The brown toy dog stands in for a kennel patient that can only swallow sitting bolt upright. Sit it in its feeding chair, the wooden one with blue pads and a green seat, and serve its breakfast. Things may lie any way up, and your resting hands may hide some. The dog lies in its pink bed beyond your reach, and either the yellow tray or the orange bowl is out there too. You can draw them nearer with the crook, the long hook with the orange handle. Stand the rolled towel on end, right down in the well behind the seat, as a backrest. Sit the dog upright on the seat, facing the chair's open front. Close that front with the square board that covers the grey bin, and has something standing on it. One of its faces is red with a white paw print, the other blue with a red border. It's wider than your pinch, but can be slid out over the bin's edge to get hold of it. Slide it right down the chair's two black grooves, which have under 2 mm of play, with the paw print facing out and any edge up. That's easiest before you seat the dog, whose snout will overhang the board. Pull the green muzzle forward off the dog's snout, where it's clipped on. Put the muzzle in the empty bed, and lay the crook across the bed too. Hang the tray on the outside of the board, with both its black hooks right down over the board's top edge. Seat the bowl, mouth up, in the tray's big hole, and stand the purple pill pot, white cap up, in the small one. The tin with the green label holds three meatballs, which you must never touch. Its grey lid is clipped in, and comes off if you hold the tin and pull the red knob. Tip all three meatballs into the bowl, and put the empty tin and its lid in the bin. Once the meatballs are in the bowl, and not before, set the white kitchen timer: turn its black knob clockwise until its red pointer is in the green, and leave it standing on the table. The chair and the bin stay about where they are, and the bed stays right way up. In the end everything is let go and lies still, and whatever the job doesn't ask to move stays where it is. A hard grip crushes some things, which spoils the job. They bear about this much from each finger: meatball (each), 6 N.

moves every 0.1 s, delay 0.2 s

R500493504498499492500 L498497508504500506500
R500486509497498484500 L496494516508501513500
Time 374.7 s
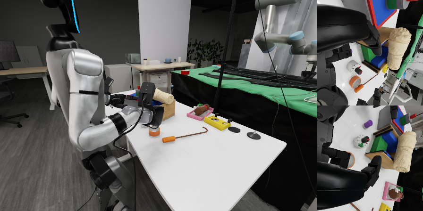C522 R486563400447520582585512552100e451556333 L456564437573486433432480430097e390554406

R499482512495498478495 L497490523511501517494
R499482512495498477495 L498487526512500517494
R498483512494497477495 L499487528512499517492
R498484512494496477500 L499487528512499517494
R498486512493496477500 L499487529513499516493
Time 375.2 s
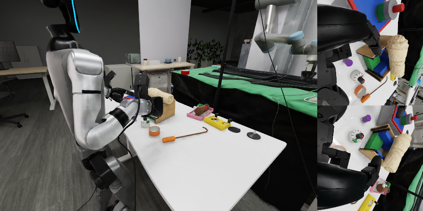C522 R485556404451537579584494555098e455556334 L456560445572509431435476428093e388552414

R498488512492496477500 L499487530513498516495
R498490513492495478500 L500487531514498516495
R498491513492495478500 L501486531514498516500
R498494512492494479495 L502488532514498516495
R497496512491494479495 L501491533514497517500
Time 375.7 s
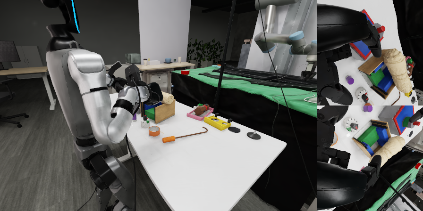C522 R482549410460560570572473564096e466555337 L457554456566539435439476424086e390546429

R496498512490493480494 L501492533514497516493
R496498512490492480500 L501492531514497515494
R498501511490492481500 L502493532515497515494
R498503512490491481500 L502494533516498515500
R499506512490490482500 L502497534516498516500
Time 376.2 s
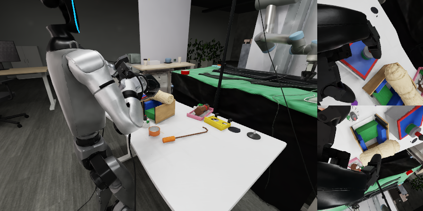C522 R478547417472578556552463577090e478550345 L460549467553565445443479420079e396536441

R499506512490490482500 L502498534518498516500
R499508511491488483495 L503503532518500516500
R499508511491487483495 L503507531519500516500
R500510511492486484494 L503515527519502515500
R501510511493485484500 L503520524520503513500
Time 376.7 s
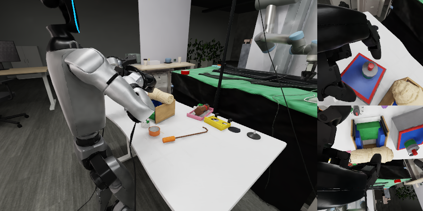C522 R474550422484591538526466591088e486543352 L464550477533586462445485418077e403528447

R501511510494484485495 L502512517514502508500
R501511509495483486500 L501499514509500503500
R502512508496483488495 L500491511505498499500
R502513507497482488500 L501489509504498498500
R503512507499481489500 L501489509504498497500
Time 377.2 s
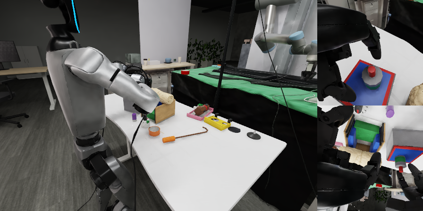C522 R470557426495597524494476597082e490538356 L465558481517596476442490419077e407528447

R504512506499480489500 L501489509504498497500
R506512504500480490500 L501491508503498498500
R506512503501480490500 L500494505
R508512502503480491500 L499496503
R508511501504480490500
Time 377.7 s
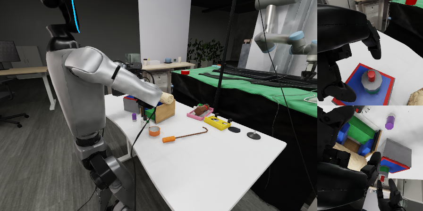C522 R468565426502598519460483590080e492535358 L465556483519596479443493418077e407528447

R509510500505479490500
R510510499505480490500
R512509498506480491500
R512509498507480491500
R513507497508480491500
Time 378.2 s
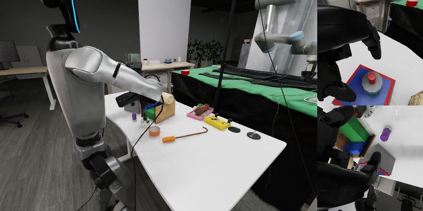C522 R469573423507597524431487571080e493532360 L465556483519596480444494418077e407528447

R513508496508480491500
R514507495509481491500
R515506496510481491500
R516504496511483492500
R517503496510485492500
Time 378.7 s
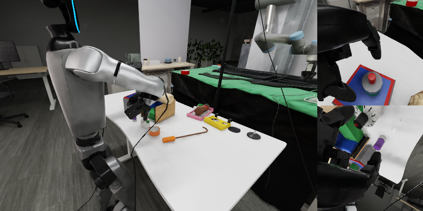C522 R471579417507593535410490543080e493530362 L465556483519596480444494418077e407528447

R515500498509488493500
R513497502507494495500
R513496503506496495500
R513496503507496496500
R514498502507494495500
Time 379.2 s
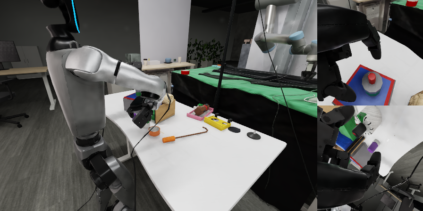C522 R474583413505589545403494523080e494530362 L465556483519596480444494418077e407528447

R514497502508494495500
R513498502507495495500
R511495505506498496500
R510495506504500497500
R509495506503502498500
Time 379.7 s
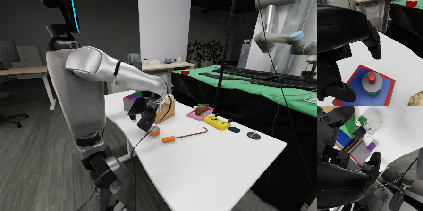C522 R476585410503586551401497512080e494530361 L465556483519596480444494418077e407528447

R509494507502502499500
R509494507502502499500
R509494506502503499500
R506494506503502499500
R504495505
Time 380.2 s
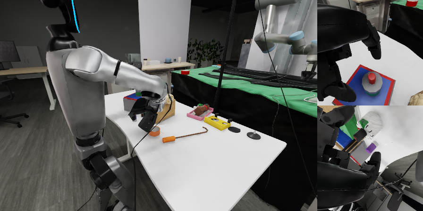C522 R477585410504586551401498511080e494530362 L465556483519596480444494418077e407528447

R502497504
R501498502
hold
hold
hold
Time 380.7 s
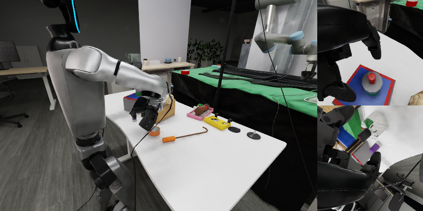C522 R478584412505584553401498513080e494529362 L465556483519596480444494418077e407528447

hold
R500507507 L501513498
R500514513501499501500 L502525495499501501500
R501518515 L504530495
R505521509 L504526497
R505519506 L503516498500500500460
R504519504 L501508499500500500460
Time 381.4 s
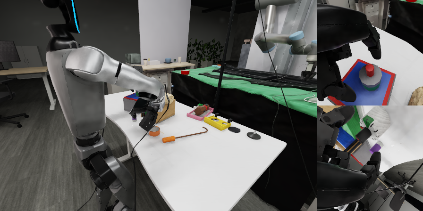C522 R477587417503583555401496512080e490532367 L466563482518596479443492418077e408531446

R505513499498500498460 L500503500501500500460
R504509496498500498460 L500502499500501500460
R502505495498499499460 L500502499500501500462
R500505496498499499460 L501502499500501500462
R498505496498499500460 L500502499500500501462
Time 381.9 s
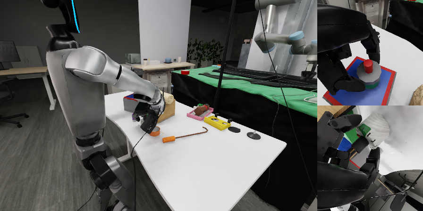C522 R478591420505583555401497513050e486535372 L466565482518596479443493418042e409532445

R498504496498499500460 L500502499
R498504496498499500460 L500502499
R499491495499501499490
R500477495501504498490
R502469488503512498490 L497488501499499499490
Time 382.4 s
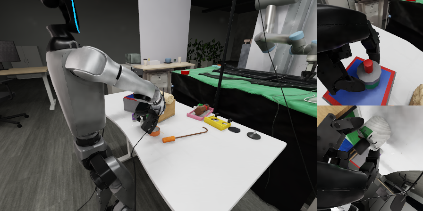C522 R479591419505583555401497513045e486535371 L466565482518596480443494418042e409532445

R500464490508517498490 L494475502499498498490
R499471486508518500490 L481474504499497498490
R494476486507515503490 L471479506500497497490
R496480485506514504490 L464487505499498497490
R500483492505510503490 L478487505500500496490
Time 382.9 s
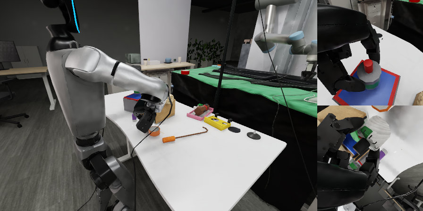C522 R481583410520583552405502532045e495530354 L461561483518596479446492416042e405530446

R500487490505510503490 L480492504501502496490
R500490485504512504490 L476501503501502498490
R501491477503515504490 L466505505
R499490488503510504490 L479500504502502498490
R501492488503510503490 L481503505502503498490
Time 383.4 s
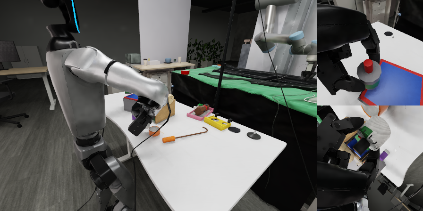C522 R480581401526583549413499549045e494528342 L446562484517596478447490416042e393528444

R501495485502511503490 L478510505502503498490
R503498477501515503490 L469517506
R501496486502510503490 L479510505
R501497489502510502490 L483512506503501498490
R501500487501512502490 L482519505502501498490
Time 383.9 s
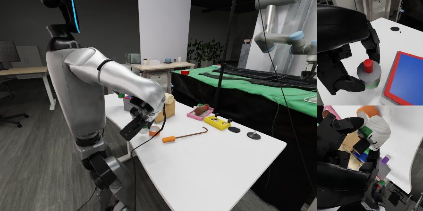C522 R480581391530585543422496563045e492527332 L434570484516596477444490418042e385529440

R502503481500515502490 L477529504
R501501489501511501490 L482520504
R503503491501513499490 L485523504501501500490
R502507490501516498490 L486529503
R502507490501514498490 L488529501
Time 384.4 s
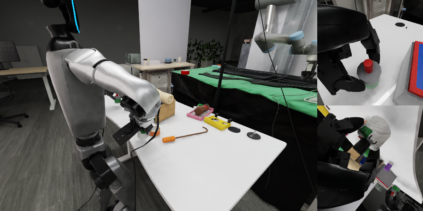C522 R480583385535586536434496575045e489527326 L427579486518596478443492418042e384532438

R503509496502514496490 L490522501
R503515499502515495490 L494515503
R501518500501511496490 L496510501
R503516499501505497490 L496504501
R503508498 L496500500500500500521
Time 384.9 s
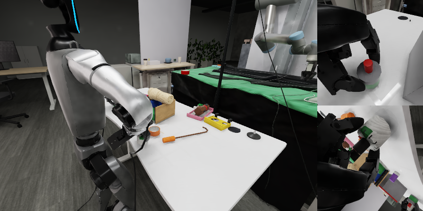C522 R480589382544586527452497588045e485532324 L425589486518596479442493419042e389537437

R500505496 L496499500499500500521
R498504494497501500521 L496499501499499500517
R498503494497501500521 L497498501500499500511
R497502495498501500518 L494485503500499500509
R496500496499500500512 L492471505500500500507
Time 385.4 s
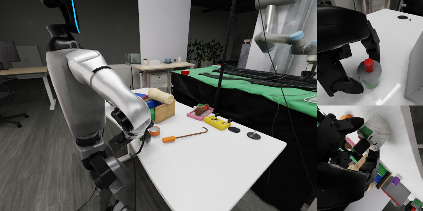C522 R481591383547584527455497589046e484535325 L424590486518596479442493419049e389537438

R505489503502503506511 L500459506501501499500
R513478509505507513510 L508453507503502498500
R518471515507510518511 L516457504504504498489
R519468519508512519509 L519460505505504498488
R518468521507512519510 L526464504505504499486
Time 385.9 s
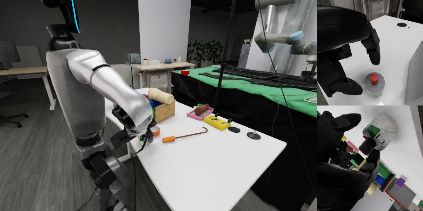C522 R483589383544586525458495591055e485533325 L422579488515597480441493420052e384531438

R518468521507512519509 L531463505506504499489
R519469521505512518510 L533467505507504499484
R520470522504512517509 L532474503507504501488
R522470523503513516510 L531481503507504501481
R522470524503514516509 L532486502507504501485
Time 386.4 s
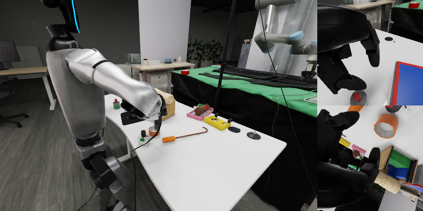C522 R493575392522594526480478595063e489527327 L436562489516598488435501424033e385526442

R521471525502514516510 L533491501507504501483
R521470526502514516508 L535494501508503501489
R521472525502514514509 L537500501508503501488
R519475523502514512508 L537504502509503501493
R516479519501511509507 L530504503508502501500
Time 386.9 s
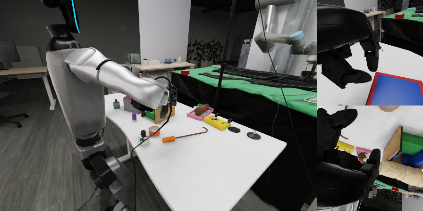C522 R501565402505597524504476597069e493526332 L452558489515599497429508430006e395528445

R516479519501511509509 L525513502509502500500
R518478520501512509508 L523521503510502500500
R517479519502512508507 L520522502509502500500
R517480520501513508511 L512518502506502500500
R517479523501514509510 L504513503504501499500
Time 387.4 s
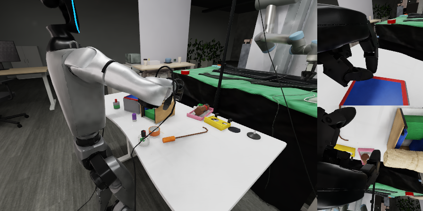C522 R507559411493597523523480595074e495526340 L465565488514599507426516434000e406533445

R518478528501516510511 L502512502
R518479528501518511509 L503512501
R518482528501520512507 L502507501
R516485529501520512506 L502501501
R512488519501514508505 L502498500
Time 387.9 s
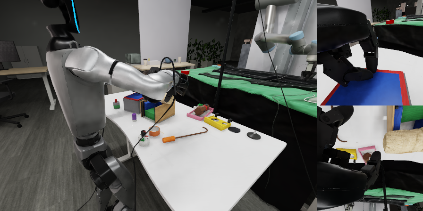C522 R513554422483596523544487589081e496527352 L467572488515598511426518435000e410536443

R510492516502513507505 L502498500
R508494516503513506500 L502498500
R505492520504512506500 L502498500
R505494516504511504500 L502498500
R504495512504509503500 L502498500
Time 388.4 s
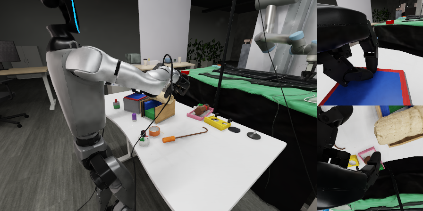C522 R515554430474593526561495579082e495527363 L467573488515598512426519436000e410536443

R502495511504507503500 L502498500
R503495509504507502500 L502498500
R502495510504506502500
R501495510505506502500
R501496509504505502500
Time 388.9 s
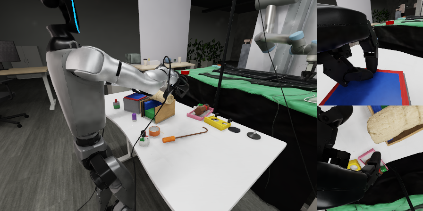C522 R516556434472591531572499570083e492528369 L467572488515598512426519436000e411536443

R502493506504503500500
R502493504
R502491503
R502492503
R501492503
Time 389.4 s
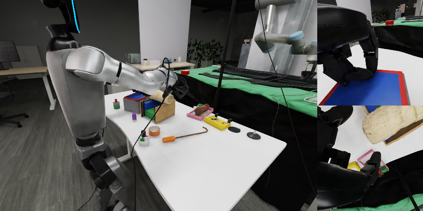C522 R516557436471589534575499566083e491528371 L467572488515598512426519436000e411536443

R502492503
R501493503
R501494502
R501496502
R501497501
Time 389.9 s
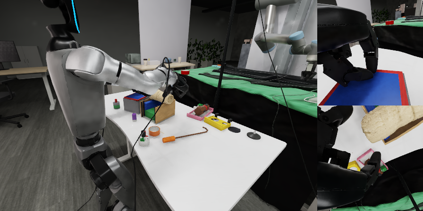C522 R516556436471589536575498566083e491528371 L467572488515598512426519436000e411536443

hold
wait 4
L500502500
L500504500
L500505501
L499505502
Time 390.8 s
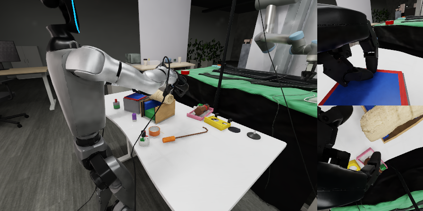C522 R516555437472589536575497566083e491528371 L468572488515598512426519436000e411536443

L499506501
L496507497
L493508493
L490507490
L488507488498500503500
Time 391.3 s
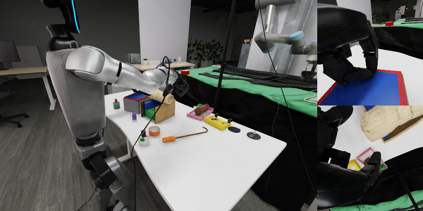C522 R516555437472589536575497566083e491528371 L468573488517598513426522436000e411536443

L488507488498500503500
L487509488498500503500
L487510488498499502500
L487510488498499502500
L490510491497500503500
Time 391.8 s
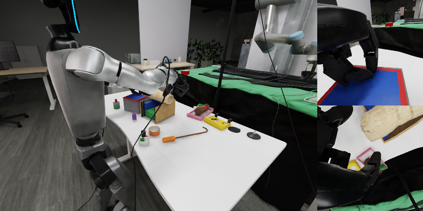C522 R516555437472589536575497566083e491528371 L465572485518597514426522437000e406538442

L489511491497500503500
L489511490497500503500
L488511490497499503500
L488512490497499504500
L488512490497499504500
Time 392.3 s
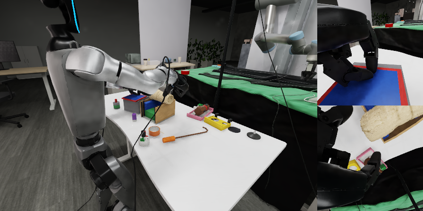C522 R516555437472589536575497566083e491528371 L464572482519597514426524437000e403538441

L487512490497500504500
L488512492497500504500
L490512494497499504500
L491512495497499504500
L491513495497499504500
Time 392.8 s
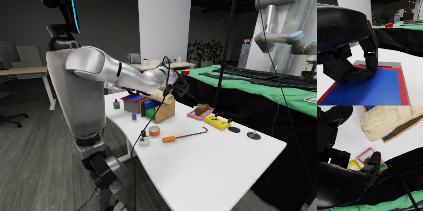C522 R516555437472589536575497566083e491528371 L462572480519597515426524437000e400539440

L492513495497499504500
L500500500500500500500
hold
L499502500
L498502500
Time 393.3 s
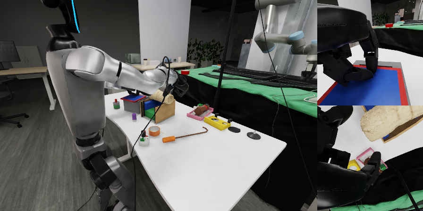C522 R516555437472589536575497566083e491528371 L462572479519597515426524437000e400539440

L498502500
L498502500
L498502500
L498502500
L498502500
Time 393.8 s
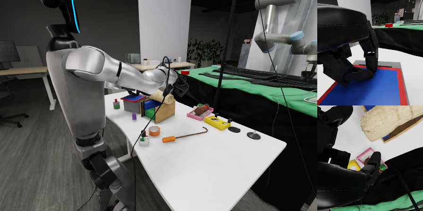C522 R516555437472589536575497566083e491528371 L462572479519597514426524437000e400539440

L498502500
L498502500
L498502500
L498501500
L498501500
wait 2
R497509505 L497502496
R494517509 L494503492
R494521511499501501500 L494495491
R495522508 L496486491
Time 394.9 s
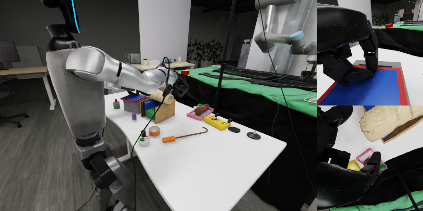C522 R516556438472589536575497566083e490528372 L461572479519597515426525437000e399539440

R497520505 L497472494500500499514
R497515505 L500458498503499495506
R496511504 L502462500504499494500
R498506502500499499460 L499462499504499492507
R499503500500499499460 L494460499505499491507
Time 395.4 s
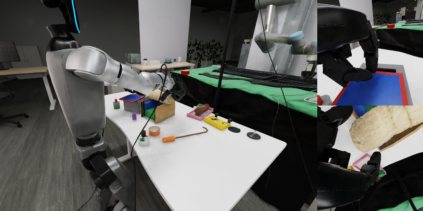C522 R513564441471589536576499565083e486530377 L458565477517597515427523436001e394536440

R499502500500499499460 L494457499505499490505
R499502500500500499460 L492456497506501488509
R499503500500500499460 L487456496506502486509
R498503500500499500460 L488462496506502487508
R498502500499499500460 L487462494507504485511
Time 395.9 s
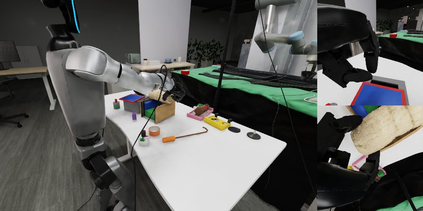C522 R513564442471589537576498565051e486530377 L452552475526595519431532435003e387532439

R498502500 L481463492508505483510
R499502499 L485472494506504486508
R499489499 L487473493507505484513
R499477500 L484478492507506483512
R498470502499495494490 L475487487508507482514
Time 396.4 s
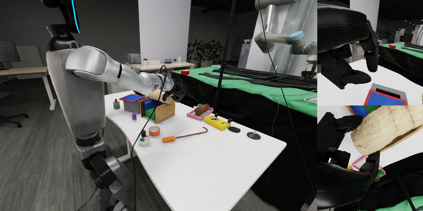C522 R513564442471589536575498566051e486530377 L442543473541588523436546439010e374529431

R499469504499491487490 L474491487509508480511
R498473506498488482490 L476501486510508480516
R498476506498488481490 L478509486510507482514
R498478507498489482490 L485521486510505484514
R499479506499490483490 L490531485510502486511
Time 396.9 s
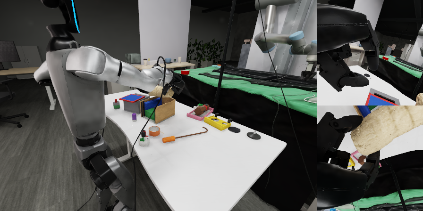C522 R512554442481593530567490573051e489527375 L430542467563573527445566449021e367532418

R499482506499492486490 L494531487508501489509
R499483506500492487490 L502534488509500492507
R499483507500493487490 L508536491510497493506
R499481507500493486490 L511541491510495494505
R500486505500495490490 L506529492506497498505
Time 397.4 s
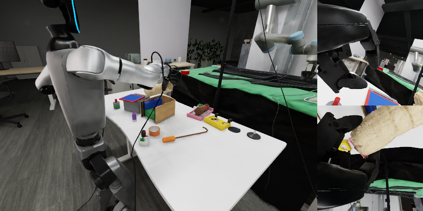C522 R510548445498597526553479582051e490523376 L427555463575556536458582461029e371540413

R500486505500495490490 L511527493506496499505
R500483506500494489490 L517528495509494499505
R500480507500494487490 L521533496510492499505
R499479509499492484490 L511524496506495501505
R499478509499491481490 L503513495
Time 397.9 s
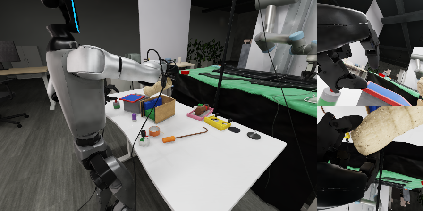C522 R508543447512596524540473588051e490520377 L434568461573546550465588469029e381549413

R497477511498490480490 L501503496
R497477511498490480490 L502500496
R497477511498490479490 L502500496e505504495
R499479510498490479490 L502500496e505504494
R499481510498490480490 L501499498
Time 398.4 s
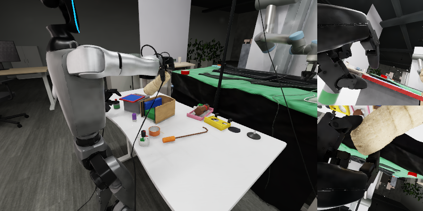C522 R505536451534591524517469594051e490515379 L435573460570546555464589472029e386552414

R499482510498490480490
R499484510499490480490
R500485509499490480490
R500487508498489480490
R501488508498489480490
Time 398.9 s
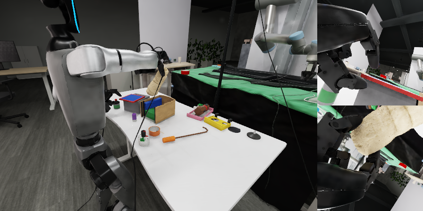C522 R502531455555579527490473596051e488511381 L435573460571546554464589472029e387552412

R501492507498489481490
R502494505498489481490 Le505503496
R503497504498488481490 Le505503496
R504499502498488482490
R505498501500493488490
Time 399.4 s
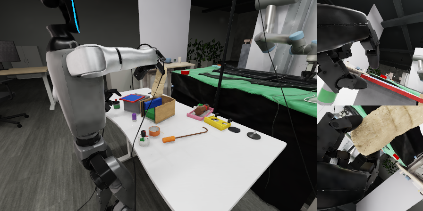C522 R499532457570562536465486593050e488509382 L436572460571545554465589471029e387553412

R507498500500495491490
R505498501501495492490
R506500500500494491490
R507499500501495492490
R507499499501498496490
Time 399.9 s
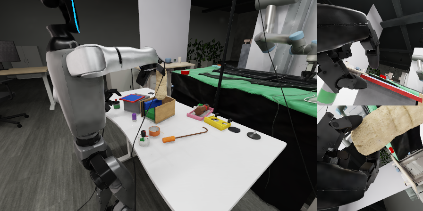C522 R499535457574551544450497587050e488509381 L436572460571545554465589472029e388553411

R507496500
R507494500
R507494500502502500490
R506494500502502500490
R506494500503502501490
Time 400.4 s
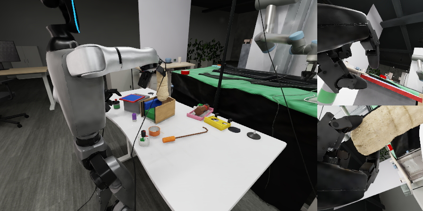C522 R499536456575547547446501584050e488509381 L436572460571545554465589472030e388553411

R505494500503502501490
R503495501
R502497501
hold
hold
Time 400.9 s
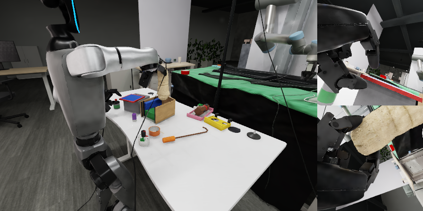C522 R501535456576546547448500585050e489509381 L436572460571545554465589472030e388553411

R498501500
hold
hold
hold
hold
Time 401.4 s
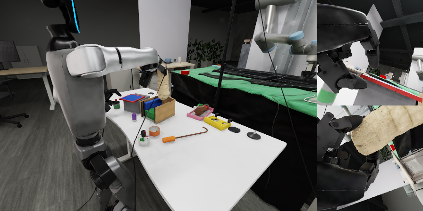C522 R501534457575546547448499585050e489509381 L436572460571545554465589472030e388553411

R498510500499500501490 L506503507498499501500
R495518500499500503490 L512506513496497503500
R495528500 L513508515496497503500
R499530500 L510509513498498502500
R502532500 L505507508499499501468
R503531500 L501504503500500501468
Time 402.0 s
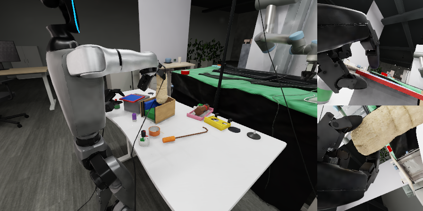C522 R499542456573550546448498585050e488513381 L440574463569548553463588468030e391554413

R501528500 L500501500500500501479
R503524500 L500500500500500500493
R501520500 L500500500500500500493
R502518499 L500500500500500501493
R500511500 L500490500
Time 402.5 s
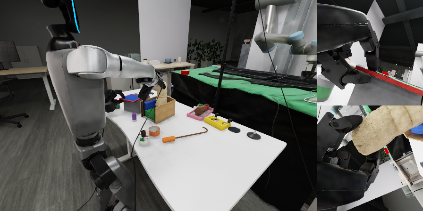C522 R499555456574549546448497586050e484522383 L441575465569549554464587467010e393554415

R500505500 L500480500
R499501500499499498529 L500473500
R498501499498499499529 L501467502
R498501499498499499525 L501466502501500497495
R498501499499499499515 L501466502501500497500
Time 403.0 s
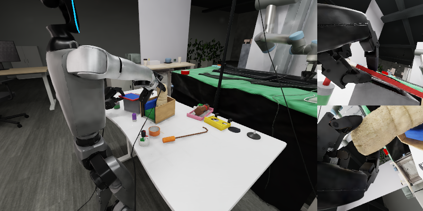C522 R500558456574549546449497586054e483524384 L441570464568551553461586467008e390554412

R488493493499499499510 L501476502e499501493
R478485487499499499508 L500485502502499498500e502502495
R474483485498502506505 L499493501
R472485488498503513500 L500495501
R481488488497506518500 L500496500
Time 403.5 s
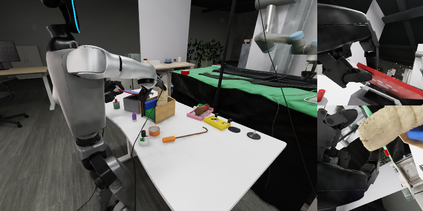C522 R497555453575550544450498587068e487522380 L441561465568551553462586466006e388554409

R489489488496508520500 L500496500
R491491488496507520500 L501497500
R492491488496506520500 L500497500
R495492485495506519496
R493492485495506520500
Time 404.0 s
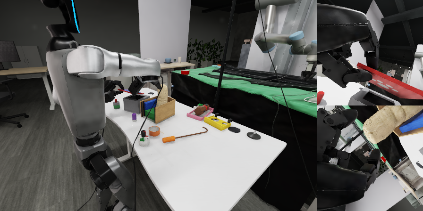C522 R492550448566567535459493591068e491518376 L441561465568550553462587467006e388554409

R496493482494506520500
R496494480494505520500
R500496477493506519500
R498498477493505518500
R501497475493505518494
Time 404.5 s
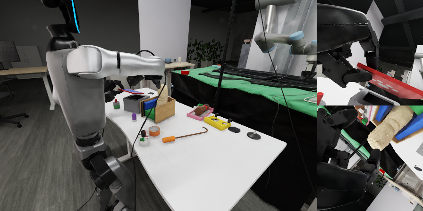C522 R493546440546586520474491596068e495515370 L441560465568549554463587468006e388554409

R502497472493505519494
R504498470493505519493
R503498471493505519495
R504498469493505519500
R503498467494505520500
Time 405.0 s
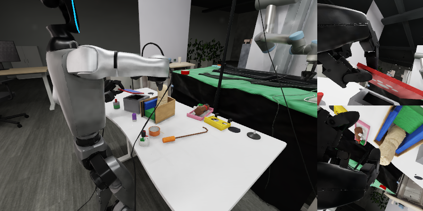C522 R497545428524597505487498599063e498514360 L441560465568549554463587468006e388554409

R504498466494505520500
R503497467495505520500
R501496479497503514500
R500496482498503513500
R501497482498503513500
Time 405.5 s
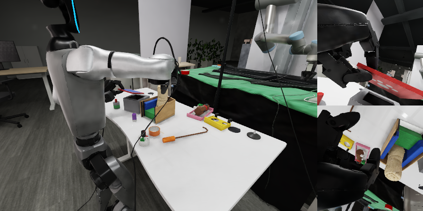C522 R502545413497600493499507600062e499513349 L441560465568549554463587468006e388554409

R503497479497504513500
R500497487499501509500
R499497490499501508500
R500498490499501507500
R501498489499502507500
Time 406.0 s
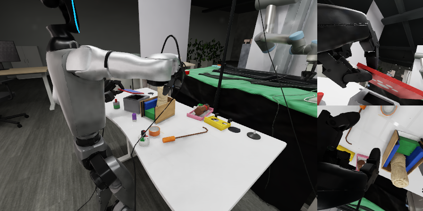C522 R505544406482598490503511599062e498513344 L441560465568549554463587467005e388554409

R500498491500501507500
R499498492500501506500
R500498492500501506500
R500498492500501506500
R500498494500501505500
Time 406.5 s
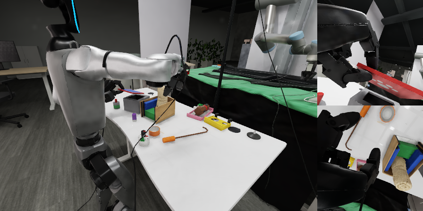C522 R506544402473596488505514599062e498513341 L441560465568549554463587467005e388554409

R499498497501500503500
R498498498
R498498499
R498498500
R498499500
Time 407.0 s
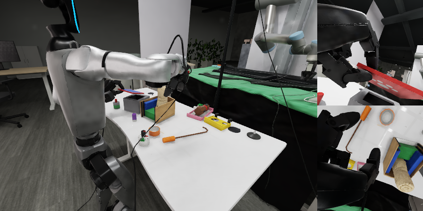C522 R506544400469594488506515599062e498513340 L441560465568549554463587467005e388554409

R498499500
R498499500
hold
hold
hold
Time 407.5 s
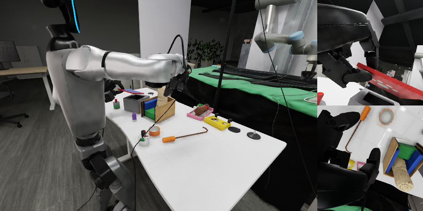C522 R506543400468594489506514599062e498513340 L441560465568549554463587467005e388554409

hold
L504495499493504501498
L508491499487509502498
L512484497483511503498
L513482496482512504498
L515478494481511505498
L516477494481510507498
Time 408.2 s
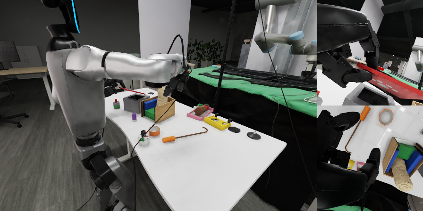C522 R506543400468594489506514599062e498513340 L443557465571559539456580459005e387553410

L519474492482509508498
L521472491482508510498
L522473488482506512498
L524475486482505513498
L524477484483503515498
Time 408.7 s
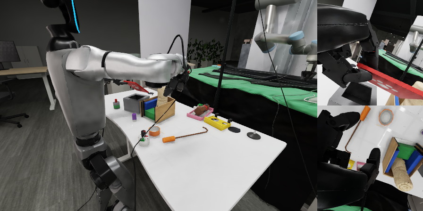C522 R506543400468594489506514599062e498513340 L452546462566574510440560447005e389552416

L524480485484502517498
L523486484484500518498
L522490484485498519498
L521496484485497519498
L522500484486497519498
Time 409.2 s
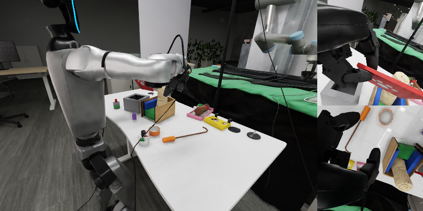C522 R506543400468594489506514599062e498513340 L465535455548587485425531442005e402549430

L520509487486496519498
L517513489488495518498
L512512493491495514498
L509510496493496510498
L507508498495497507498
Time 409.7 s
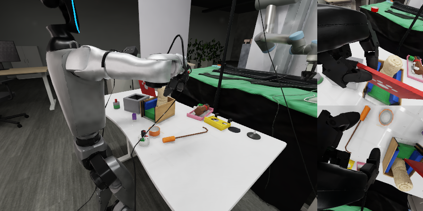C522 R506543400468594489506514599062e498513340 L474536448523592468421498439005e417541439

L507506499497497505498
L507504500498498504498
L507503500498498503498
L506502500498498503498
L506502499498498503498
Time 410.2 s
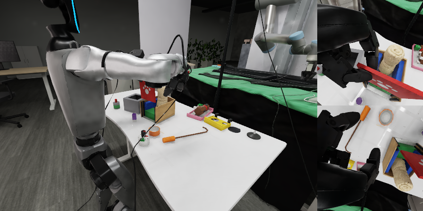C522 R506543400468594489506514599062e498513340 L477541445512591461423484439005e421539439

L506501501499498502498
L505498502
L504496503e502494504
L503495503502498499498e502494504
L503495503
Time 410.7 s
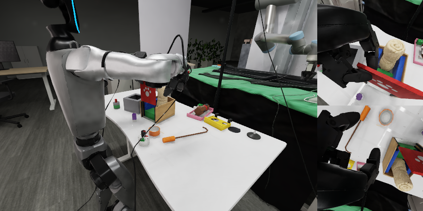C522 R506543400468594489506514599062e498513340 L478544444508590457424478439005e423539438

L503494503
L503494503501498498498
L502496503
L501497503
L500498502
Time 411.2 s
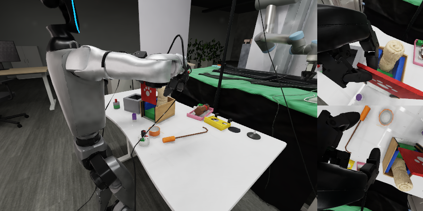C522 R506543400468594489506514599062e498513340 L479543444508590458424478439005e423538439

hold
hold
hold
L502501499503500503498
L503501498505499506498
L503505498505499507498
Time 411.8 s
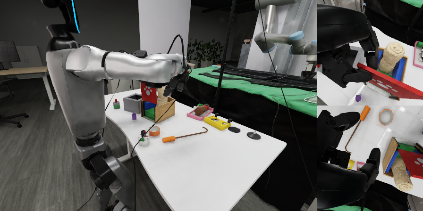C522 R506543400468594489506514599062e498513340 L479542445509591459425479437005e424537439

L501509498504499507498
L501511499502499504498
L501510498
L501508498
L500508499
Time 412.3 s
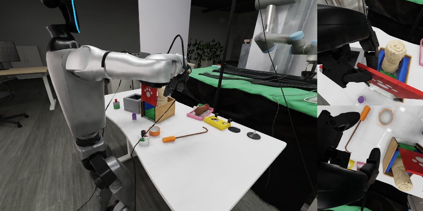C522 R506543400468594489506514599062e498513340 L480544444503593464427477435005e426536439

L501509499499500499498
L499510500497500498498
L497509501495501497498
L497506502496501497498
L498506500497501497498
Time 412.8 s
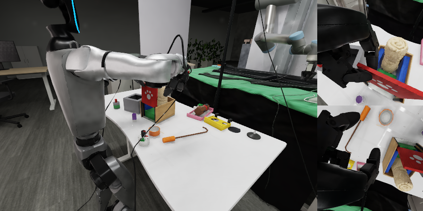C522 R506543400468594489506514599062e498513340 L480548444505593463428477435005e425538438

L499507499
L500507498
L500507498
L500508498
L500508498
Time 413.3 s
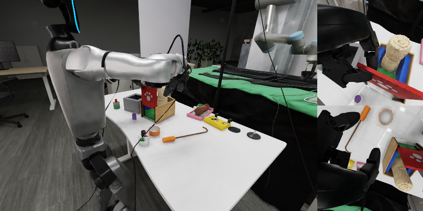C522 R506543400468594489506514599062e498513340 L479551445508591460427478435005e423541436

L500509498
L500510498
L500510498
L500509498
L500509498
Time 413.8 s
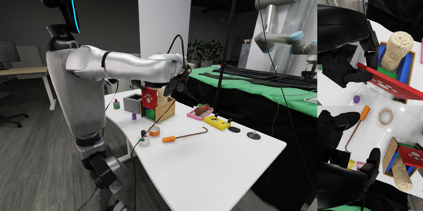C522 R506543400468594489506514599061e498513340 L479553445508591460427478435005e422543435

L500509498
L500509498
L499510498
L500509498
L500509498
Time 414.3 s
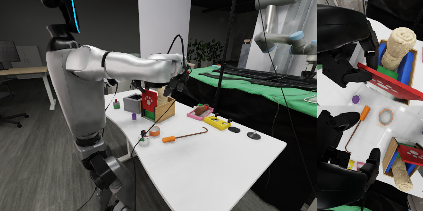C522 R506543400468594489506514599061e498513340 L479557445508591460427478435005e421545433

L500510498
L500509498
L500509497
L500510497
L500509497
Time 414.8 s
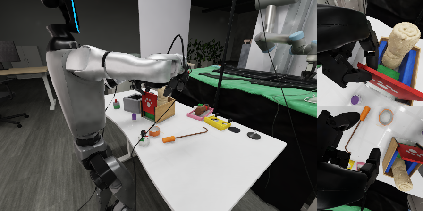C522 R506543400468594489506514599061e498513340 L479560446508591460427478435005e420546432

L500509497
L500510497
L500510497
L500509497
L500509497
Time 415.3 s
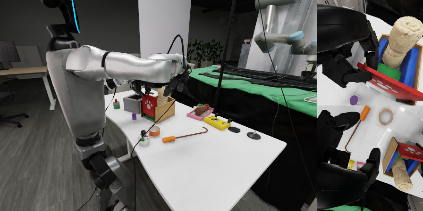C522 R506543400468594489506514599061e498513340 L479564446508591460427478435005e419548430

L500509497
L500510497
L500510497
L500509497
L500509497
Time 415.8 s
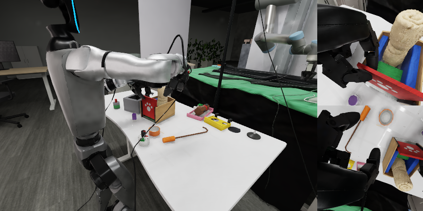C522 R506543400468594489506514599061e498513340 L479567446508591460427478435005e419549429

L499510498
L499510497
L500509497
L500510497
L500509497
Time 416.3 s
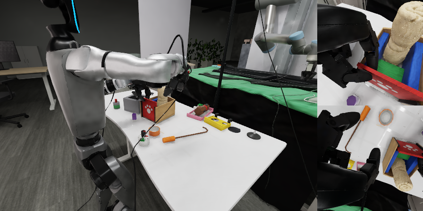C522 R506543400468594489506514599061e498513340 L479570446508591460427478435005e418550427

L500500500500500500498
L500500500500500500498
hold
hold
hold
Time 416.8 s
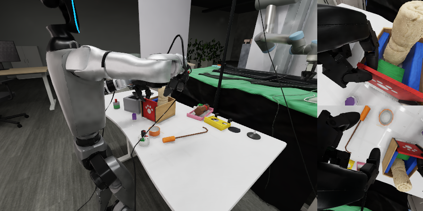C522 R506543400468594489506514599061e498513340 L480571446509591460427479435005e418550427

R499514495502497495500 L500500499500500500519
R498528491504493490500 L499500500500500500519
R498527491504493490500 L499500500500500500513
R498526490504491488495 L500499498500501500510
R497529487505490487495 L501499497499501500507
R496534483506487485495 L499487502499501500506
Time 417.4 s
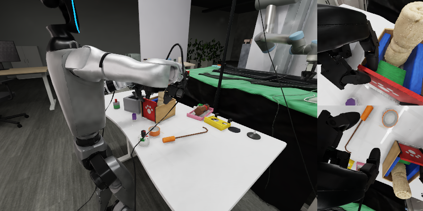C522 R505551397477597491501510600061e496515336 L479570447509592461428480434012e418549428

R495533483506486484500 L497474507499501500505
R497531484507486484500 L494468510500505500512
R497532485506486484500 L493469509501508500511
R497535486507486485500 L491474506500512500518
R499538486506487484500 L489477505500514500516
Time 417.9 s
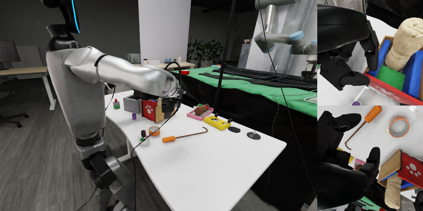C522 R503565389500600498486502599057e493519330 L478563450507592461426479436016e418547432

R500542490506487485500 L487481504499515500520
R501543494506488486500 L486483504500514500517
R502535495504491489500 L489487502499511500513
R501520495501495493500 L485489503499511500517
R500509495500498497500 L481488504499513500515
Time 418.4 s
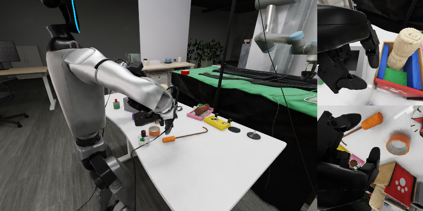C522 R502581385520597511468496595057e491525329 L473555452499592462415479451032e412542438

R497505497 L475487507499515501519
R496505497 L474486506499516500516
R496504497 L472487507498517500515
R495504497 L472488507497516499512
R497503498 L476489507497513499509
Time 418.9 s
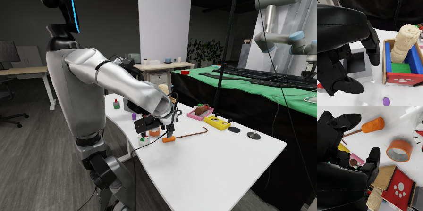C522 R503584384525596513466497594057e491527330 L463550455489592463408477469047e405539441

R498502499 L480490506497510499507
L483491506497508499506
L485493506497507499506
L488494505497506498505
L490495505497504498505
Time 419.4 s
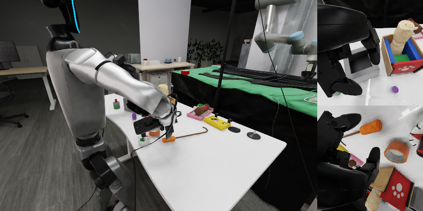C522 R502585384524596512465497594057e491528330 L454547457482591463404476487052e399535443

L490495504497503499505
L490494504498503499505
L490494504498503499505
L492495504498503499505
L494497503498501499505
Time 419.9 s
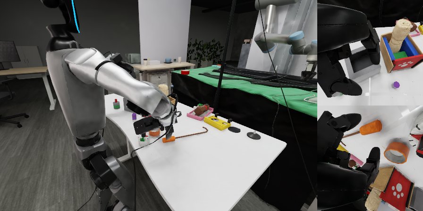C522 R502585384524596512465497594057e491528330 L451545458480591463403477495053e398534443

L497497502499500499505
L498496502499499499505
L498497501499499499505
L498497501
L499498501
hold
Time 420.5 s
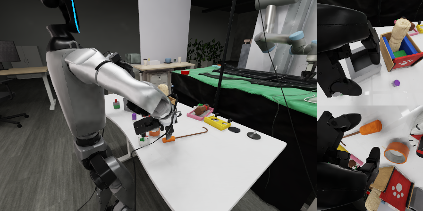C522 R502585384524596512465497594057e491528330 L449545459480590462403477497053e398533444

hold
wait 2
R500509501500500500489
R501518501500500499489
R504523501499500498491
R507523499
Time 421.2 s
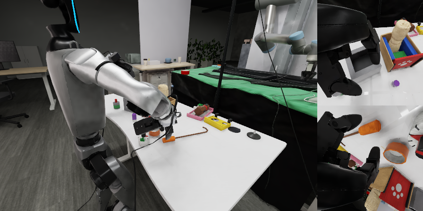C522 R502587384523596513465496594052e491529331 L449545459481590462403478497053e397533444

R507514498499500499460
R504506499500500499460
R503500499500500499468
R501499501500500499483
R501499501500500500483
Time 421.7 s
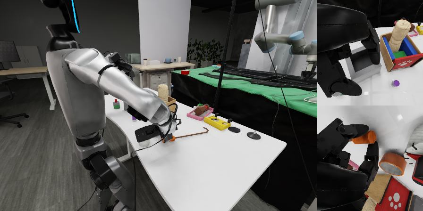C522 R503594384524596512465497594021e490533334 L449545459481590461403478496053e397533444

R501499501500500500483
R501488500
R501476501
R501466503498498499490
R502463505497497497490
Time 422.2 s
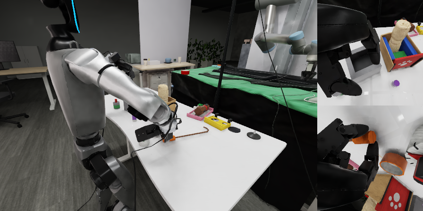C522 R503592384525596511465499594021e490532334 L449545459481590461403478496053e397533444

R503467507492493494490
R505473506488491492490
R509477507486490490490
R512480504485490489490
R515482504484490488490
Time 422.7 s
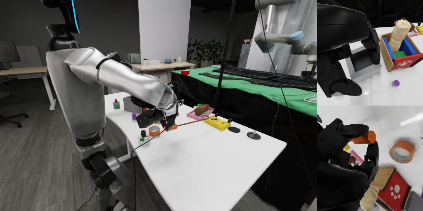C522 R506579386533594503457512589021e493524332 L449545459481590461403478496053e397533444

R515485504484489488490
R517487502484490487490
R519488503484491487490
R519489503484491487490
R520491503484491487490
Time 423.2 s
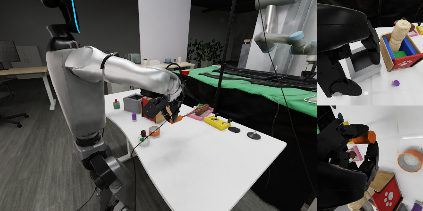C522 R511572388550586489448540575021e496519339 L449545459481590461403478496054e397533444

R520492502483491487490
R520493502483491486490
R520494501483491486490
R519495501484492487490
R514496500489495490490
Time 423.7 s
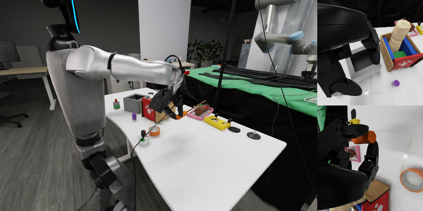C522 R518569391568571481447565554021e498517350 L449545459481590461403478496054e397533444

R512497500490495491490
R512497501490494491490
R511497503491494491490
R511498502489493490490
R511499502487491489490
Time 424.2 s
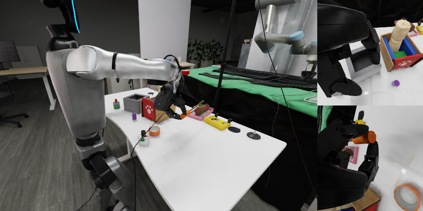C522 R522570392578558478451580535021e498517358 L449545459481590461403478496054e397533444

R509500504485488488490
R508501501484488488490
R507499500490493491490
R507496499495497494490
R506495499499500497490
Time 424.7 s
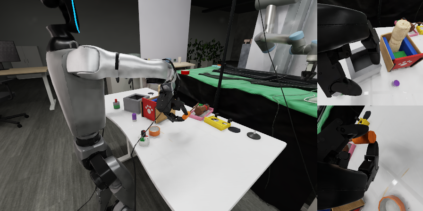C522 R524572393588543481458590512021e497518364 L449545459481590461403478496054e397533444

R505495500
R504495501
R504495501
R503497501
R502498500
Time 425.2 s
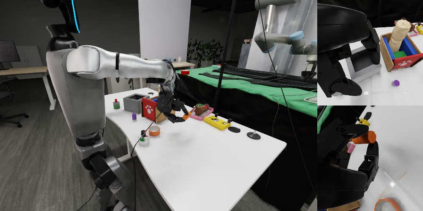C522 R524572392589541482460591509021e496518365 L449545459481590461403478496054e397533444

R501499500
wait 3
R502507498499500499490
R503514496498499498490
R503521496
R502524496
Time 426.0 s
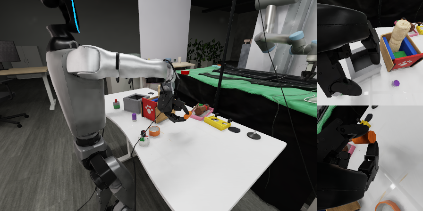C522 R525572392590539481462592508021e496518366 L449545459481590461403478496054e397533444

R500524498
R499523497
R494515491
R489508486
R481504483
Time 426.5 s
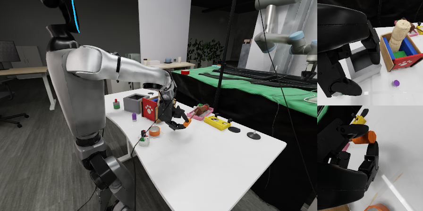C522 R525581391591538482463593507021e495523366 L449545459481590461403478496054e397533444

R476504484
R471504480501500503490
R468504476500500504490
R466502473499500504490
R465499472499500504490
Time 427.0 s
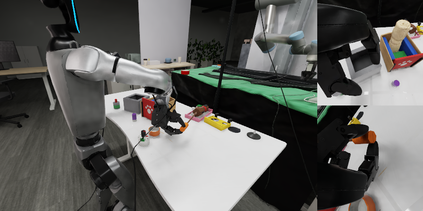C522 R519582382591535481465594507021e497524356 L449545459481590461403478496054e397533444

R473500483499499505490
R475497480498500505490
R473495476497500505490
R477496477497500505490
R475497478496499504490
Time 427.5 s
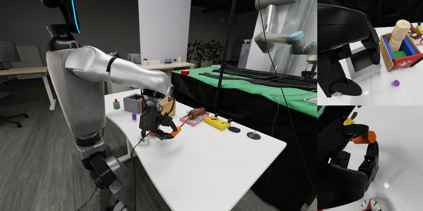C522 R509580372591537479463593504021e497524346 L449545459481590461403478496054e397533444

R474497474495500503490
R477498476496500503490
R476500476496499500490
R473501473494498496490
R470502468493498493490
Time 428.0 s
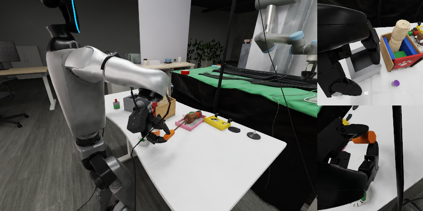C522 R501577362590536478463593500021e495522338 L449545459481590461403478496054e397533444

R471501468493498492490
R474501469494498493490
R475501470494499493490
R475503472496500495490
R474504473497501497490
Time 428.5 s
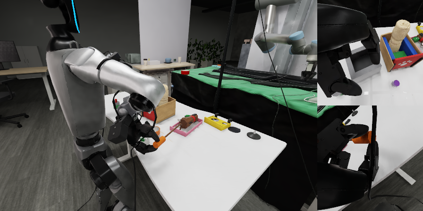C522 R492577350595522477475596491021e492526331 L449545459481590461403478496054e397533444

R474505476499503499490
R474505477500504501490
R474506478500505502490
R473506478501505502490
R474506478500505502490
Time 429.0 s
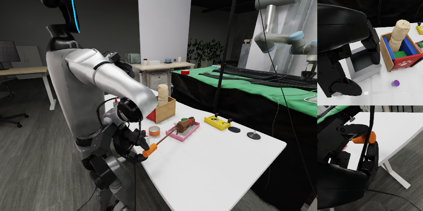C522 R483579341595515473482598491021e487530326 L449545459481590461403478496054e397533444

R474506478500505502490
R475506479500505503490
R475506478500505503490
R475505479500504503490
R475505478500504503490
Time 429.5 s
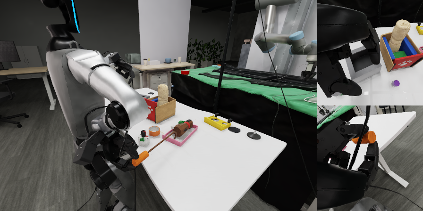C522 R476581335593513466484599496020e483532322 L449545459481590461403478496054e397533444

R480504484499503503490
R485502489499502504490
R489500495498500505490
R490498497497500505490
R490493498497500505490
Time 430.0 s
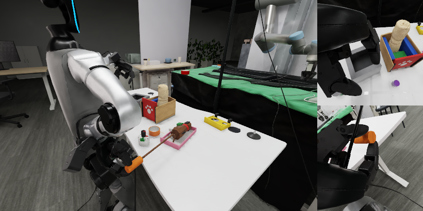C522 R472583331592512462486599499020e479534319 L449545459481590461403478496054e397533444

R490489498497501506490
R489483497497501506490
R489479495497500505490
R488478494497500505490
R489478494498500506490
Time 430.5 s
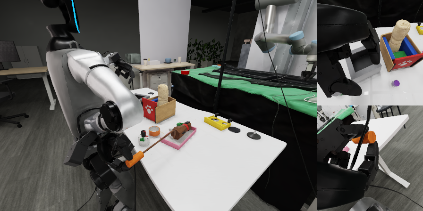C522 R473578333592512462487599499020e481532319 L449545459481590461403478496054e397533444

R489485494498500506490
R489493494497500506490
R488499494497500506490
R489500494497501506490
R489500494497501506490
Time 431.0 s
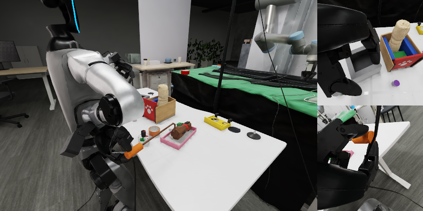C522 R473571333592512463487599500020e481529318 L449545459481590461403478496054e397533444

R489501494497501506490
R492501495498500504490
R495500496499500503490
R497500498
hold
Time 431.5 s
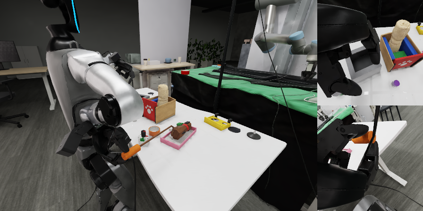C522 R471571332591515462483599497020e481529318 L449545459481590461403478496054e397533444

hold
hold
hold
R509505500505505503490
R518510500510510507490
R526512501513514508490
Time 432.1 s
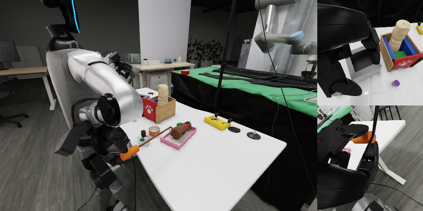C522 R470571331591517462481598498020e481527317 L449545459481590461403478496054e397533444

R526513503515515509490
R527513506516515509490
R529511507517516508490
R530510510518515507490
R532508511518515506490
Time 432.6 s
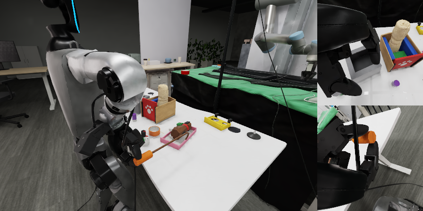C522 R480576332579536451470593521020e483514316 L449545459481590461403478496054e397533444

R533507514518514504490
R535505516519514503490
R535504518520514503490
R537502518520514502490
R536501520520512502490
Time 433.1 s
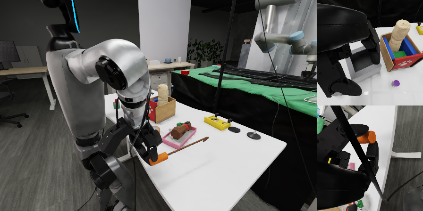C522 R491579337565555448467582547020e484508317 L449545459481590461403478496054e397533444

R535500521521511501490
R534499522522510501490
R533499522522510501490
R531499521523510501490
R530499520523509502490
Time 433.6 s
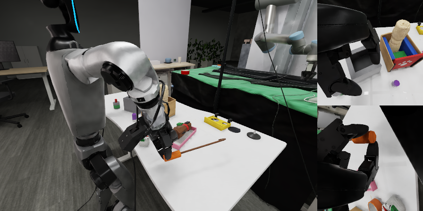C522 R503582344550576458472560575020e485509318 L449545459481590461403478496054e397533444

R529499517523509502490
R526501515522509503490
R525501512522510503490
R524502511522510504490
R523503507522510504490
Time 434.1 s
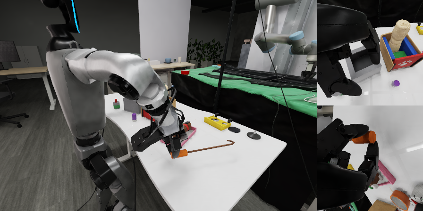C522 R509585351538590478478531592020e487514320 L449545459481590461403478496054e397533444

R521504506522510504490
R520507502517509502490
R519510502513507501490
R518510499507506498490
R517509497503504497490
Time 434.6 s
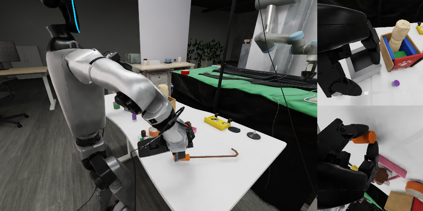C522 R512591353525597501486503599020e488523323 L449545459481590461403478496054e397533444

R514502498501503496490
R512500498500502497490
R511498499499502496517
R511497499499502496517
R511496499498502496514
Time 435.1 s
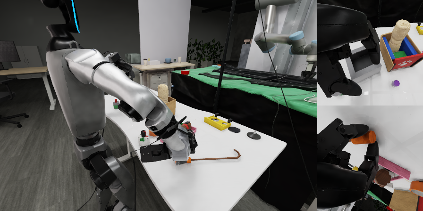C522 R514594353523597508489495599021e488529326 L449545459481590461403478496054e397533444

R510493500500502496509
R507481500500502497507
R505468499501502496506
R502459503502498495510
R501458511505493494510
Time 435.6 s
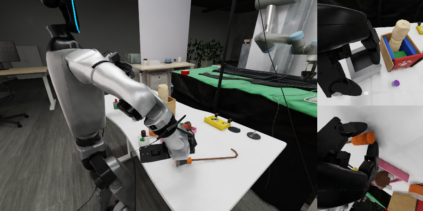C522 R513593351524597503488500599026e488526324 L449545459481590461403478496054e397533444

R500464518505489494516
R501468521504487493514
R504471528503486492519
R505474531501486492517
R507479536500486493521
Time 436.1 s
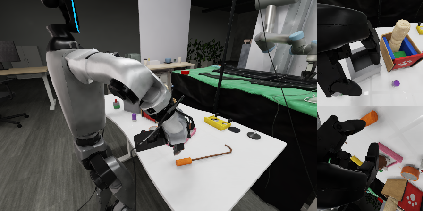C522 R509581353526596508477498597035e486516319 L449545459481590461403478496054e397533444

R508481537500487493517
R510486541500487492520
R511488544500487492517
R514493545500486490515
R518495542499487489512
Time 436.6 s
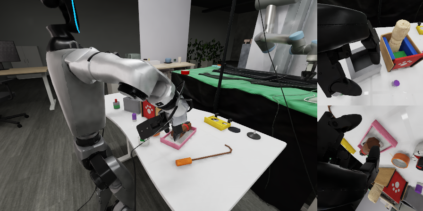C522 R507576369528595514452501588054e489516324 L449545459481590461403478496054e397533444

R519495529500492490509
R518497525501492490507
R519499522501493490506
R519498523502492490505
R517496518502495491505
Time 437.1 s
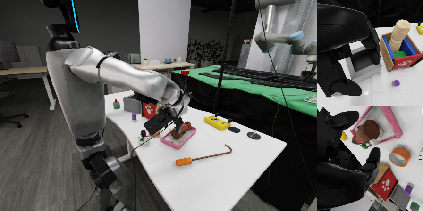C522 R509579382534593517436510576063e494522333 L449545459481590461403478496054e397533444

R517495515502496492505
R516494514503496492505
R516494514504496492500
R516494512504497492500
R516493514504497492500
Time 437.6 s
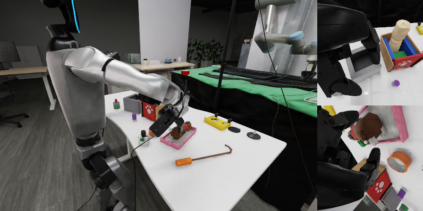C522 R511582386539590519428516568064e495525340 L449545459481590461403478496054e397533444

R516492515504497493500
R515492513504498494500
R514490510504500495500
R513488509504502496500
R512487509504502497500
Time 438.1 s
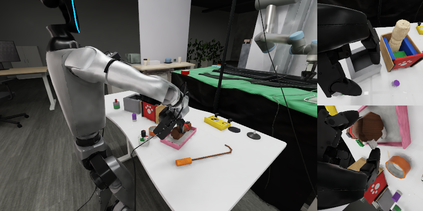C522 R513585388542588522425521563064e496526343 L449545459481590461403478496054e397533444

R511487509504502497500
R511487509505502497500
R508490508504502498500
R506493505503501498500
R504496503
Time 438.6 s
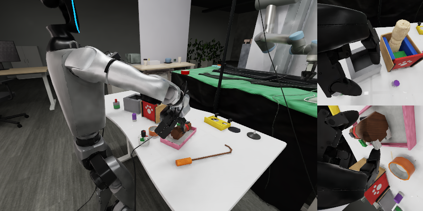C522 R514584389544587523426521563064e496526343 L449545459481590461403478496054e397533444

R501498501
hold
hold
hold
hold
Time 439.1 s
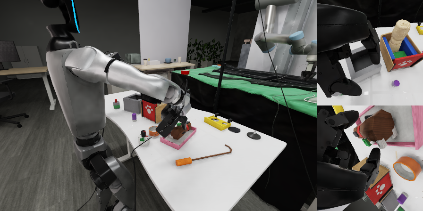C522 R516582390546585525426521564064e496526344 L449545459481590461403478496054e398533444

R504509502 L508497494495503495500
R508517503499500500500 L516494488489505490500
R512521501 L523487485485507487506
R512520498497501499500 L523484486485508487506
R509513496497501499460 L523478488486508487509
R506507495497501498460 L523476488486508487509
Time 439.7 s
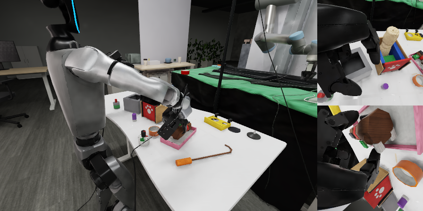C522 R517587392545586526426519564064e495529349 L454542456488587452401488503054e402534444

R502503496498499499460 L523472489485508487511
R499502498499499500460 L522470489485509487509
R499503498499499500460 L521468490485509488511
R498503499499499500460 L520468490485509488509
R499491498 L519469489484509488509
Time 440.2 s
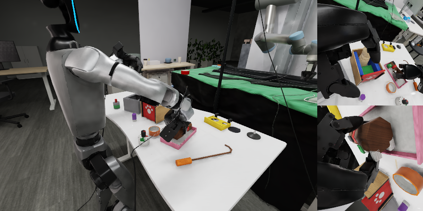C522 R519589392546585524427521565047e495530352 L463531452497578437401508514061e411533445

R498479499 L518471487483509488507
R499469499 L516476485483509487506
R497464507 L514479483482508487505
R497462507 L512486481482508487505
R496461507503499503490 L510490479482508487505
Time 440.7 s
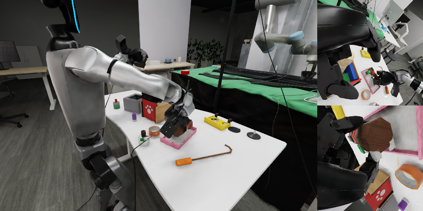C522 R520582390547586522427523564047e496526347 L472518448502559419408533521066e421530444

R490460509506498507490 L506494485489505491505
R484459512508498511490 L502496492496503495500
R482460512509498513490 L501496496
R479460514510497514490 L501498496
R477461514510497515490 L501498496
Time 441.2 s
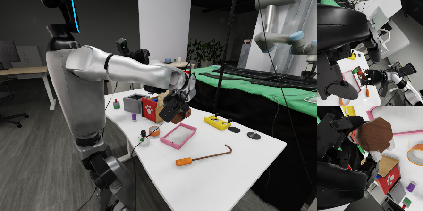C522 R517568391541587525424517563047e498518343 L474515443504542409414548518067e425534441

R477464513510497514490 L501498496
R475464514511496514490 L502499496
R473465514511496515490 L501499497
R474467514510496514490 L501499498
R473467514510496514490
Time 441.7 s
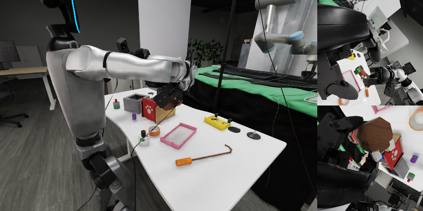C522 R508553396520591537420493560047e498514342 L474515443503542409415548520067e425534441

R471466514511496515490
R473469513510496514490
R471468514511496515490
R470469514510496515490
R473471513510496514490
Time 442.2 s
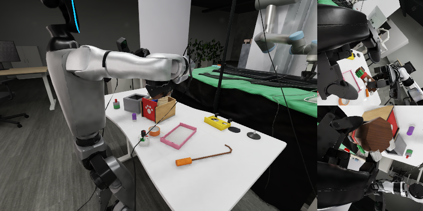C522 R497543400500588547421471554047e498512341 L474515442503542409415548520067e425534441

R473471512510496515490
R471470513510495517490
R474473511509496515490
R474473511509496516490
R473472511509496518490
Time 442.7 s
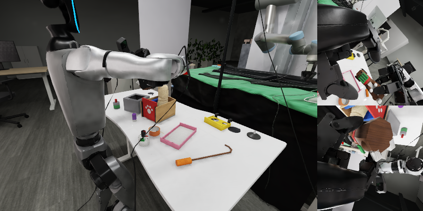C522 R486533404479581555426450545047e498513342 L474514442503542409415548520067e425534441

R478477509508496515490
R481478508507496514490
R483478508507497514490
R482476508507497515490
R488482505506498511490
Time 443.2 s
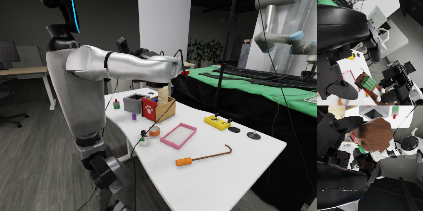C522 R478527407463571560434435537047e498514344 L474514442503542409415548520067e425534441

R490483504505498509490
R492484504505498509490
R492483504505498509490
R493484503505498508490
R494484503505499508490
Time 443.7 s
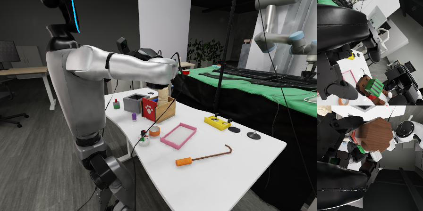C522 R473522410451562561443424530047e498515346 L474514442503542409415548520067e425534441

R494484503505499508490
R494485503505499508490
R495486502505499507490
R497488501504499505490
R499490500503500504490
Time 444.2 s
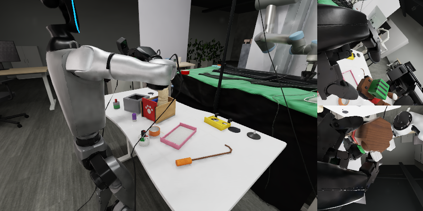C522 R471519411445556562448419528047e498516347 L474514442503542409415548520067e425534441

R499491500503500503490
R499491500503500503490
R500492500503500502490
R500493500
R500496500
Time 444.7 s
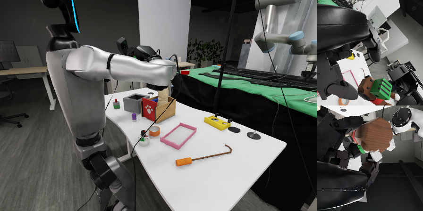C522 R470518411444554563450418526047e498517347 L474514442503542409415548520067e425534441

hold
hold
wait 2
L497504496500500506500
L494507492501500512500
L494509489502500512500
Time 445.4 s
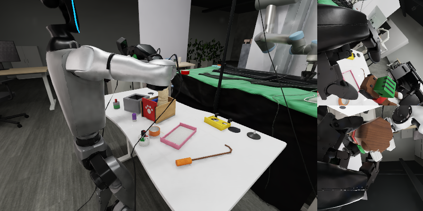C522 R470516411443552564451416525047e498517347 L474515442502542409415548520067e425534441

L496508490502500508500
L498507491501500505500
L498505494501500504500
L499505495
L499505495
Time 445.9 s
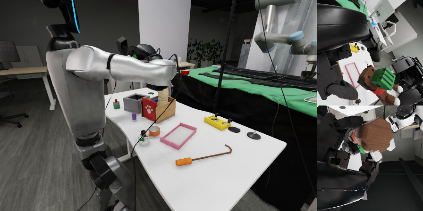C522 R470516411443552564451416525047e498517347 L473517438496544410410537522067e422536441

L500505494
L500505494
L500504497499499500460
L500503499499499500460
L500502501499499500460
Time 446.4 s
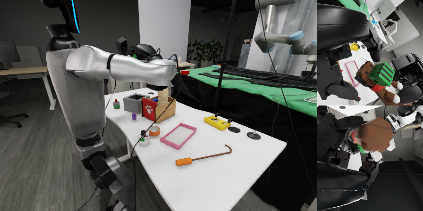C522 R470516411443552564451416525047e498517347 L473518435495544411409536523064e421538440

L499502501500499501460
L499502501500499501461
L499502501500499501461
L500501502500499500461
hold
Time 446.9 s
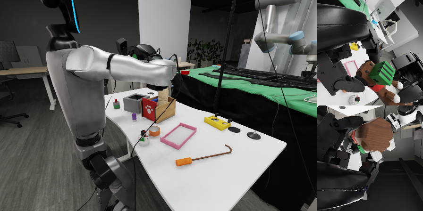C522 R470516411443552564451416525047e498517347 L473519434495544410409536522043e421539439

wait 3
R501499499500500500521
R501499499500500500521
R501499499500500500517
R501499499500500500512
R502500500499500500509
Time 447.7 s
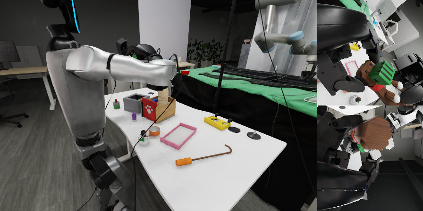C522 R470516411443552564451416524050e498517347 L473519435496544410409536522043e420539439

R501500500499500500507
R501501500499500500506
R500502500499500500505
R500501500500500500505
R500501500500500500505
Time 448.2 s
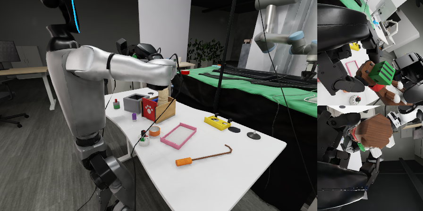C522 R471515411443551564452416524057e498516347 L473519435496544410409535521043e420539439

R506495494500500500509
R512490487500500500509
R519482480499501500508
R522477477498502500506
R517481484494506500500
R512489491490510501500
R506495498488511502496 L510510495504499504490
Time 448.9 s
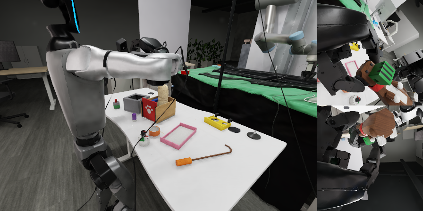C522 R477510404446554564451418528061e498512342 L473519435496544410409536522043e421539439

R505497501488511501500 L520520491508497507490
R504498503491508501500 L522523491508497508490
R506498504491509501500 L524527490509496509490
R506499505490510500500 L526528490510496509490
R506499504491510500500 L523526490509497508490
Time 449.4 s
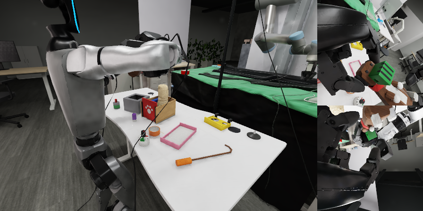C522 R480507404455564562456424547061e496505336 L478524432495550414407528522043e423539438

R506500506491510500500 L523526490509497509490
R507500507490511500500 L525528490510496509490
R507500506492510500500 L523526491509496508490
R507502507490511500494 L513517495506498505490
R508503510488513499494 L505508498502499503490
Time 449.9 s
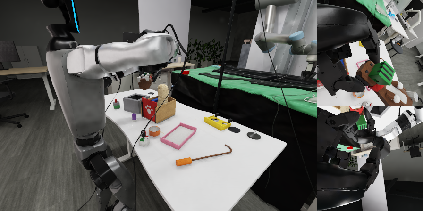C522 R481506406464573558463432563061e495502334 L489535427493561421403514520043e428538436

R509504512487515499492 L502502499
R510506512487516499494
R510509512487516499495
R510509513487517499500
R510512514486518499500
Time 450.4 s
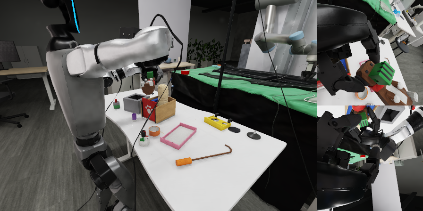C522 R483507411476583550475445579054e495499335 L491538426492563423402510519043e429538436

R511514514486518498500
R512517512487518498500
R512516510489517498500
R511513507492515498500
R509510506494511498500
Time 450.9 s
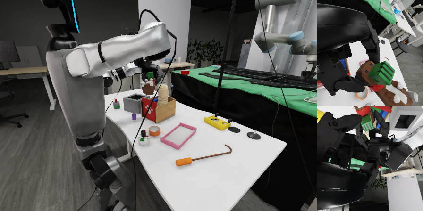C522 R485512418487592536494463593053e496496342 L491538426491563423402510519042e430538435

R508508505496509498500
R507506505497508498500
R506505505497507497500
R506504505498507497500
R506504505498507497500
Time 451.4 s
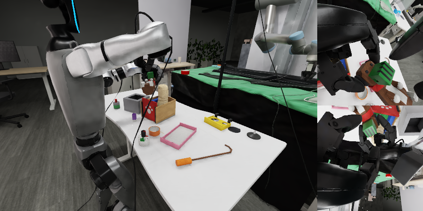C522 R487518420491596528507473596053e496496347 L491538426491563423402510519042e430538435

R506501503499505498500
R506499502501503498500
R505497502502502498500
R505497502502501497500
R505497502502501498500
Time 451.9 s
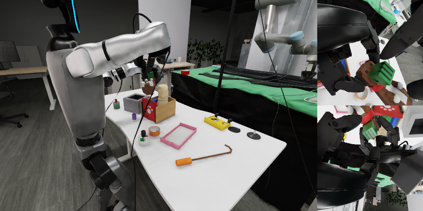C522 R487520421493597524513477597053e497495349 L491538426492563423402510519042e430538435

R504497502502501498500
R504497502
R503498502
R502498501
hold
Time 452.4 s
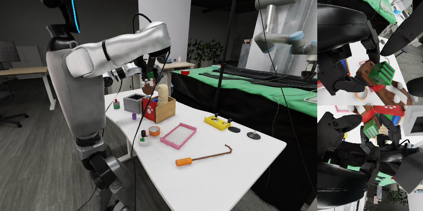C522 R488520421495597525513476596053e497495349 L491538426492563423402510519042e430538435

hold
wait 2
R502506501500499499500
R503512502
R504514503
R502513503500499499500
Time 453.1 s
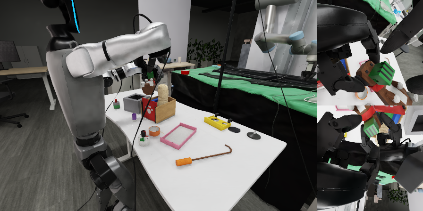C522 R489520421496597526513475596053e497496350 L491538426492563423402510519042e430538435

R501510503
R500509502
R499509502
R498510502
R498509502
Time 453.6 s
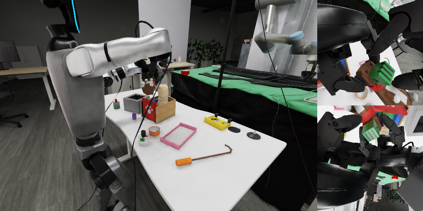C522 R490525423497596526512474596053e498498350 L491538426492563423402510519042e430538435

R499506501500499500460
R499503500500499500460
R499502500500499500460
R499500500500500499475
R499499501500499499480
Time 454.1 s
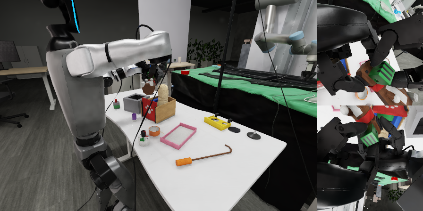C522 R490527423496596526512474596027e498500351 L492538426492563423402510518042e430538436

R499500501500499499480
R499500501500499499480
hold
hold
hold
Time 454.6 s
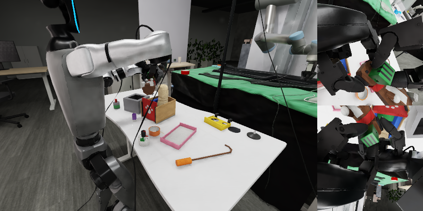C522 R490528423497597526512475596024e498500351 L492538427492563423402510518042e430538436

hold
R498495500
R498491500
R497487500
R497484500
R496479500
R495476500
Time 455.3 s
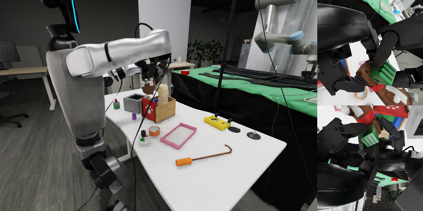C522 R489526423497597524512476596024e498499351 L492537426492563423402510519042e430538436

R496482500
R498492499
R500500498 L500500503
L500500503
L500500502
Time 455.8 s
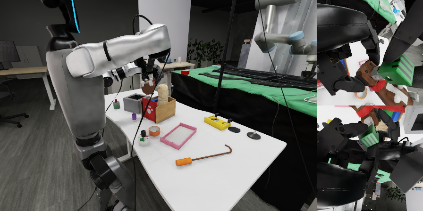C522 R488520423498596527510474596024e497496351 L491538426491563423402510520042e430538435

hold
hold
hold
hold
R501485497500502501490
R502471494500503502490
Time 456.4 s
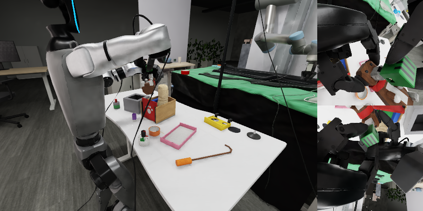C522 R488519423497596526511474596024e497496351 L491538426491563423402510519042e430538435

R501474495500503502490
R511490487498506503490
R521503479496510504490
R524505476497511504490
R519517479496508504490
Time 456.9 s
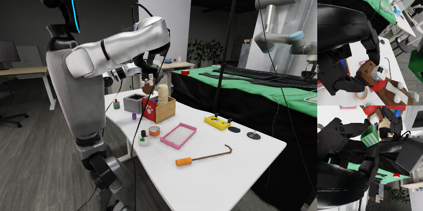C522 R491512419496597525518476595024e496493348 L491538426491563423402510519042e430538435

R516527482496505503490
R517533483497505501490
R512523490498503499490
R511524491498503499490 L500498502505502498490
R513529490499503500490 L500496503510503496490
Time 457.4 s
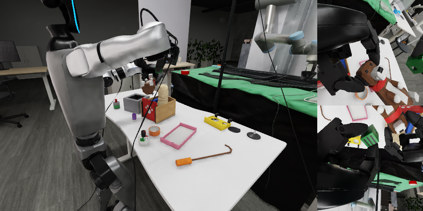C522 R500520410494598521531482593024e495497339 L491538426491563423402510519042e430537436

R516537486498504500490 L500495504514505495490
R511524491 L500497502510504497490
R511524493499503499490 L500496502510504497490
R513529491500504500490 L501497504511504497490
R516538487499505500490 L501495506513505495490
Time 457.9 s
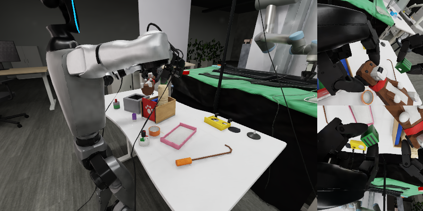C522 R506532406495598519536484592024e495502336 L491536427492573432404512524042e430536437

R512525491 L501497504510503497490
R511524493500503499490 L500498505510503497490
R512529492500504500490 L501497506511504496490
R514538489500505501490 L501494508513505495490
R510526493 L501497506509503497490
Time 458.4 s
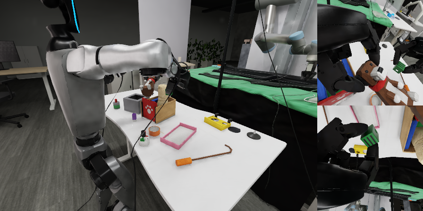C522 R511544402495598519543485589024e495506334 L491534429493583445406513531042e430533438

R510525494500503500490 L501498507509503497490
R511530493500504500490 L502497508511504496490
R513539490500505501490 L502496510513504495490
R510526492501503500490 L501497507509503496490
R510525493501504500490 L501498507509503496490
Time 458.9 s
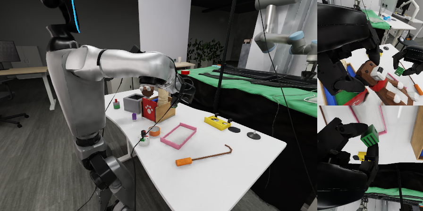C522 R517558398495598519550486585024e496512335 L491533431496592460409513539042e431529440

R511530493502504501490 L501497509510504496490
R513538490501506502490 L502497511513504495490
R510526492501504501490 L501498508509503497490
R510525493502505501490 L501499508509503496490
R511530493503505502490 L501498510510503495490
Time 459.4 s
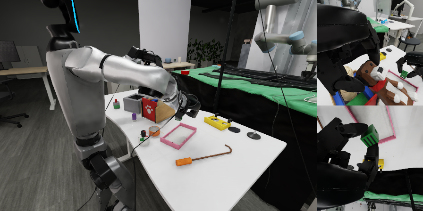C522 R522571394495598521557486581024e496520337 L492532434500597476412512546042e432526441

R513538492503507502490 L502497512513504494490
R511523494502505501490 L501498508509503496490
R509518494501504499490 L502500509511504496490
R504520496 L502500512514505494490
R501523496 L502501515519506492490
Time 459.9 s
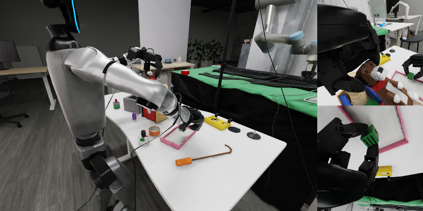C522 R527583392495597525564484575024e494529341 L492532437506599491415510553042e432523443

R502520495 L501503514520507491490
R501512496 L501504511520506491490
R500506496 L502505509520506491490
R498502497499500501518 L502506506520507490490
R496502498499499501518 L502508506520507490490
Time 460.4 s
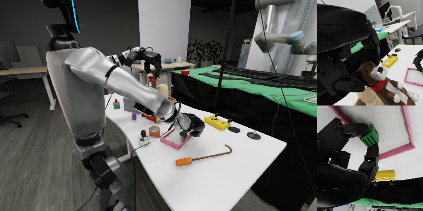C522 R528590392495596526565483574024e492535345 L492534442519597517422504562042e430521444

R497502497499499501515 L501509504520506490490
R497502497499499501509 L502509502521505489490
R498490494499499501507 L502505501514503492490
R499477491499499501506 L502499501507501495490
R500472488499495498508 L502496502
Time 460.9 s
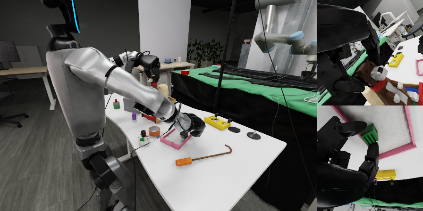C522 R529589391496597526565483574030e492534344 L491539443535584541429495570042e426525445

R496474492500490496508 L501498503
R492481489498485494509 L500499503
R488486486497482492508 L500498503
R485492480496481491510 L500498502
R483494477496482491509 L500499502
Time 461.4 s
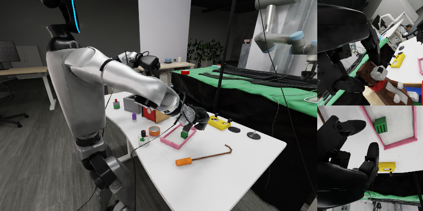C522 R529579386499597524559481579033e494526336 L492539442538581544430494571042e425526445

R480497474495482491509 L501499501
R479499473495482491508
R479501472495482491509
R478502472495483492509 L500498499
R479504471495483491509
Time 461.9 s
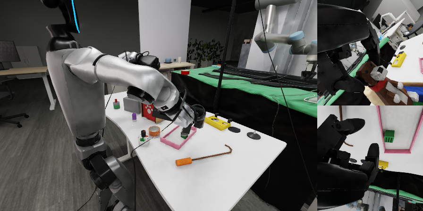C522 R523575374510598518531480593039e492519327 L492539443537582545428494570042e425526445

R479505470494484490508
R479507471494484490509
R482507470494485489508
R484510472495485489507
R485512473495485488506
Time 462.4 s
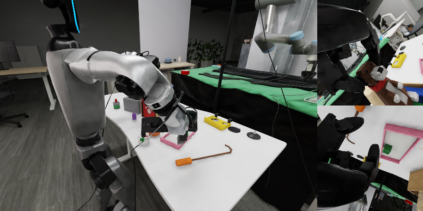C522 R515576362522596514504484599044e488514322 L492539443537582544429495570042e425526445

R488510481496490492506
R491510483496491492505
R493512485496492492505
R493514483496492492505
R494510488497495495505
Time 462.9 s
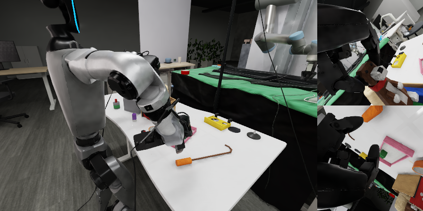C522 R511579355535593515486489598045e487513320 L492539443537581544429495570042e425526445

R496510490497496496505
R496511492497496496505
R496513491497496496505
R497512491497496496505
R497512492497496495505
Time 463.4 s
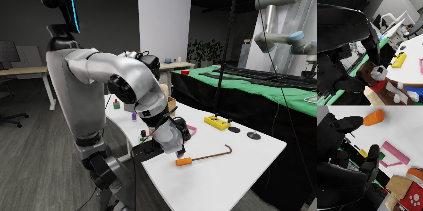C522 R511583352544588517476494597045e486516320 L492539443537581544429495570042e425526445

R496511492497497497505
R495508492497498499505
R494506492498499501505
R493505492498500502505
R494505492498500502505
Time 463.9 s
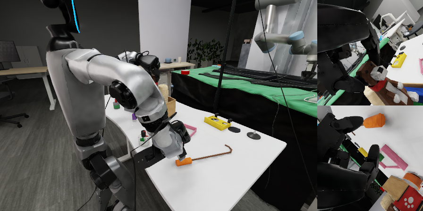C522 R512585352550585518471497596046e486519320 L492539443537581544429495570042e425526445

R493505493498500503505
R495504495498500502505
R496503496499500502505
R498502498499500501505
R499501499500500500505
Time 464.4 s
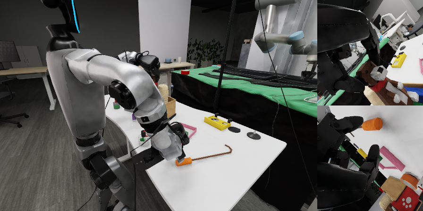C522 R511586350549585517471497596046e486519320 L492539443537581544429495570042e425526445

R500500500500500500505
R500500500500500500505
R500500500500500500505
R500500500500500500505
L501503500499500499490
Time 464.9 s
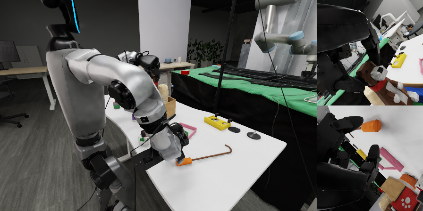C522 R510587350548586517471498596046e486519320 L492539443537581544429495570042e425526445

L501506501
L501507502499500498490
L500510502
L500512502
L500510501
L500510500
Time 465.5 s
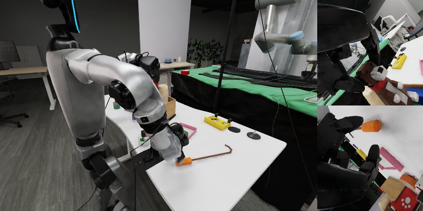C522 R510587350548586517471498596046e486519320 L492540443540581543429497571042e425526445

L500511500
L501511499
L501511499
L500511500
L500511500
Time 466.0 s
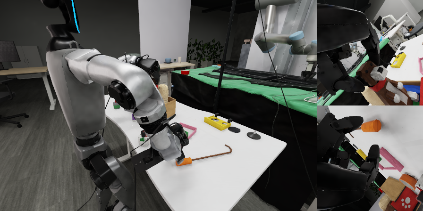C522 R510587350548586517471498596046e486519320 L492543443540581543429497570042e424528444

L500511500
L500512500
L500511500
L500512500
L500512500
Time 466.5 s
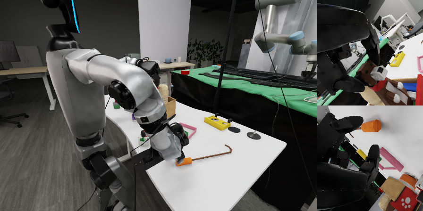C522 R510587350548586517471498596046e486519320 L492546443540581543429497570042e424529444

L500512501
L500511500
L499512500
L499511500
L500511500
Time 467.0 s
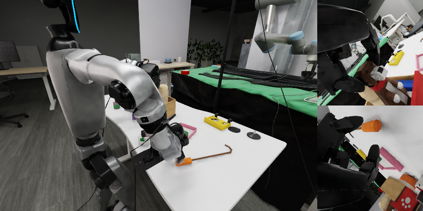C522 R510587350548586517471498596046e486519320 L492549443540581543429497570042e423530444

L500512500
L500512499
L499512500
L500512500
L499511500
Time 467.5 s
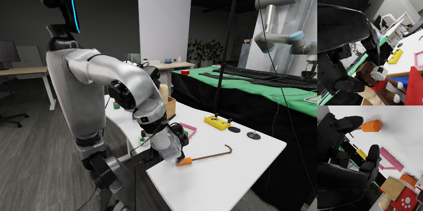C522 R510587350548586517471498596046e486519320 L492552443540581543429498570042e423531443

L500512499
L499512499
L500511500
L499512500
L499513500
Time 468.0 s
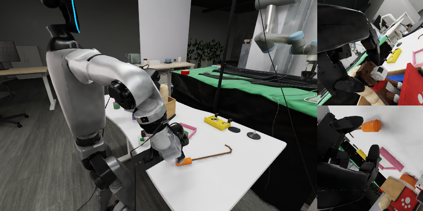C522 R510587350548586517471498596046e486519320 L492556443540581543429498570042e423533443

L499511499
L500511499
L500512499
L500512499
L499509500
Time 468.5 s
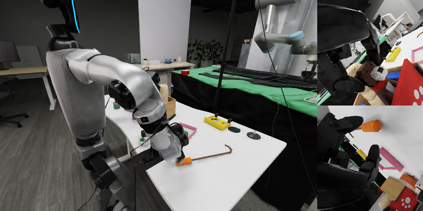C522 R510587350548586517471498596046e486519320 L492559443540581543429498570042e423533442

L498508499
L498508498
L500500500500500500490
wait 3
R506508501 L499500500500500500520
R511517501500499500500 L499500499500500500520
R513520502 L499499499500500500517
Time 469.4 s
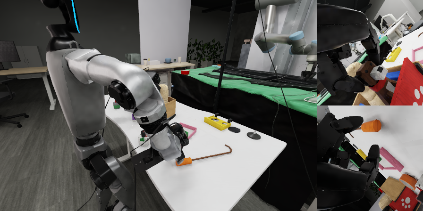C522 R510587350548586517471498596046e486520320 L493559444541580543429499570042e423534442

R514518500 L499499499500500500511
R510509500499500499460 L492488494500500500508
R506503500499500500460 L486478488499500500507
R503499499500500500464 L484473486495495504506
R502499499500500500479 L486472487492491506506
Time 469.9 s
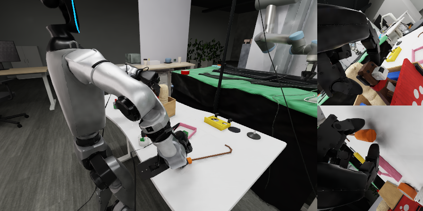C522 R514594351548586517470498595039e487528324 L492558443540580544428498570050e422534442

R501499500500500499483 L485478493488487509506
R500500501500500500483 L483483499486486510505
R501488501500500499483 L480487505485486510505
R502476499 L477490508484486510505
R508471505496500498490 L475491510484486510505
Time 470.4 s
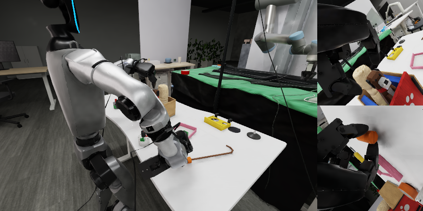C522 R514594351548586517470498595021e487527324 L485547440524589538419497558052e418534443

R513475513493500497490 L473492511483486509505
R522485520488500496490 L472494513484487509505
R529492521484500494490 L472495513484488509505
R523498516487500495490 L481496510488492506505
R525497514486499494490 L481499510488491506505
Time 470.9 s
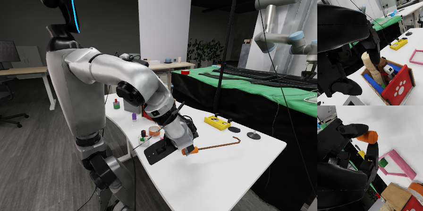C522 R521584354552585507470510595021e489519324 L474543446503598520409494541052e412533445

R530494516484499493490 L477501512487489507505
R527493516487498494490 L480500511489491506505
R527490514486498493490 L480500511489491506505
R529487516485497493490 L477501512487489507505
R524488516487497494490 L479501511489490506505
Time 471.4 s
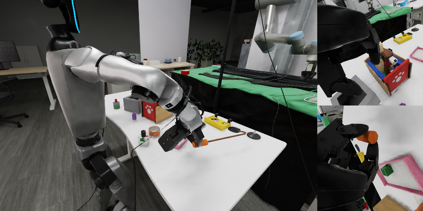C522 R532583362559580491469533589021e494520332 L466542451492600503405492530053e407532445

R525485511486496493490 L479502510488489506505
R525482513484493492490 L477502511487487507505
R526477519483490490490 L474504512485484508505
R523477513483490489490 L476503510486484508500
R514484505488493492490 L484502507490488505500
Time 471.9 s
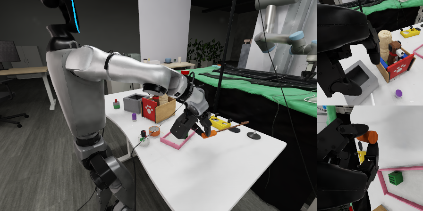C522 R542578370569570481466554576021e498519344 L457543456483597483402486516053e402531446

R511485506489492492490 L485502504491487505500
R510484508488491491490 L485504503490486505500
R509485507490492492490 L487503502492488505500
R506487506489491492490 L494500502496494502500
R504487507487490490490 L497500502
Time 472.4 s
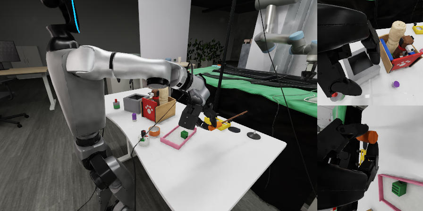C522 R547572373579557478464572559021e499517352 L450544459480591464402479500053e397531445

R504489507490492492490 L497501502
R503490505489492491490 L497501502
R503490505487490490490 L497501502
R500491507484488488490 L498501501
R500493504483488487490
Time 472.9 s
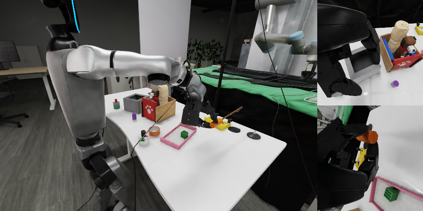C522 R548570373587546479466584542021e499515353 L450544459481590461402478497053e397531444

R499496503482489487490
R500497503482490487490
R500499503482490488490
R499500504482490488490
R500499502487493491490
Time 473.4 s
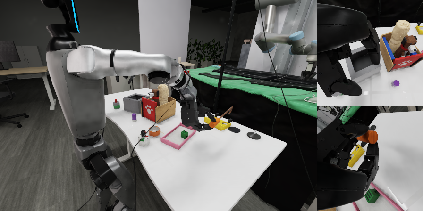C522 R547570372595527484475596513021e499514354 L449544459481590461403478497053e396531444

R501498501493496494490
R502496503498498497490e500496506
R502496504e500495506
R502496504
R502496504
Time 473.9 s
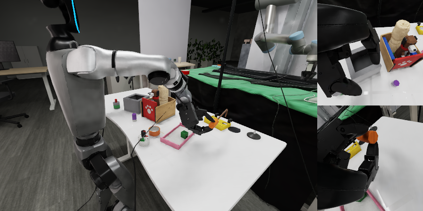C522 R546572372598517489482598497021e499515356 L449544459481590461403477497053e396531444

R502495504
R502496503
R501498502
hold
hold
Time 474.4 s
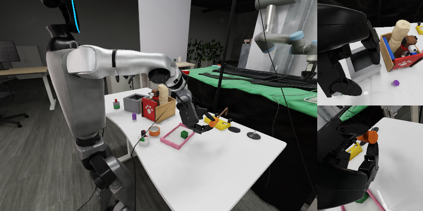C522 R547571373598516489484599497021e498514357 L449544459480590461403477497053e396531444

hold
R500508501498501501490
R500516502496501502490
R500522500496501501490
R501522496497502500490
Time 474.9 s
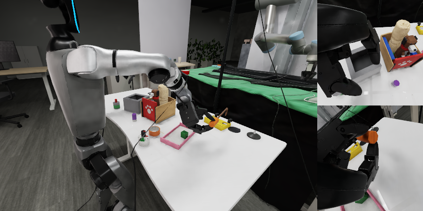C522 R547572374598516489483599497021e498516358 L449544459480590461403477497054e396531444

R502520494
R502520497
R496510492498502500490
R488502490498504501490
R479497487497506503490
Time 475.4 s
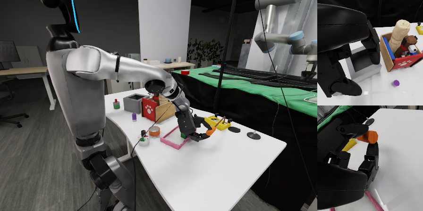C522 R546582374598518487482598495021e496524363 L449544459480590461403477497054e396531444

R476496488497507503490
R470495487497508504490
R465495485496509505490
R463497479497508504490e504486480
R462501477499506503490e503490477
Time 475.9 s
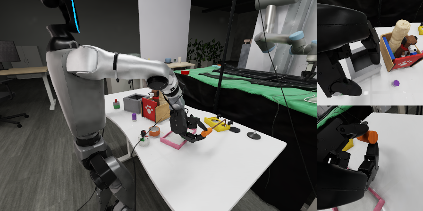C522 R538579369596518477480598493021e498519358 L449544459480590461403477497054e396531444

R473503482500504502490
R474508482501501501490
R474512475502500499490
R478511478
R477511480502498500490
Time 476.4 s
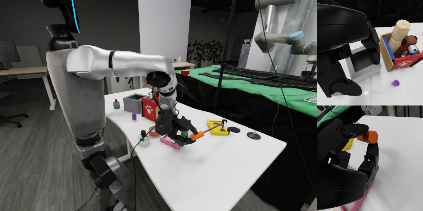C522 R527578360593518469479598494021e499516349 L449544459480590461403477497054e396531444

R475511476502499499490
R479509480
R475506483501502500490
R468505483501504501490
R462505480500508501490
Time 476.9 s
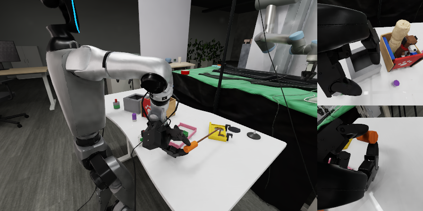C522 R519581351594516469482598497021e497517340 L449544459480590461403477497054e396531444

R460504483500509502490
R461504484500509503490
R463502484500509503490
R465502486500509503490
R466502486500509503490
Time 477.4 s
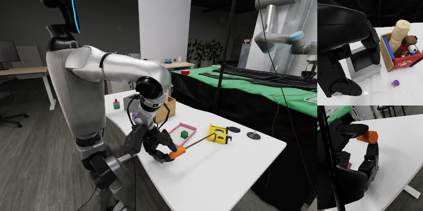C522 R505582344590515459483599499021e495519335 L449544459480590461403477497054e396531444

R468502486500509503490
R468502487500508503490
R470501488500508503490
R471501489500507503490
R479501493500504503490
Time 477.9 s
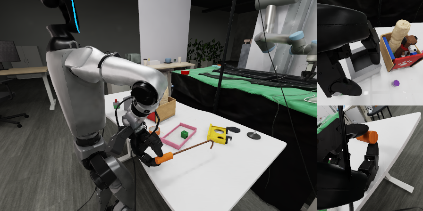C522 R494582339584515447483599502021e494522333 L449544459480590461403477497054e396531444

R480501494500503503490
R480501493500503503490
R478502492500504504490
R483501493500503503490
R488501495500501503490
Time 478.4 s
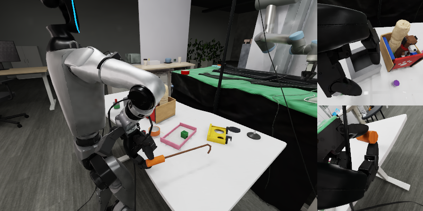C522 R488582337580515441484599504021e492525331 L449544459480590461403477497054e396531444

R490501497499500503490
R492500499499499504490
R494499500499500504490
R495498501500500502490
R494497501501500499490
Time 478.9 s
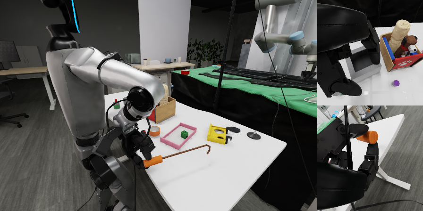C522 R487582337579515440485599505021e492526331 L449544459480590461403477497054e396531444

R493496500503500494490
R493496500505500490490
R492498499504500494490
R493499499
R492500497
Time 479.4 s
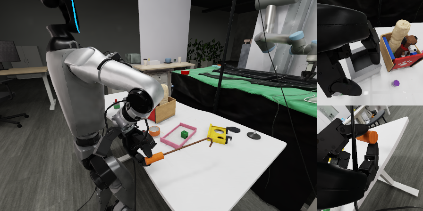C522 R487581338580509440496600508021e492527331 L449544459480590461403477497054e396531444

R491501496499499503490
R491501496499499503490
R491501496499500504490
R494501498499500503490
R496500498
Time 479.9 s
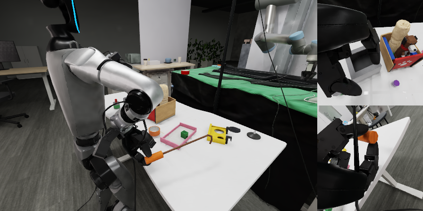C522 R487581338580508441498600510021e491528331 L449544459480590461403477497054e396531444

R498500498
hold
hold
hold
R513494503499498503490
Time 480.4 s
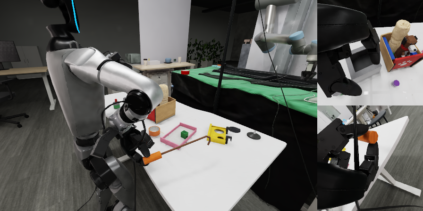C522 R486581338580509441496599509021e491527331 L449544459480590461403477497054e396531444

R526488508497495505490
R534484510496493507490
R521490508497494507490
R521489510498496506490
R525487515499496505490
R534482519499496505490
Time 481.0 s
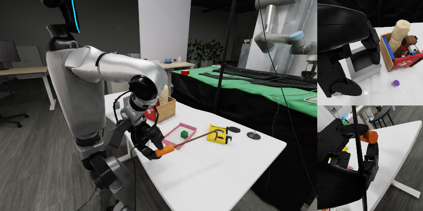C522 R496575340584512446489599505021e494517331 L449544459480590461403477497054e396531444

R523488513498497504490
R523488515498497504490
R526486519499497504490
R533481526500496503490
R523487518500498503490
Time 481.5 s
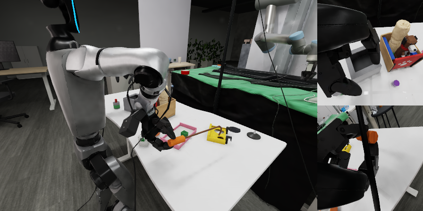C522 R506569346586516451482598501021e495511333 L449544459480590461403477497054e396531444

R524488520500497503490
R526488523500497503490
R528486526501496502490
R524488522501498501490
R518490515
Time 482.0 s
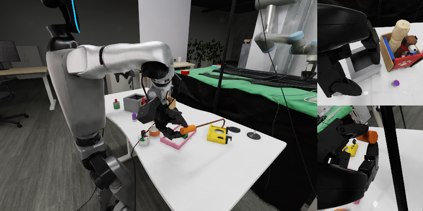C522 R516565353587520456476597497021e497507338 L449544459480590461403477497054e396531444

R515496514501497500490
R514500513501495500490
R515501515500494500490
R514500511500495499490
R512500509500496499490e501505505
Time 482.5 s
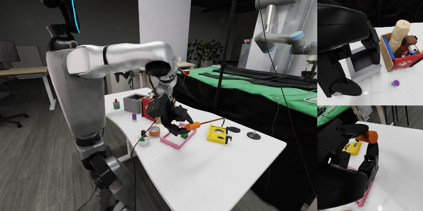C522 R522564359589523461472596493021e498507344 L449544459480590461403477497054e396531444

R511499508501496499490
R511499511501496499490
R512497513502496499490
R510497510502498498490
R508495507
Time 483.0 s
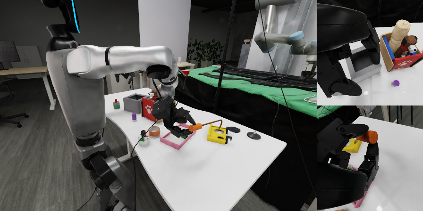C522 R524567360591525466470594488021e499509347 L449544459480590461403477497054e396531444

R506495506502500498490
R506495506502500498490
R506495506502500498490
R506494506503500497490
R505495506503500498490
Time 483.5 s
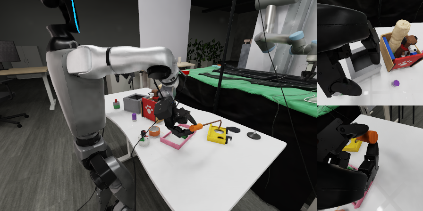C522 R525567361591525467469594487020e499510348 L449544459480590461403477497054e396531444

R503496505
R502497503
R501499501
hold
hold
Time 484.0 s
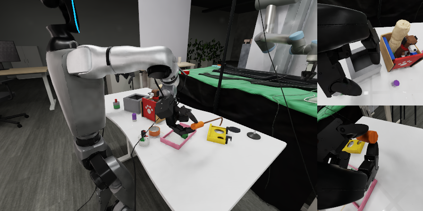C522 R526566362592524468471595489020e499509348 L449544459480590461403477497054e396531444

hold
R500507501501501500490
R501515501502502500490
R501521501
R501521500
R500521500
R500522498
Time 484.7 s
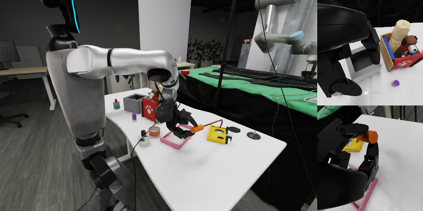C522 R527571363591525467471595491020e499512349 L449544459480590461403477497054e396531444

R497517493
R494512489
R489507484
R485505480
R480504480496498498490
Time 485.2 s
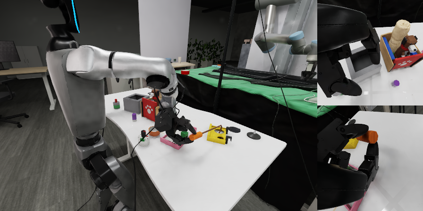C522 R526578361591525466471595492020e499517349 L449544459480590461403477497054e396531444

R476504481493497495490
R474504482488497491490
R473504482485497489490
R474503481487498491490
R476502479490499494490
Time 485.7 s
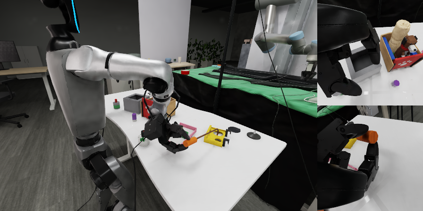C522 R518579354594513468481597483020e498518344 L449544459480590461403477497054e396531444

R478502477494500498490
R480502477496500500490
R482502478
R482503481
R483503482
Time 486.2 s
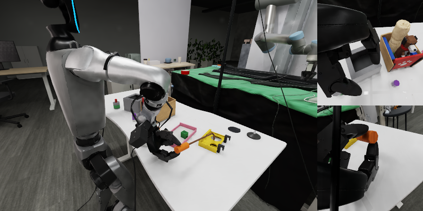C522 R510579346595502468489596473020e496522341 L449544459480590461403477497054e396531444

R484503482
R485503483
R485503483
R485502484
R484502483
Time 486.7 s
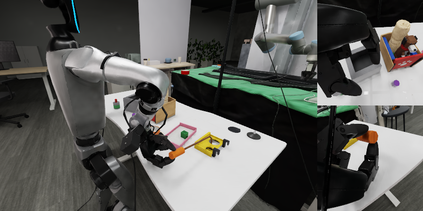C522 R505580340595502468489596474020e495522336 L449544459480590461403477497054e396531444

R488502487498499502490
R491502491498499502490
R496501497498500502490
R498500500497500503490
R500497503497500503490
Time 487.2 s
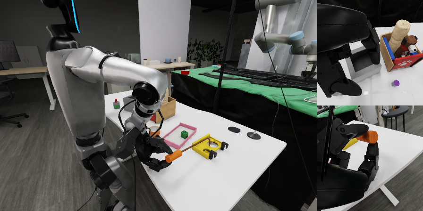C522 R503580337595501469490596474020e494522334 L449544459480590461403477497054e396531444

R501494503498501503490
R498488500498501503490
R496482498498501504490
R494479497497500504490
R494478498497500504490
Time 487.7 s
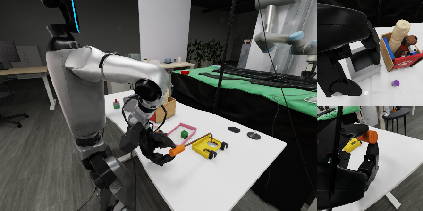C522 R506576340595500469491596474020e495520335 L449544459480590461403477497054e396531444

R493487497497500504490
R492496496498500504490
R492502496498500503490
R494502496498500502490
R494503496498500502490
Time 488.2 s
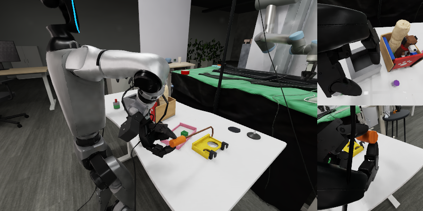C522 R506568341595501469490596473020e495514333 L449544459480590461403477497054e396531444

R494503496498500503490
R495502496498500503490
R497501497
R498501498
hold
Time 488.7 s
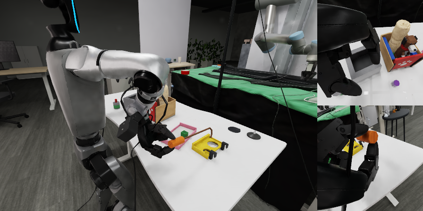C522 R505569340595502469489596473020e495514333 L449544459480590461403477497054e396531444

hold
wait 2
R503493509506502505490 L504500491507501500500
R505486519512503509490 L509501482515502500500
R506482526517504512490 L513505475520505500496
R504484529518504514490 L515508473521507498500
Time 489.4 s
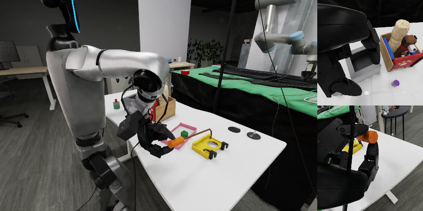C522 R505567341594506467485596475020e495513332 L450545457480591465403477496054e396532444

R504487530518503514490 L515514472519509497500
R504489531518503514490 L514518473519509497500
R504492530519503513490 L513522474518510496500
R505493531519503512490 L512525474518511496500
R504496531520503512490 L512528474518512495500
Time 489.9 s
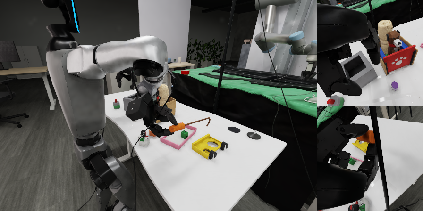C522 R506561353588534467465593501020e494505331 L455550445481598494402481502054e394536441

R505498532520502511490 L512530476518513494500
R504501533521502511490 L511533477517514493500
R505502534521501510490 L510535479517514493500
R505505533522501510490 L510537482517514493500
R504507532521501510490 L509538486517513493500
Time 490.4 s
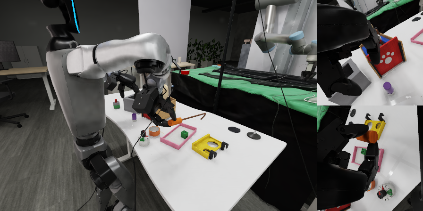C522 R506561364577559476447581526020e494503332 L459563434491597521402488515054e393542435

R504509531522501509490 L507541493518512492500
R504510532522501509490 L505541498518511492500
R505511530522501508490 L503528499512507495500
R505512530523500508490 L502514497506504498500
R505512528523500508490 L501504495
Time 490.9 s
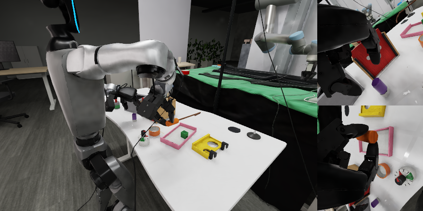C522 R505567374563577493434559547020e495507333 L462579431507589545404493528054e392547429

R506512527523500508490 L501502494
R506512525523501509490 L501501494
R506512522522501509490 L501501494
R507511520522501508490 L500501495
R507510518522501508490e498524503 L500500497
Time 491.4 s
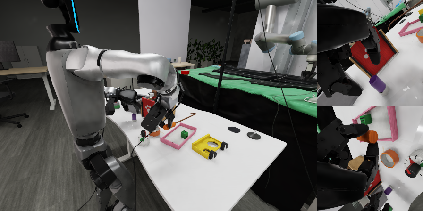C522 R504577381548586515427530561020e496514334 L462581431509587548405493530054e392547428

R508511515522502508490e497526504 L500499498
R511509513521503506490
R512502512515502502490
R511502508509502499490
R509502506505501498490
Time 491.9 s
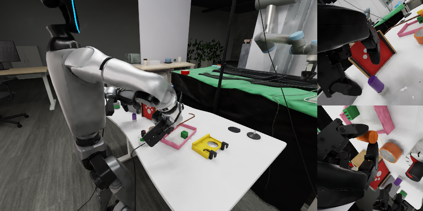C522 R504585385534586538426500567020e494524336 L462581430509588547405494530054e392547428

R507504505504501498490
R507502504503500498490
R506502504
R506503504
R505504503
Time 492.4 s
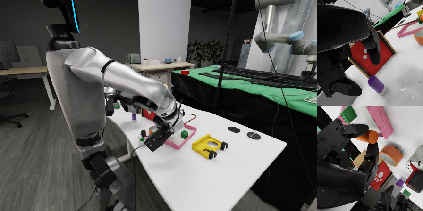C522 R505588386534584542427496568020e494528338 L462581430509588547405494530054e392547428

R505504503
R505501503
R505498503
R505496503
R505496503
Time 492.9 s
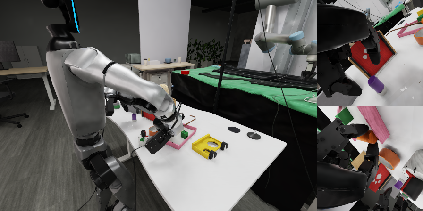C522 R505591386534584542427496568020e493530340 L462581430509588547405494530054e392547428

R505496503
R505496503
R504496503
R503497504
R502497503
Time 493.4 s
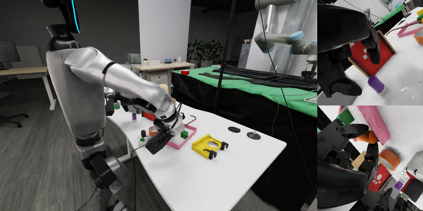C522 R505591386535584542427496568020e493531340 L462581430509588547405494530054e392547428

R502498502
hold
hold
hold
hold
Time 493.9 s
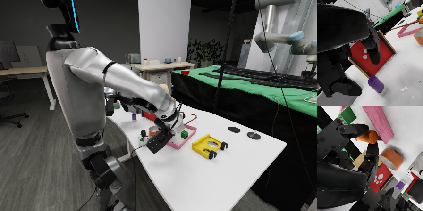C522 R506590387535583543427496568020e493530340 L462581430509588547405494530054e392547428

R500500499500500500517
R499499499500500500517
R499499499500500500514
R499499499500500500509
R495487495500501500507
R490474490500502500506
R491468505506506504505
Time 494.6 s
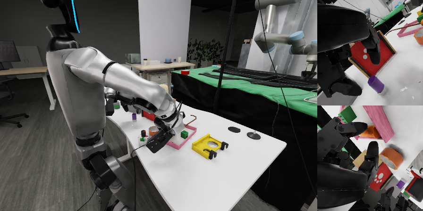C522 R506589387535583543427496568026e493529339 L462581430509588547405494530054e392547428

R496469524511510507505
R500479526510509506505
R505480524510511506505
R508477526512514506505
R507482520510511505505
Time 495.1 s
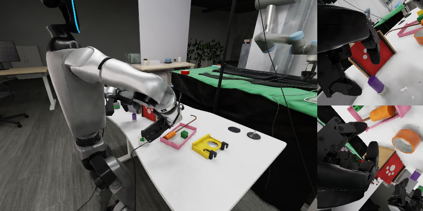C522 R505578390537581546434487574027e494524334 L462581430509588547405494530054e392547428

R508479520511512505500
R509476520512514506500
R512469522515517506500
R513468518515518506500
R515466514515519506500
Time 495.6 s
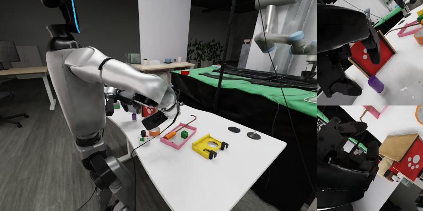C522 R509571398540576551448473581027e494524335 L462581430509588547405494530054e392547428

R515466511515519506500
R517465507515519505500
R517466505515519505500
R518466501515519505500
R518467498515519505500
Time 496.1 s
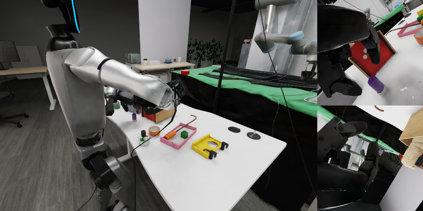C522 R515556405550567555476450583027e493524333 L462581430509588547405494530054e392547428

R519469494514519505500
R520470493514519505500
R520472490514519505500
R520473488514520505500
R519476486514520505500
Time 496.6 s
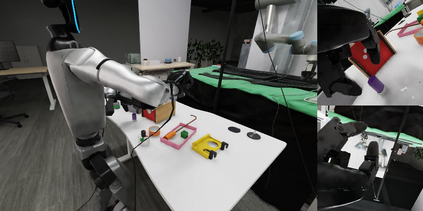C522 R523544404561560552502433575027e493524332 L462581430509588547405494530054e392547428

R520477484513520505500
R520480482513519506500
R520482481513519506500e497510501
R519485480513519506500e496512502
R519485478513519505500
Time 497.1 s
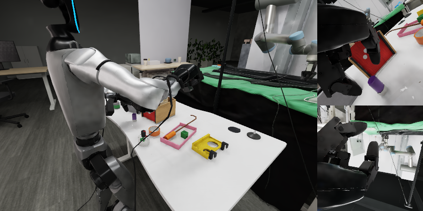C522 R532535398570557543528423557027e492526331 L462581430509588547405494530054e392547428

R519487477513519505500
R518493476513519507500
R517496475512519507500
R517498474511519508500
R515502474511519508500
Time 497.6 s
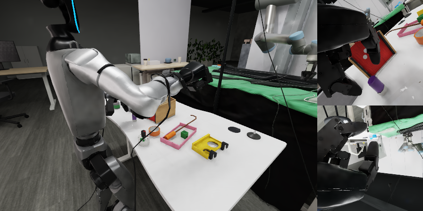C522 R539532390574558533548419534027e491530333 L462581430509588547405494530054e392547428

R514505474512519508500
R513509474512519509500
R512511474511519509500
R510514475511518510500
R509516476510518510500
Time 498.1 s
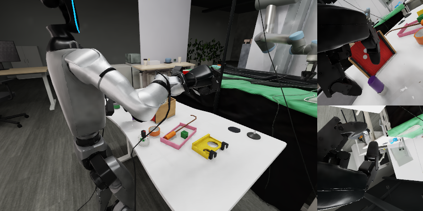C522 R547535379573565521566425502027e490535337 L462581430509588547405494530054e392547428

R506521479511517511500
R504523479510517511500
R501524482511516511500
R500527482510516511500
R497530486511515512500
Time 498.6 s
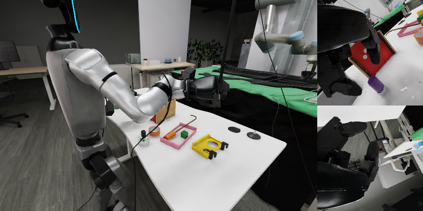C522 R550544370565574514575440472027e488540342 L462581430509588547405494530054e392547428

R495532487510515513500
R491534492511514513500
R489536495511513513500
R487535501511511513500
R485535502511511513500
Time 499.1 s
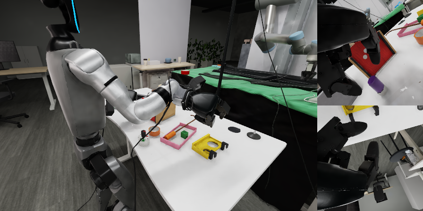C522 R548558365551585514575463445027e485545348 L462581430509588547405494530054e392547428

R490522503507507507500
R489521507507506507500
R489520509507506506500
R487522510508505507500
R489517510507504505500
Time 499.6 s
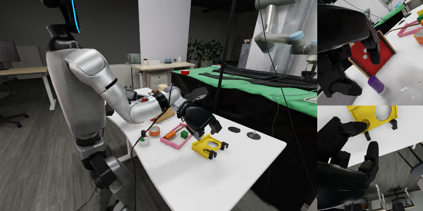C522 R543573365538590520570486430027e481549354 L462581430509588547405494530054e392547428

R492512510505502503500
R492511510504501503500
R495507509503501501500
R497504509502500500500
R497503509502500500500
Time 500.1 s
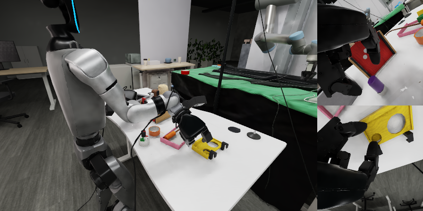C522 R538581367530592526565500424027e478550358 L462581430509588547405494530054e392547428

R498501508502499500500
R498501509502499500500
R498501509502499499500
R499501508
R501498507
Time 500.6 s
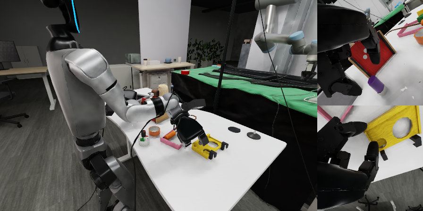C522 R536585368527592528562505422027e477550360 L462581430509588547405494530054e392547428

R502497505
R501496505499498498500
R501496505499498498500
R502496505500497498500
R502496505500497498500
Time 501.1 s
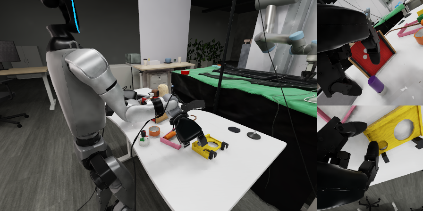C522 R535586369527592529561507421027e476550360 L462581430509588547405494530054e392547428

R502497503
R501498501
hold
hold
hold
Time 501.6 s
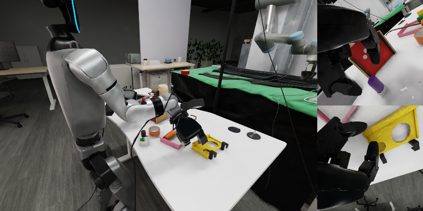C522 R536585370528591530563505423027e477550360 L462581430509588547405494530054e392547428

hold
R503508504 L502508504500500499491
R507516508500501499500 L503516507500500499491
R508521509 L504522510500500500494
R507521505 L504521512
R504514501499501500471 L502514508501500500460
R502506499500500500471 L501507503500500500460
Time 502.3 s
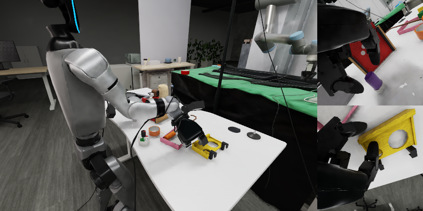C522 R538589373529591531564506423027e479548362 L463586432510588547405495530047e393548428

R499504499500500501482 L501502500500501500467
R500501500500500500495 L501501500500500500481
R499501499500500500495 L500501500500500500481
R499501499500500500495 L500501500500500500481
R499489500 L500490500
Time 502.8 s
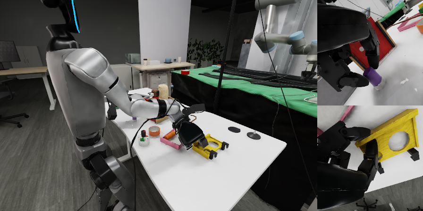C522 R539591374529591530563505423008e480547363 L463589434510587547405495530023e394548428

R499477500 L500478500
R503466500499496501495 L500467500497499500490
R507461501499492501495 L501461501493498500490
R512464501498485503495 L500464504487495501490
R516465503498480503495 L499466506483492502490
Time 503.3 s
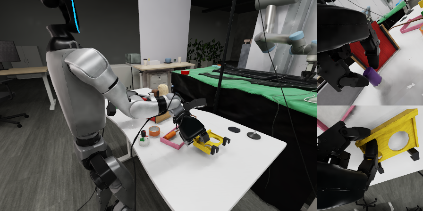C522 R539584373528591530565505424008e481547362 L462582434508588547405493529023e393546430

R516466502498477504495 L496469508480490503490
R513467503499477506495 L494469511480490503490
R510466504500476507495 L493468515481489504490
R509466503501477507495 L491468517481489505490
R506464500502477508495 L489468520481489505490
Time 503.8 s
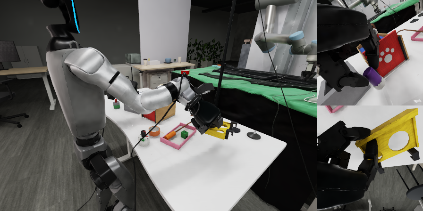C522 R547568372514593533584507446008e490538353 L461569439498597524402493518023e392541435

R505462500503477508495 L487469523481488505490
R500461502504477509495 L485470525481488506490
R499459499504478509495 L485470526481489506490
R496459499506479508495 L485472524481490505490
R495459496506481507495 L486473522482491503490
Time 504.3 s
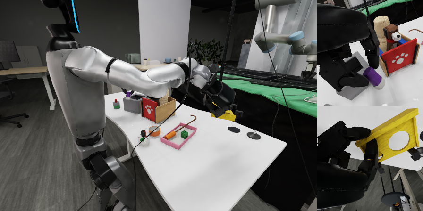C522 R551552372494593536596515475008e497522345 L457558447486599499401486506023e392535440

R495468496505486505495 L489478517486493501490
R493467497506487505495 L490479515487493501490
R490464496507487505495 L490478515486494501490
R491462496507488503495 L491478514487494501490
R487464498508487503495 L494485510492496499490
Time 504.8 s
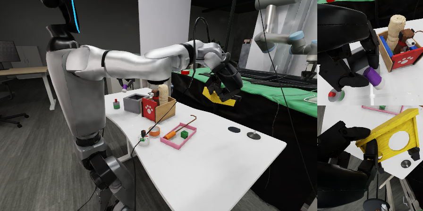C522 R549537371474589537596527503008e498510340 L451550455479594473402478499023e393530444

R482464498509487504495 L497491506497498499490
R480464498509487503495 L500493504
R475465501510487502495 L500493504
R470468504510486502495 L500493504
R466467505511485501495 L500494503
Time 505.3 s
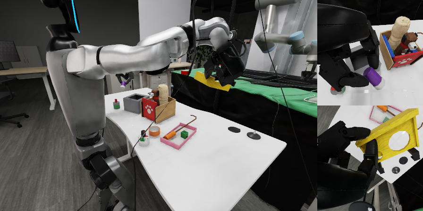C522 R541522369460584537591532525008e495503334 L449546458478589461403476498023e394528445

R478475504510490501495 L501495503
R475480506510491499495 L501496502
R469484508510490499495 L500498501
R460482509510489498495
R470484510509491498495
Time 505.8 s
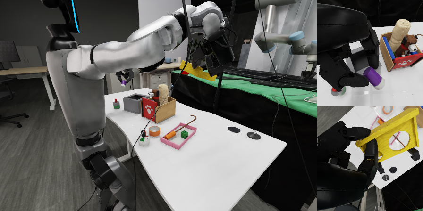C522 R530514369451579536584532543008e491501328 L449545459480590461403477497023e394527445

R470490512508492497495
R469496514508492496495
R462499516508491495495
R472496514508493496495
R474500516507494495495
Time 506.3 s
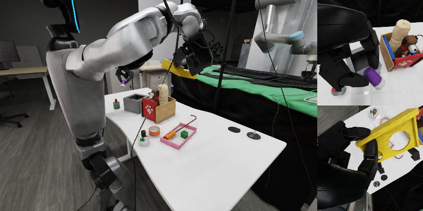C522 R515514372448578534579528555008e485498320 L449544459480590461403477497023e394527445

R475505519506495495495
R470511521504494495495
R478506516504495496495
R482509516503497496495
R483513519503498495495
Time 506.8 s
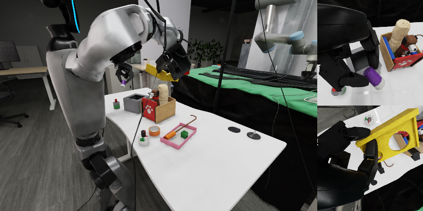C522 R501519379448580531573522564008e481496318 L449544459480590461403477497023e394527445

R479519523502497495495
R486512517502499496495
R488512518502499496495
R490514521502500494495
R485520526501499495495
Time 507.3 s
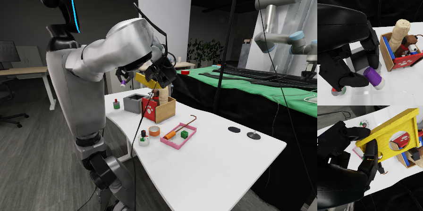C522 R492528386450582527570520569008e486500321 L449544459480590461403477497023e394527445

R492513517501501496495
R493515517500501497495
R494518521501502496495
R489523527500500497495
R496516519500502497495
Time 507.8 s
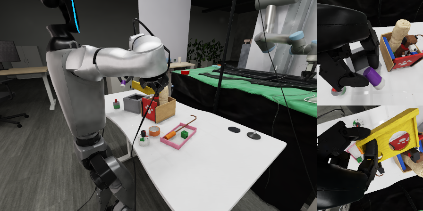C522 R485537394453585524568517572008e494507332 L449544459480590461403477497023e394527445

R497516520500502497495
R497519524500503497495
R492522529500501498495
R498516522500502497495
R500512520501503497495
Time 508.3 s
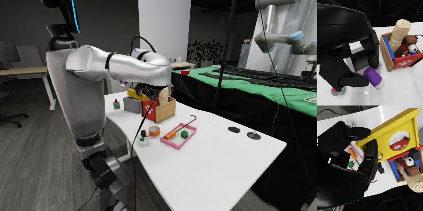C522 R479548404455587520566517574008e498516346 L449544459480590461403477497023e394527445

R502510519502503497495
R500509519502502498495
R502507517502503498495
R502505515502503499495
R502503513503503500495
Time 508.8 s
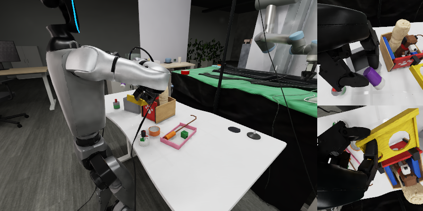C522 R476556410458589517566517573008e497522356 L449544459480590461403477497023e394527445

R502501512503502500495
R501500512503502500495e499499507
R500500512
R501500512503502500495
R501498511503502500495
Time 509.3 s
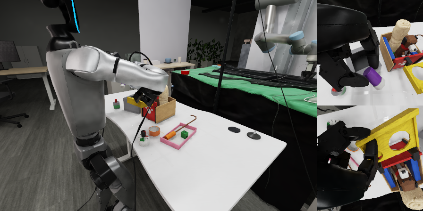C522 R475559413460590516566516573008e497524359 L449544459480590461403477497023e394527445

R503495509503502500495
R503493507503502500495
R503493507503502500495
R503493507503502500495
R503493507503502500495
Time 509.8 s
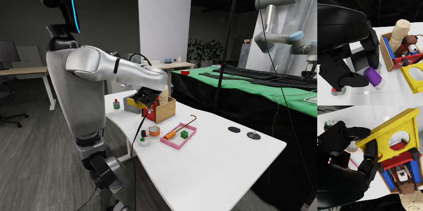C522 R475561414460590516566517573008e496524361 L449544459480590461403477497023e394527445

R502493506503501501495
R501495504
R500497502
hold
hold
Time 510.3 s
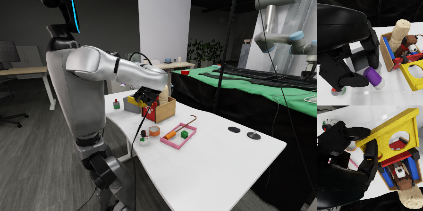C522 R475559416459590518567516573008e496523361 L449544459480590461403477497023e394527445

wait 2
R504502505500501498495
R507504511499502497495
R507508510499502498495
R504511505
R502512500
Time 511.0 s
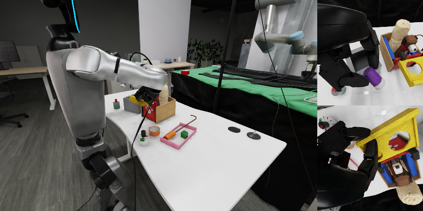C522 R477559419462590520568514572008e496523362 L449544459480590461403477497023e394527445

R501513499
R501512498
R500511498
R499510498499500498495
R499510497
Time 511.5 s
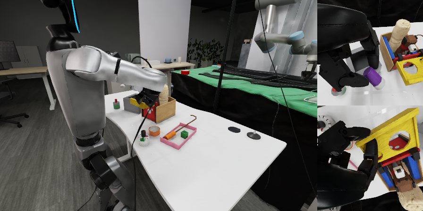C522 R477563419461590519569514571008e495525363 L449544459480590461403477497023e394527445

R499510497500500498495
R499509497
R499506498
R499504498
R499503498
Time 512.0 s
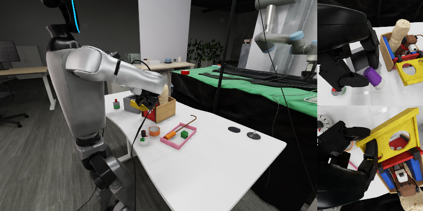C522 R477566419463591520569512571008e495527363 L449544459480590461403477497023e394527445

R499503498
R499503498
R499503498
R499502498
R499502498
R499502498
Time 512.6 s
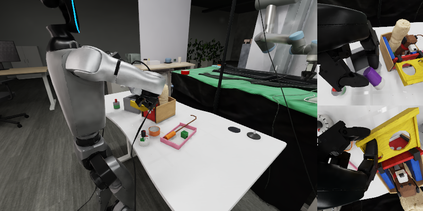C522 R477567419464591520569512571008e494527363 L449544459480590461403477497023e394527445

R499502498
R499501498
R499501499
hold
hold
hold
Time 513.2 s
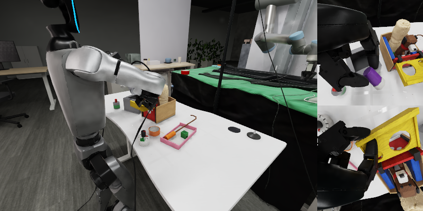C522 R477567419464591520569512571008e494527363 L449544459480590461403477497022e394527445

R500500499500500500515
R500500499500500500515
R501499499500500500511
R501496502502500500507
R507482499502499500506
R512469496502499499505
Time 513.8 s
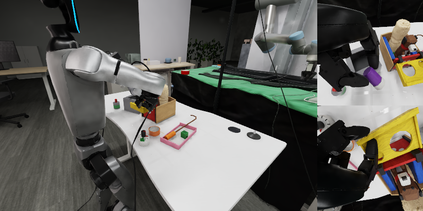C522 R477568418464591518569513571012e495527362 L449544459480590461403477497022e394527445

R512467496504491496506
R508474498506484494506
R508483500508480491507
R505488501508478490506
R504492499508477489507
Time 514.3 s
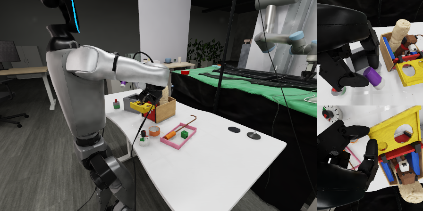C522 R481559415465592516562509578013e498519357 L449544459480590461403477497022e394527445

R506493498507478488506
R506496496507478487507
R506497496507478487506
R506499494506477486508
R506500493506477486507
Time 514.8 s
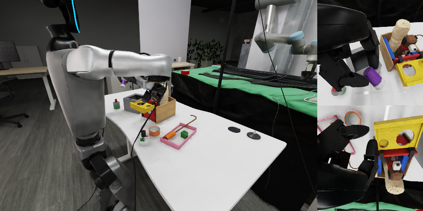C522 R484557412474595514539497592015e499513351 L449544459480590461403477497022e394527445

R507502493506478486508
R507503492506478486507
R508505491505478485507
R508506490505478485506
R508508489504479486507
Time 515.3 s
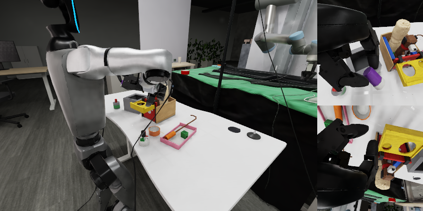C522 R486559407489598514504486599018e498511344 L449544459480590461403477497022e394527445

R509509490505479486506
R508511489504479486507e498505493
R508513488504479486506e499506494
R508513489505480485507
R508512492505479485506
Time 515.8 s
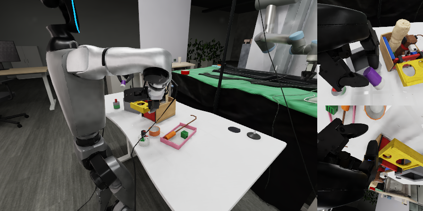C522 R489565401504598518472484595021e498511341 L449544459480590461403477497022e394527445

R507516490504480486506
R506517490504480487505
R507518490504480487505
R506519491505480486505
R504513494503487491505
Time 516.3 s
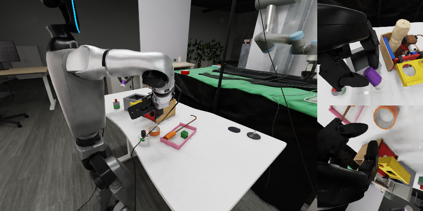C522 R492572396518594528443487581022e498513341 L449544459480590461403477497022e394527445

R504511496503489492505
R504511497504489492505
R503512497504488492505
R503508497502493495505
R502506498502494496505
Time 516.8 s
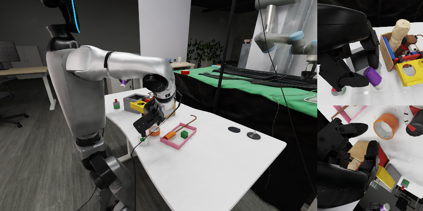C522 R493579394525589537426493567022e498517343 L449544459480590461403477497022e394527445

R501507498502494496505
R501508499503493495505
R502508499503493495505
R502508499503493495505
R502506499502495496505
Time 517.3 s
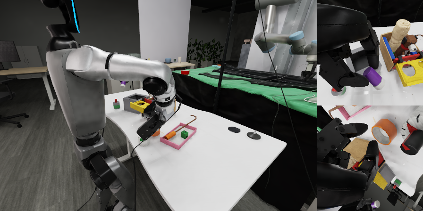C522 R494582393527586543419496559022e498519344 L449544459480590461403477497022e394527445

R501503498501497498505
R501501498500499500505
R500500498500499500505
R500501498499499500505
hold
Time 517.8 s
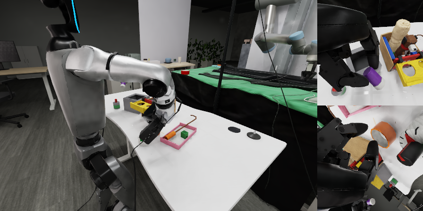C522 R494584393529583547416498555023e497521345 L449544459480590461403477497022e394527445

hold
hold
hold
hold
hold
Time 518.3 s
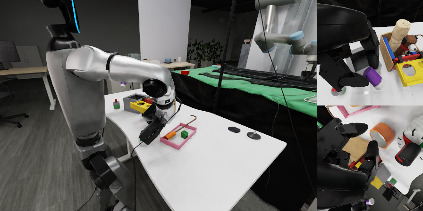C522 R494584392528584547416498554023e497522345 L449544459480590461403477497022e394527445

R502508503
R504517505
R508521506
R510518507
R507510505500502500475
R506504501500503500475
R502501499500502501484
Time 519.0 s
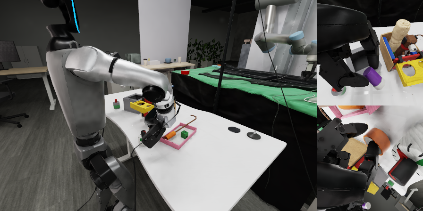C522 R495591395527584547415499552020e496526350 L449544459480590461403477497022e394527445

hold
hold
hold
hold
R500490500
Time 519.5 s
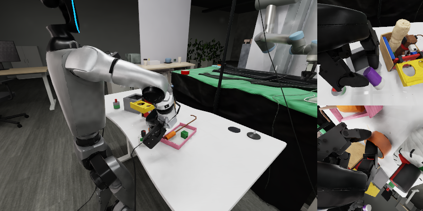C522 R496591395528584547415499553002e496527350 L449544459480590461403477497022e394527445

R500479500
R498468501501501500500
R498464501
R493456505502508501500
R490448509502513501500
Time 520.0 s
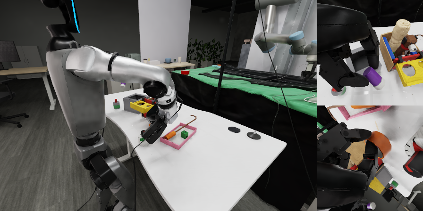C522 R497584395529584546416499555002e497521347 L449544459480590461403477497022e394527445

R481445517503516502500
R476447523503517501500
R469454532503518502500
R468460536502519501500
R469471539502518501500
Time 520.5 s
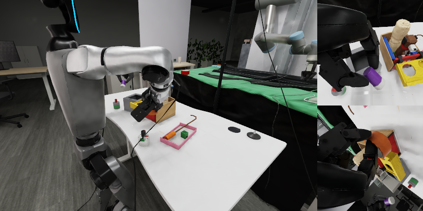C522 R492564400539583540430499571002e498510341 L449544459480590461403477497022e394527445

R474478536501519501500e504518536
R481485529501515500500e501518533
R484492526501515500500
R488495525502514499500
R489498523502514500500
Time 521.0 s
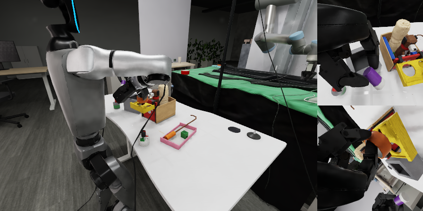C522 R479556415545585527449500586002e499515353 L449544459480590461403477497022e394527445

R496497515502510499500
R497499513502508499500
R498502511502507499500
R496503510502507500500
R499502508501506500500
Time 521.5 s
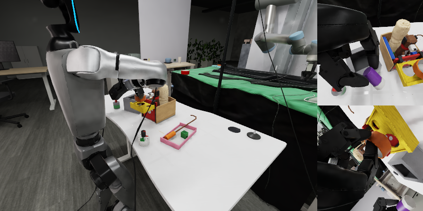C522 R474558423548586518463502593002e496520365 L449544459480590461403477497022e394527445

R498500508502505500500
R497501508502504500500
R497501508502504500500
R497500508502504499500
R498498506502502499500
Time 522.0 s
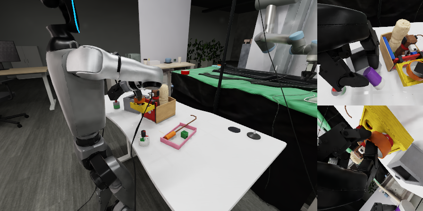C522 R472561425548587512471503596002e493523370 L449544459480590461403477497022e394527445

R499496504
R501495503
R500495503
R499495503
R499495503
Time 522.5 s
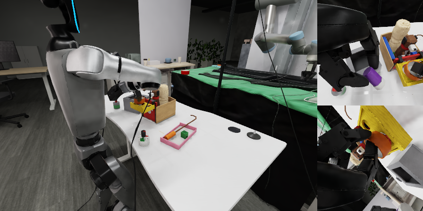C522 R472562426549587510474504596002e492525372 L449544459480590461403477497022e394527445

R499495503
R499496503
R499497502
hold
hold
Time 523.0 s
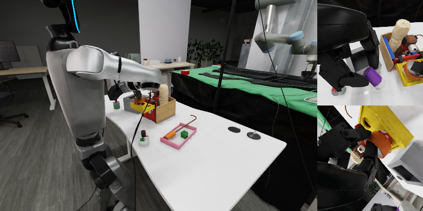C522 R472561427549586512473502596002e492525372 L449544459480590461403477497022e394527445

hold
R501502500501500500500
R502505499502500501500
R502506499
R504506500
R504506502501500500500
R505506502
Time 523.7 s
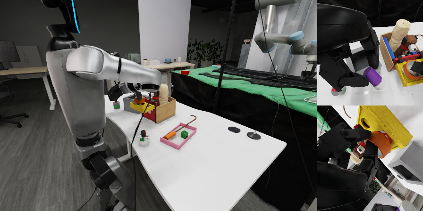C522 R472562427548587513473500596002e492526371 L449544459480590461403477497022e394527445

R505506503
R505505503
R505506503
R502506501502500498500
R500506499505500495500
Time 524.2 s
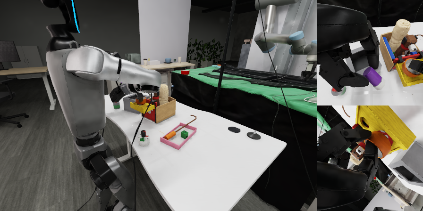C522 R474564428548586515473499596002e491527371 L449544459480590461403477497022e394527445

R499507497507500493500
R498508496507500493500
R499506497504500495500
R501503498502500497500
R501503499
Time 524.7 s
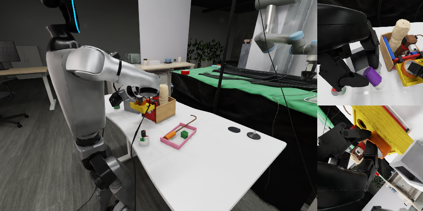C522 R473566428554582521473493596002e490530371 L449544459480590461403477497022e394527445

R501503499
R501503499
R500503498
R500503498
R500503498
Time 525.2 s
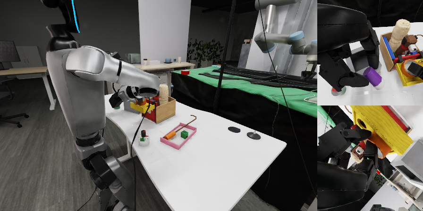C522 R473566428555580522473492596002e490530371 L449544459480590461403477497022e394527445

R500503498
R500502498499500500515
R500502498499500500515
R499501498499500500509 L507498498492497498490
R499499499499500500508 L513497497484495496490
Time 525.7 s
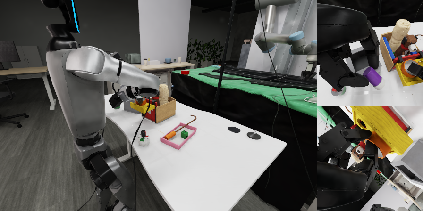C522 R473566428555580523473492596002e490530371 L449544459480590461403477497022e394527445

R492487497500500500506 L517496495478494495490
R485476495500500500506 L517497495477494495490
R486464498506501503508 L517497494477493495490
R488460501510501507508 L518497494477494495490
R495472502509501506507 L512498496485496497490
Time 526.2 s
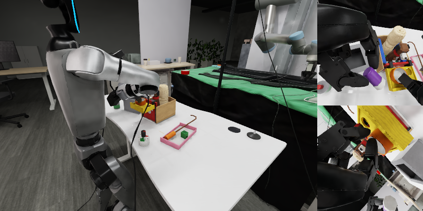C522 R471562427556580521473493596008e490528372 L455543458489579440402482494022e400530446

R499470505511501507513 L512497496485496497490
R501467507513501507512 L514496495483495496490
R502460509516501509516 L519495493478495494490
R501460509515501510514 L519494494478494494490
R504461509515501510518 L519494494477494494490
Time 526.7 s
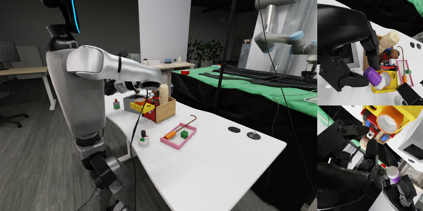C522 R469550427549582530476479595014e492524372 L460543457498563422402485491022e404532445

R504462509515501510515 L518494495478494495490
R505466509515501510518 L519494494478494494490
R506468508515501510515 L519494494478494494490
R508472508516501509517 L520494493478495494490
R508476508516502509514 L520494493478495494490
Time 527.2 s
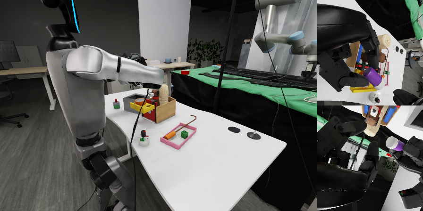C522 R472534431538579548484454588030e494523368 L468542456512530405402489484022e410536443

R505483506511501506511 L514495495486497496490
R506487507512502506509 L512495495487497496490
R505491507513502506507 L512495495488498496490
R506492507513503506506 L513495494487498496490
R504492505509502503505 L509496496492499498490
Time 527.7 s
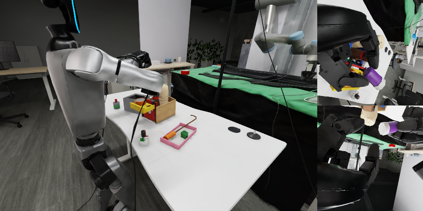C522 R475528433530573561493438578040e493527366 L474541455522503402403490478022e414539441

R503494504508501502505 L508496495493500498490
R503497504508501503505 L509496494492500497490
R503498504509502504505 L511495493491499496490
R503497505510502504505 L511495493491499496490
R502496504509502503505 L509496494493500497490
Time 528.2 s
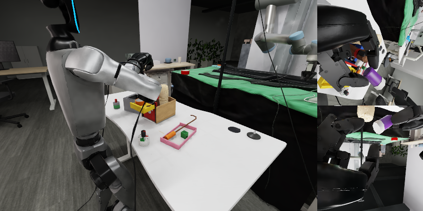C522 R477527435529566569500428569040e491533365 L477541454526488404404489475022e417540439

R501496503506501502505 L506497495496501498490
R500496501503500501505 L504498496
R500497501501500500505 L504497495
R499497500501499500505 L504497495
R499497500501499500505 L504497494
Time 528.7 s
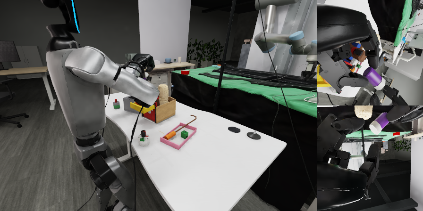C522 R478527436529561574504422563041e489536365 L479541454529480406404490473022e418541438

R498497500501499500505 L502498495
R499498500501500500505 L501499497
R500499500500500500505 L501499498
R500499500500500500505
R499499501500500500505
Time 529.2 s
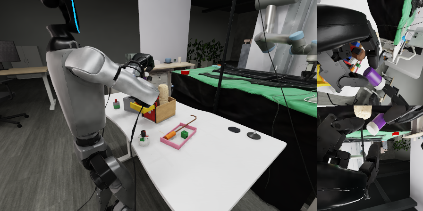C522 R478527436528561574504422563041e489536365 L479540453527480406404490475022e419541438

R500500500500500500505
R500500500500500500505
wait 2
R503505504499498500500
R506508508498497501500
R508509509498497501500
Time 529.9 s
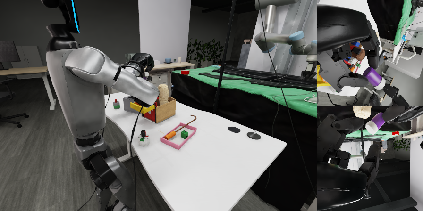C522 R478526436528561574504422562041e489536365 L480540453527480406404490475022e419541438

R507508508499497501500
R505507507
R504507506
R504506506
R502506506
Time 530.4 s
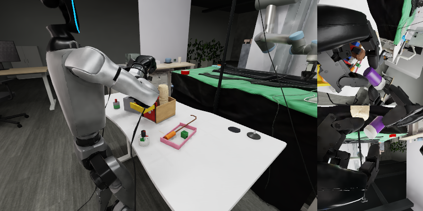C522 R480529439525562574501423564041e489537364 L480540453527480406404490475022e419541438

R502505506
R502503503500501501460
R501502501500501501460
R501500500500500501470
R500500500500500501478
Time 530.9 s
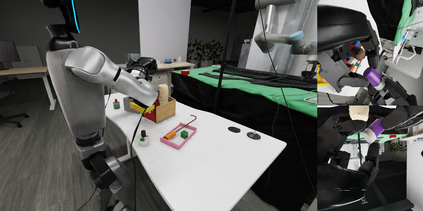C522 R481531441525562574502423564033e489537365 L480540453527480406404490475022e419541438

R500500500500500501478
R500500500500500500478
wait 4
L500500501500500501521
L499500501500500501521
L499500502500500500518
L499501503500499500511
L494504516500499500508
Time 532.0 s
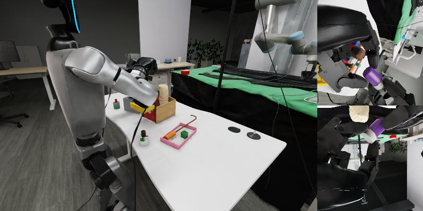C522 R481531441524563574502423564025e488537365 L480540453526480406404490475028e419540438

L490506529500499501507
L488508531506499504509
L487508524512499506509
R500505497497494496490 L485509514516500509510
R500510493494488492490 L486506508518501509509
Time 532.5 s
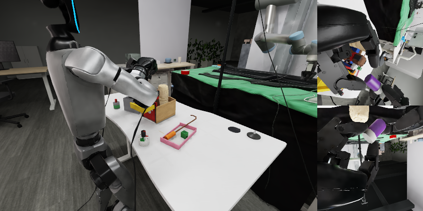C522 R481531441524563574502423564025e489537364 L477540461526484405404491475034e422534442

R500513490492484490490 L485503504519502508511
R495512491491482490490 L485501502519503507510
R495511491491482490490 L481501500520504507510
R498511491491482490490 L479500500520505507509
R498512490491482490490 L479500498520505506511
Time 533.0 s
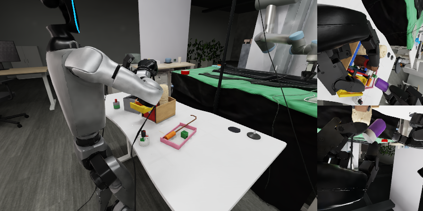C522 R482536437519567572481431570025e493533358 L471541464523513404404487475041e417532444

R499512489492483490490 L479500498519505505510
R499512489491483490490 L478501498519506505510
R500511489491483490490 L478500498520507505509
R501511490491483490490 L479501498520507505510
R502512489491484490490 L479501498520507504509
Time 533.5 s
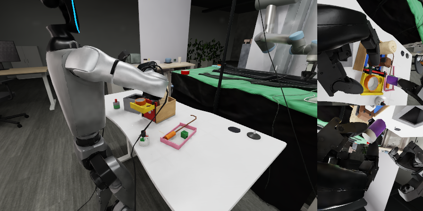C522 R481541433513573567451446569025e496526354 L462540462512542410403485480048e408533445

R503512489491484490490 L480502499520507504508
R504512489491484489490 L481502500521507504507
R505512490491484489490 L483502502521507504506
R505513490490485489490 L484502503522508504506
R504513491490485490490 L487504504521508504505
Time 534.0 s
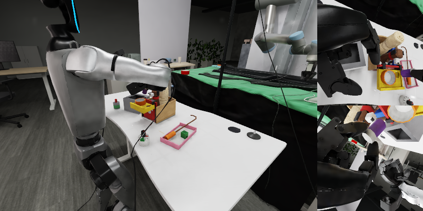C522 R481545428509580560427465558025e498519356 L454541459496568426402483489052e400531445

R504511493491485490490 L488505505521507504505
R505512493491485490490 L492507506521507504505
R506513493491485489490 L494507507522507505505
R506513494491487490490 L496505506514504503505e495493501
R506511496492489491490 L496502505507501501505
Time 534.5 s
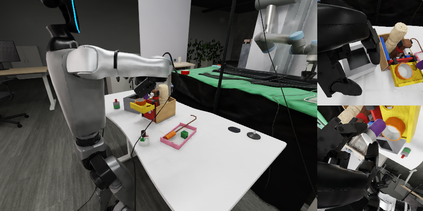C522 R481551424509586551409486540025e498515361 L450544459483586453402479497053e396529445

R506508498494491493490 L498500504
R506508498495493494490 L499499503
R506507499495493494490 L498498504
R506507500495493494490 L498498504
R506506500496494494490 L498498504
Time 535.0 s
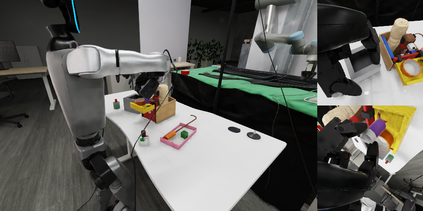C522 R482556423511589544403500522025e496512368 L449545459478590462403477500053e396528445

R508503499497498496490 L499499503
R506500500
R504498501
R504497501
R504497501
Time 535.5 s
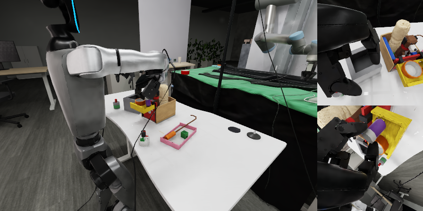C522 R483558422512591541401507514025e494512372 L449544460480590461403478498053e395528445

R504497501
R503498501
R502498501
R501498501
hold
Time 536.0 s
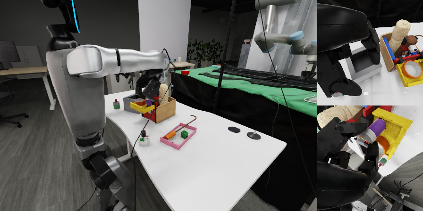C522 R483558422513591540401508515025e494511372 L449544460480590461403478498053e395528445

hold
hold
hold
R499503502498500500490
R499505503497500500490
R498506503496500500490
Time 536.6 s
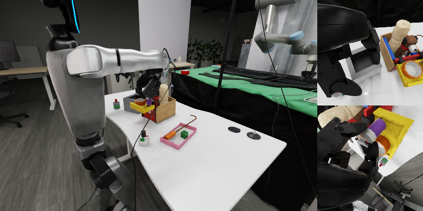C522 R483558423513591540401507516025e494511372 L449544460480590461403478498053e395528445

R501506503496501499490
R500506504497500499490
R501506505
R501505505
R502505504
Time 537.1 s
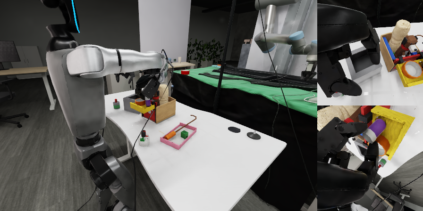C522 R482559425512592537401507516025e492512376 L449544460480590461403478498053e395528445

R502505503501500498490
R502504501505500499490
R501505498508499500490
R501505497509499501490
R500505497510498501490
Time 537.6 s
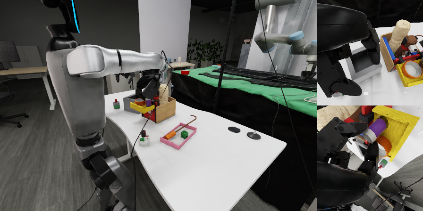C522 R483561426512591539402506516025e491513377 L449544460480590461403478498054e395528445

R499507497509498501490
R500508497508499501490
R500507498506499500490
R499504499503499500490
R499504499
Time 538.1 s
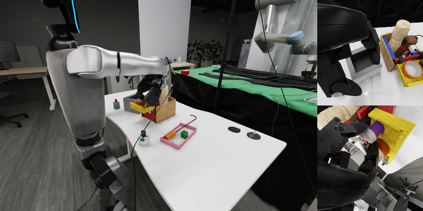C522 R484563424510586551401502516025e494516371 L449544460480590461403478498054e395528445

R499504499
R499504499
R499504499
R499504499
R499504499
R499504499
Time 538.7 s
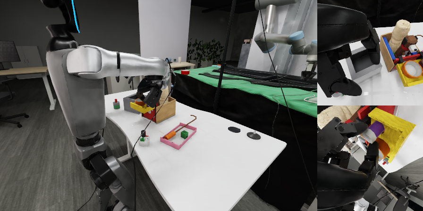C522 R484563424510584553401501516025e495516370 L449544460480590461403478498054e395528445

R500500500
hold
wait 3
R500500500500500500514 L491506509501493499496
R500499499501500500512 L483513518503487498500
R500499499501500500509 L477516525504483497494
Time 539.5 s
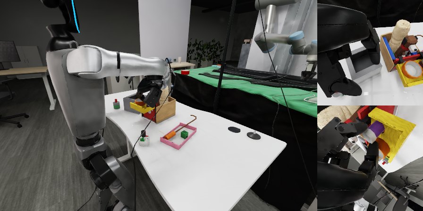C522 R484563424509585552401501516025e495516370 L449545460481590461403478497054e395528445

R501498499501500500506 L477514527506482497495
R499491496501500500506 L476513526506482498492
R499483491501501500505 L475513525507482499493
R497476489501500501505 L475514525508482500492
R493474490501499502505 L475515525508481500494
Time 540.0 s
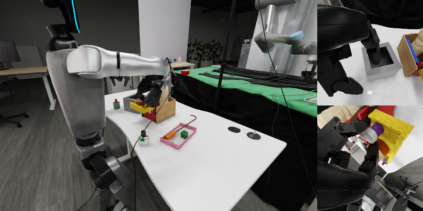C522 R484562423511585552401503516027e495516369 L439552470492592462406481472049e387529441

R493482495501499502505 L476518525508481500493
R496490498501500502505 L477520523507480500495
R497495501501500501505 L480525521507481500500
R499495501501500501505 L483525518506482500500
R499495501501500501505 L486522514505485501500
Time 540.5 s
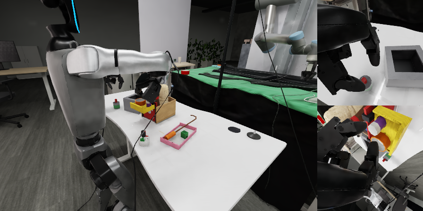C522 R483556419510585552401502516027e497512364 L429560480502596472417486446040e383531438

R500495502502500501505 L489520510504488501500
R500496502502500501505 L492518508503490501500
R500498501501500501505 L494517505502492501500
R500499501500500500505 L495515504501494501500
R500499500500500500505 L496512503501495500500
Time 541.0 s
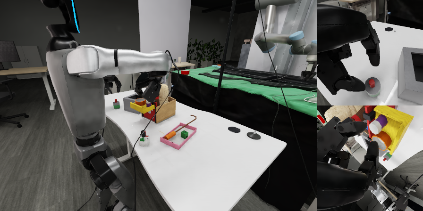C522 R483555420510585552401502516027e497512364 L425568485508597479429491430040e383535435

R499500500500500500505 L497511502501496500500
L497511501501496501500
L497511502501496501500
L497509501500496501500
L497506500
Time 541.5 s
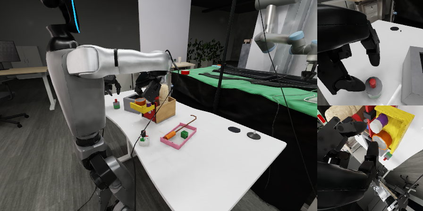C522 R483555420510585553401501516027e497512364 L424572487511598481435493425040e384537434

L498504499
L498503499
L498504499
L499503499
L499502499
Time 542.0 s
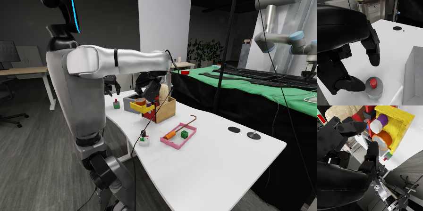C522 R483555420510584553401502516027e497512364 L424573487512598482437493423040e384538434

hold
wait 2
R500494503498504507500 L502511498
R499488506497508514500 L503520496500501501500
R499484509495511519505 L503525496
R498481510496511520505 L502522498
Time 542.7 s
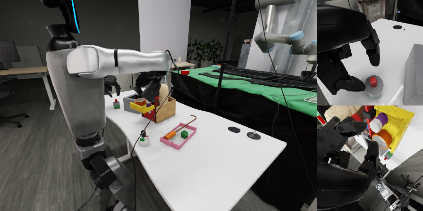C522 R483554420507586551402498518027e497512364 L424576487511598482437492423040e385538434

R499481510496511520506 L501514499500501501462
R499482509496511520506 L500506500500501501462
R498483508496511520510 L500501500500500500474
R498483508496511521509 L500500500501500500491
R498484508496511521512 L500500501501500500491
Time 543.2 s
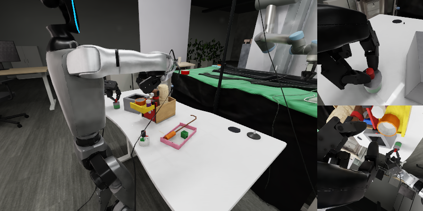C522 R482548424492589546410474534028e496512368 L425583486509598482436491424012e387540434

R498485507496511521510 L500500500500500500491
R498486506496511521512 L500488500
R497486506496511521511 L500475500
R497488506496511520512 L505462499501502498491
R497489506496510519510 L510456498502504497491
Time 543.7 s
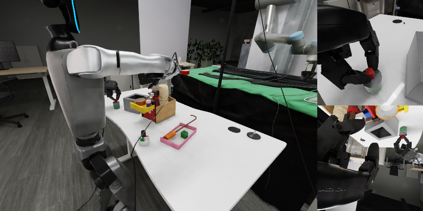C522 R482542428473586544428452550035e495514369 L424582486508598482436491424012e387540434

R498492504498507514508 L510465497502504497491
R498493504498506513508 L512467494501505497491
R498494503498507513508 L514465491501506497491
R498493503497507514507 L516462490501508497491
R498494503497507514509 L518462488501508496491
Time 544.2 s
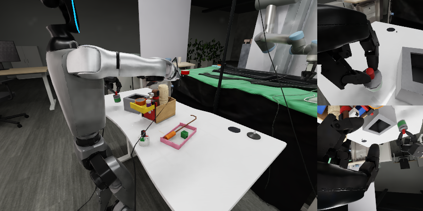C522 R482537430457579545452438562042e496516367 L428567483509598481431492428012e382537434

R497494504497507514508 L519463486501508496491
R497494504497507514507 L520463486501508496491
R497494504497507514510 L521463485501508496492
R497494503498507514509 L521464484500508497492
R497495503498507514508 L520467483500507497492
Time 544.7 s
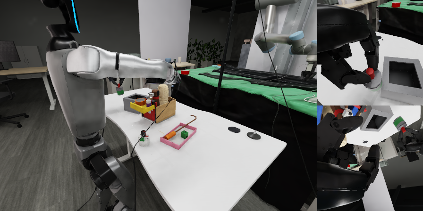C522 R482535432447571547473433569047e497518364 L436552477511598481422496437012e382533436

R497495503498507514510 L520468482500507497492
R497494504498507514510 L522471480499507497492
R497494503498507514508 L522472480499507498492
R497494503498507514510e500507494 L522474480499506498492
R497494504499507514510e500508494 L522476479498506498492
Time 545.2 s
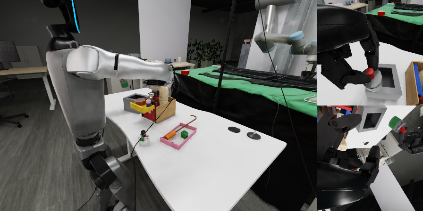C522 R482533433439561551495433574052e497519362 L445538469513597479415499447012e386530440

R497492504499507513508 L523477479498506498492
R497492504499506513509 L524478478498507499492
R497493503499506514508 L524479478499507499492
R497494504499506514507 L523481479499506500492
R497494503499506513506 L523483481498506500492
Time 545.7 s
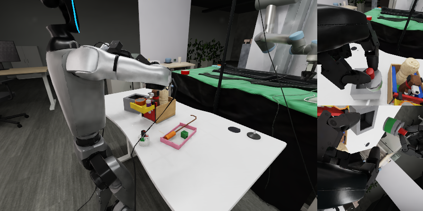C522 R481532434433549556517437576058e497521359 L456526459514596476410502457012e394526446

R497495503499506512506 L523486483498506500492
R497496502499505510505 L520487486499505499492
R497496502500504509505 L516490490499503500492
R497496502500503506505 L511493495
R497495503500505510505 L506496500
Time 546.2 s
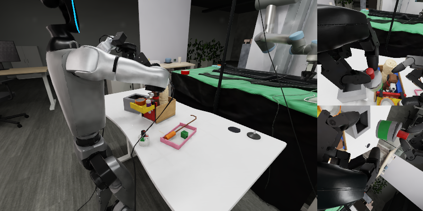C522 R481531435430538561535444575060e497522358 L466519450512596474405503468012e404521449

R495495504498507515500 L503498502
R494494504498508520500 L502498503
R492494505498508521500 L502497503
R492495505498509521500 L501496503
R493495505497509520500 L501497503
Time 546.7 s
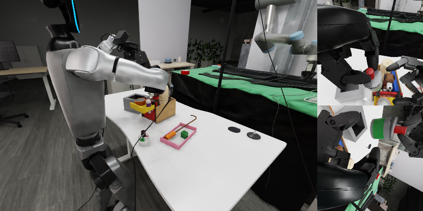C522 R481531436430528566551454573061e497523358 L468518449510596473405501469012e407520450

R492495505497508520500 L501497502
R493495506498508520500e495513504 L501497502
R492495506498508521500e494515505 L501498501
R493495506498508520500
R494493504499505512500
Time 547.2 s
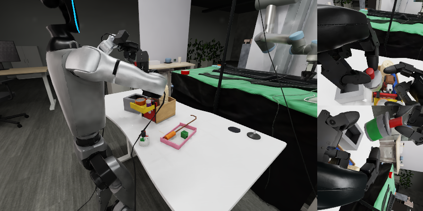C522 R479531438435508576574482565061e495527359 L468517449511596473405502468012e407520450

R496495501500502505500
R497496500
R496496500
R497497500
R497496500
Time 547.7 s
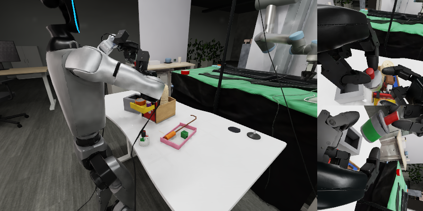C522 R478531439440501580580495560061e494530360 L469517450512596473405503468012e407520450

R497497500
R498497500
hold
hold
hold
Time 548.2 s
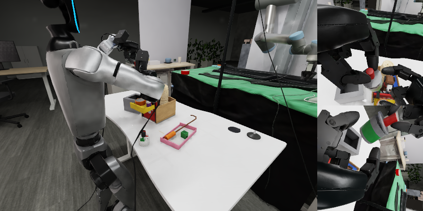C522 R477530439440501580580494560061e494530361 L469517449512596473405503468012e407520450

hold
R500500503502499495500
R499499505504498489500
R497500508504498488500
R496502509502498491500
R496502509501499494500
R496502507501500496500
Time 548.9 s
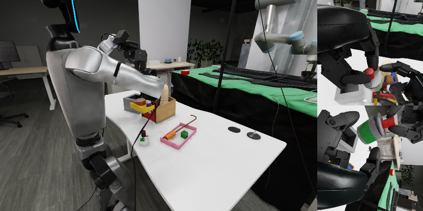C522 R477529441439503579578483561061e493530362 L469517449512596473405503468012e407520450

R495502507
R496502507
R497502506
R498502503499500499460
R499503502499500499460
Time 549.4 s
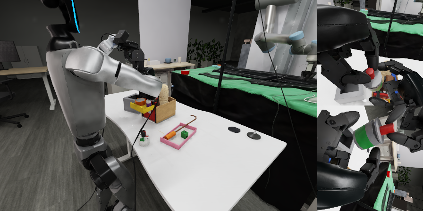C522 R474529444438504578576479562061e492530366 L469517449512596473405503468012e407520450

R500503501499500499460
R500503501499500500460
R500503500498500500460
R501503500498500500460
R500503500
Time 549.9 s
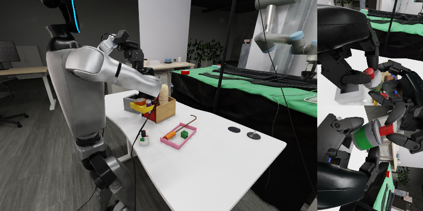C522 R474529445438503578576479561043e492531367 L469517450512596473405503468012e407520450

R500502500
R500502500
R500502500
hold
hold
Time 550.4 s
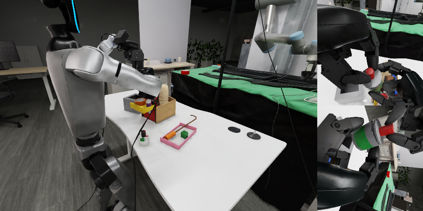C522 R474529445438504578576479562043e492530367 L469517450512596473405503468012e407520450

hold
L499497499
L498493499
L497489499
R500498500 L496488500
R501496500 L495487502
R501496500 L495486502
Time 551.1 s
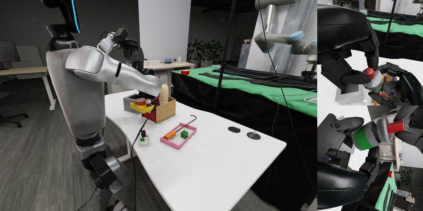C522 R474530445438507578576481562043e492530367 L468515449512596474405503469012e408518450

R500497500 L496490502
R500498500 L498497502
L499500502
L499500502
L499500502
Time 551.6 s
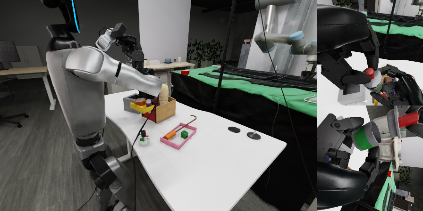C522 R474530445438505578576480561043e492530367 L467510449512596474405503470012e408516450

L499501502
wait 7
L498510511504499500492
L495520521509498499492
L494526528512498499492
L497513519510499498492
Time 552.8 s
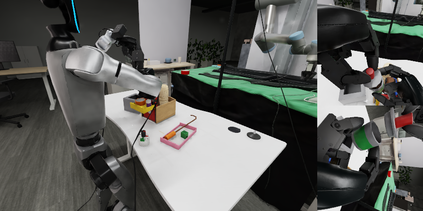C522 R474530445438505578576480561043e492530367 L466513451511596475405503468012e406517450

L497514518510501500492
R499496500 L495523521509501502492
R499496500 L492532526511502503492
R502506490497500498490 L494531525511503502492
R506516479493500497490 L495529523512504502492
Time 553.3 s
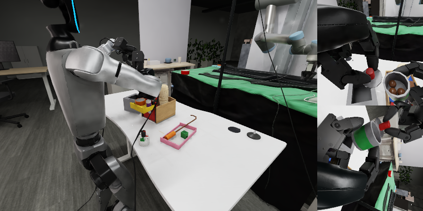C522 R474530445438504579577480561043e492530366 L463524461511599487406506467012e400522448

R507522470491501496490 L495530523512504502492
R501518480493500498490 L498521513508503502492
R501517480493500498490 L499522511507503502492
R503520476491499498490 L500527512508503503492
R505525469489499497490 L499536516509503504492
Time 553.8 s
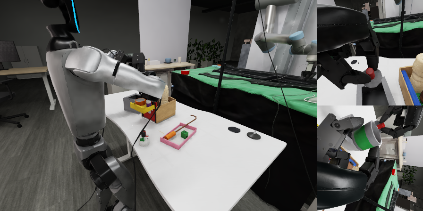C522 R476533437439511578576481562043e495529358 L461537470507600501405507470012e396526446

R500518480492499498490 L500524510507502503492
R499519480492499498490 L501525509507501503492
R503523477490500497490 L503530509509500504492
R505527473489500496490 L504536510509500505492
R502521480492500497490 L502526506507500504492
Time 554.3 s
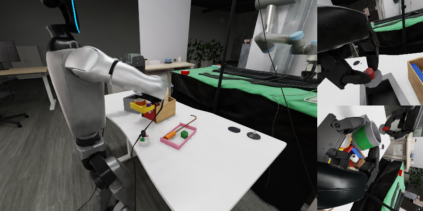C522 R478539427439522576575485565043e496528351 L461549476502599512404506472012e396529445

R500513489495500499490 L504520504506500503492
R499508495497500500490 L506517502506499502492
R500507497 L507518502506498502492
R501507497 L506513502506498502492
R501507497 L506510501505499501492
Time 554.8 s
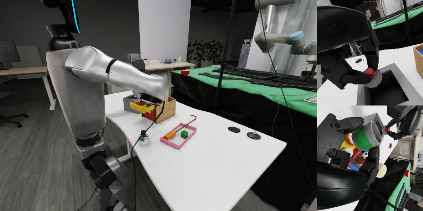C522 R478543422439528574574487566043e496526345 L461562478496598522405502470012e399533444

R501507497 L505507500504500501492
R501505498 L506506500
R501503499 L506505500503500500492
R501502499 L506506499
L506505499503500500492
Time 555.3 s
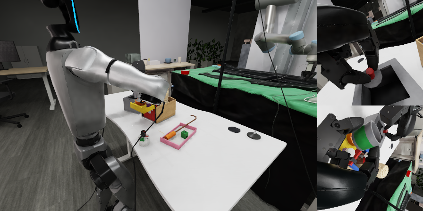C522 R478545422439529574574488566043e496527345 L462567479492596527405501468012e401535443

L505502499
L505499499
L505498498
L505497498
L505497497
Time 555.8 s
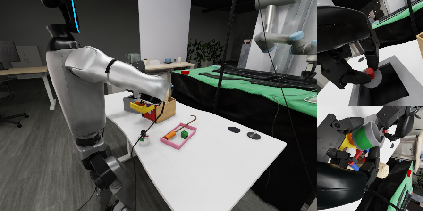C522 R478545421439530574574488566043e496527345 L463569480491595529406501466012e403536442

L505497497
L504498497
L503498498
L502499499
hold
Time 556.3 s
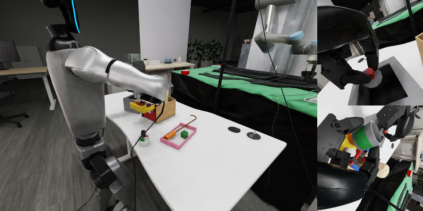C522 R478545421439530574574488566043e496526345 L463569479491595529406502467012e403537442

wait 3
R502503502496498493490 L500509500
R505506504491496487490 L500518500499501500492
R507509505488495482490 L499524502499501501492
R508510505488495481490 L498525502
R509511505488495481490 L497522502500501501492
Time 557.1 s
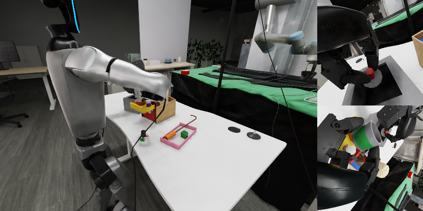C522 R479546422440539570571485569043e497524346 L464572479493595529405503469012e404538442

R508510506488494481490 L497519501
R508511506488494480490 L497516502
R508511506488494480490 L498516501
R508512507489495480490 L498511501
R509511507490495479490 L498506501
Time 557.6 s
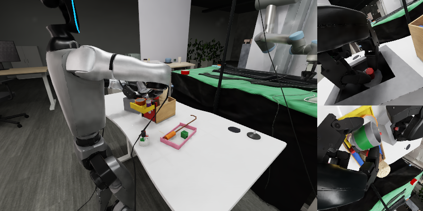C522 R481549425450566555559480578043e498518352 L464580479494595529405503470012e407539441

R509511507490495479490 L498502500500500501516
R509510507491495478490 L498501499500500501516
R506508506492496480490e497496517 L498500499500500501512
R505504504493496481490 L498500499499500501508
R505505502492497482490 L496488501500499502506
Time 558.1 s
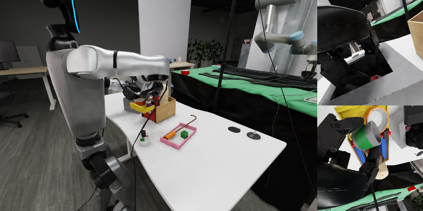C522 R481553429467586540545477586043e498514361 L465581479494595529405503470015e407540441

R506505500492498481490 L496476501500499502506
R504505500492498482490 L499466500499500500505
R504505500492498482490 L500463499498500499505
R504504500493498483490 L498468496491501501507
R503503500494497483490 L496471495485501502507
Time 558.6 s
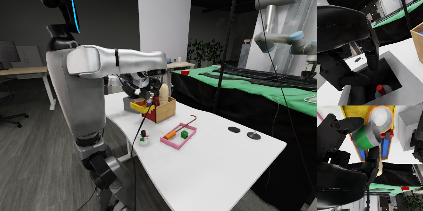C522 R479554430487595530533475591043e496512368 L464573479492595530404501471017e405537442

R504501500494498482490 L493475488480503503507
R504499501494498481490 L489475485479505503506
R502498502495497482490 L485474482479506504508
R502496503496497483490 L485473480480506504507
R503495503497497482490 L483474477480506504508
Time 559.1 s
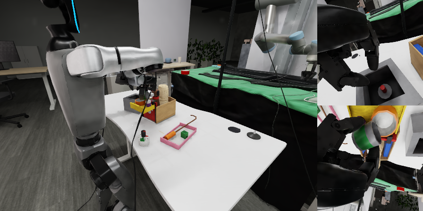C522 R478556431507597521522478595043e493509374 L462562477488599512404492474019e402531445

R502495504497498482490 L483475476480506503507
R504496503498499487490 L488483483486504502506
R504497502499501493490 L489486484487503501506
R507497502501502497490 L489488485488503501505
R505497502 L488488485487503501505
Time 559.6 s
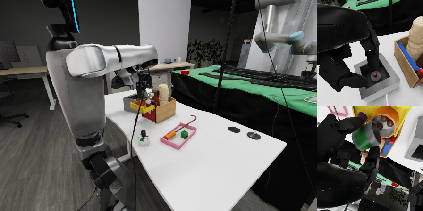C522 R475556431527595516510480597043e488507381 L455551469482597487403480486022e398526447

R504496503 L491490489490502500505
R504497503 L493492491491501500505
R503497502 L494493491492501499505
R502498502 L494494492492500499505
R501498501 L494495493493500499505
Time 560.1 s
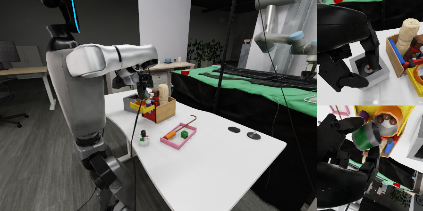C522 R476555431529594516511480597043e488507381 L452547463479594473403477494023e396525447

L494495494493500499505
L494495494493500500505
L495495494493500500500
L496496497495499500500
L497497499497499499500
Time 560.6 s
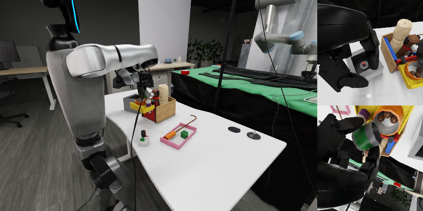C522 R477555432529594516512479597043e488507381 L450545460479591465403477498023e394525446

L497499501
L498499501
L498499501
L498499501
L498499501
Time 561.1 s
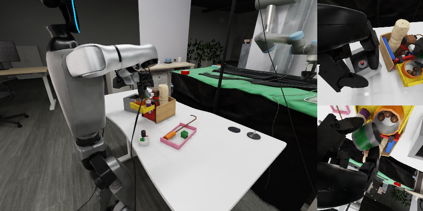C522 R477555432530594517511479597043e488507381 L450545460480590462403477499023e394525446

hold
hold
hold
hold
hold
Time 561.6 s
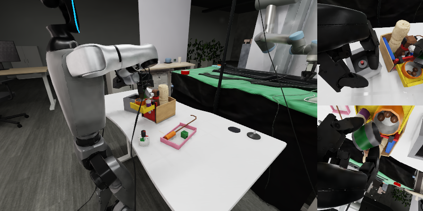C522 R477555432530594517511479597043e488507381 L449544460480590461403478498023e394524446

R500486500500500502490 L505489496501500493500
R500472501501501505490 L510477492503500486500
R499473501503502513490 L514470488504501480496
R495483502504503520490 L515468487506501478500
R494489504505504523490 L515471487506501478500
R493491507505504524490 L515473487507501478500
R493491509505505524490 L514477487508501478500
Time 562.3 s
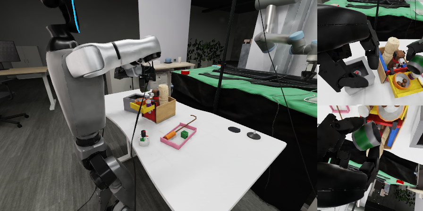C522 R479546432521596520516476596043e491501377 L452536457498593464400496497023e391524445

R493491510505506524490 L513481487507501478500
R492492511505506524490 L513485488508500479500
R492491512505506524490 L513488489509500479500
R491491512505506524490 L512495491509500479500
R491491513505507524490 L511501493508501478500
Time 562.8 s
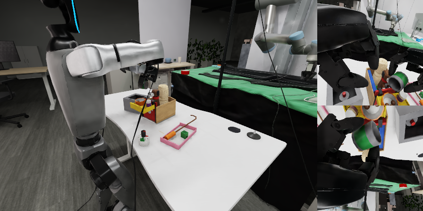C522 R477542436488595528533477591043e494504372 L457527451531592474405531498023e388529442

R490491512505507524490 L507502496506501486500
R489491512505507524490 L504501498504501494500
R489489512506507524490e500519500 L501501499
R489488511506507524490e499520501 L501502499
R493489508505504516490 L501502498
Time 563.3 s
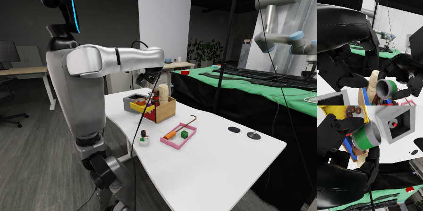C522 R476539440462585537550485586043e494509372 L460526449550585481414551501023e388535439

R494489506505504514490 L501502498
R493490505505503514490 L501501498
R491491505504504516490 L501501498
R491490504505503516490
R491490503505503516490
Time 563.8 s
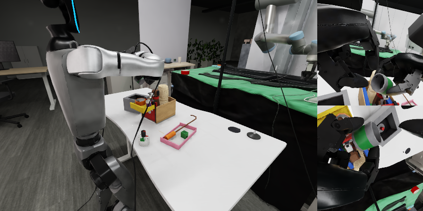C522 R475537443448572546559492580043e494515372 L460526449550585481414551501023e388535439

R492489503505503516490
R493490503504502512490
R494492502503501508490
R495495501502500505490
R496497500501499503490
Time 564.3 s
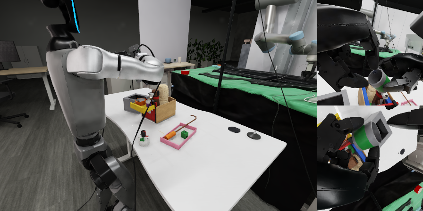C522 R474534444439560553565498576043e494518371 L460526449550585481414551502023e388535439

R495497500501499503490
R495497500501499503490
R496497500
R497499500
hold
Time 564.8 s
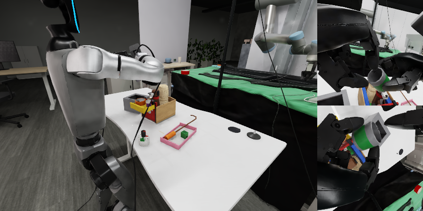C522 R473534444438557554565499576043e494519371 L460526449550585481414551502023e388535439

hold
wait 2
L502507500
L504512499499501499500
L504515499
L503514500
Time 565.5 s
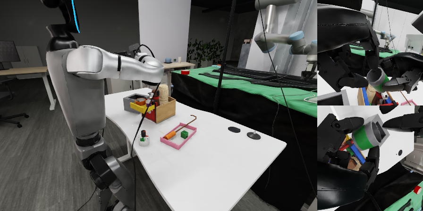C522 R473533444437557554565500576043e494519371 L460527449550584481414552502023e388535439

L502510501
L502508500
L503508500
L504508499
L504508499
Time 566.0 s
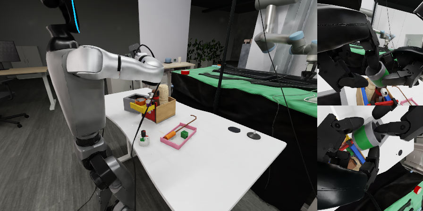C522 R473533444437557554565500576043e494519371 L462532448551584480415552502023e389537438

L504508499
L503505499499501501478
L501503500499501501478
L500502500500500500487
hold
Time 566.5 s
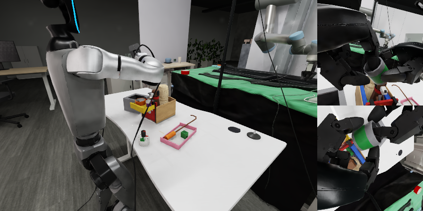C522 R473533444437557554565499576043e494519371 L463534448550584480414551502009e391539437

hold
hold
hold
hold
hold
hold
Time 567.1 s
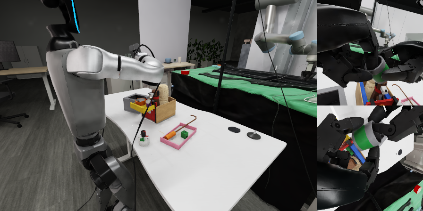C522 R473533444438556554565499576043e494519371 L463535448550584480414552502002e391539437

hold
R501500500499500500518
R501499499499500500518
R501499499500500500515
R502498499500500499510
R512491491501500498508
R523484483501500498506
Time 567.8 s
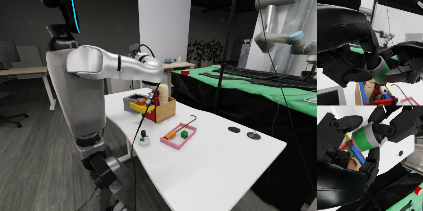C522 R472534444437556553564501577048e494519370 L463535447550584480415552502002e391539437

R522489477502497491505
R511498476503493485505
R504509478503490479505 L497505508503498507500
R504515478503491478505 L495511515506495514500
R501517479502489478500 L493515521508493519500
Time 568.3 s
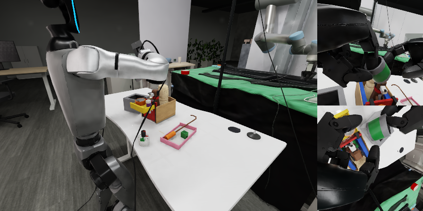C522 R479531436441562551560492579050e497516362 L463535448550584480414551502002e391538437

R502517478502489478500 L493517523508492520500
R502517479502488479500 L493515524508492520500
R501518478501488479500 L494515524508492520500
R502518478501487480500 L494514525508492520500
R500518477500486480500 L493515525508492520500
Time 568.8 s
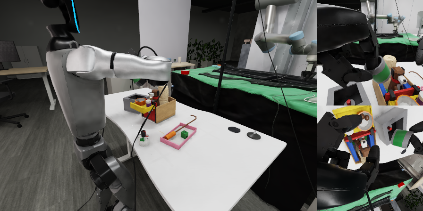C522 R479538426455578544541475587050e499515353 L462540455528596494404528499002e391534441

R501519477499485481500 L492515525508492520500
R500519476499485481500 L492516525508492520500
R499519476498484483500 L493517525508491521500
R498519476497483484500 L493518525508491521500
R497519477496482485500 L493520525508491521500
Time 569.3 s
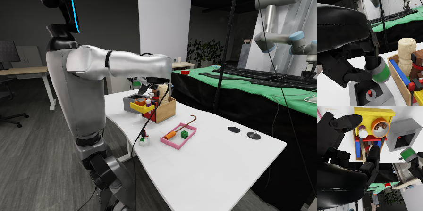C522 R478544417468588536516468593050e499513346 L461545463503600506400503493002e395530445

R497520476496481486500 L493524523507491521500
R498519477496481487500 L493526522507491521500
R498519477495480488500 L492528521506491522500
R498518478495480489500 L492533519506491522500
R499517479495480490500e498503494 L493536518506491522500
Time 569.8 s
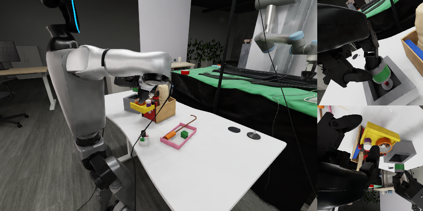C522 R476552407480595524480473594050e498512340 L460556473469594515406472480002e404528447

R499517480495480491500e499504496 L494524513505493515500
R499515481495479492500 L494511508503496508500
R499514483495479492496 L496500506502498502500
R498514483495478494500 L499498504
R498515483494479495500 L499498503
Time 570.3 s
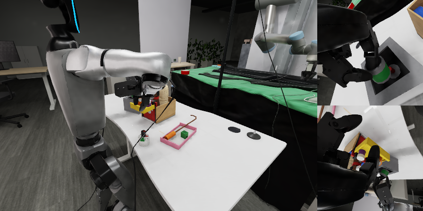C522 R474559399487598513452482586050e497512339 L459567477448584516416454471002e411530446

R499514483494479495500 L500497503
R500513485494479496500 L501497502
R500513486494479496500 L501497502
R501512487495479497500
R501512487495479497500
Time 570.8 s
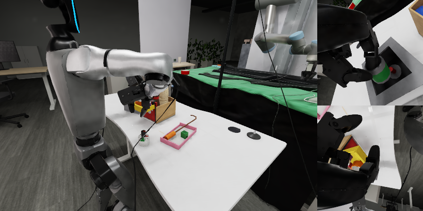C522 R473565392495600502422495562050e498513344 L459567478448584516416454470002e412529447

R503511488494479497500
R503511490494480498500
R504510491494480498500
R505510491493480498500
R507509492493480497500
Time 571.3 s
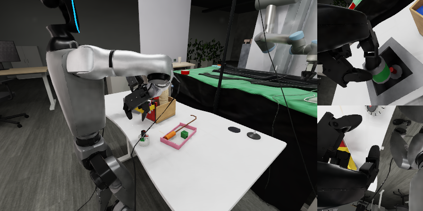C522 R473569389500600495406502535050e499514351 L459567478448584517416454470002e412529447

R508510492493480497500e496509520
R509509493493482497500e495509519
R509507496493484497500
R508505497494488498500
R509505497494489497500
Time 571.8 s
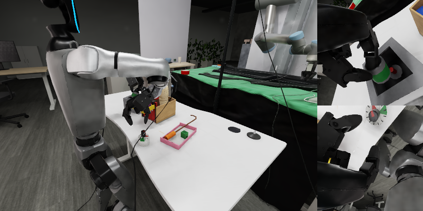C522 R474573386507599488400507502050e497517361 L459567478448584517416454470002e412529447

R509505498495490498500
R509505498494488497500
R509504497495493498500
R507502496497497498500
R505501497
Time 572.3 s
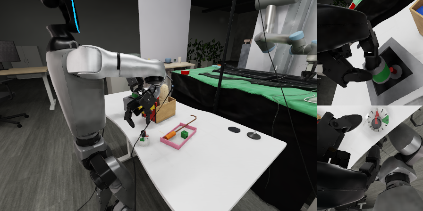C522 R477575386514598483403510478050e494518370 L459567478448584517416454470002e412529447

R502500497
R502500498
R502500498
hold
hold
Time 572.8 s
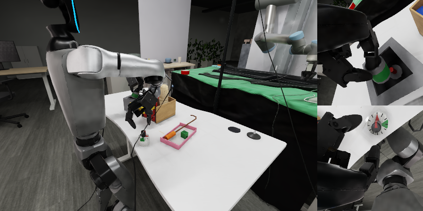C522 R478576386516597482403511476050e494519371 L459567478448584517416454470002e412529447

hold
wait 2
R502509496500501500500 L499510500501498500500
R504519492499501500500 L499519500501496500500
R505524491 L500526499501495499500
R506523493 L499527499501495500500
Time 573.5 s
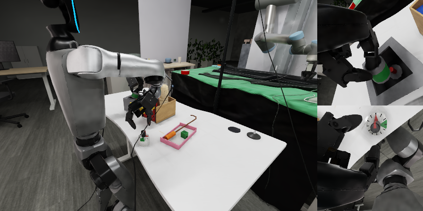C522 R478576386514597481403510477050e494519370 L459567478448584517417454470002e412529446

R504514496500500499460 L498523500501496500500
R503507498500499499460 L499520499
R501503498500500500463 L499517499
R501502497499499500478 L498519498
R500502498499499500487 L498516495
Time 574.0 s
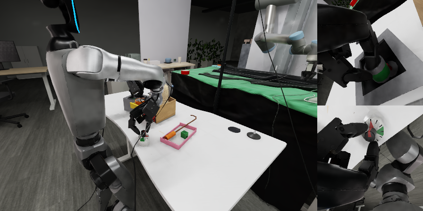C522 R480583384514597481403510479020e493523370 L459576479448584515418456463002e414533444

R500502498499499500487 L497513494498501502500
R500502498499507500487 L497511492497501503515
R500503498499515500490 L497510492497501503515
R500503499500521500490 L498510492497501503511
R500503500500522500490 L497508493498501502508
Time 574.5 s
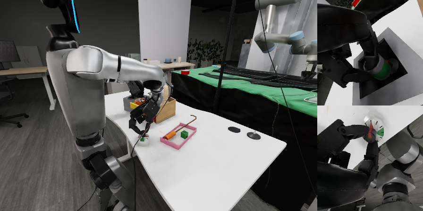C522 R480583383513597480402510483016e493523369 L459578480449585516418458462004e415534444

R499503500500522500490 L497493494498501502507
R498503501500522500490 L496479495498501502506
R499503501500522500490 L497466498497500501506
R498503501500522501490 L504458497497501497505
R499503500500523500490 L503464496492501495513
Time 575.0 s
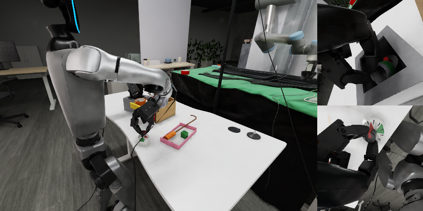C522 R480583384506597476402510515016e495524363 L458575479446583515419454463008e413533445

R498503500500522500490 L503472494488502493512
R498503501500522500490 L501477491486502492519
R497503502500522501490 L499479489486503492517
R498503501500523500490 L498479487487503491522
R498503501500523500490 L497481484487503490519
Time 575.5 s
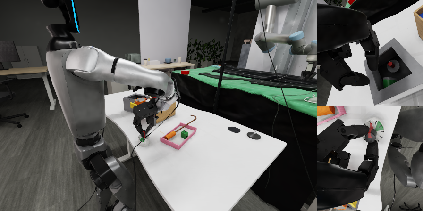C522 R481583384498597476412510547016e497525354 L457563477450587504417453470018e410528447

R498503501500522500490 L496482482487503490523
R497503502500522501490 L497481481487504489519
R498503501500523500490 L497481480488504489523
R498504501499523500490 L495482480488504489519
R497504501499521500490 L495481480488504488517
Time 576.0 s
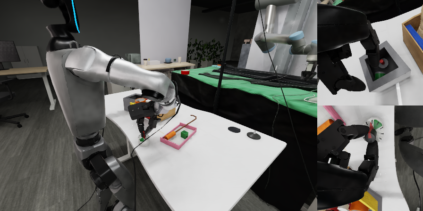C522 R482583384491597477429510570016e497525346 L454557471459590490412457481037e404527448

R497503502500518501490 L496481482488503489512
R496503502500515501490 L498482484489503490509
R497503502500510501490 L499487490492502492508
R496503502500509501490 L498488493493501493507
R497502502500508501490 L498489494494501494506
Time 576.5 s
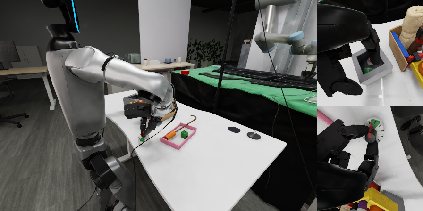C522 R482583384485597480453511588016e495524338 L451550463470592474406467492052e398527446

R497502501500509501490 L498489494494501494505
R497502501500508501490 L498490494494501494505
R498502501500508500490 L498490494494501494505
R498502501500508500490 L498489494494501494505
R498502501500506501490 L499491496495500496505
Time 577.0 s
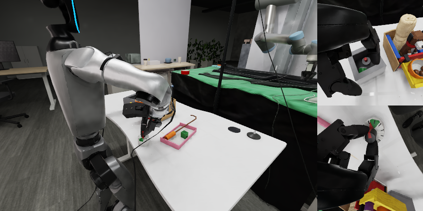C522 R482584384483597482463511592016e495524336 L450547461476591466404473496053e396527446

R498502501501511501490 L499494498497500497500
R498502501501517501490 L500496499
R498502501501514500490 L500497500
R498502502500508500490 L500497500
R498502502 L500497500
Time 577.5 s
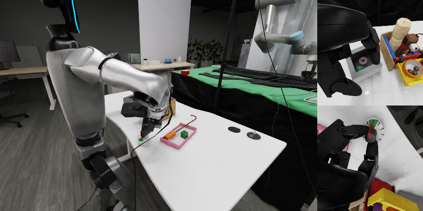C522 R482584384480597485477511597016e494524334 L449545460479590461403476498053e395527445

R498502502 L500498500
R498502501
R498502501
R498502501
R498502501
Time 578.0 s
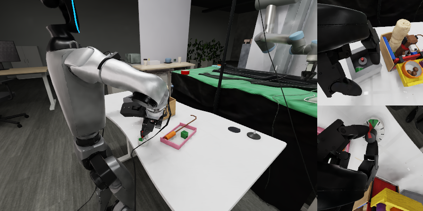C522 R482584384480597485481511598016e493524333 L449545460480590461403477498053e395527445

R499502500500507501490
R499502500500513501490
R499502500500518500490
R499501500500519500490
R499501500500519500490
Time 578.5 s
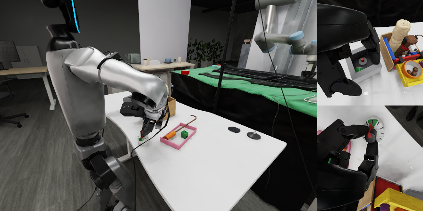C522 R482584384478597487489511599016e493524332 L449545460480590461403477498053e395527445

R498502499500519500490
R499502500500513500490
R499501500500507500490
hold
R499502500
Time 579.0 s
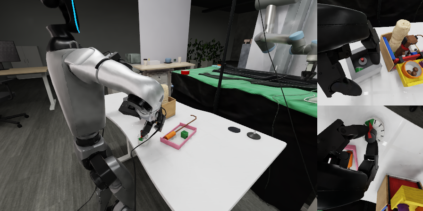C522 R483584384476597493513511599016e492525330 L449544460480590461403477498053e395527445

hold
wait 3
R499501500500501500525
R499500500500501500525
R499500500500500500520
R498498501501499501513
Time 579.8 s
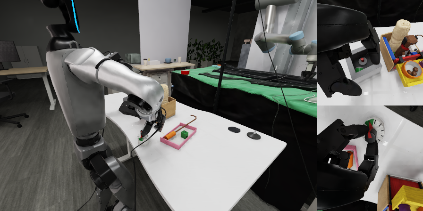C522 R483584384476597492515511598019e492525330 L449544460480590461403477498053e395527445

R498485500501493500509
R498473498501487500507
R500470494501483500512
R498475493501480501512
R499478491501479501518
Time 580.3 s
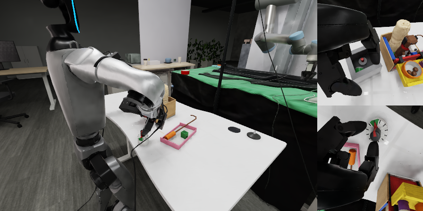C522 R484580383477597490508512599030e492521329 L449544460480590461403477498053e395527445

R501479491501479500516
R502479490501479500520
R502479489501479500517
R501486493501486500513
R500493497501493500510
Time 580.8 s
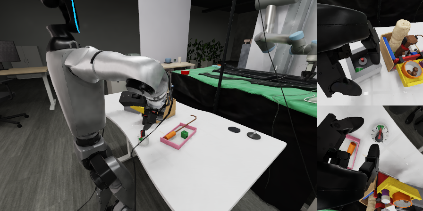C522 R484570378480597484478512597044e492514326 L449544460480590461403477498054e395527445

R500497501501498500508
R501497501501499500507
R501498502501499499506
R501497502501499499505
R501498502501500499505
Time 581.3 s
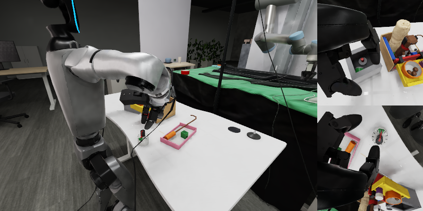C522 R484568377481596482470512595051e491512326 L449544460480590461403477498054e395527445

R500499501501500500505
R500499500500500500505
R500500500500500500505
R500500500500500500505
R500500500500500500505
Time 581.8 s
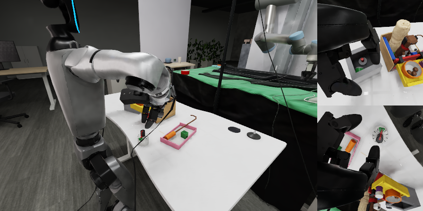C522 R484568377482597483469511595051e491512326 L449544460480590461403477498054e395527445

R500500500500500500505
R500500500500500500505
R500500500500500500505
R500500500500500500505
R500500500500500500505
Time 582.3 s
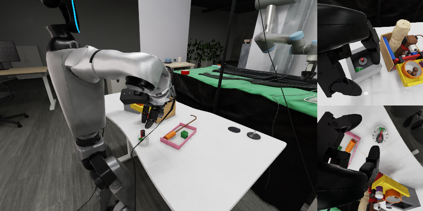C522 R484568377482597483469511595051e491512326 L449544460480590461403477498054e395527445

R500500500500500500505
R500500500500500500505
R500500500500500500505
hold
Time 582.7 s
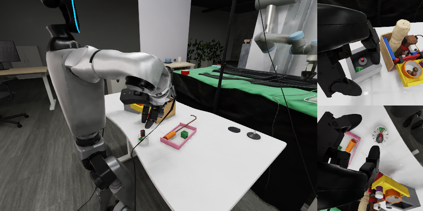C522 R484568377482597483469511595052e491512326 L449544460480590461403477498054e395527445

done
